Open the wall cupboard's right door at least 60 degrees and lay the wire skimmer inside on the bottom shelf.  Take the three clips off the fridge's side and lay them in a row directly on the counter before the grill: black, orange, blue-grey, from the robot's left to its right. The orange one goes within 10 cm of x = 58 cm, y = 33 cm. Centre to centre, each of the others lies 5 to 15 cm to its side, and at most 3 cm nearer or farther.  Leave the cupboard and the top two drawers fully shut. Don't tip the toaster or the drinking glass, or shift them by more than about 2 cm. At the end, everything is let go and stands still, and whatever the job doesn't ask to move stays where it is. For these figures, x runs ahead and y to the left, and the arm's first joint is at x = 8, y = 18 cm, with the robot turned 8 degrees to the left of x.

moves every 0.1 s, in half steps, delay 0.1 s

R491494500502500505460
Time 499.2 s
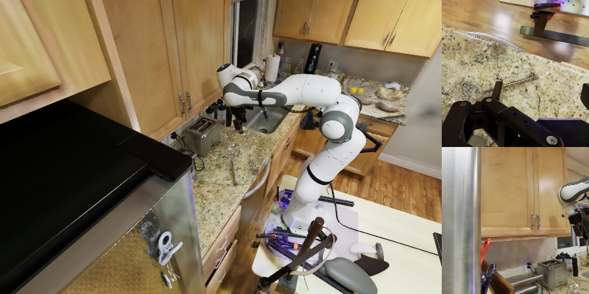C540 R535669488532595503474511404083e610604417

R485490499503502508460
R463476497507504522460
R443462493511506532463
R425448489514510543472
R417438487516512548481
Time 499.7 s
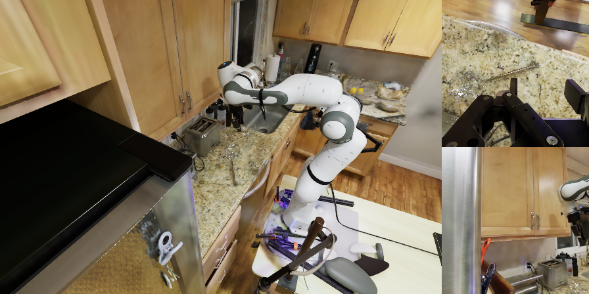C540 R528666488521598506471512405045e612604416

R412432484516512553491
R412432483518512554500
R412436483518512554500
R413440481516512553500
R414446479515512555500
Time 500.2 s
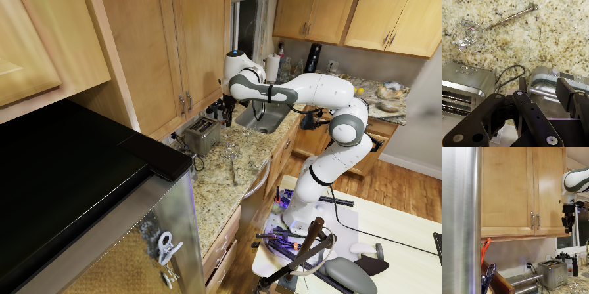C540 R510652488488598518460512409036e618605412

R416446480515512555500
R419448479515512555500
R421448478514510552500
R428452479513510549500
R434456480511508546500
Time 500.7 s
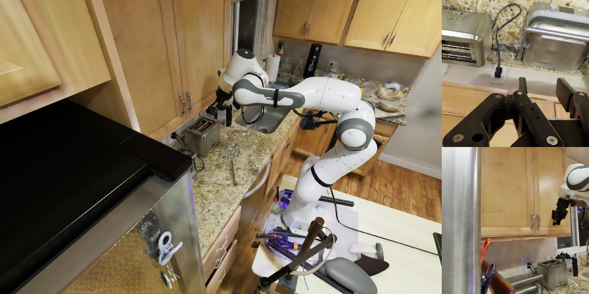C540 R492640487458586531451507413036e622606409

R446464482510508539500
R454470484508506533500
R471482486503506524500
R485490490503504517500
R495494493503504513500
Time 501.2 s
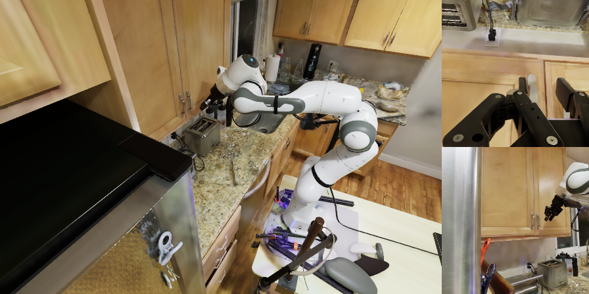C540 R482633485444574537447502415036e623606408

R498496495502502510500
R499496493503502508500
R501496494501502507500
R504500493502502505500
R505502494
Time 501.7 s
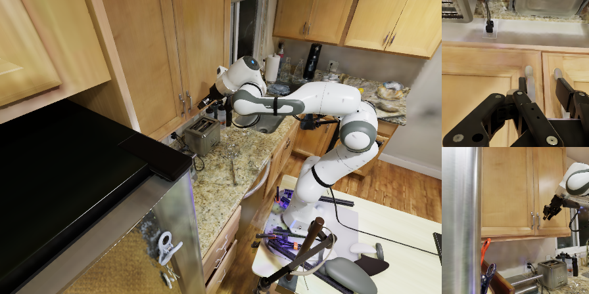C540 R480632485441571538447501415036e623606407

R507504495
R509504496
R509504496
R509504496
R508502497
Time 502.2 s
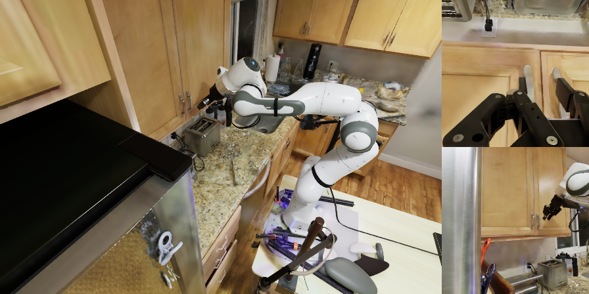C540 R481632485440571538447500415036e624606407

R506500501
hold
hold
hold
hold
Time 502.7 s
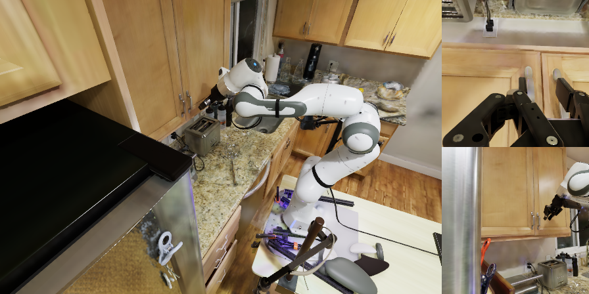C540 R482633485440571538446500416036e623606407

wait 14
R473504518
R452510532
R441514542
R439516545
R451510536
R460504531
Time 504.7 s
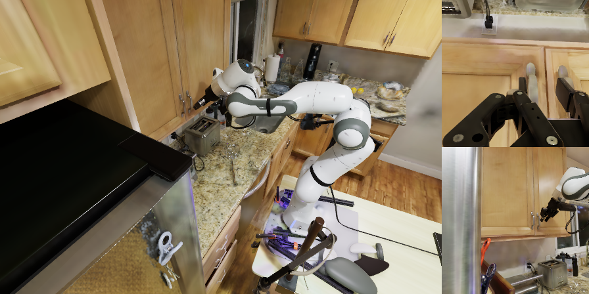C540 R473635490440571539446500416036e617605410

R468500524
R473498522
R478500518
R480500517
R483500516
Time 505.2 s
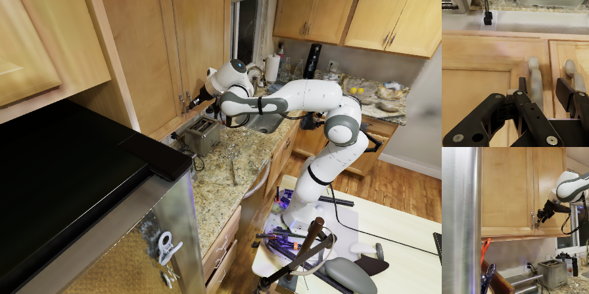C540 R468636493441571539446500416036e611604413

R483500516
R485502517
R488500514
R493500510
R496498507
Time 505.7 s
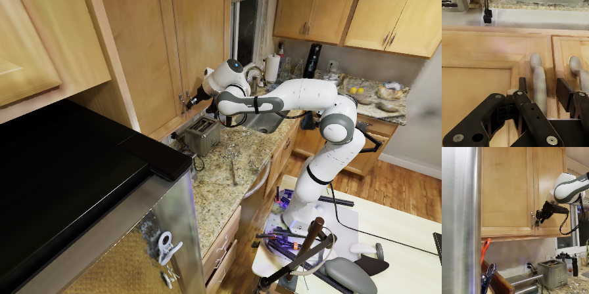C540 R466637495441571539446500416036e608604415

R500498504
R501496503
R501498503
hold
hold
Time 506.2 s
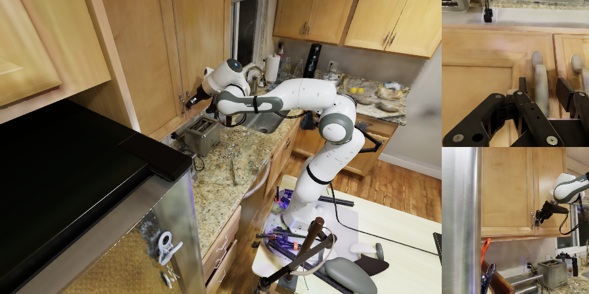C540 R466636496441570539445500416036e608604415

hold
hold
R497500496
R497500496
R497500496498500499464
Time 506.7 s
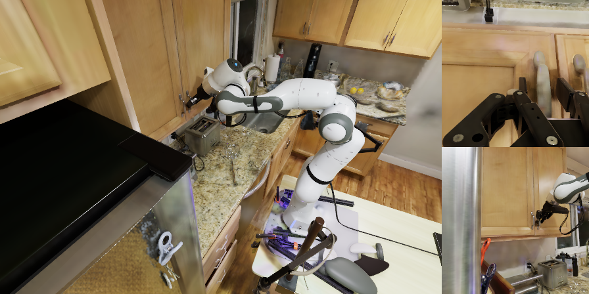C540 R466636496441570539446501416036e608604415

R499500497498500499464
R501500498498500499466
R501502498498500499476
R502502496498500499484
R502502496498500499484
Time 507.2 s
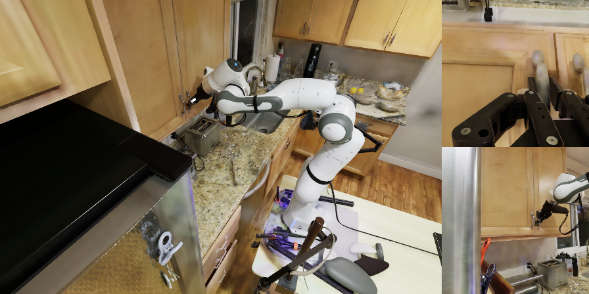C540 R465636496440570539446501416016e608604416

R502502496498500499484
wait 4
R508502493
R516502490498496499490
R535502480498492499490
R553502471498488499490
R578502461500484500490
R600502454500480500490
R604502454499480502490
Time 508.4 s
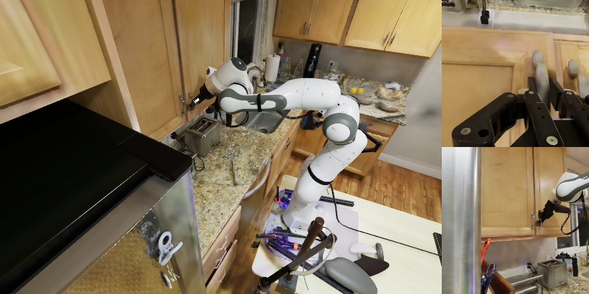C540 R471636493438571534452500412016e614605414

R614502457501480503490
R617500459501482503490
R623500461501482503490
R598500471501486503490
R598500475500486504490
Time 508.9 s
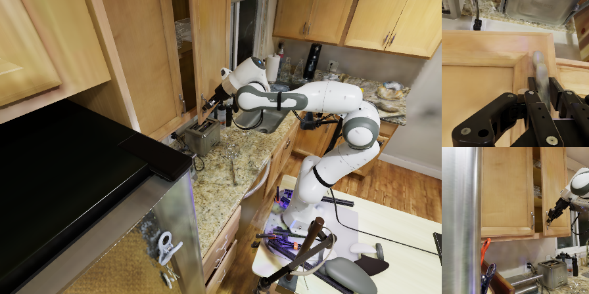C540 R488636487435572525464500407016e630608411

R598500480500484504490
R607500480500482504490
R589500484500488504490
R593500489500488504490
R596498492502486505490
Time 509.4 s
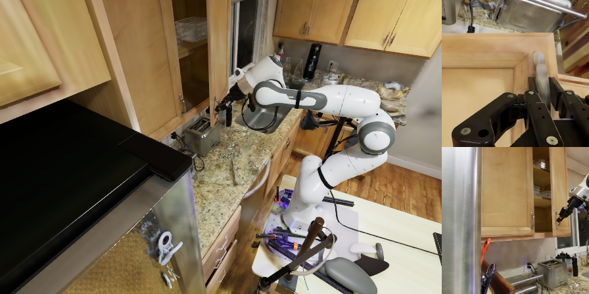C540 R504636484433572517476500403016e645614409

R605498492502484505490
R583498495502488505490
R588498500502488505490
R590498503502486505490
R600498506502484505490
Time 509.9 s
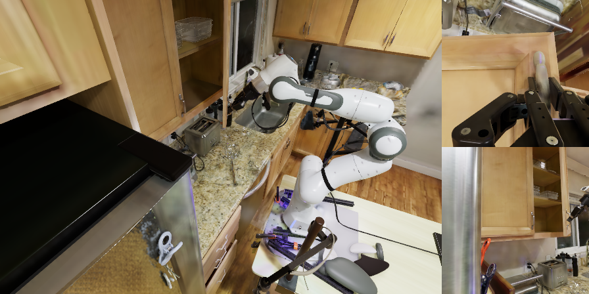C540 R517636483431572510485499401016e655620408

R580498507502490505490
R582498510502490505490
R585498514504488504490
R595498517505486503490
R578498515504490502490
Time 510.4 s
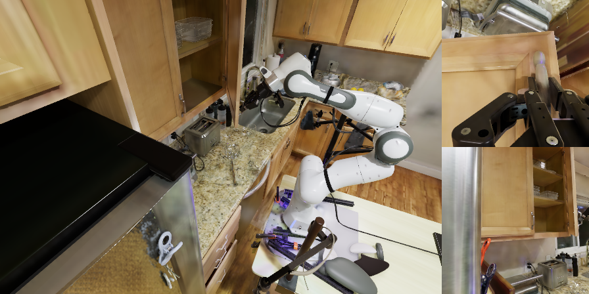C540 R532637485429571501497498400016e663627408

R581498521504490502490
R584496525504488500490
R593496529504484500490
R575496525505490498490
R577496530504490500490
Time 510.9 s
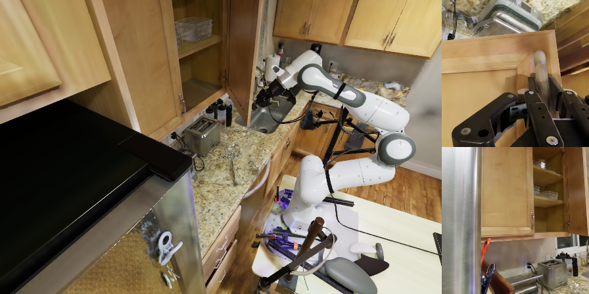C540 R546637489429570493508498400016e668632409

R579496533505488498490
R587496540505486498490
R570496533505490498490
R572496539504490500490
R577496543505488498490
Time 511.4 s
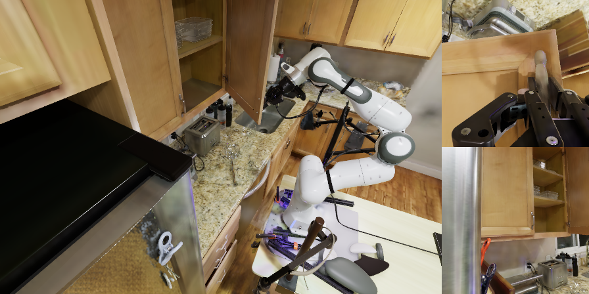C540 R560637494430570486518498402016e671635414

R586496552504486497490
R569496541504490497490
R570496549504490497490
R571496554504488497490
R581496561504486496490
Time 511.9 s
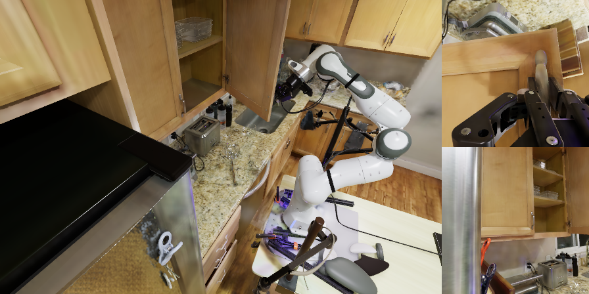C540 R572637502431569478529499404016e672637421

R564496550504490496490
R562496554504490496490
R558496554505492494490
R558494554505492494490
R548494547505496494490
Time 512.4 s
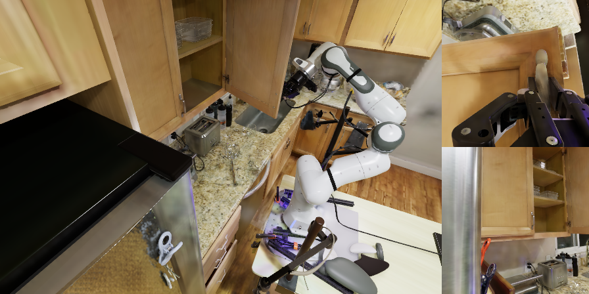C540 R580637509432568472538499407016e672638429

R543494544505496494490
R537494541505498494490
R535494538505498494490
R533494537505500494490
R528494532505502494490
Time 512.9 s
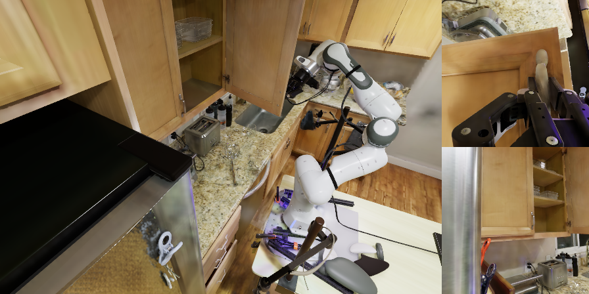C540 R586637514434568467544499410016e670638435

R527494531505504494490
R527494531505504494490
R524494528505504494490
R522494527505504494490
R522494527505504494490
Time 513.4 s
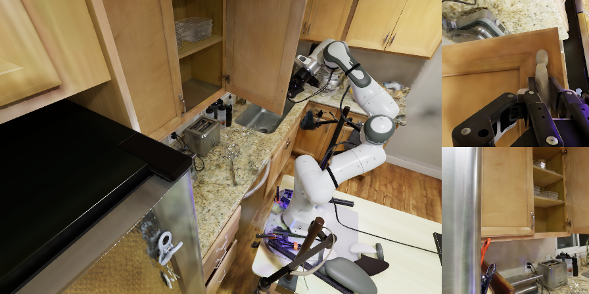C540 R588637516435568466546499411016e669638438

R520494526505506494490
R518494522505506494490
R515494519505508494490
R513494518505508494490
R513494518505508494490
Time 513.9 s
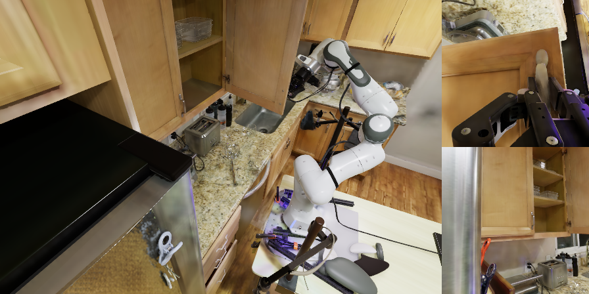C540 R589637517435568465546499411016e668637439

R513494518505508494490
R512494515504508496490
R506494510504506497490
R503494504
R500494500
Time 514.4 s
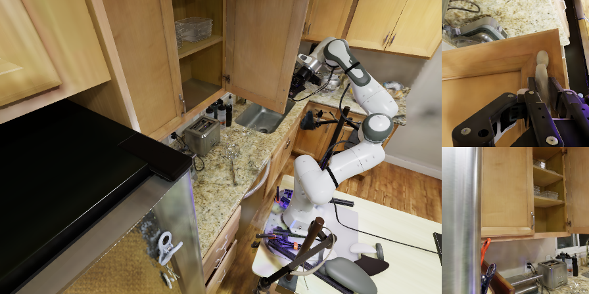C540 R590637519437571468544500410016e668637439

R498494499
R496494498
R496494498
R496494498
R496494498
R496494498
R514492507501502503534
R529492517501502503534
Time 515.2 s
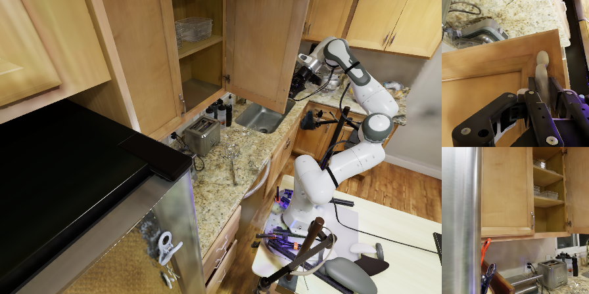C540 R591637520437571469544500410016e668636439

R558492527502502501534
R579500529504502497525
R583514526503498495516
R568524490511500488508
R549532451521504481500
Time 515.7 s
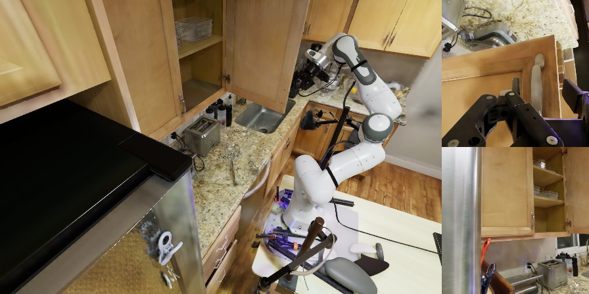C540 R602633525434572477537504407050e668636435

R534534432522504480500
R525536416527508478500
R518544411529510479500
R514548420527508482500
R509550415529510483500
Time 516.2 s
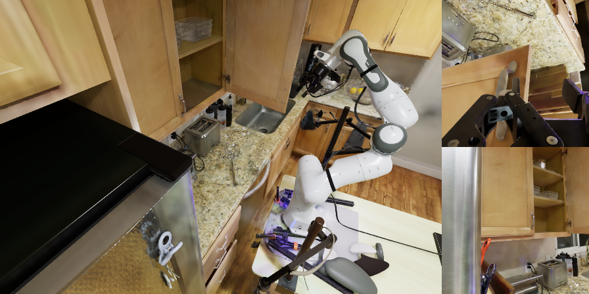C540 R608632511444583494530514406050e671636417

R508552412531510482500
R505550420528510485500
R495558417527508482500
R486566417526506480500
R481568423526506480500
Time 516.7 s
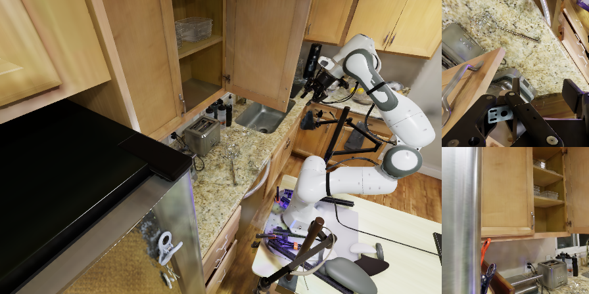C540 R609636496456589513526527407050e672642395

R468576430522502478500
R459584439519498476500
R452590444518496473500
R462576460513496479500
R457576469510494480500
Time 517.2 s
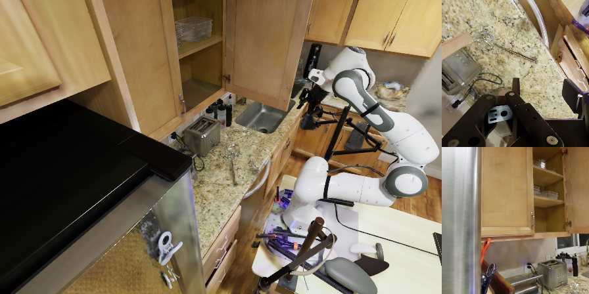C540 R601645484471593524530533410050e672648384

R454578477507492481500
R446584479505490478500
R454574484503492481500e502508496
R451572486501490480500e500496504
R446572491499488479500
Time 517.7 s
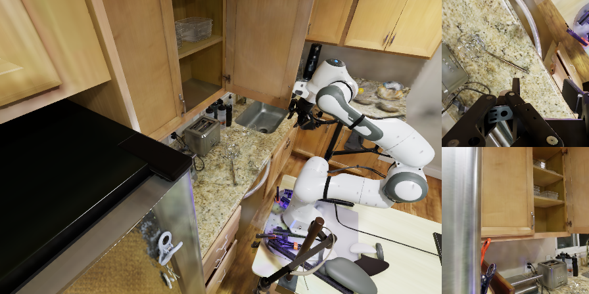C540 R591657479483595525538530413050e670647382

R437578493498486477500
R446566495498488481500
R442568495497488480500
R438568493497486480500
R432574492496486478500
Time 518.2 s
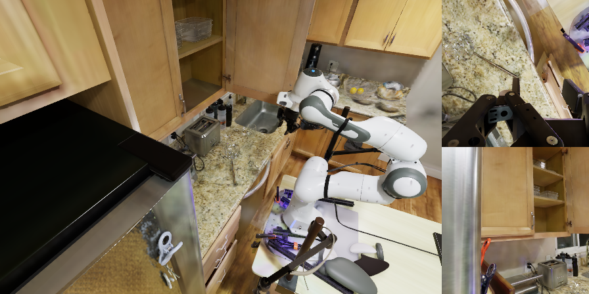C540 R581666477492597524546525415050e668642384

R445562494497488480500
R444566496497486480500
R443568498497484480500
R437574500497482479500
R449564499497486483500
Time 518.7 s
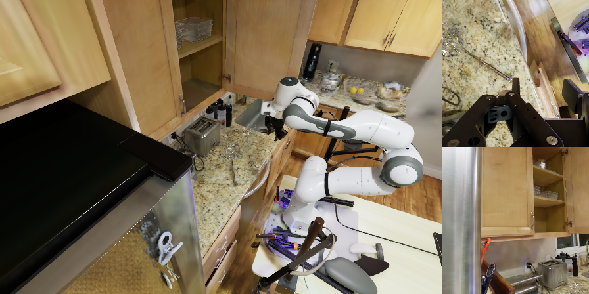C540 R569677476501597522556518419050e663632391

R451566504500484482500
R450568510500482482500
R444576512501478480500
R455566509499482484500
R455568513501480485500
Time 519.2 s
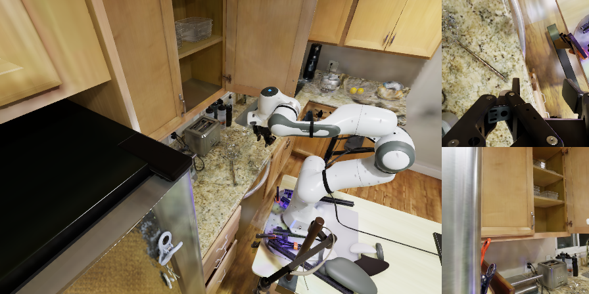C540 R558688478509597523565512425050e655622399

R454570519501476485500
R452576525501472485500
R463566519500476487500
R465570525499474488500
R466572532501470489500
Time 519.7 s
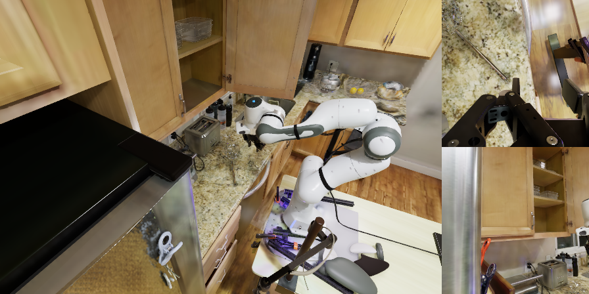C540 R548700482513596526574508434050e642613407

R462578539501466489500
R471566530498470490500
R474568534499468493500
R472568542501466494500
R470572550501462494500
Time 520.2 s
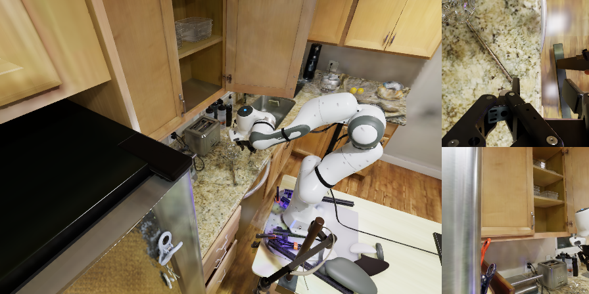C540 R540712489511595530585507448050e631608414

R481562537500468496500
R482564540500468496500
R481564546501464498500
R479570554501460498500
R488556541500468496500
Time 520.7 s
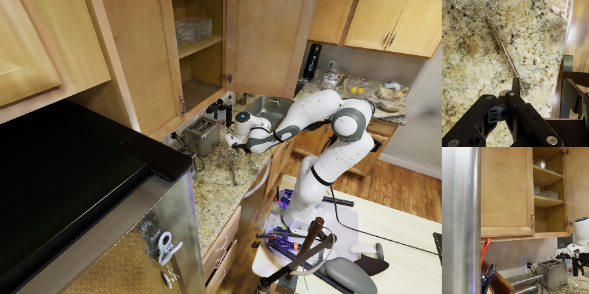C540 R535722498505594533593508463050e620605420

R487558543502468496500
R480560548502466496500
R476564557504462497500
R479566559504464497500
R481560555504466497500
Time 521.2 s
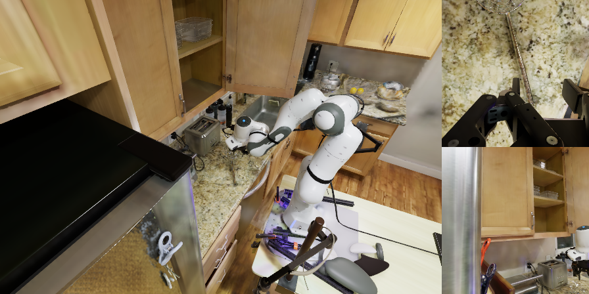C540 R531733506497594534598510481050e608605426

R485552546503470495500
R491538536503476495500
R493530528502480496500
R494524521502482496500
R495520518501484498500
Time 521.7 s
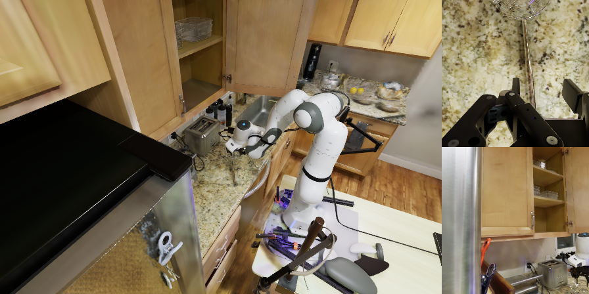C540 R528741514493593536599509495050e595606432

R496518516499486497500
R501514512499490497500
R502512510499490497500
R502510510501490498500
R502510510501490498500
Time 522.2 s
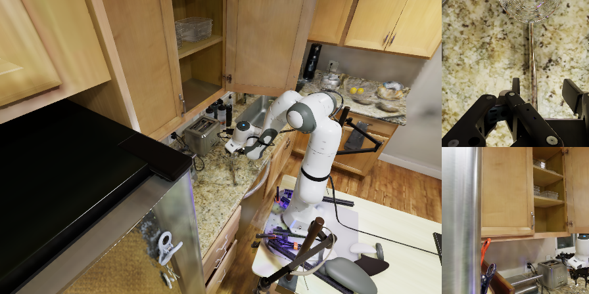C540 R526743516491593536600510499050e591607434

R504510509501490498500
R505508507499492497500
R509506505499494497500
R510502503
R509500500
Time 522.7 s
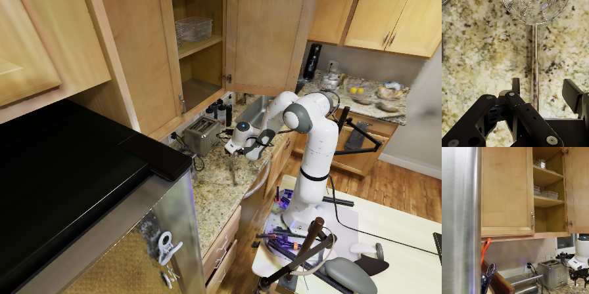C540 R526744517491593536600509502050e588608435

R509498500
R510498498
R508498497
R506498496
R504498493
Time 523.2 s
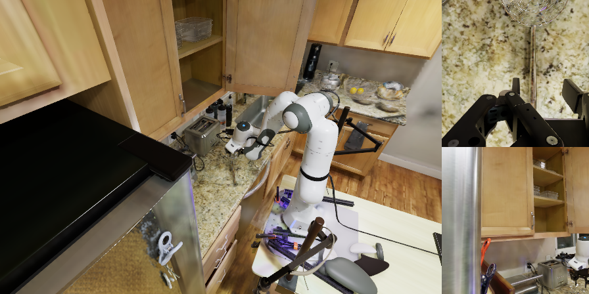C540 R527744518491593536600508503050e588608435

R502500492
R502500492
R504500493
R503498495
R502496496
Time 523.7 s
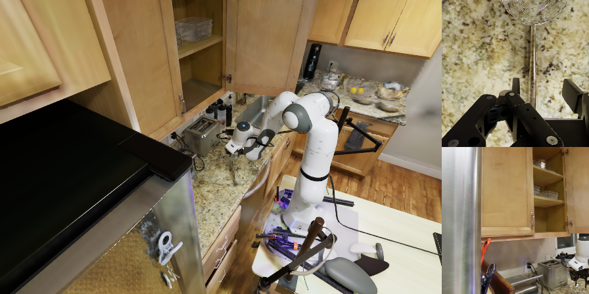C540 R527745517491593536600508504050e588608435

R501496498
R501496498
hold
hold
hold
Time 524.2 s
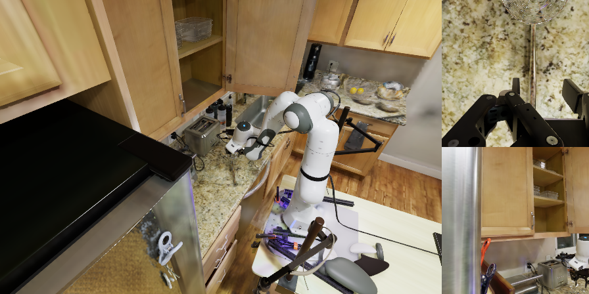C540 R527744517491593535600509503050e589608434

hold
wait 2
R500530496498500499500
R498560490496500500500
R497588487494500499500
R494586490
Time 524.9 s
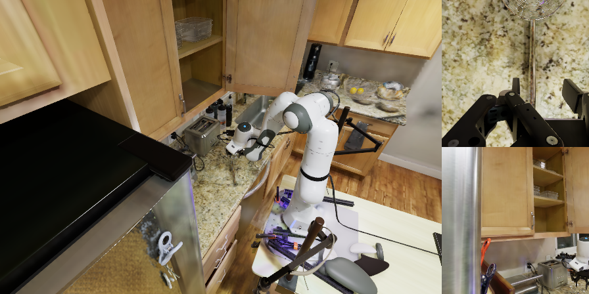C540 R527748515490594533600509503050e586609436

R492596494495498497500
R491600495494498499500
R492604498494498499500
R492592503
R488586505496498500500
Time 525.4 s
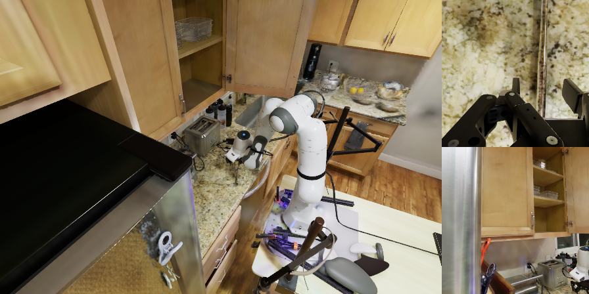C540 R528763511491595529600508503050e575614441

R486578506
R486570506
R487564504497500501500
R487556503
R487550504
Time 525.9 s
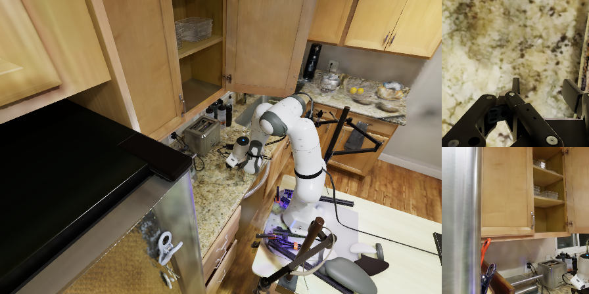C540 R527773510491596527600508504050e568620445

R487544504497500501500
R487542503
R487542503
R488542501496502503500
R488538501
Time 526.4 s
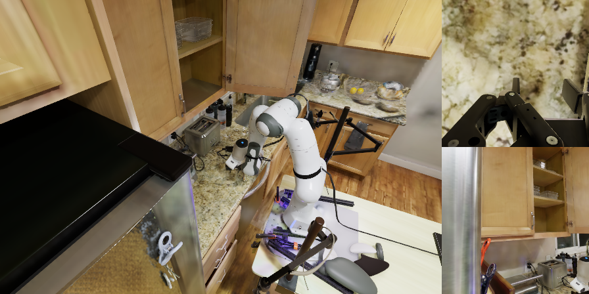C540 R527777510492596527600507504050e565623447

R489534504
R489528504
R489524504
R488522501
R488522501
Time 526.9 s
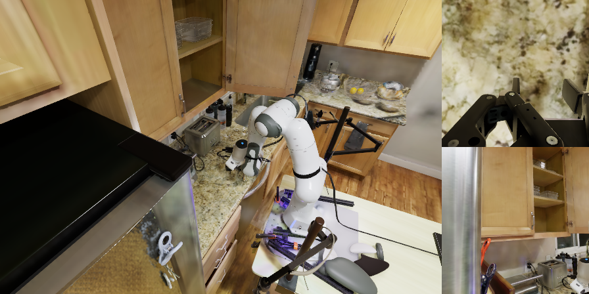C540 R527778510491596526600508504050e564624449

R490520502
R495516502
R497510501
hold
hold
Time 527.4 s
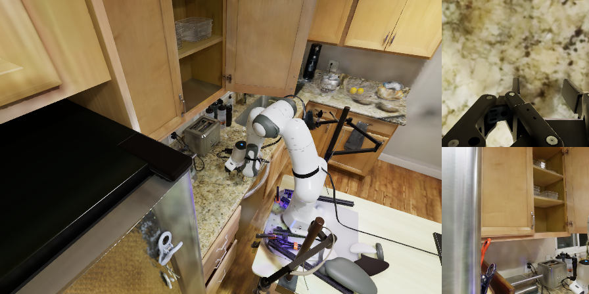C540 R526781510491596526600509503050e562626451

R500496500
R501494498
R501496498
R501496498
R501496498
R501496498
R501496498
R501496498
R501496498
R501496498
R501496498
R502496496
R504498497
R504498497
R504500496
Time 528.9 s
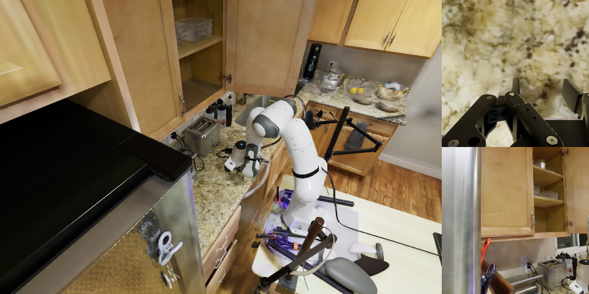C540 R525781510490596526600509503050e562626450

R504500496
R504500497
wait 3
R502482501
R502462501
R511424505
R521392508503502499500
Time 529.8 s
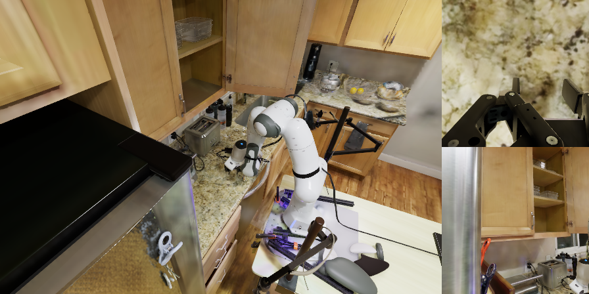C540 R525778510491596526600509503050e567623448

R545372518507506499500
R566364524509508500500
R576376523509508500500
R571392518509510500500
R557414511509508500500
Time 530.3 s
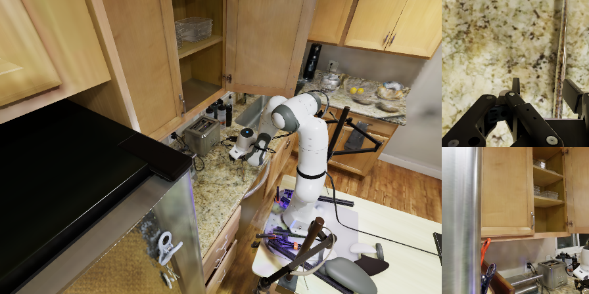C540 R536755517492594532600508500050e583612440

R544430506506508501500
R528450503504506502500
R514466503
R508476502
R505482503503502499500
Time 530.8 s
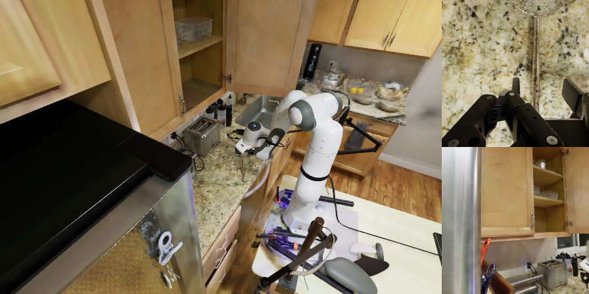C540 R543746519493593535600509497050e596607435

R503488504
R500492504
R498494504
R497496505
R497496505
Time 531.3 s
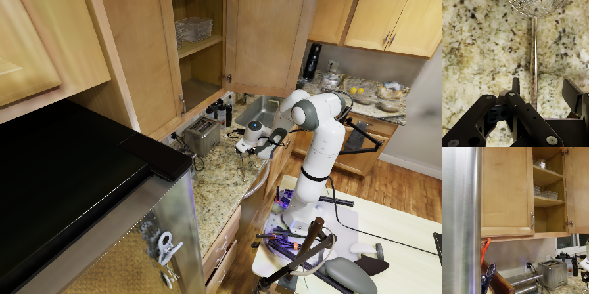C540 R543745518493593536600509497050e598606434

R497496505
R497496505
R496496504
R496496504
R497498505
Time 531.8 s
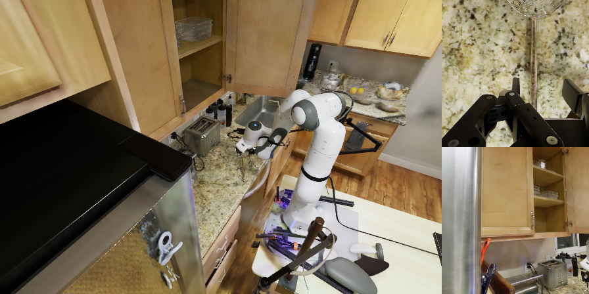C540 R543745518493593536600509496050e598606434

R497498505
R500500504
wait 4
R499532497497500501500
R500562496496500500500
R497590492493500501500
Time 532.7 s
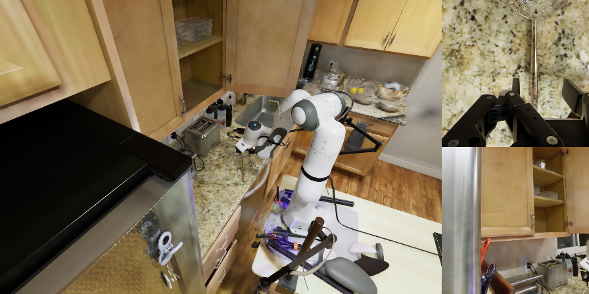C540 R544747518494593535600508496050e594608436

R494588495493500501500
R493596496492500503500
R492598498494498504500
R493602501494496504500
R496592504494496504500
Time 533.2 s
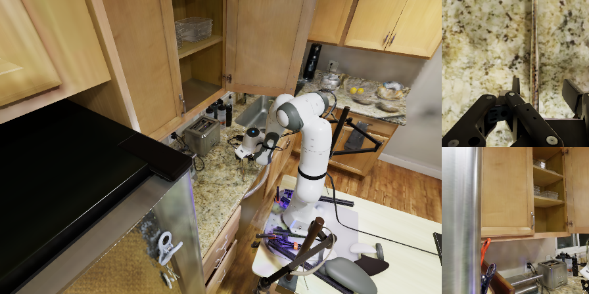C540 R544761516495595531600507495050e583612442

R495584506494498504500
R495574506496498504500
R495564506496498504500
R494556504497498505500
R494548504497498505500
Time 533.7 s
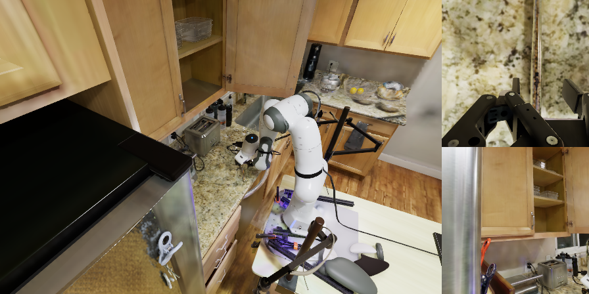C540 R544772516495596528600506496050e573619449

R495542502497498505500
R493538501497500505500
R493536501496500507500
R494534499496500507500
R496534500496500507500
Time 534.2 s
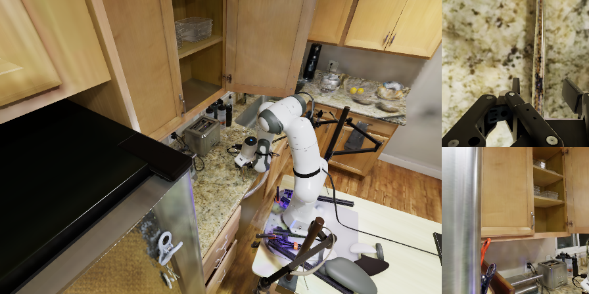C540 R543778515495596527600506497050e569622452

R496528500496500507500
R496524500499500506500
R494518499499500506500
R494516499499500506500
R496514500499502506500
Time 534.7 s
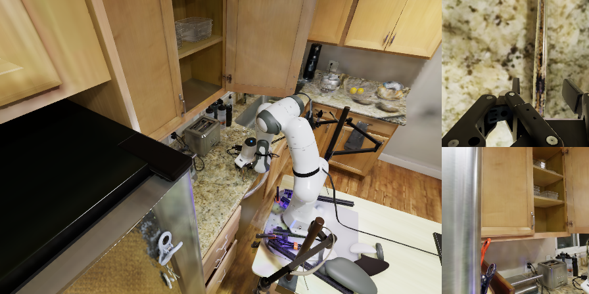C540 R543779516495596526600506497050e568624454

R496512498499502506500
R496512498
R499510497
R501504498
hold
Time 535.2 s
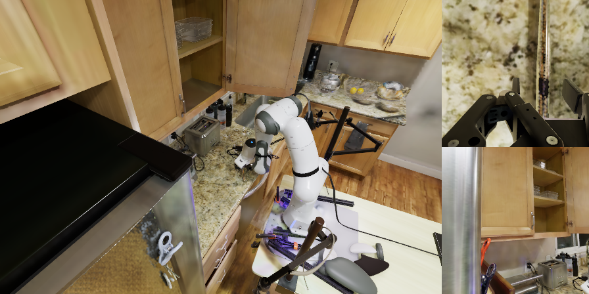C540 R543781515493596526600509495050e567625455

hold
hold
hold
hold
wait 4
R500498500500500500460
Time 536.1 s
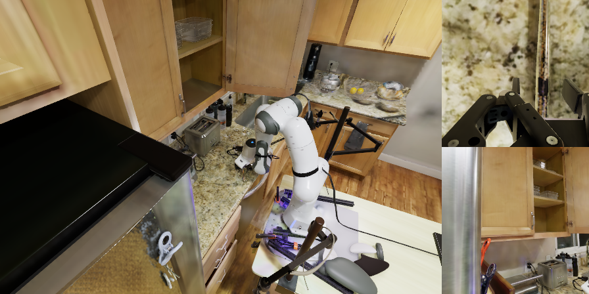C540 R543781515493596526600509496050e567626455

R500498500500500500460
R500498500500500500460
R500498500500500500462
R500498500500500500471
R500498500500500500481
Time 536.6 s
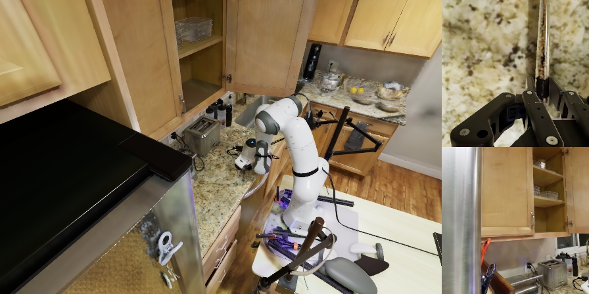C540 R543781516493596526600509496016e568625455

R501498498500500500484
R501498498500500500484
R501498498500500500484
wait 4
R498482499
R496464498
R491426495
R490394493
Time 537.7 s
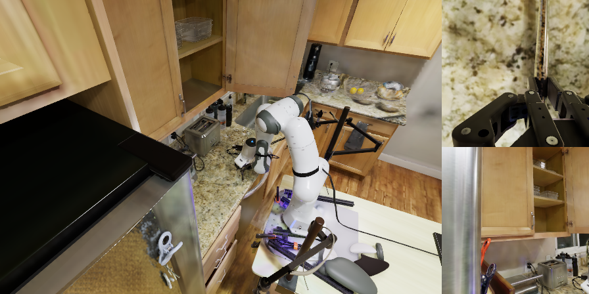C540 R541778516492596526599510496016e572622453

R488362487499500502490
R490342484
R491334473500500504490
R493336461502500505490
R488342444501500507490
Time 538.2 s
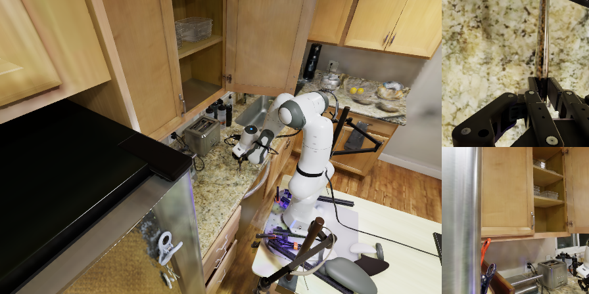C540 R535749514488596527599514496016e593609436

R486348439500500509490
R483350436499502511490
R477352435500502513490
R470352435500502513490
R466352438499502515490
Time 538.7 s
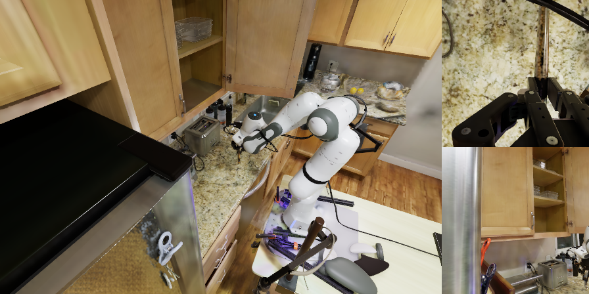C540 R531721505482594528598520496016e610605412

R464350443499502515490
R460350451499502515490
R454346459498504517490
R447346464498506517490
R442346468496506516490
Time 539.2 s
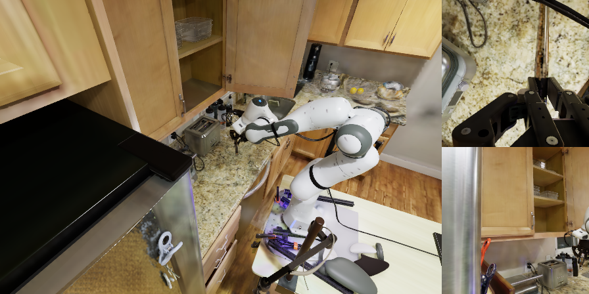C540 R525693497473592529596529497016e624608398

R438348473496506516490
R434348480495506515490
R429350484495508515490
R429352489495508515490
R426356492495508513490
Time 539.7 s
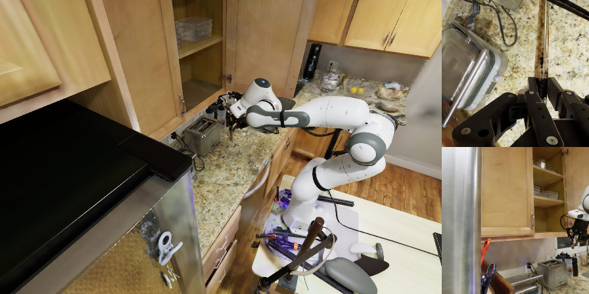C540 R516665492464588530592538497016e630610395

R431370494494506512490
R432382497495506511490
R438406502493506510490
R441424506492506507490
R449450508491506504490
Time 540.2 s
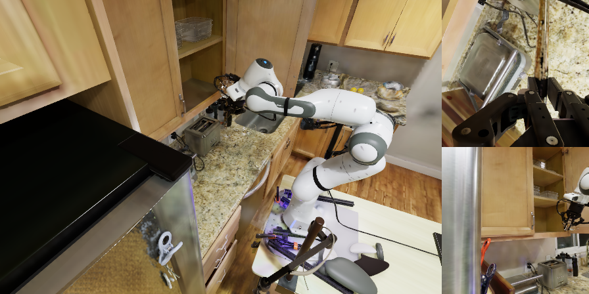C540 R510646490459586531590544497016e630610396

R457466510492506503490
R461478510492506503490
R464482509492506503490
R467488508493506501490
R469492509493506501490
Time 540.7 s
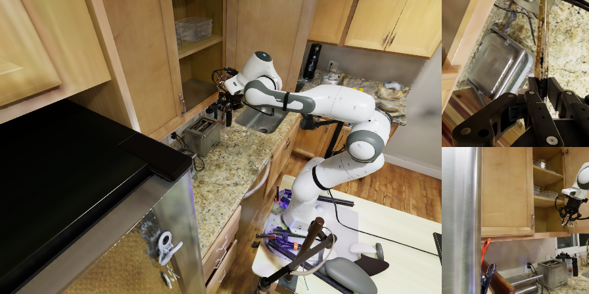C540 R508641490458585531589545497016e628609397

R471496508493506501490
R473498509493506501490
R473498509493506501490
R473498509493506501490
R475498510496504500490
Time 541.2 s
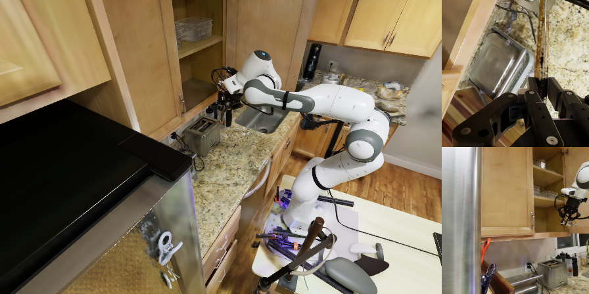C540 R506641490458586530589546495016e627608398

R482500509
R492500507
R500500504
R506498501
R509498500
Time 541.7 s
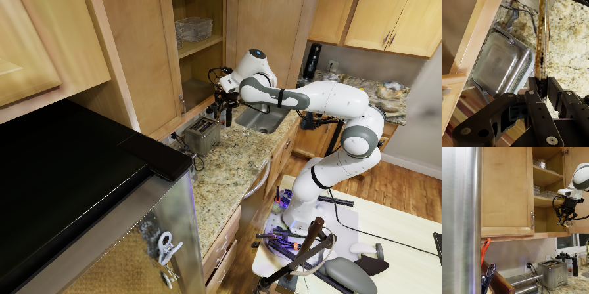C540 R503641491458586529589545493016e624607401

R507500499
R507500499
R507500499
R507500499
R505502498
R505502498
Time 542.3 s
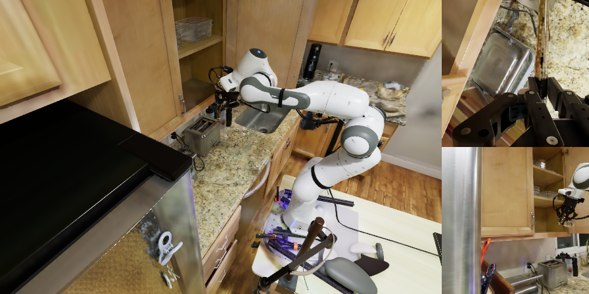C540 R504640491458586529589545493016e625607401

R504504497
R504506497
R503506499
hold
hold
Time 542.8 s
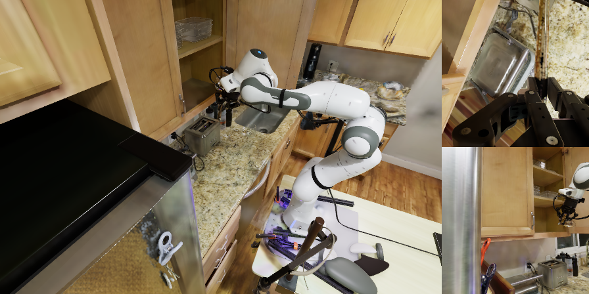C540 R504641491459586529589545493016e625607401

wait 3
R485500512
R474502525
R452504545
R431506566
R423506573
R412506581
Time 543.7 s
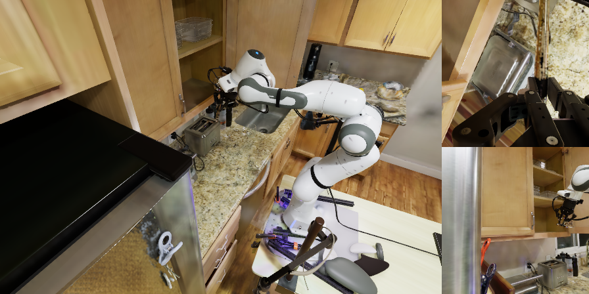C540 R500643496459586530589545492016e621606405

R410504585
R407502587
R424500571
R424500571
R420500574
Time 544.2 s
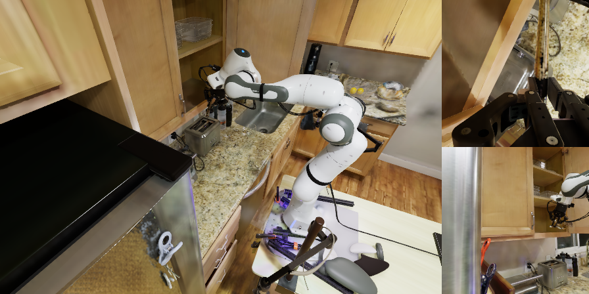C540 R488645507459586529589545491016e608604415

R415500580
R426502570
R423504573
R421506577
R414506582
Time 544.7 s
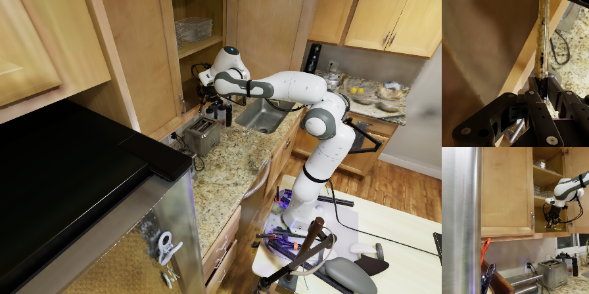C540 R478645518459586530589545492016e597605424

R426506570
R424508571
R425508569
R428508567
R434510560
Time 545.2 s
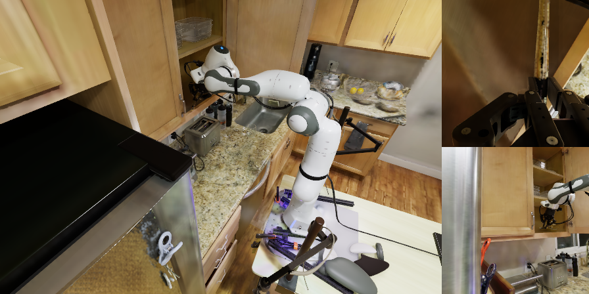C540 R467646529459585532589546492016e586608432

R447510547
R458516539494496499490
R467520530494496499490
R471522526494496499490
R476522521494496499490
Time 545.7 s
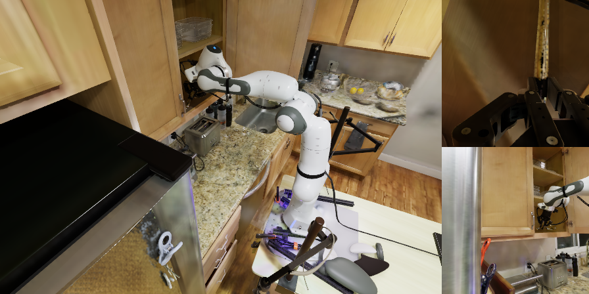C540 R461648534459585532589545492016e579612438

R477522520495496502490
R479522519495496502490
R479522519495496502490
R479520519495496502490
R480516517495496502490
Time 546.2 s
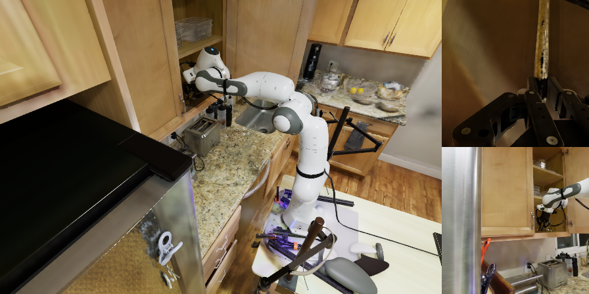C540 R459651536460586531589545492016e577613440

R484512514
R487510513
R487508512
R490508511
R490510511495496502490
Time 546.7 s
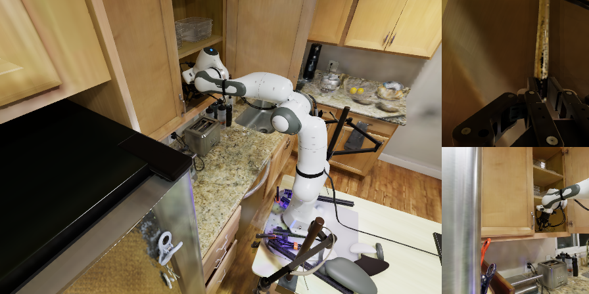C540 R458651537459586531589545493016e575614441

R493510510
R496508507
R498504504
R501504498
R502504496
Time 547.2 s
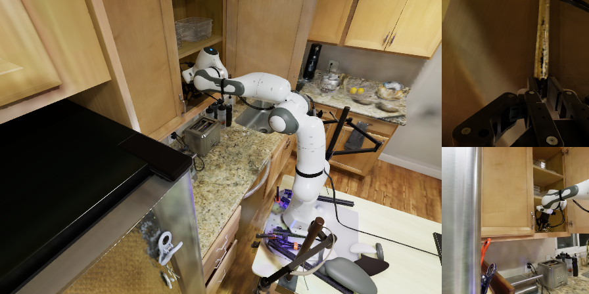C540 R456652538458586529589545493016e574615442

R502504496
R502504496
R502504496
R502504496
R502504496
R502504496
R502504496
R502502496
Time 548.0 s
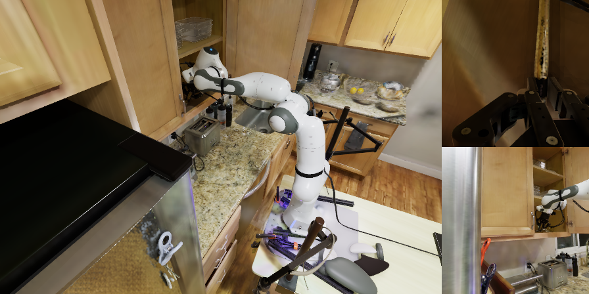C540 R457652538458586529589545493016e574615442

R502502496
R502502496
R502502496
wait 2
R510486494500502500518
R518468487500502500518
R542458474496506504518
R565448465492510512511
R575452462489512512500
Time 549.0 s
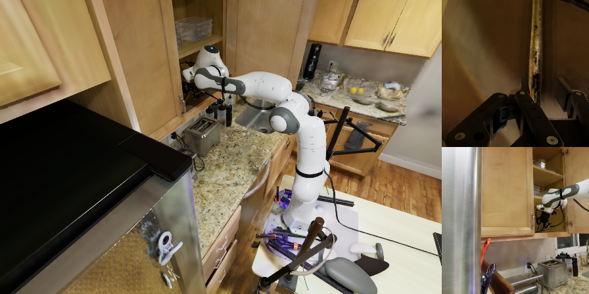C540 R459649536457586527588546491034e577614440

R590460456487516513500
R594468451486518515500
R600474450483518516500
R580482462488514514500
R581482465488516514500
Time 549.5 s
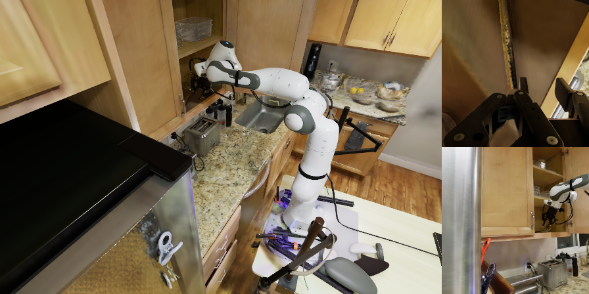C540 R473643528452585522583552478034e589608432

R582480466489518517500
R590478465487520521500
R573478474492516516500
R577474476492516516500
R579472477491518518500
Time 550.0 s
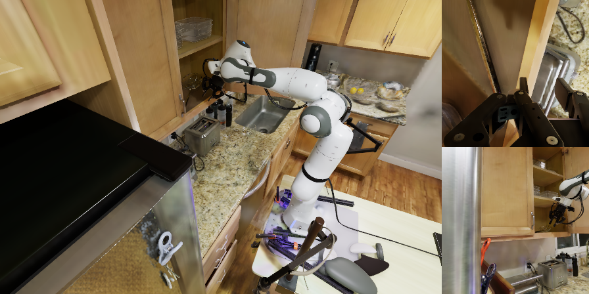C540 R487641522448583517576555466034e601605423

R589472475489520521500
R573476483494516517500
R580472484494516517500
R581470485492516516500
R590468485490518520500
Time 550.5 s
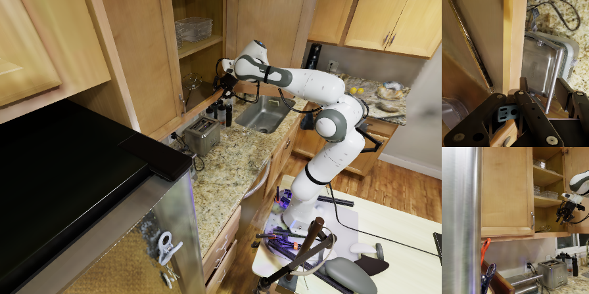C540 R500638517442580516568558455034e612604414

R575474489493514514500
R581472487493514514500
R584470484490514515500
R593468484489514517500
R577472490491512513500
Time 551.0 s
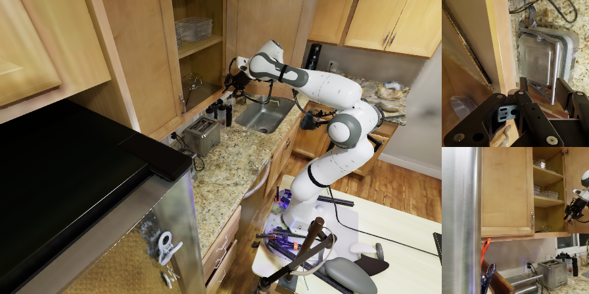C540 R515633515436575515557560444034e622606406

R581470491491512513500
R584470493491512513500
R592466495490514515500
R576472496494510512500
R579470495493510514500
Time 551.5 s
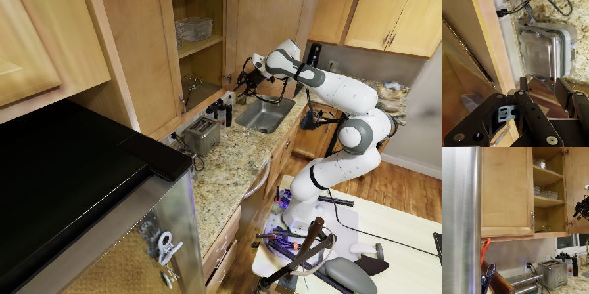C540 R529629513432572515549560437034e629609400

R583468495491512513500
R593466498490514515500
R576470500494512512500
R580470498493512514500
R582470497491512513500
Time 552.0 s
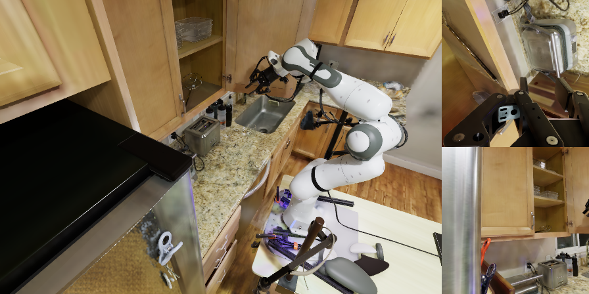C540 R542626512428568515542560432034e635612395

R593468498490514515500
R576472500492510512500
R579470500491512513500
R582470501491512513500
R593466502490514515500
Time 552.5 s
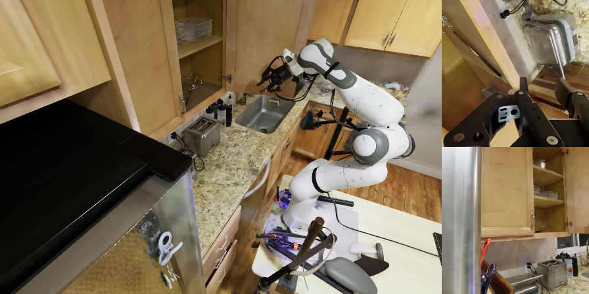C540 R555622511424564515533558425034e639615391

R577470503492512512500
R580468505491512513500
R585466509491514513500
R597462513488514514500
R579466513492512512500
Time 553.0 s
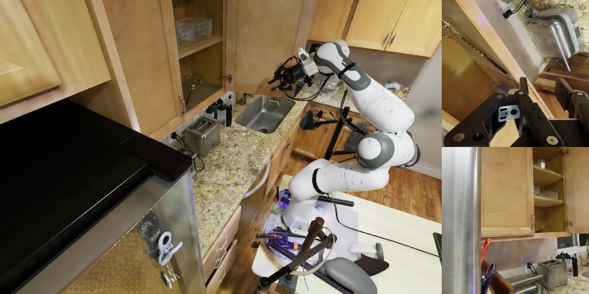C540 R571618510420558516523554419034e643618387

R581464517491512513500
R586464521489514512500
R597462525487516513500
R582468524490514511500
R584468529489514512500
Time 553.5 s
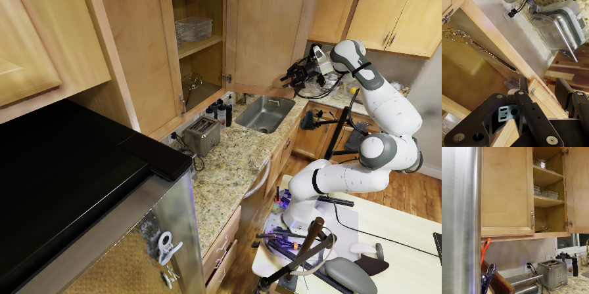C540 R585614511417553518513550415034e645620386

R586468534487514513500
R596466540484516514500
R579472540487514512500
R576472550486514511500
R576472559484514510500
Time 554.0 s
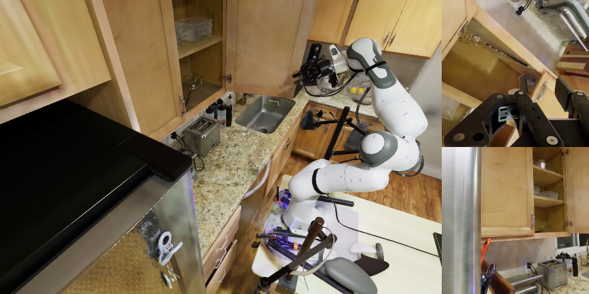C540 R597611514414547521503545411034e646620388

R583472567483514512500
R567476558487512509500
R565476567485512508500
R565476575482514509500
R573476586481516511500
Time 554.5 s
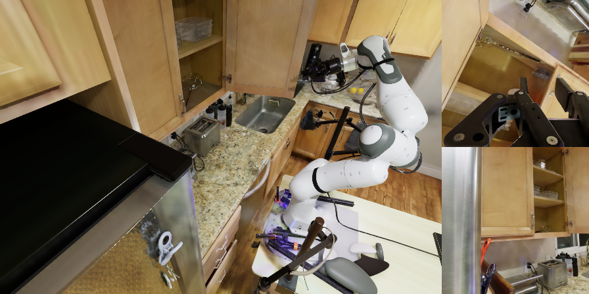C540 R609609521412542522493536407034e648618395

R559482575486512506500
R555484582486512506500
R551484589484512505500
R555484600481514506500
R543486583485512504500
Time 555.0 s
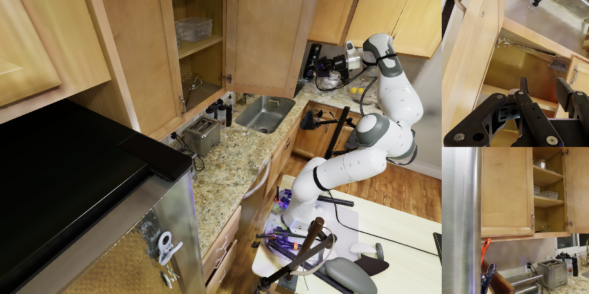C540 R618608534410536524484525404034e649617406

R543484584486512502500
R545482588485514504500
R551482598484514505500
R541484579487512503500
R535482581487512503500e505512588
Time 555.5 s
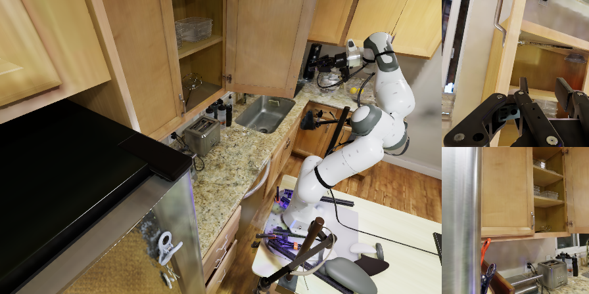C540 R626608549409532526477513404034e652618422

R536480583485512504500
R542478595484514505500
R533480577487510503500
R505480574492508503500
R484482577493508501500
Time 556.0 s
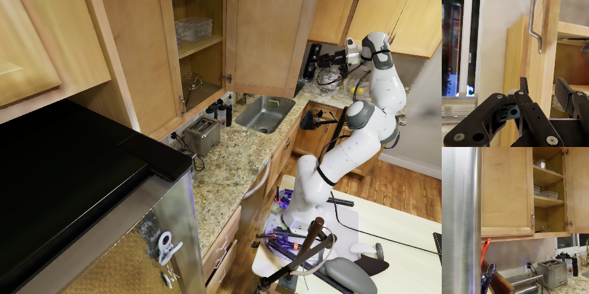C540 R628607561409530528472503404034e653621433

R475484581494510499500
R482484571497510496500
R478486561498510495500
R479484550501510494500
R482486545503510495500
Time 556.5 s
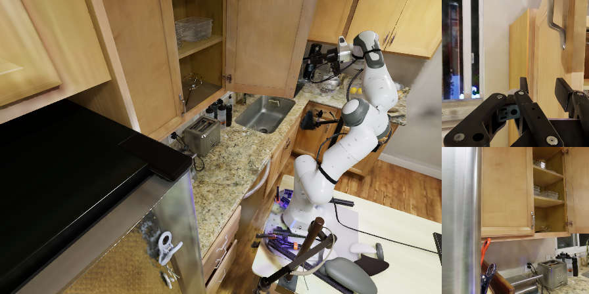C540 R621607569408528527472498404034e653623441

R484486541504510493500
R485488537504508493500
R486490536504508493500
R489490535504510493500
R492490534505510491500
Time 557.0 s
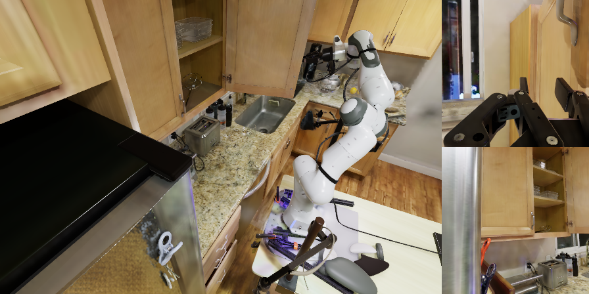C540 R616606572408528526472497404034e652623443

R493492532503510490500
R491492531503510490500
R494492530503510490500
R499492529503510490500e495500511
R503494526503510490500e495500509
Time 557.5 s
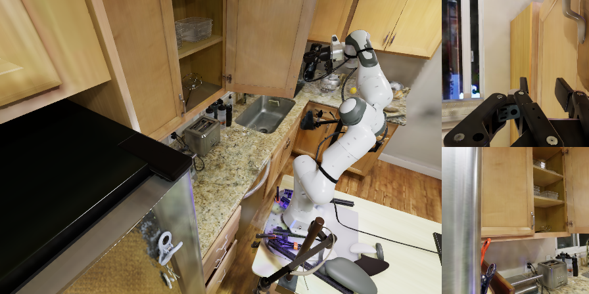C540 R614606573408528526472497404034e651623443

R505492525505510491500
R506490523504508493500
R507492522504508493500
R506490519503506495500
R504488513504504497500
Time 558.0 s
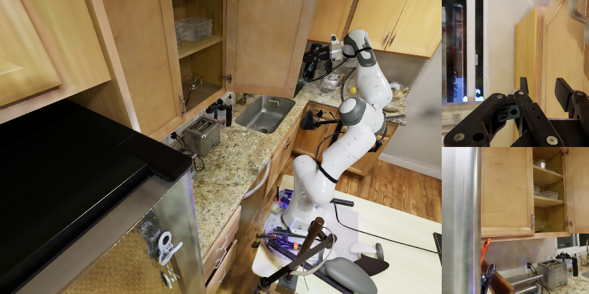C540 R614607575409531529469499405034e651623444

R504490506
R503494504
hold
hold
hold
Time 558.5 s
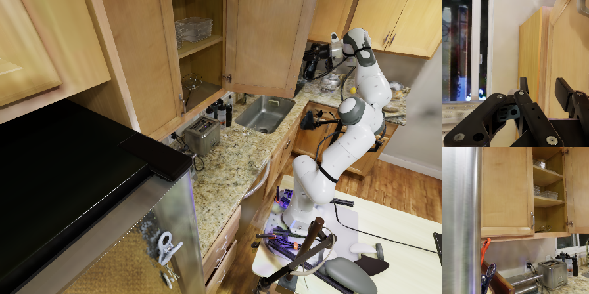C540 R614605576410531531468500405034e651623444

hold
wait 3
R496500478
R492500458
R484502429500498500500
R480508411
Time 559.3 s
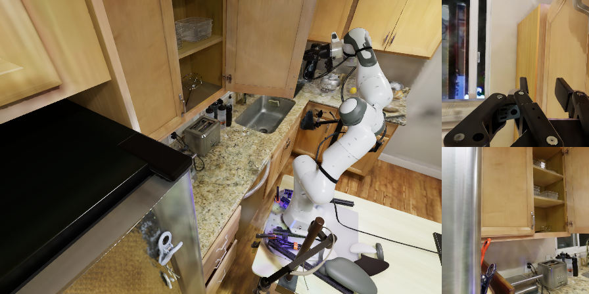C540 R613602571409529530469500405034e651621439

R475518404497498496500
R467530402498498495500
R458538402496496494500
R457542404496494496500
R465544426496496498500e484484420
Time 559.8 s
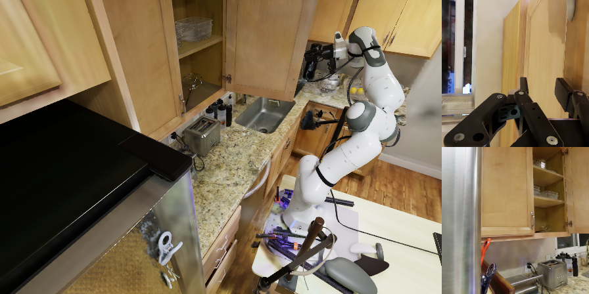C540 R608600555409530529470501404034e649617424

R463544427496494500500e492492422
R458540423497494501500
R453536416498492504500
R462532429500494504500
R457534429500496504500
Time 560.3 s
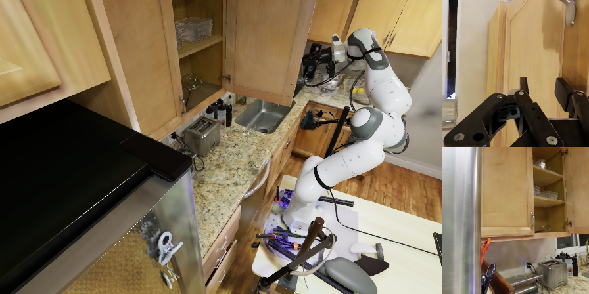C540 R601601540409532525474502403034e648616410

R451534428497496505500
R444536420497496505500
R454538436496498504500
R450538434494498504500
R444540434494498504500
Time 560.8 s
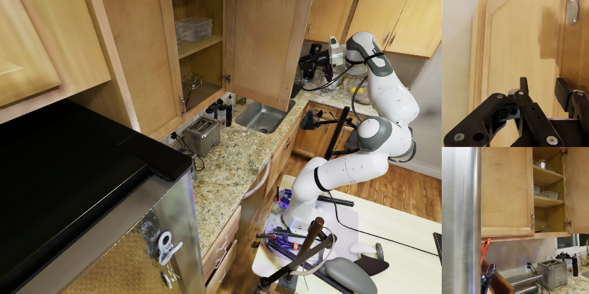C540 R593600529408531522478503403034e649617400

R437540430494496504500
R448540444494498504500
R443542444492498503500
R439542444492500503500
R430542440492502503500
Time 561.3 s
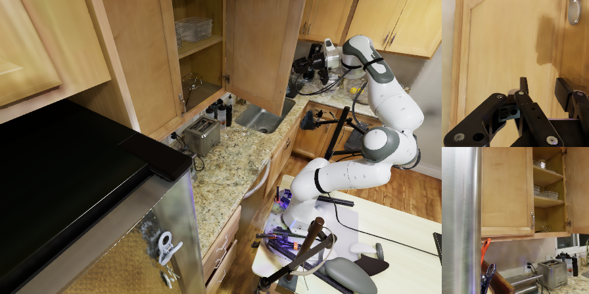C540 R582600517407531519482504402034e649620392

R441542452492502503500
R439542453491504504500
R433542455490506506500
R423542452490508506500
R438542464491506504500
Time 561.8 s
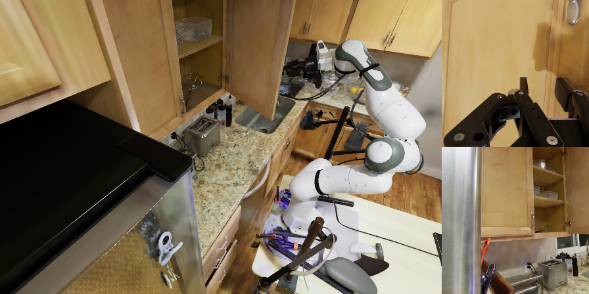C540 R569600506407532519481505402034e649624384

R435544465491508504500e492518458
R430544469491508504500
R421546467489510504500
R435548474489508504500
R434548480489508504500
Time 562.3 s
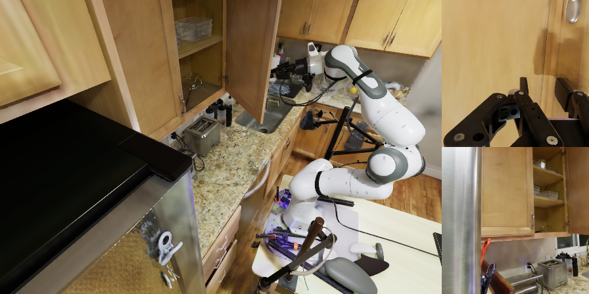C540 R556599498407531521480505402034e648626379

R429550484489510504500
R420550484489510504500
R435552492488510501500
R433552495488510501500
R430552501487510503500
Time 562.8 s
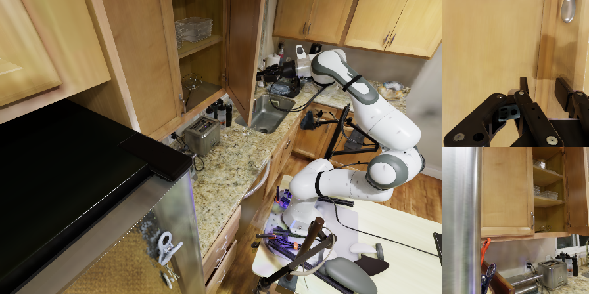C540 R542599492407530523478505403034e647626377

R420552502487512503500
R435554510488510501500
R429554516489510499500
R423554524488510501500
R413552525488510501500
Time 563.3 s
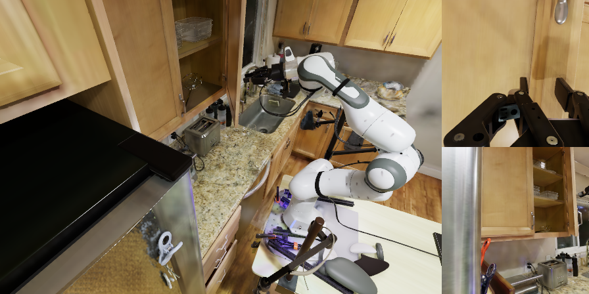C540 R526598487408529526474505404034e643624376

R426554527487510500500
R423554533487510498500
R420550538487510498500
R409548542487510500500
R425546543487508500500e460456545
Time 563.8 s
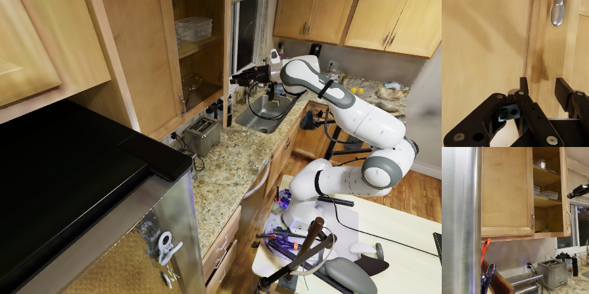C540 R511599485409529529471505404034e638620380

R421548550487508500500
R418546555487510498500
R408546559487510498500
R424548558487510498500
R421550563487510498500
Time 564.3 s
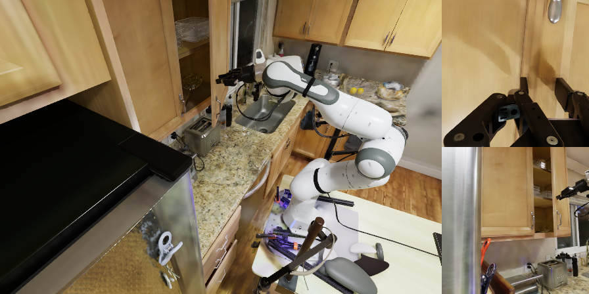C540 R497599486409528531470505405034e632614386

R420550569487510498500
R414550573487510498500
R426550570487510498500
R433552574487510498500
R445552573487510498500
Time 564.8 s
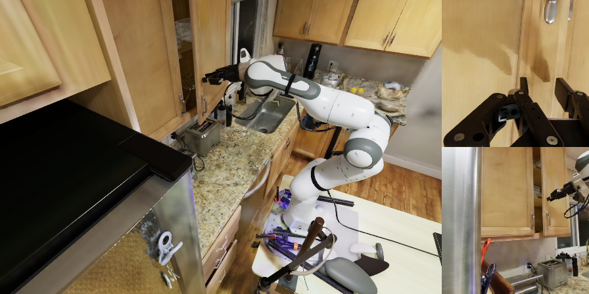C540 R483599490410528532468505405034e623609393

R454552573487510498500
R462554570488510496500
R469556570488510496500
R477558567488510496500
R484558566489510495500
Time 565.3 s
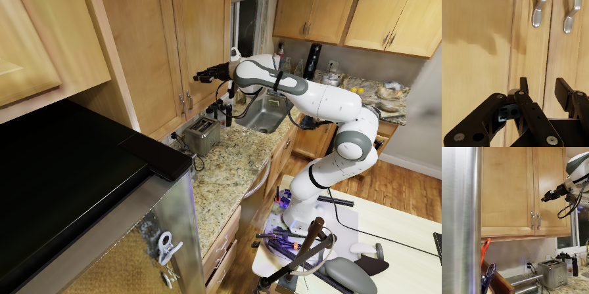C540 R475598492409527532467503406034e617607398

R487560565489512495500
R489560566489512495500
R491562567490512493500
R495562567490510493500
R502562566492510494500
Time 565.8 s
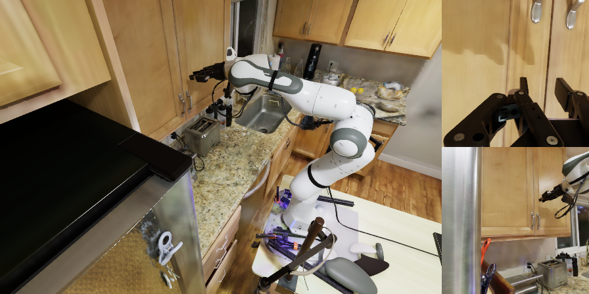C540 R471597493409527533467502406034e614606400

R506562564492510494500
R509562563492510494500
R510564559492510494500
R510564559492510494500
R510558552492508494500
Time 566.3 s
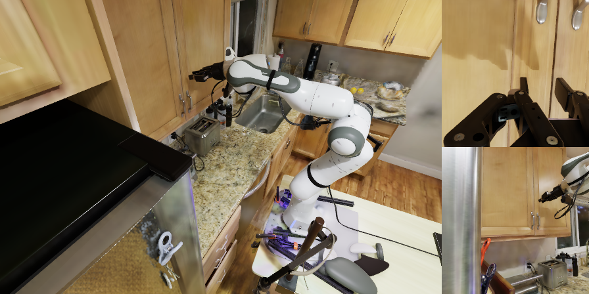C540 R471600497410528534465502406034e612605402

R508542533494506495500
R507522513
R504506496
R504498488
R505496489
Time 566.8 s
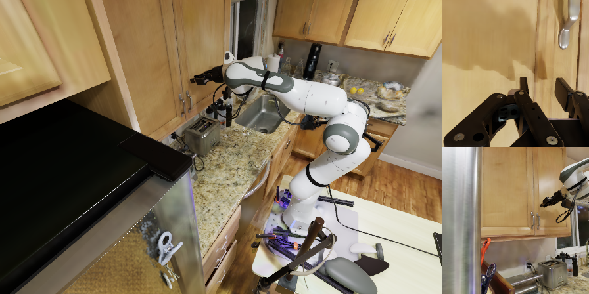C540 R471606502412531536462500407034e610605403

R506496492
R506498496
R505500498
hold
hold
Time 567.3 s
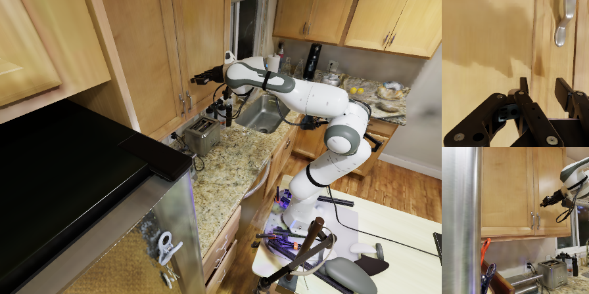C540 R472605501412531536462500407034e611605403

hold
hold
hold
R504500479500494500520
R508500462499488502520
R512502432499480502517
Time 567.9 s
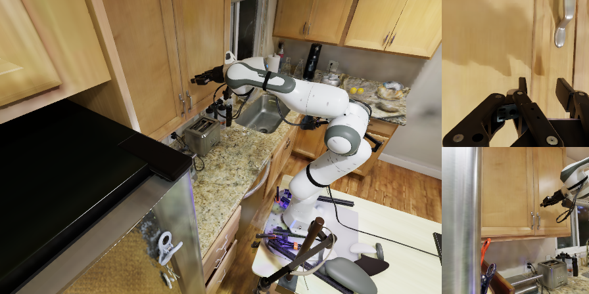C540 R472605500412531535462499407045e612605402

R513502408500472500509
R515502400498470499500
R507506398496468498500
R496508397495466497500
R487512397494466495500
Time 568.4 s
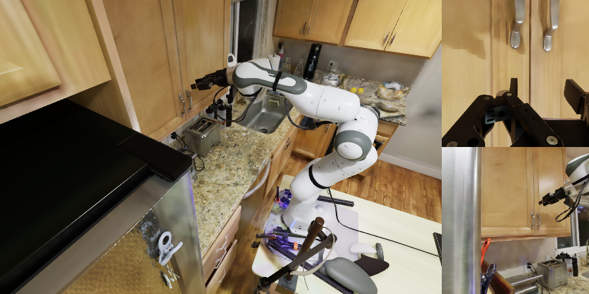C540 R472606481407532518479495402054e618607398

R487510424496472496500
R483510427494472495500
R479512422491470495500
R474512410489468495500
R478504428491474495500
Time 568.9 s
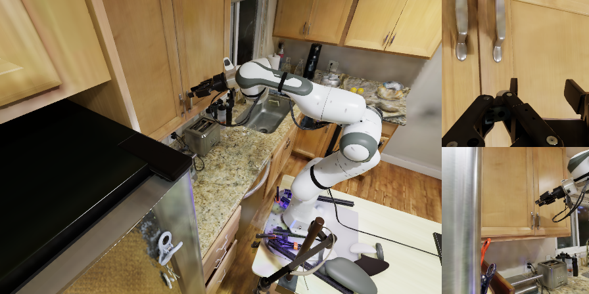C540 R469609468407536503493491401054e621607397

R481504427492472498500
R482506421491472500500
R480510411491468500500
R484508429495474502500
R491514430498472504500
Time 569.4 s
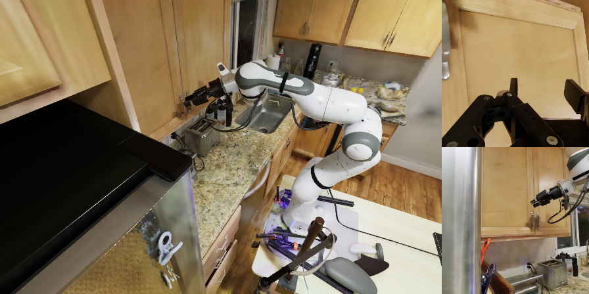C540 R465612452409538486509484402054e623607399

R495522426498470504500
R499530414497468505500
R501524431498474504500
R507526429499474506500
R511528425500474509500
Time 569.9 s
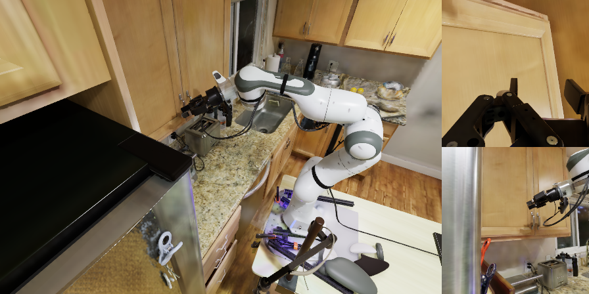C540 R464617438411536471523482405054e625608400

R514532415500470509500
R515526431501476507500e529504523
R517526430502476510500e531504523
R520528425501474512500
R520536416501472512500
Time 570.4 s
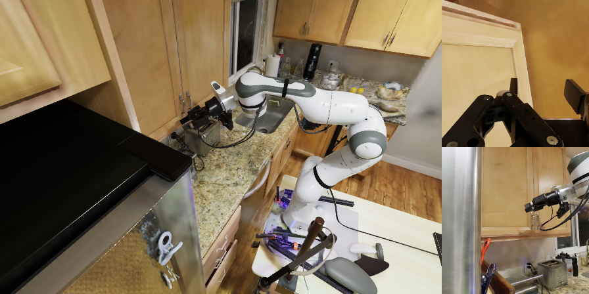C540 R466623426414533460536482408054e628608401

R518528433502478510500
R521530432501478512500
R524530427502476514500
R526536417502472514500
R522528435503476513500
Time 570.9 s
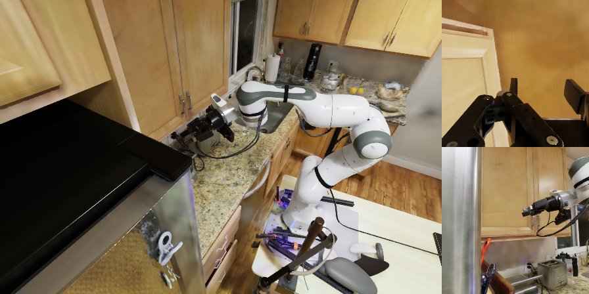C540 R469631411419528448549485414054e631609403

R523528433503476513500
R523528429502476514500
R525532419501474516500
R522526435500478513500
R523526433501478512500
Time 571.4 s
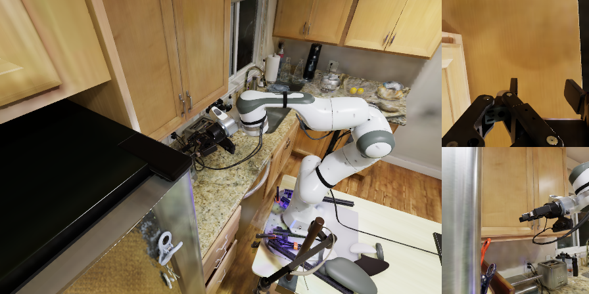C540 R471638399424525439560487421054e633609404

R524528427500476513500
R525532416501474516500
R521524432500478513500
R519528431501478512500
R517530426502476514500
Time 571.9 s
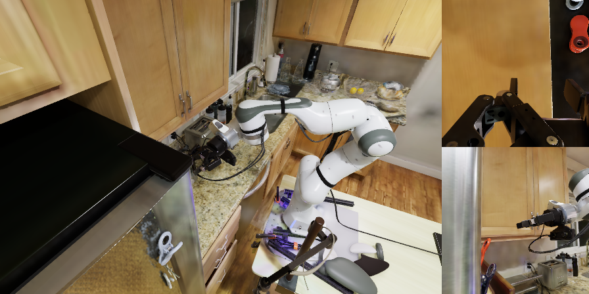C540 R475645387431520430569491429054e633609406

R517534417502474514500
R511530429501478512500
R507528437501480512500
R506522445501482512500
R505520446501484512500
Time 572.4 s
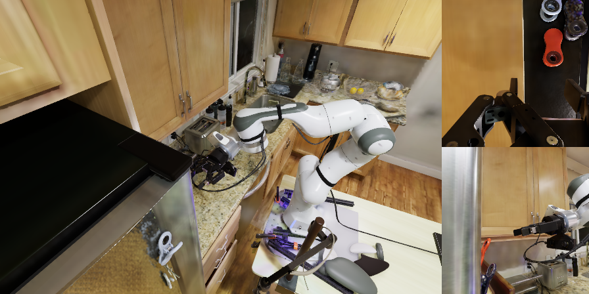C540 R479651376439517423578495437054e632608408

R505516451500486509500
R504514457500486509500
R503508463500488509500
R502506470498490508500
R501506471499490506500
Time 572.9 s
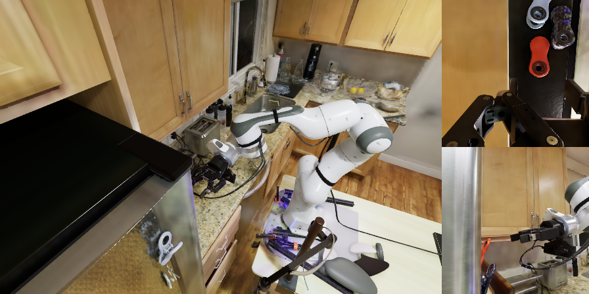C540 R480654370443516419581497442054e630608408

R501506471499490506500
R501506471501490507500
R500504473499492506500
R498502477499492506500
R498498481499494506500
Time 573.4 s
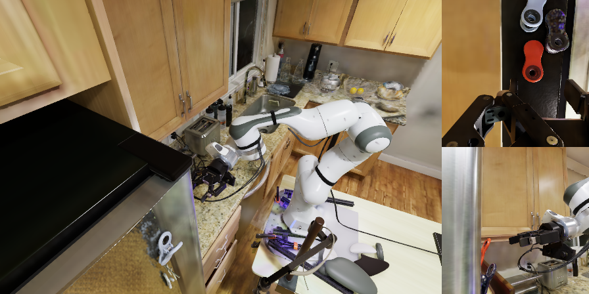C540 R481656367445515418583498444054e629607409

R498496486500494504500
R497496487500496504500
R497496487500496504500
R497496487500496504500
R496496489
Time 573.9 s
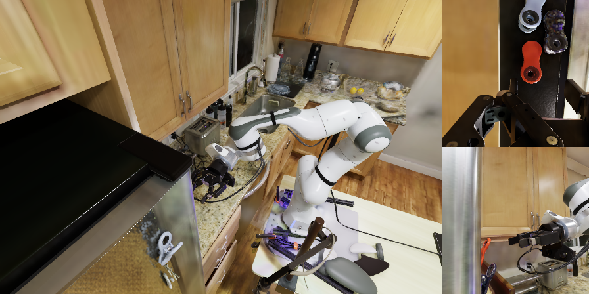C540 R481656366445515418583499445054e628607409

R496496494
R494494499
R495494502
R495494502
R497496501
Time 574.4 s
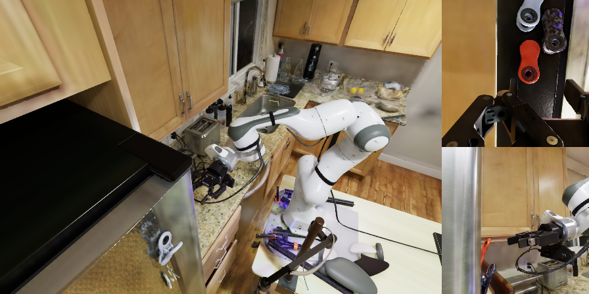C540 R481656365446514417584500446054e627607410

hold
hold
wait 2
R482504478496500494500
R464508455492500489500
R448512438490500484500
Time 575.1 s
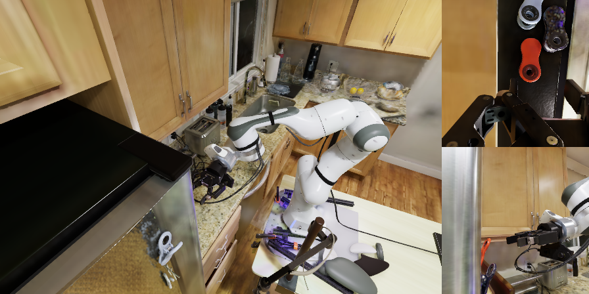C540 R479655362447512416584498446054e624606410

R451516446495500484500
R451516451497502487500
R456514458500504491500
R461510462501506494500
R466510465503506495500
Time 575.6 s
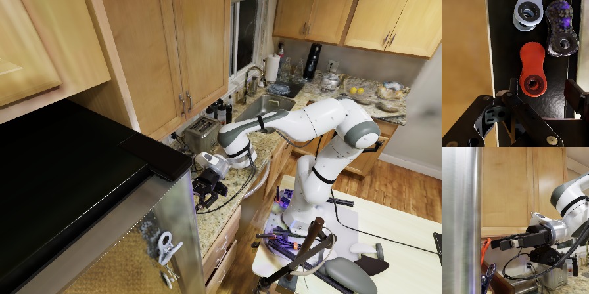C540 R472657353449512415585492448054e616605411

R472510472502504496500
R476510477504504497500
R478510482504504497500
R480510483504506497500
R480508483504506497500
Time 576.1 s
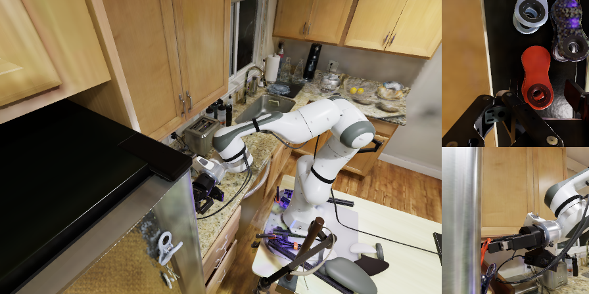C540 R470657349449512415585491448054e612604410

R482508482503506499500
R484508487504504500500
R488508494504504500500
R490508497505504498500
R491506500505506498500
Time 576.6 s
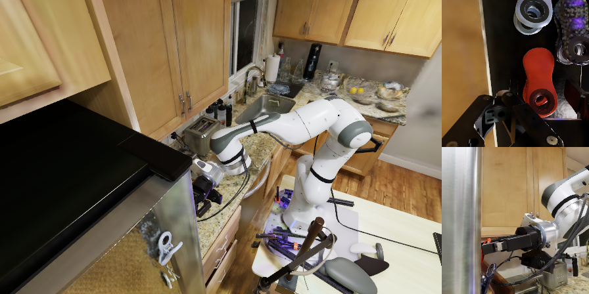C540 R468658347449512415585491448054e610604410

R494506499505506498500
R496506500505504498500
R498504499
hold
hold
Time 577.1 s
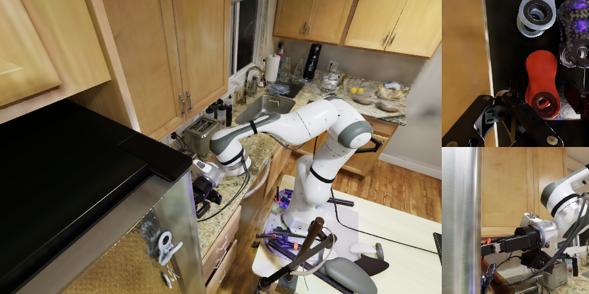C540 R467658346448514416584492447054e609604410

hold
hold
hold
R502500501498500499460
R502500501498500499460
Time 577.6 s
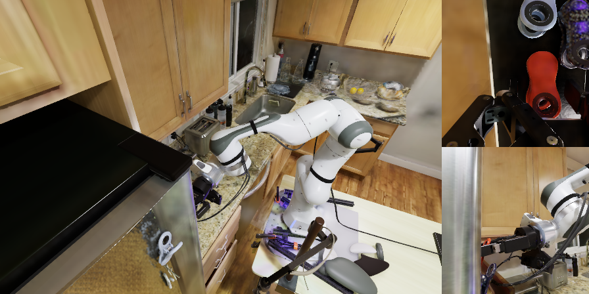C540 R467659347448514416584492446047e609604410

R502500501498500499460
R502500501498500499460
R502500501498500499467
R502500501500500500468
R502500501500500500468
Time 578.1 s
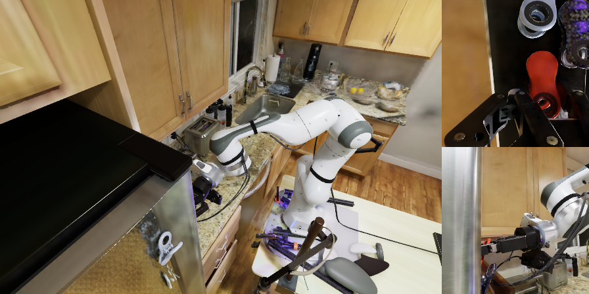C540 R467659347448514416584491446033e610604410

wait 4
R511498514
R520496528
R536492554
R553490576
R564488582
R569492584
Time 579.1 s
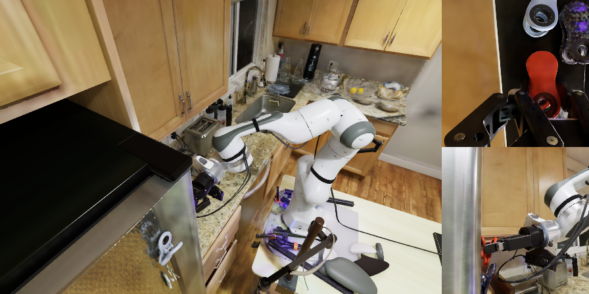C540 R470658355446514417583491444032e614605410

R573496582503496499490
R573502582505494498490
R561502560504494497490
R553516558509494496490
R547534557513494491490
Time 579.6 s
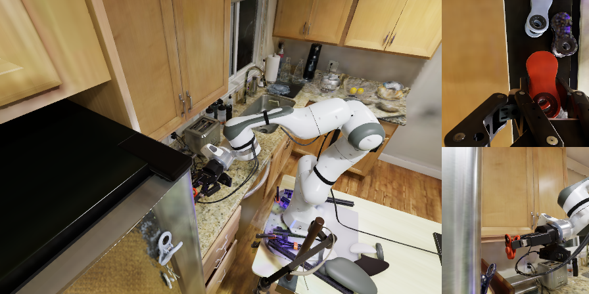C540 R478658370446517418583492444032e623606410

R544546567517494488490
R536536552513494491490
R532542552516494490490
R528552550520494488490
R527564556522494487490
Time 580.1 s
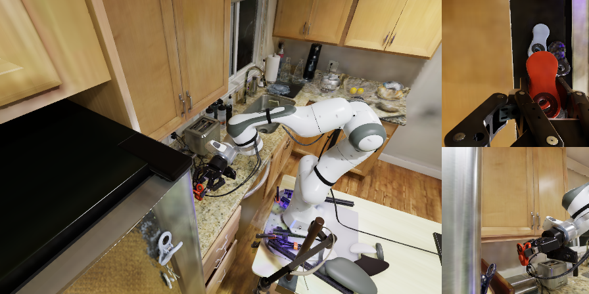C540 R482668380448530420582493444032e625606409

R521550547517494488490
R518554549517496488490
R516562553521494486490
R515572559524494483490
R510558550518496487490
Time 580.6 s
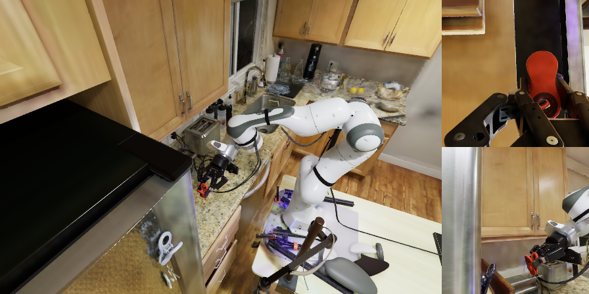C540 R486679390452544424583493444032e624606409

R507560553520496488490
R505566556522496487490
R505574565526496484490
R501558552522498487490
R497558555522498487490
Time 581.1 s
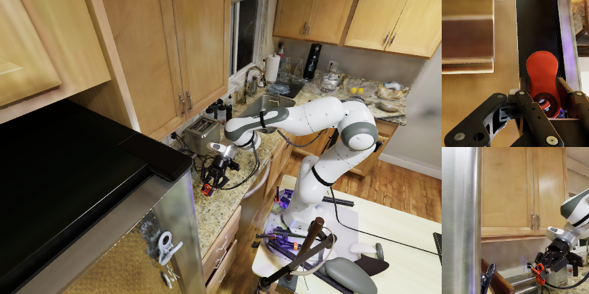C540 R488692400457558431583494444032e619605409

R496562556525496486490
R495572563529496483490
R493558550522496487490
R492560552525496486490
R492566556528496485490
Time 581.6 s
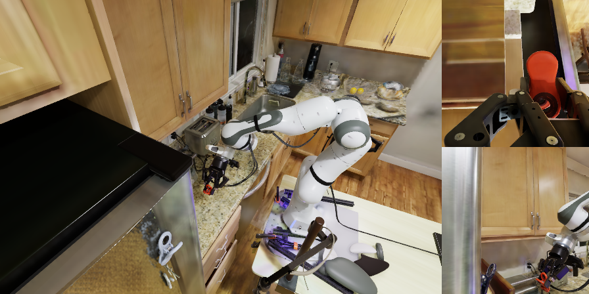C540 R490703410463571440583495444032e613604410

R493574563531496482490
R491558549522496487490
R488560550523496485490
R488566555526496484490
R488574563531496482490
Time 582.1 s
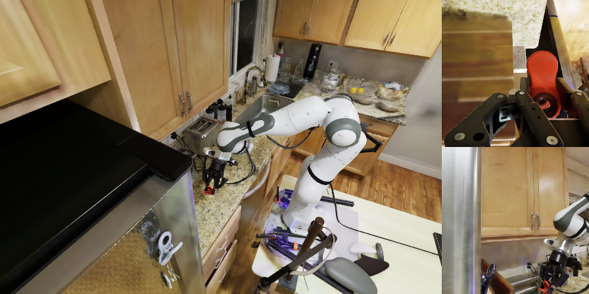C540 R490715419471583452583496444032e606604412

R488556546524496488490
R487560547524496488490
R487566552526496484490
R488572559530496481490
R484580562532496480490
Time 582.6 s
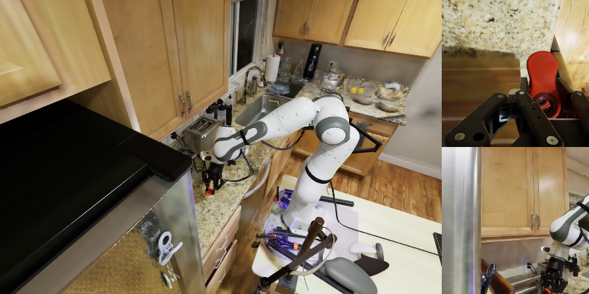C540 R491727428480592466583497444032e597605416

R482584563532496480490
R481582560531496482490
R481584560531496482490
R480584562531496482490
R479582559531496482490
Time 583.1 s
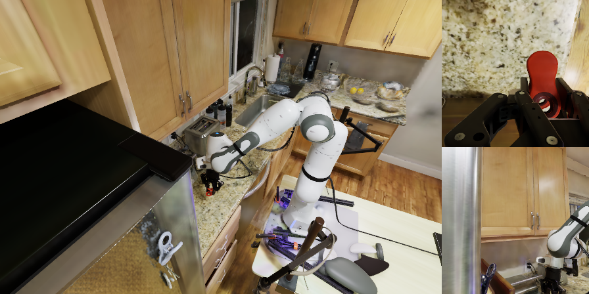C540 R490740438491598484583498444032e587607421

R480584557529496483490
R480588557529496483490
R481592560529496483490
R480570544522496488490
R478574534518496491490
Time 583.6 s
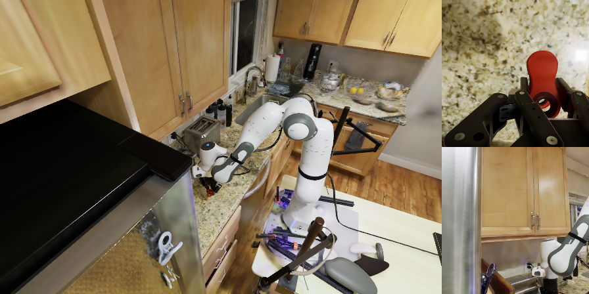C540 R490754448503600502583499444032e575611427

R478582529515496492490
R483590529518496491490
R485580526514496494490
R485576517511496496490
R485566512508494497490
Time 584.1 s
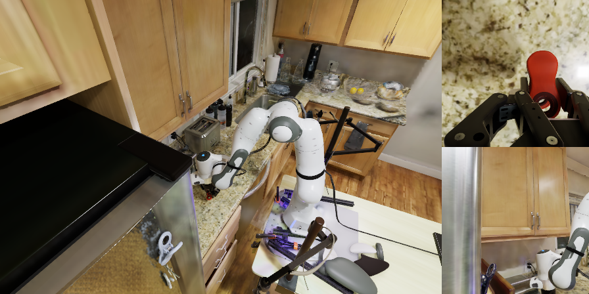C540 R489768452507599509583499444032e564618432

R486558511505494498490
R488552510505494498490
R488546510504496500490
R491540509504496500490
R492534507504496500490
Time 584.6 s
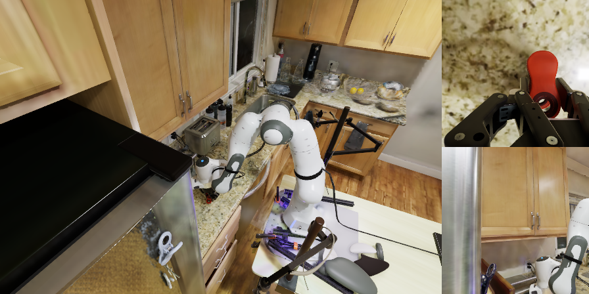C540 R488775452507599509583499444032e558622433

R492532507505494498490
R492530507507494499490
R492530507507494499490
R494526508506494501490
R494522508504494500490
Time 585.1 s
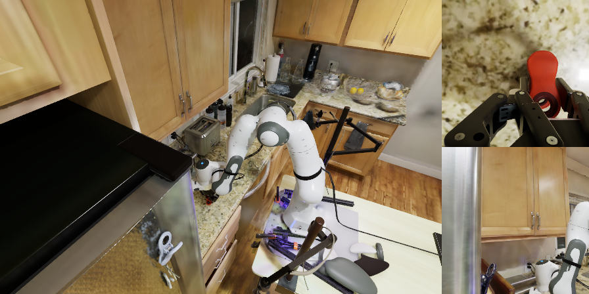C540 R488779452507599509583499444032e556624434

R494516508504494500490
R494512508505494498490
R494512508505494498490
R495512509505494498490
R497510505504496500490
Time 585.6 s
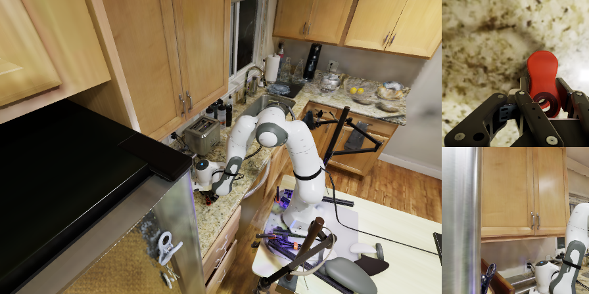C540 R488779453508599510584499445032e555625434

R498508504
R499504502
hold
hold
hold
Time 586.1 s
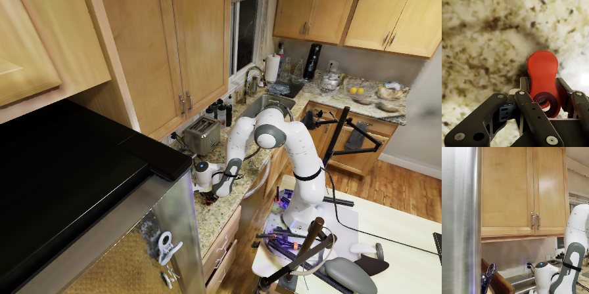C540 R487781453507599512584500446032e554626433

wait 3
R500498500500500500521
R500498500500500500521
R501498498500500500521
R501498498500500500515
R500498500500500500507
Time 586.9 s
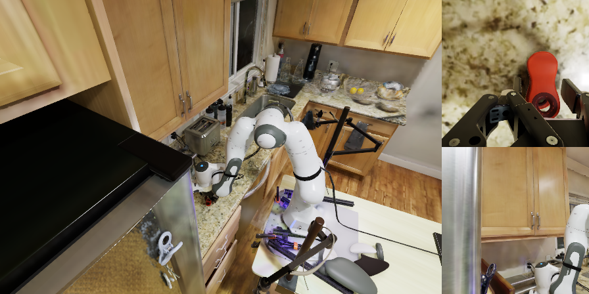C540 R487781453507599512584500446054e554626433

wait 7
R503480499
R503462499
R504422497
R509388491496500498500
R522364466485498504500
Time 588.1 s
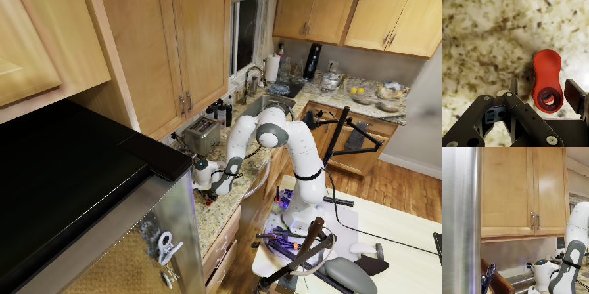C540 R485774454505599513584503446054e559622431

R532352445475498510500
R549360426464496518500
R557374414460494522500
R561388410458492526500
R560396407460492527500
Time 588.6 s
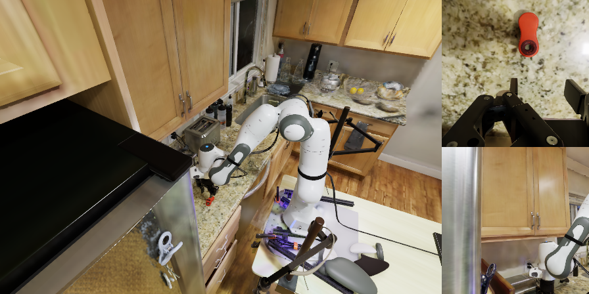C540 R486749441492599492583502445054e578610425

R557400405459492528500
R551398405458492530500
R544396404458492530500
R538394398457492532500
R531390395456492534500
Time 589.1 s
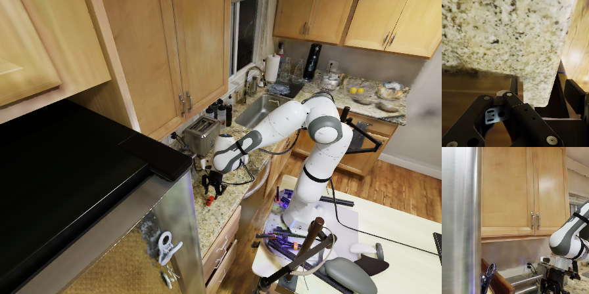C540 R492730422474589463584502446054e600605415

R527388393455492536500
R522386390455492536500
R518384390456492538500
R512382387456494538500
R508382387456494538500
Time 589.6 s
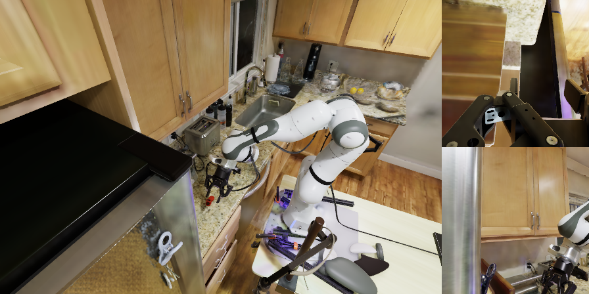C540 R494712404460571442585504447054e615605410

R501380386454494537500
R497378386454496537500
R492376388456496538500
R487376388456496538500
R486376390456496538500
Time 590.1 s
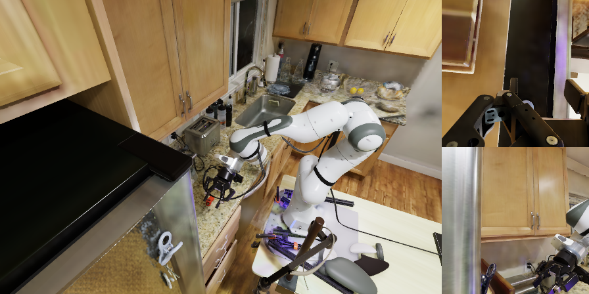C540 R492691383450543425585506447054e626606410

R483378393456496538500
R484386402460498536500
R483394410463498533500
R483414431472500528500
R484432447479500523500
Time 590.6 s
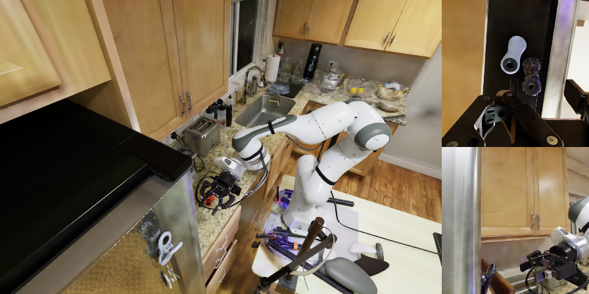C540 R489671363446512417584508447054e629607412

R487454469487500516500
R488470485492500512500
R490478493495500511500
R489482495495502509500
R488484496495502509500
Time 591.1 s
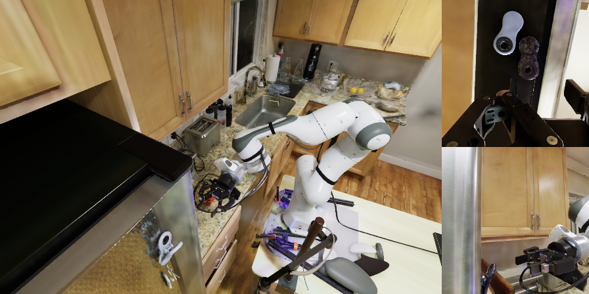C540 R489668361446508416584508447054e629607412

R488486496497502510500
R491490495499500506500
R493494496
R494498499
R496500500
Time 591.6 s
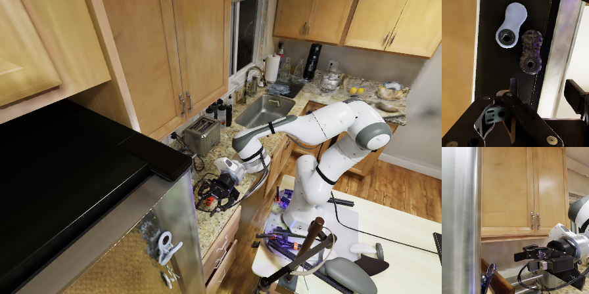C540 R488666360446505416584511446054e629607412

R497502501
hold
hold
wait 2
R484502478498500499500
R468504452497500496500
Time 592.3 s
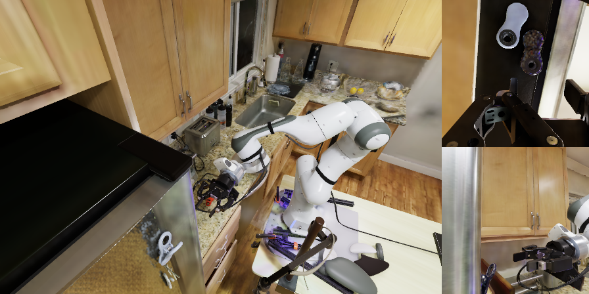C540 R488666360446505416584510446054e627607412

R455508434496500494500
R458512445499500493500
R458514450
R461514458
R464512460
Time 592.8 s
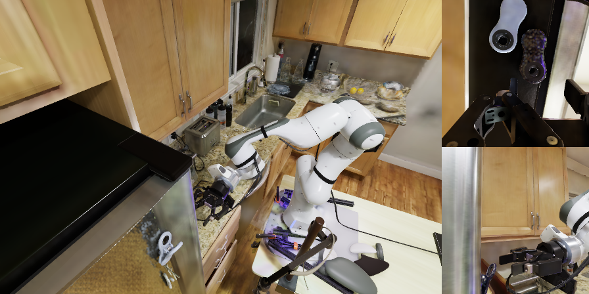C540 R482666350447503415585507447054e619605411

R470512462
R474510467
R479510471
R483510476
R484510478
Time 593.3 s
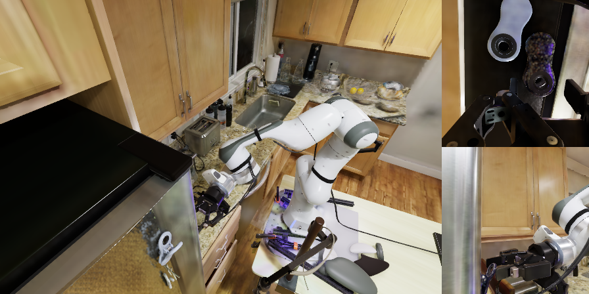C540 R478667345447503415585507447054e614604410

R486510479
R486510479
R488510483
R493510487
R495508493
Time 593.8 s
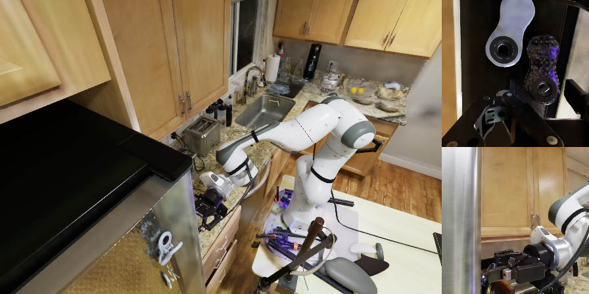C540 R476667342447503415585507447054e611604410

R497508496505504498500
R497508496505504498500
R500508496
R500506496
hold
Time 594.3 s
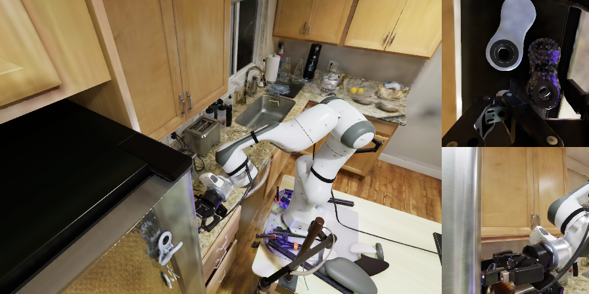C540 R475668341446505416584507446054e611604410

hold
R500498504
R500498504
hold
hold
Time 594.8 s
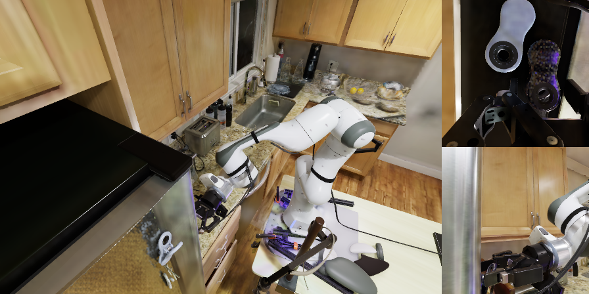C540 R475668341445506416584507446054e611604410

hold
hold
R503500499500500500460
R502500501500500500460
R502500501500500500460
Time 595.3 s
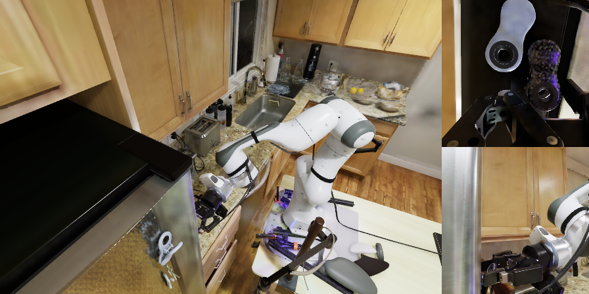C540 R475668341446506416584507446042e611604410

R502500501500500500460
R502500501500500500467
R502500501500500500467
R502500501500500500467
hold
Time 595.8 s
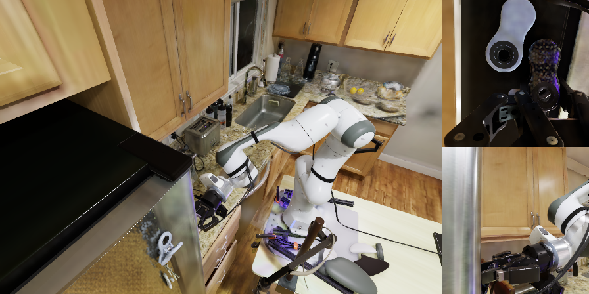C540 R475668341446506416584507446033e612604411

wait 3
R511498514
R521496529
R537494555
R552490574
R561486578
R568488579499496497490
R571494581501494494490
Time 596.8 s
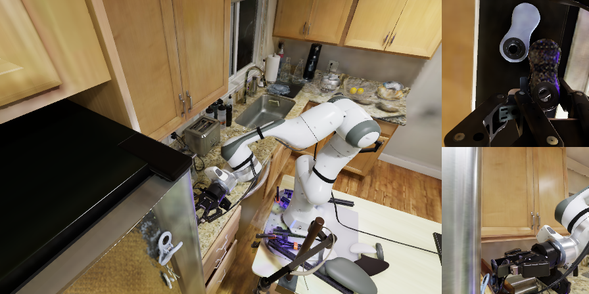C540 R480667353443506418582509444033e619605412

R572500584504494493490
R558500563503494495490
R551516559510496489490
R547534557518496482490
R542544559522496480490
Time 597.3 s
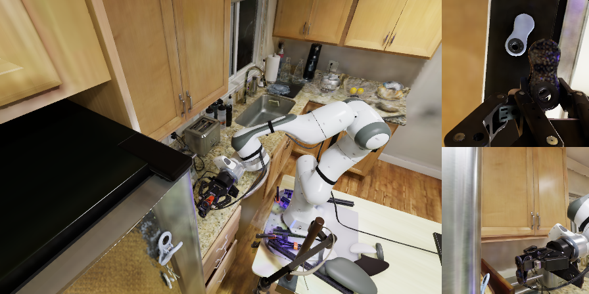C540 R488670366445513418583509445033e629607412

R533556564528498476490
R526568565532502472490
R518558549528502476490
R516562548531502475490
R517570551534502472490
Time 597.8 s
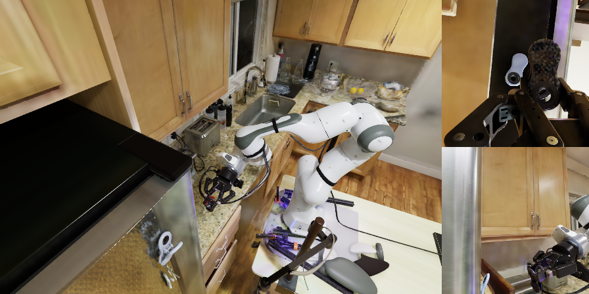C540 R492682377449536422585507447033e632608410

R513560545531502475490
R510564547531504473490
R508570551534504472490
R504560545531504475490
R500566549531504475490
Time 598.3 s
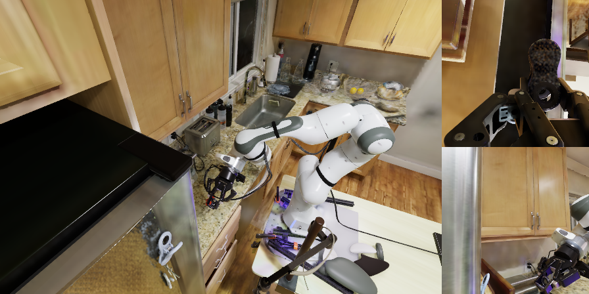C540 R495693385454557432585507448033e631608407

R497574555534504472490
R493568550529502474490
R487572552530502472490
R484576554531504473490
R480572553529504474490
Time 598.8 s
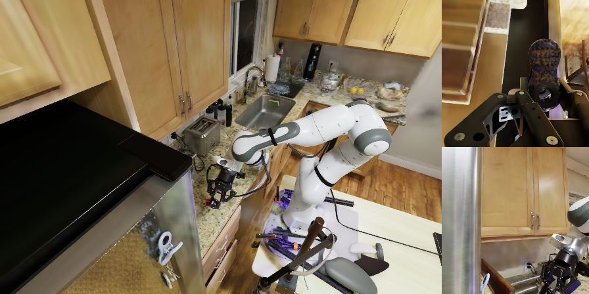C540 R496705393461573444585506448033e626607406

R477576554529504474490
R474578556530504472490
R472578555529504474490
R466580554529504474490
R462584557528502476490
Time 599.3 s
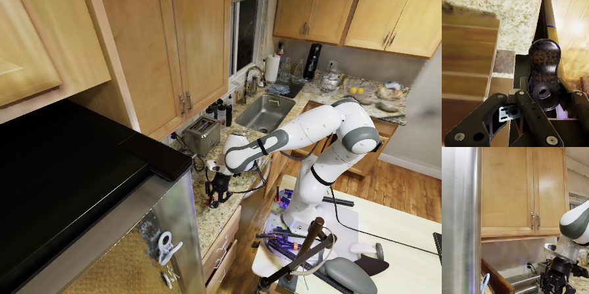C540 R494718402471587460585505448033e614605406

R459586558526502475490
R463566542519504480490
R460566540516504481490
R456568543518504482490
R452576550522504480490
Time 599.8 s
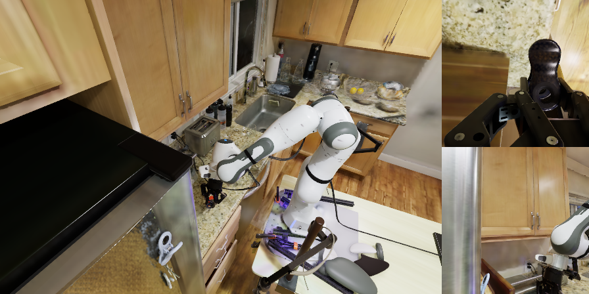C540 R490731411481595475585504448033e598605411

R458562539515504483490
R456566538514504485490
R451570543514504485490
R449578548518506482490
R456564538513506487490
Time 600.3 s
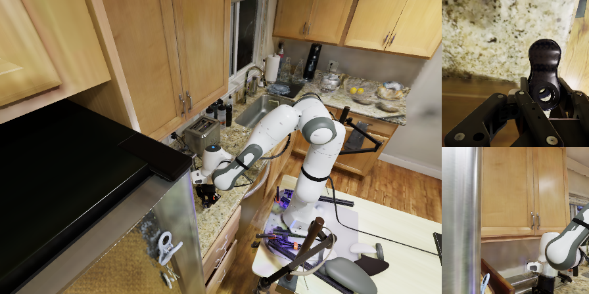C540 R484742419490599488586502448033e584607418

R455570540513506487490
R455576544513506487490
R453584548517506484490
R460572536513504487490
R466580528511504488490
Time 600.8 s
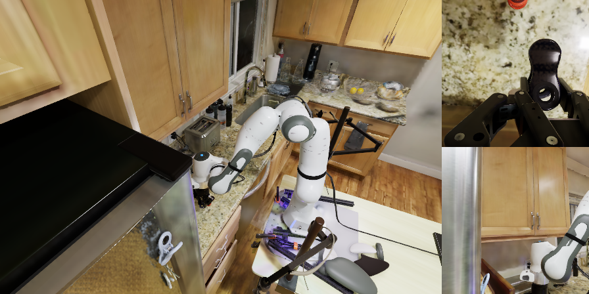C540 R477755427497600498585501448033e569614426

R471586526511504488490
R475592528513504488490
R477580524511504492490
R480576517507504495490
R485568512504504497490
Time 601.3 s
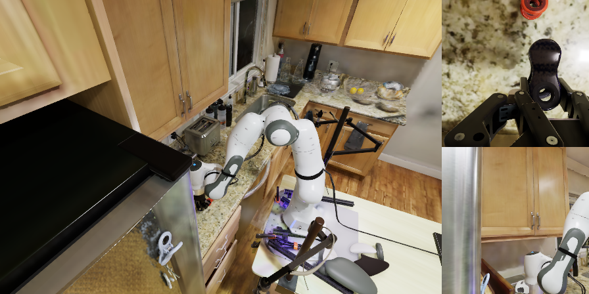C540 R475767430502600503585500448033e559621429

R488562510
R491556509
R493548510
R494542508
R494538508
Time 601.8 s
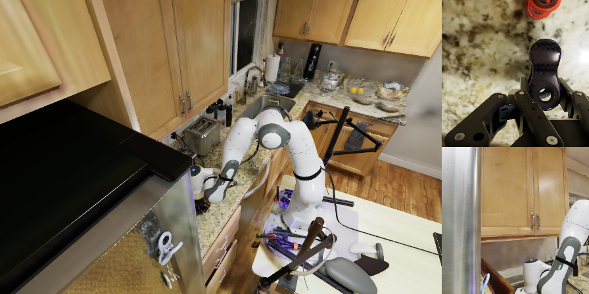C540 R474775430502600502585500447033e553626430

R494534508
R494534508
R496534507
R496530507
R496524507
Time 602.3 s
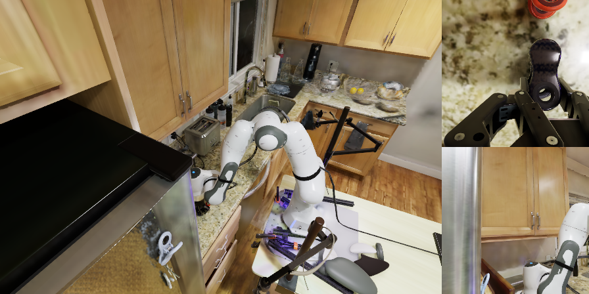C540 R474778430502600502585500447033e551627431

R496520507
R496516507
R496514507
R497514505
R498510504
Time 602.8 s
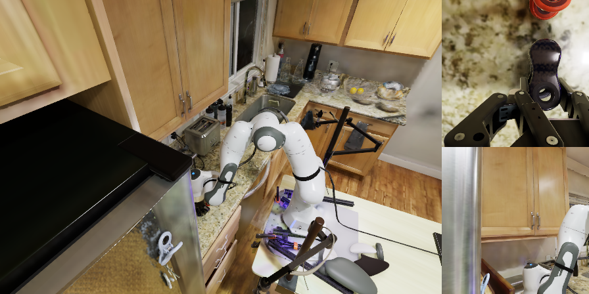C540 R474780431502600504584500446033e550629431

R499506502
hold
hold
hold
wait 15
R502498501501500498521
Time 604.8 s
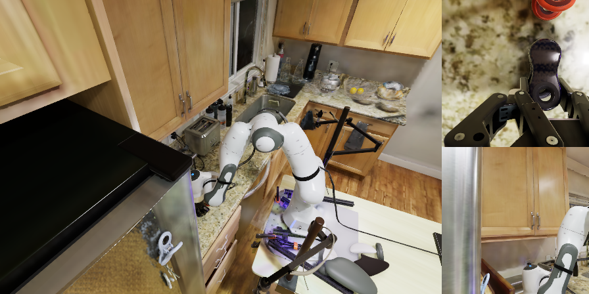C540 R473781431502600504584500446033e549630431

R502498501501500498521
R502498501501500498521
R502498501501500498515
R504498502501500498506
R504498502
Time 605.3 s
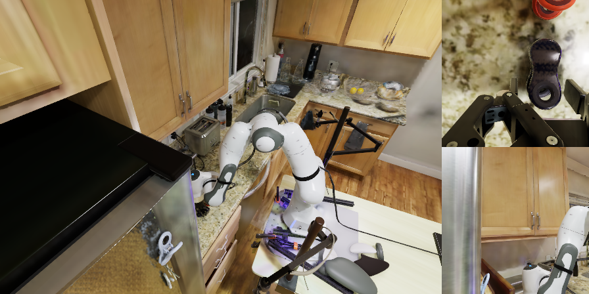C540 R473781431502600504584500446054e549629431

R504500502
hold
hold
hold
hold
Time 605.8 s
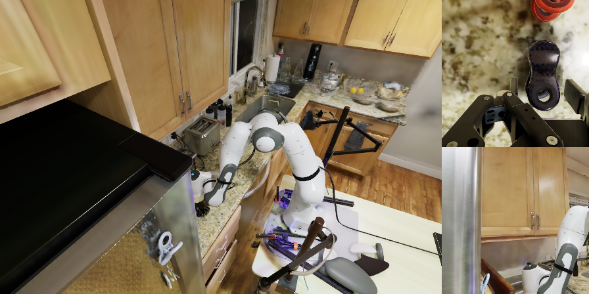C540 R474780431503600504584500446054e551628430

hold
R500480500
R500462500
R502422496
R505390491497500501500
R520366470488502505500
R537356454480500508500
R561360437472500511500
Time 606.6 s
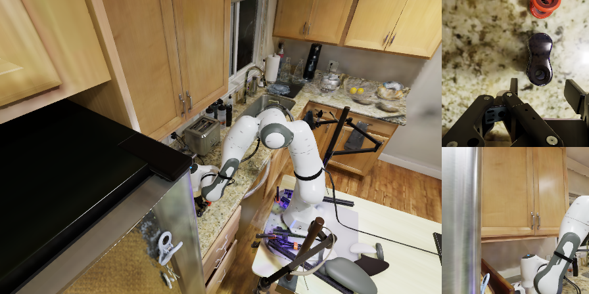C540 R472762429501600502583500445054e560620427

R576370429467502512500
R584378424464502513500
R585382424465502516500
R579382423464502518500
R572380424465502520500
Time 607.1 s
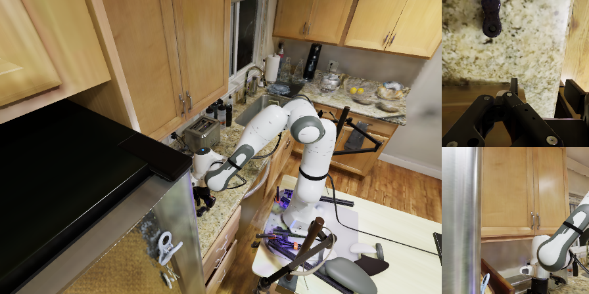C540 R484739412494597478581492443054e584608418

R559376422462502521500
R547372421461504523500
R529370416458504526500
R514370415457506528500
R497372418455506527500
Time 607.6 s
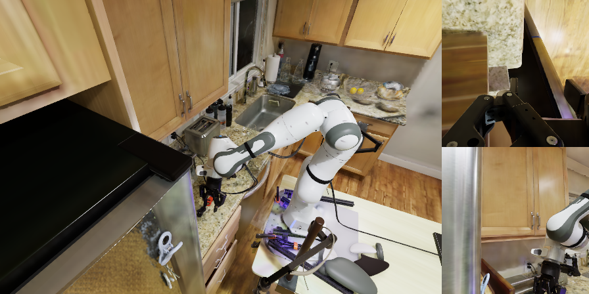C540 R492713393481585451581485443054e607605408

R484374420453506526500
R466378425452506525500
R454382427451508527500
R441382430451508527500
R435382429451508527500
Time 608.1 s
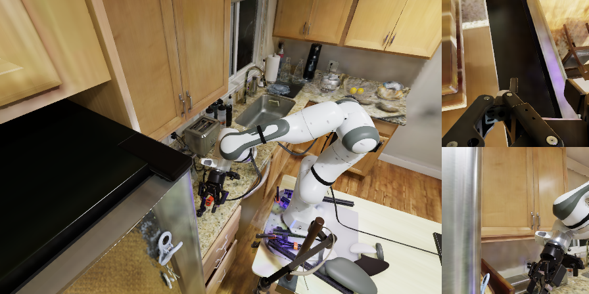C540 R488692378469565430580478445054e617605406

R434390435454508524500
R435398442458508521500
R444424460469506518500
R452446476477504515500
R460472491486504511500
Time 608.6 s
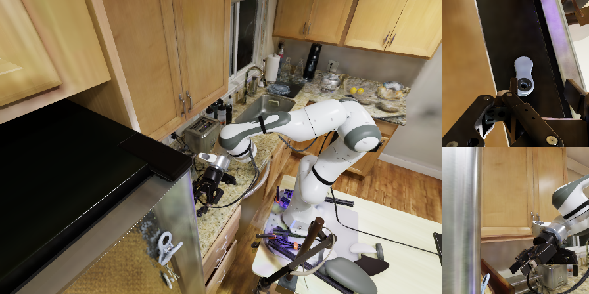C540 R481673366461542418581474448054e618605408

R465490503492504507500
R470500507496502504500
R470502510497502505500
R470502510497502505500
R472502511497502505500
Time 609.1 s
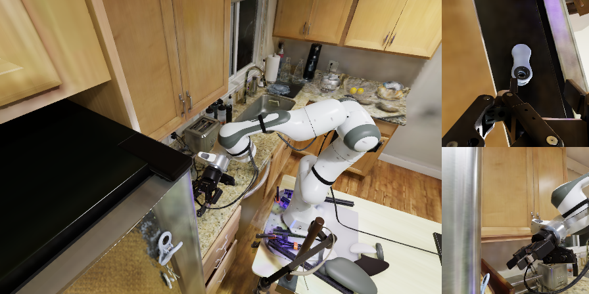C540 R480671365460539417582474449054e617605408

R475504510
R481504506
R488504505
R494500504
R498500504
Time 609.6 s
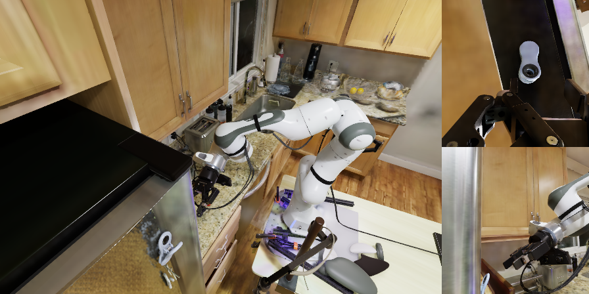C540 R477672365460537416582474449054e614605409

R500498504
R503500504
hold
hold
R504500500
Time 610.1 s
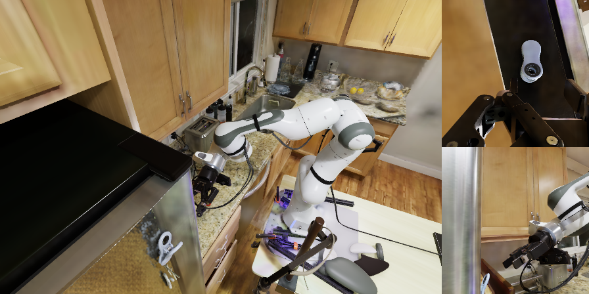C540 R477672366459537417582474448054e614604409

R504500500
R504500500
R504500500
R504502500
R504502500
R504504500
R504504500
hold
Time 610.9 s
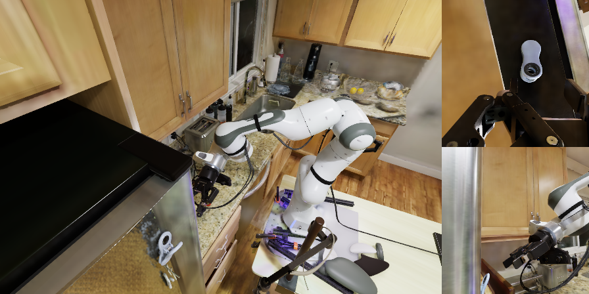C540 R477672366459538417582475448054e614605409

hold
hold
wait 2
R486510475
R471520452
R462530434
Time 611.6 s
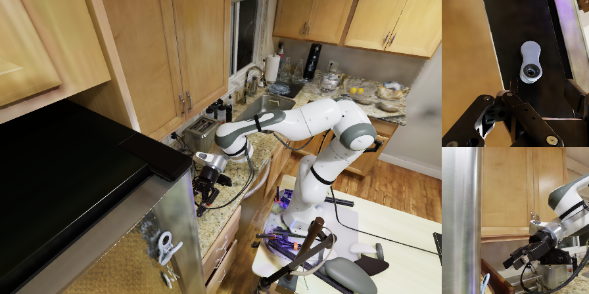C540 R477673364458538417581474447054e614605408

R464526443
R460524446
R457520451
R458520454
R462518456
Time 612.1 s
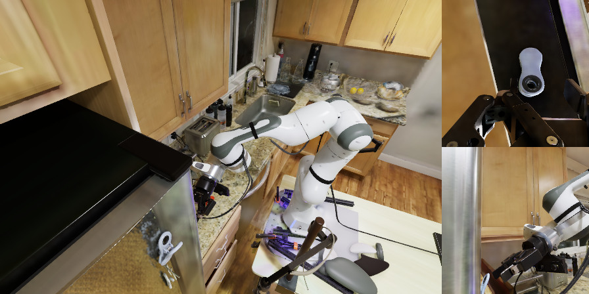C540 R473677355458539418580474447054e609604408

R466516460
R468512466
R471510469
R472510470
R474510471
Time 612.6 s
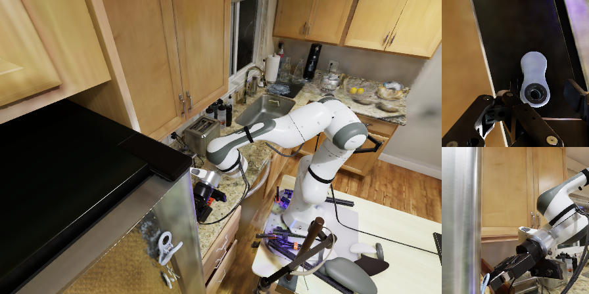C540 R471679351458538418580473447054e605604409

R474510471
R476508477
R479506480
R480504486
R482504486
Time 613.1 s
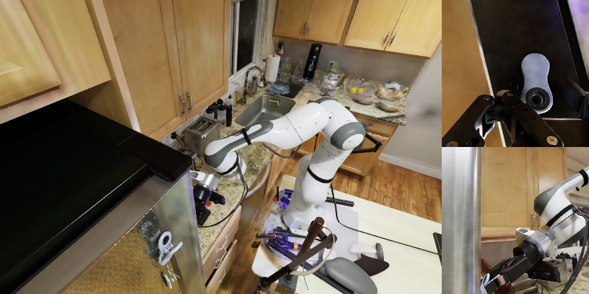C540 R469680349458538418580473447054e602604409

R482504486
R484504487
R486504488
R489502495
R492500498
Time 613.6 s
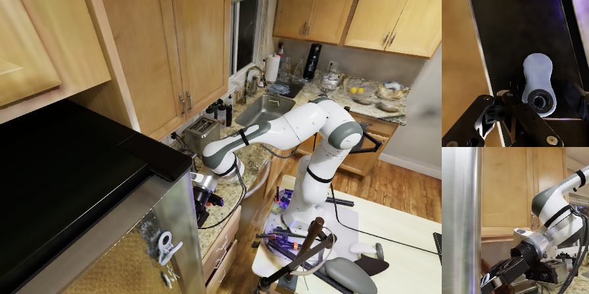C540 R468681347459538417581474448054e600604409

R496498503
hold
R504498502
R504498500
R504498500
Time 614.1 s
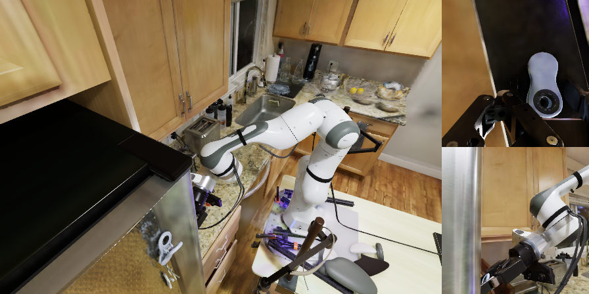C540 R467680347459538417582474448054e599604410

R504498500
R504498502
R504498502
R504500502
R504500502
R504500502
R504500502
R504500502
R504500502
R504500502
R504502502
R504502502
R504502502
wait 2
R502500501500500500460
R500500500500500500460
R500500500500500500460
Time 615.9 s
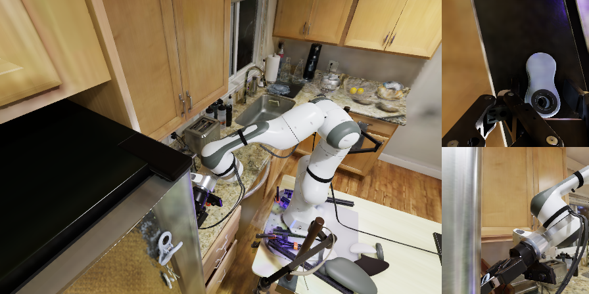C540 R467681347459538417582474448042e599604410

R500500500500500500460
R500500500500500500467
R500500500500500500467
R500500500500500500467
hold
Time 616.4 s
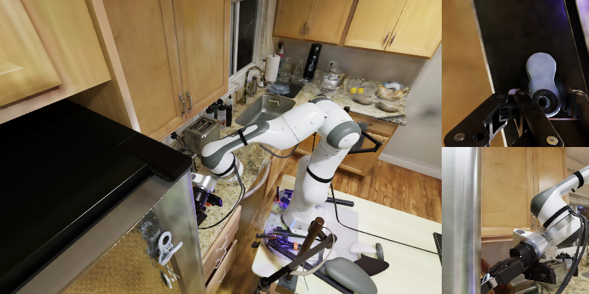C540 R467681347459538417581475448033e601604410

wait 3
R509498513
R518496527
R534492553
R548490574
R555488577
R560490580
R564494577504496497490
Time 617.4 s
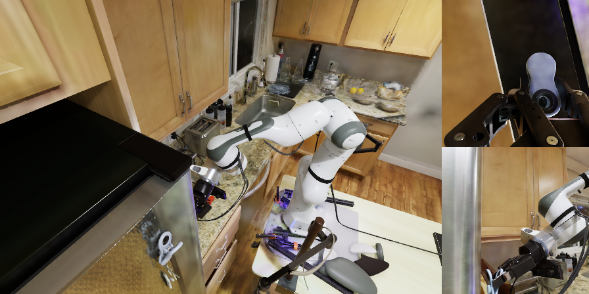C540 R473680359457537418581475447033e607604409

R566496578504496496490
R552496556504496496490
R550508557508496493490
R551520559513496491490
R552528571517496488490
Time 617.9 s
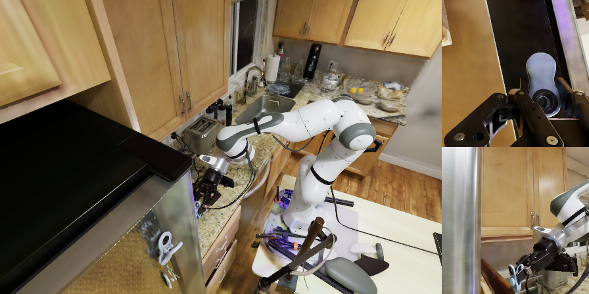C540 R482682373459544420581477446033e616605409

R541520557512496490490
R539526556514496489490
R538536557521494486490
R541548566524494483490
R531534549518496487490
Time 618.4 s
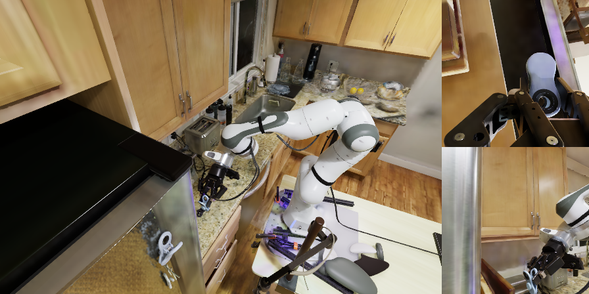C540 R488689384463555425581478445033e619605408

R532536552520496488490
R534540557522494487490
R537546568526494484490
R528534555520496488490
R526536556520498488490
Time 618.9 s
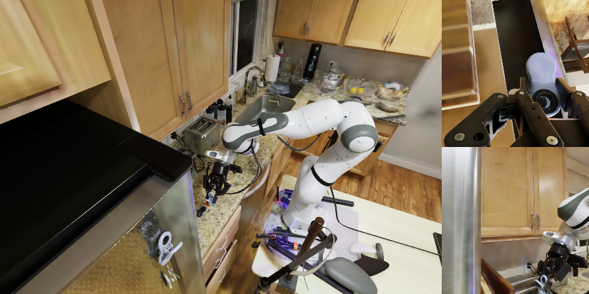C540 R494697395470568433581481444033e619605407

R528542559523496485490
R529550571528496485490
R518538556522498487490
R515544559524498488490
R512550564527498487490
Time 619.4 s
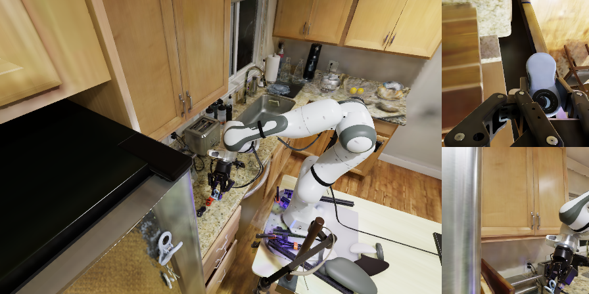C540 R500705405477578442581482444033e618605406

R512560573532498485490
R502548557524498488490
R500550558524498488490
R498556566527498487490
R499562578532496485490
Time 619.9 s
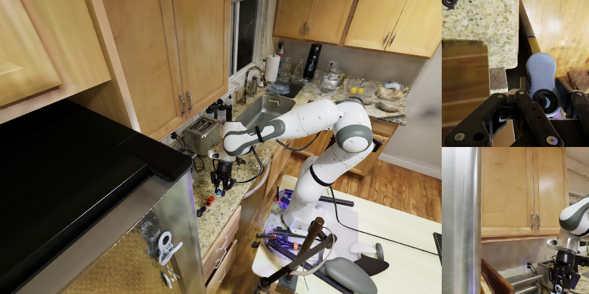C540 R503714416484588455581485443033e614605406

R493548557524498488490
R491550558524498488490
R487552565527496487490
R486558576531496487490
R483544556523498489490
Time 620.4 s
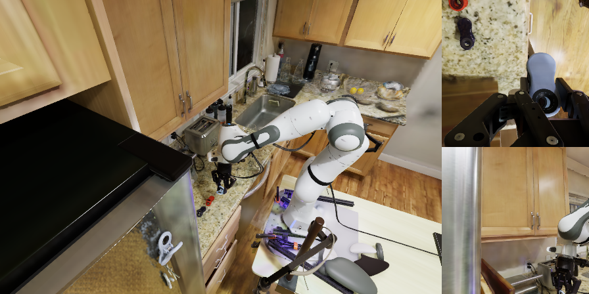C540 R506724428492596471581489442033e608604408

R478546556522498488490
R475550563524496488490
R473558576530496486490
R472546555521496490490
R468548555521496490490
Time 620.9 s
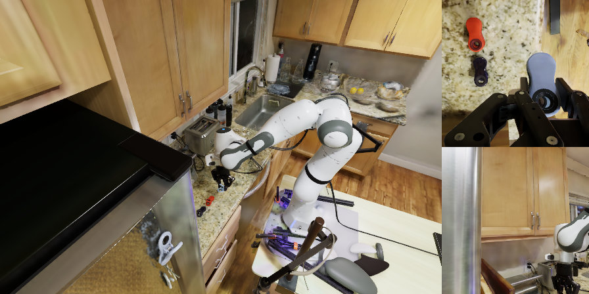C540 R507733440501599487581492442033e600604412

R467552562523496489490
R466560572529496488490
R467548553520498492490
R465552552518498491490
R463554560521496490490
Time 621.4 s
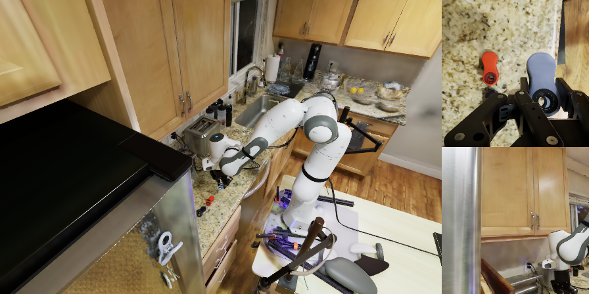C540 R506741450508600503582495443033e591606419

R462562570526496489490
R463550551520498492490
R463558551517498493490
R464564558520498492490
R465572570525496490490
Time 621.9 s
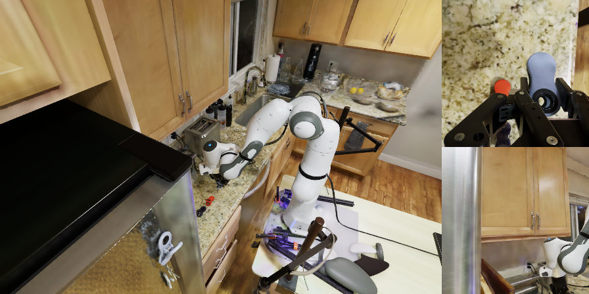C540 R505750461516597519583497445033e581609427

R467562553517498493490
R466574541514498494490
R467582535514498494490
R469590536514498494490
R470578528511498496490
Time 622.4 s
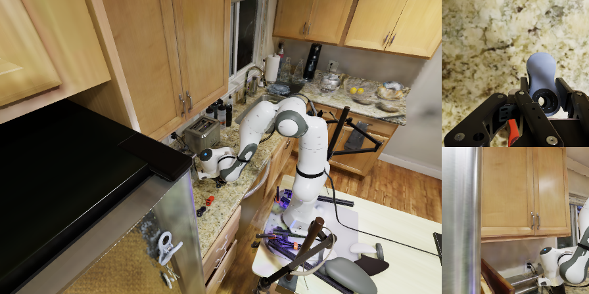C540 R504761470520593530584499446033e571615435

R471576517507498499490
R472568511
R473564504
R474558503
R477552502
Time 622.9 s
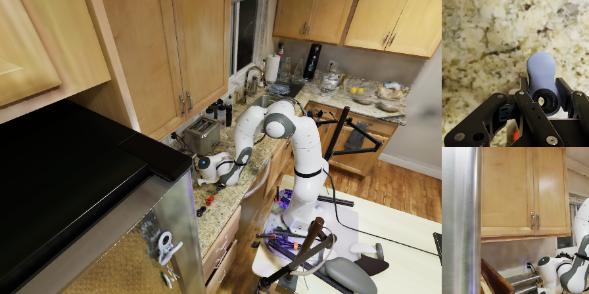C540 R503772472522592532584499446033e563621440

R477544502
R479540503
R479538503
R479536501
R479538501
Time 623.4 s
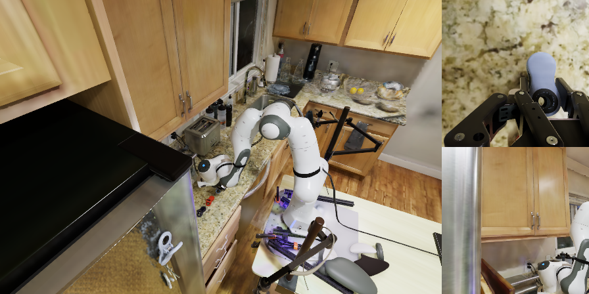C540 R503776473522592532584499446033e560623442

R479532501
R479528501
R479522501
R481518502
R482518500
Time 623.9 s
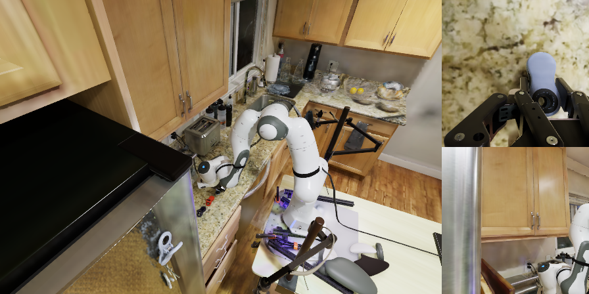C540 R502778473522592532584499446033e559625442

R482518500
R485516499
R489512499
R495506502
hold
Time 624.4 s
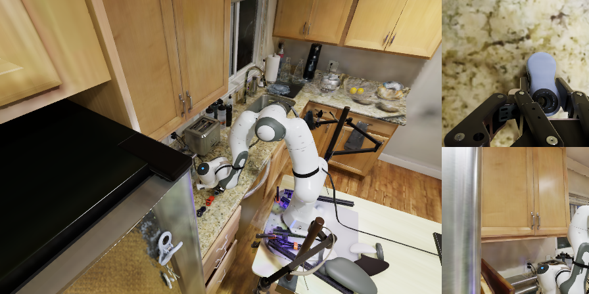C540 R500780472521592533584500446033e557626442

hold
hold
hold
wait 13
R503498499501500498514
R503498499501500498513
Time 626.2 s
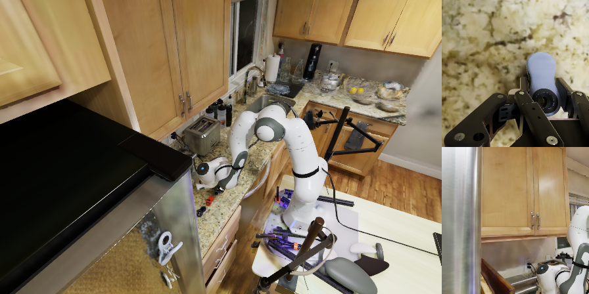C540 R500780473520592533584500446035e557627443

R501500498501500498513
R501500498501500498508
hold
hold
hold
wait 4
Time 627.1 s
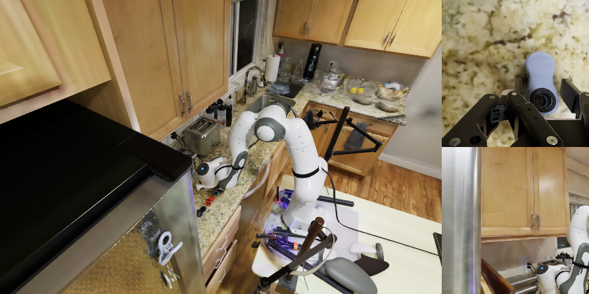C540 R500780472521592533585500447046e557626442

R502482501
R499464502
R500426496499502502500
R503396486498504504500
R511396461500508509500
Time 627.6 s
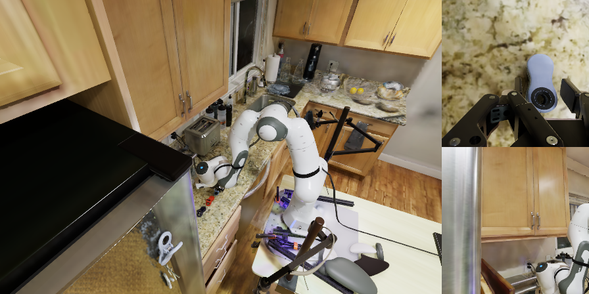C540 R498771472520592534584502445046e561622439

R518410437503514513500
R526430421504516515500
R525456437502514510500
R524470431503518513500
R519476427503520517500
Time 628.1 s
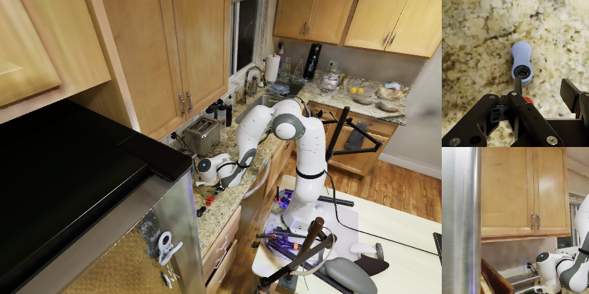C540 R501760460516592536579510439046e570614430

R517478414505524521500
R511482429503518517500
R509480424502518519500
R508480421503520521500
R508478412503522524500
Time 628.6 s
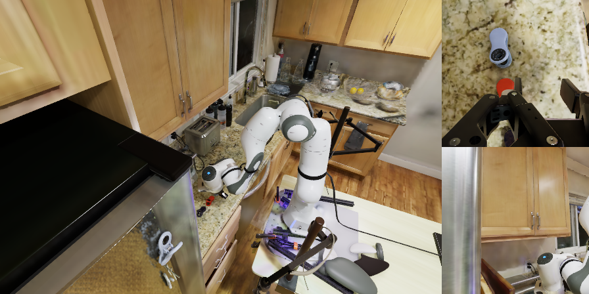C540 R504757446512591539569521431046e575611424

R505482428501518521500
R504480426503518521500
R506480422502520523500
R507478411503522524500
R505482428502516519500
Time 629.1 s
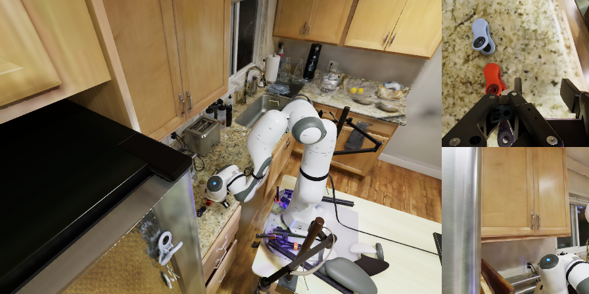C540 R505755433506591542559530425046e580609418

R504482426502518519500
R506484422503522521500
R507484411504524522500
R507486429503518517500
R503490428502518519500
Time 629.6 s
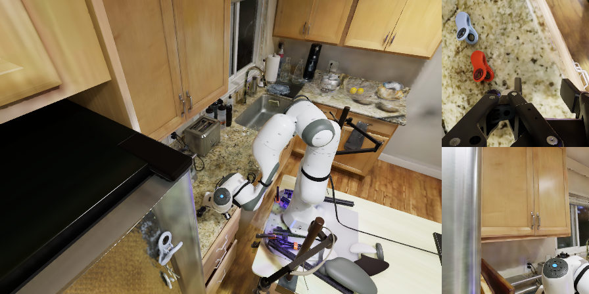C540 R506753418500590544546539421046e583608414

R498494425501522521500
R497500413501524525500
R496500433502518519500
R490510432501518521500
R482520428498520521500
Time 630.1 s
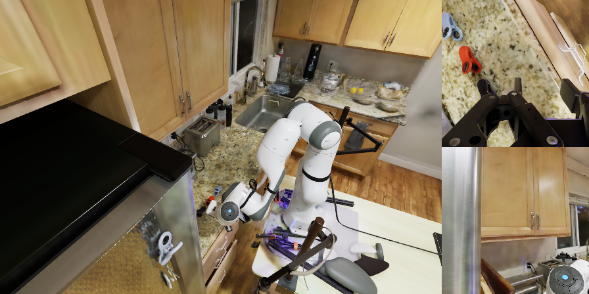C540 R508753405493588546531546417046e583608410

R476530418497520523500
R472546410495520524500
R466558409494520526500
R463566409491522527500
R459576417489520526500
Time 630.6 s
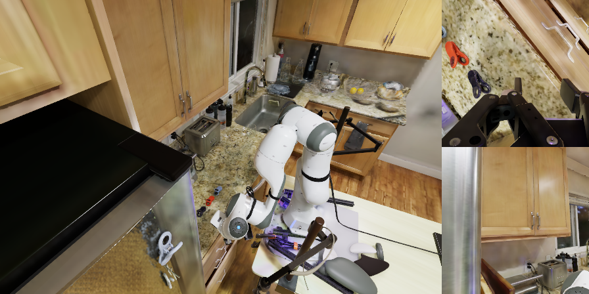C540 R506758391483587546512548413046e576611408

R457584422489520526500
R453590429488518523500
R462574447490514515500
R461576449489514517500
R457580447490514520500
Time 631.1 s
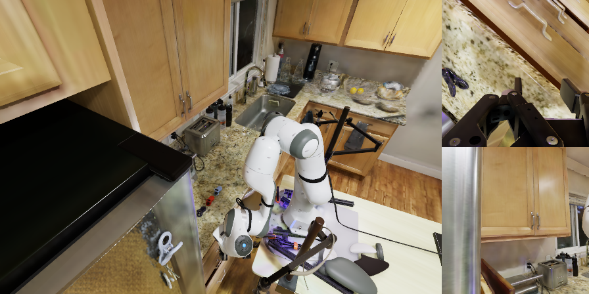C540 R501769380474586543496544410046e562618405

R457584443489514521500
R466576452492512516500
R469572455493510514500
R470564462493510514500
R471558465494508512500
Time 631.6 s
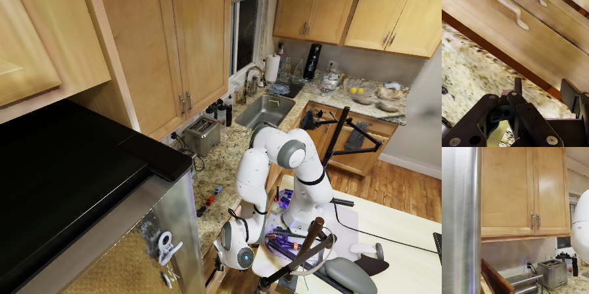C540 R496780372465584541484538409046e553626401

R474554471493508510500
R479548476494506508500e460544486
R481544479496506507500
R484540483497504505500
R488538480496504503500
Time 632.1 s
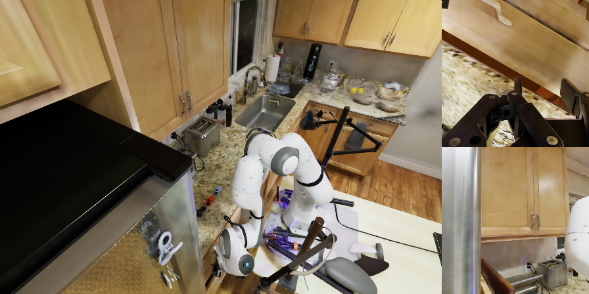C540 R493785369461583540479535409046e549631398

R488536478496504503500
R489536481496504504500
R490532484
R494528490
R495524493
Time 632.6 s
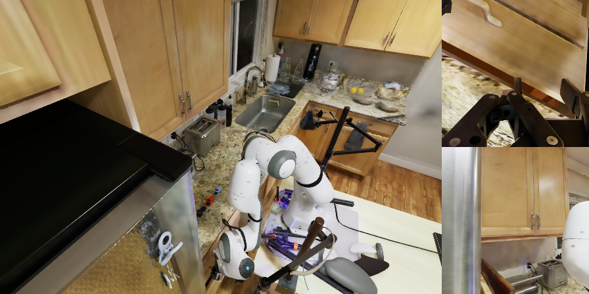C540 R492787367460583539476532408046e546634397

R494520495
R496520496
R496520496
R497518496
R497514496
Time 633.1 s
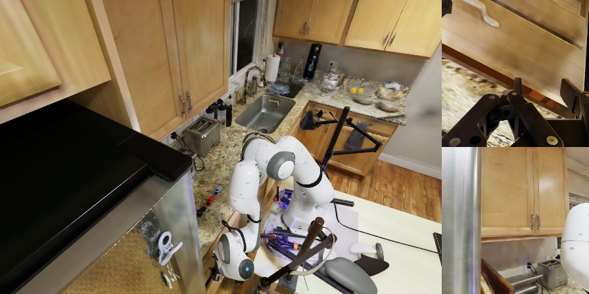C540 R492789366460583539476532408046e546635397

R498508499
hold
hold
hold
hold
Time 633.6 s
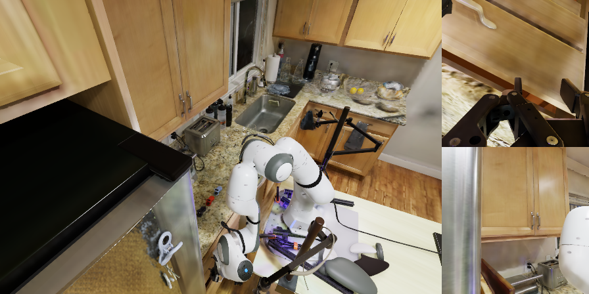C540 R491790366460583539476532408046e545636396

hold
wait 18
R500516500
R498532499
R498560499
R498590499
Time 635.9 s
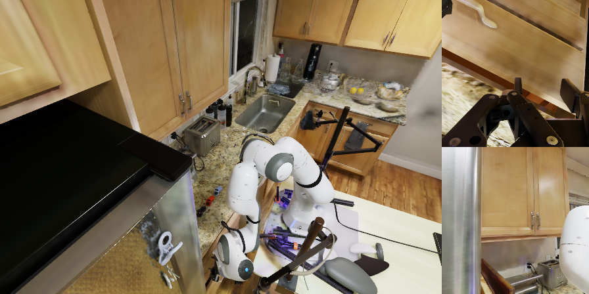C540 R492791367459583539476532408046e544638396

R496592494
R494606490
R490612488
R488616487
R482622491
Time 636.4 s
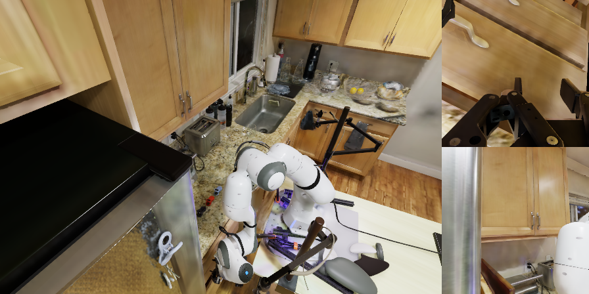C540 R493805368460583539477532408046e538647394

R478624495
R479602494
R467578503
R453556512
R443538520
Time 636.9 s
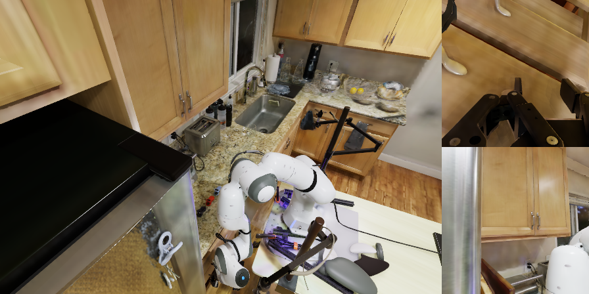C540 R489819370460583540476532408046e533659392

R437530527
R433526535
R423524542
R435522535
R452524525
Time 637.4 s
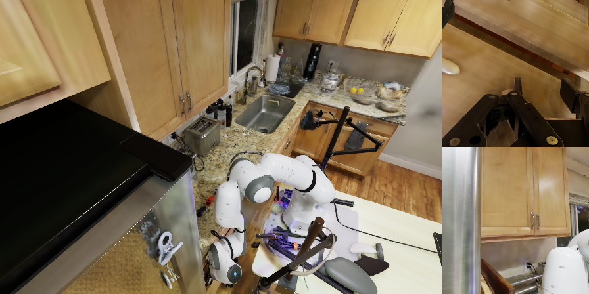C540 R480819374460583539475531408046e532661394

R494528499
R528530476
R543532468
R559548458
R566562459
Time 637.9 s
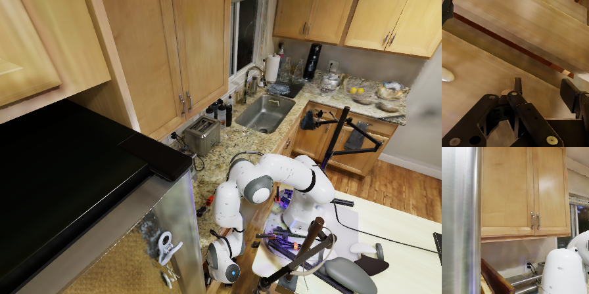C540 R485822370461584537477530407046e532664392

R563568465506502501500
R542586479506502501500
R516600490505502503500
R497614501
R490598506
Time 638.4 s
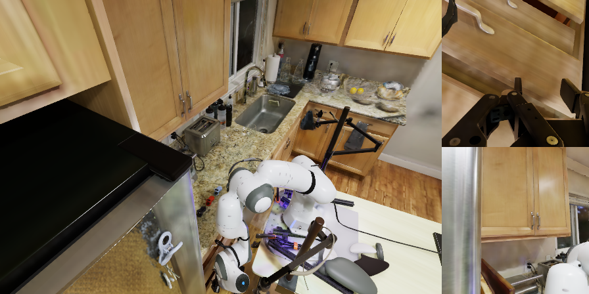C540 R492833366461584538478531408046e531671388

R474588516
R460576522
R444558530
R436544537
R435536539
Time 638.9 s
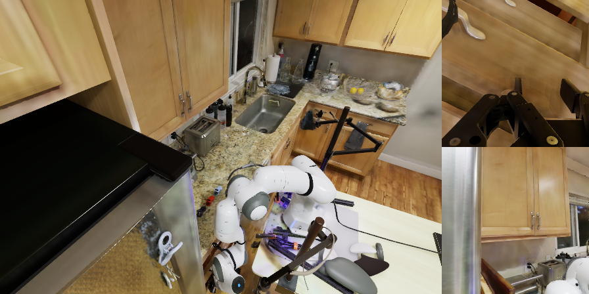C540 R485842370459583539476531408046e530681389

R429530547
R441528542
R457526532
R500516504
R530504486
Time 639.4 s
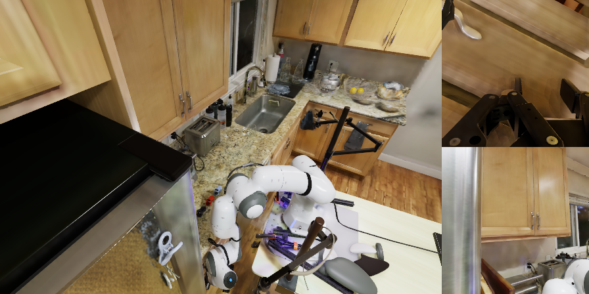C540 R479842373460583538476530408046e529682391

R545496478
R564458467
R574420464506500501500
R562374475506502501500
R547344492508504502500
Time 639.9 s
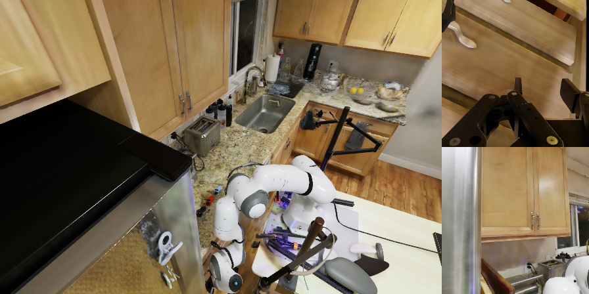C540 R487833365460584536478529407046e531672390

R536326509508504502500
R533322519509504500500
R535322524508504497500
R537324528509506496500
R537328532508506493500
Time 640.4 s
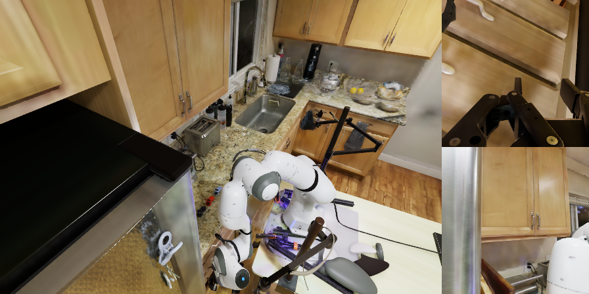C540 R489806363459584536476528407046e539649392

R537328537506506492500
R536332543506508492500
R536334548505510491500
R535348547503510490500
R534362544501510489500
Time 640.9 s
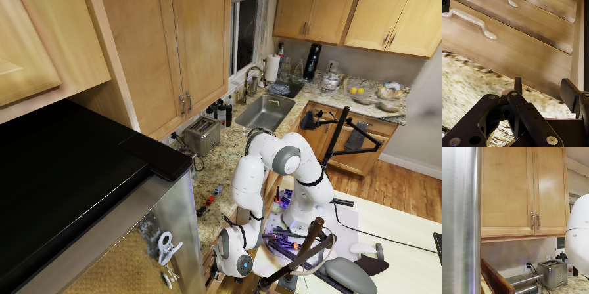C540 R493776367464585539471529409046e553627399

R531386536500508491500
R528406530500506491500
R524434523500502491500
R519456516500502491500
R514472512499500493500
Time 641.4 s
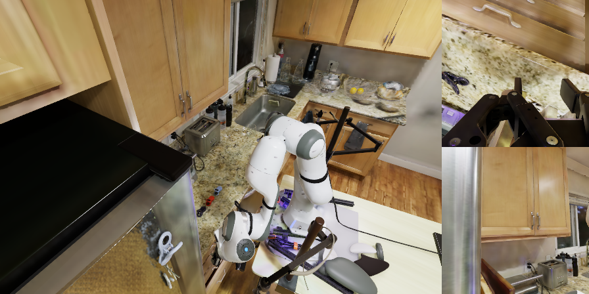C540 R496758372467586540467530410046e569614404

R512480506499500493500
R510488503499500493500
R506492501499500493500
R504496500499498493500
R505498498499498493500
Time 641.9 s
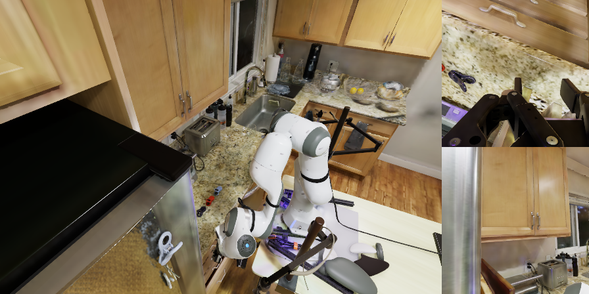C540 R497756373468586540467529410046e572613405

R505498498499498493500
R504498497499498493500
hold
hold
hold
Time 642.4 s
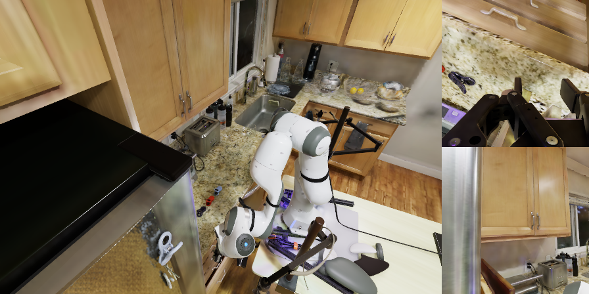C540 R498756373470587540469530410046e572612405

hold
hold
hold
hold
hold
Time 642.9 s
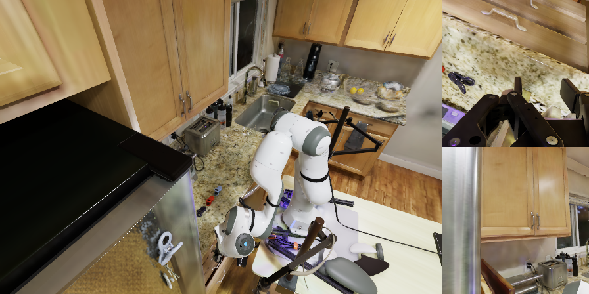C540 R498756373470587539469530410046e572612405

hold
hold
hold
hold
hold
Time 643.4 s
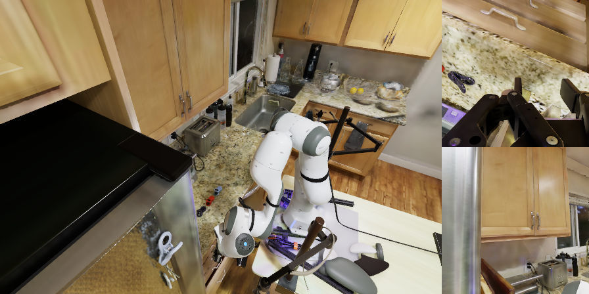C540 R497756373470587539469530410046e572612405

hold
hold
hold
hold
hold
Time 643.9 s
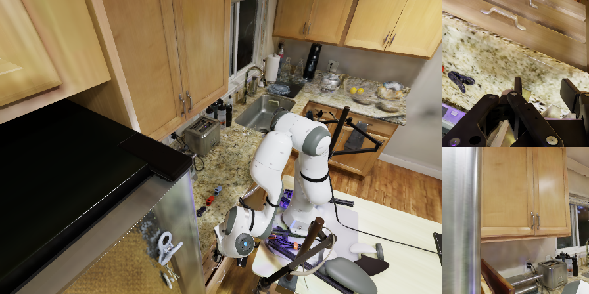C540 R497756373470587539469530410046e572612405

done
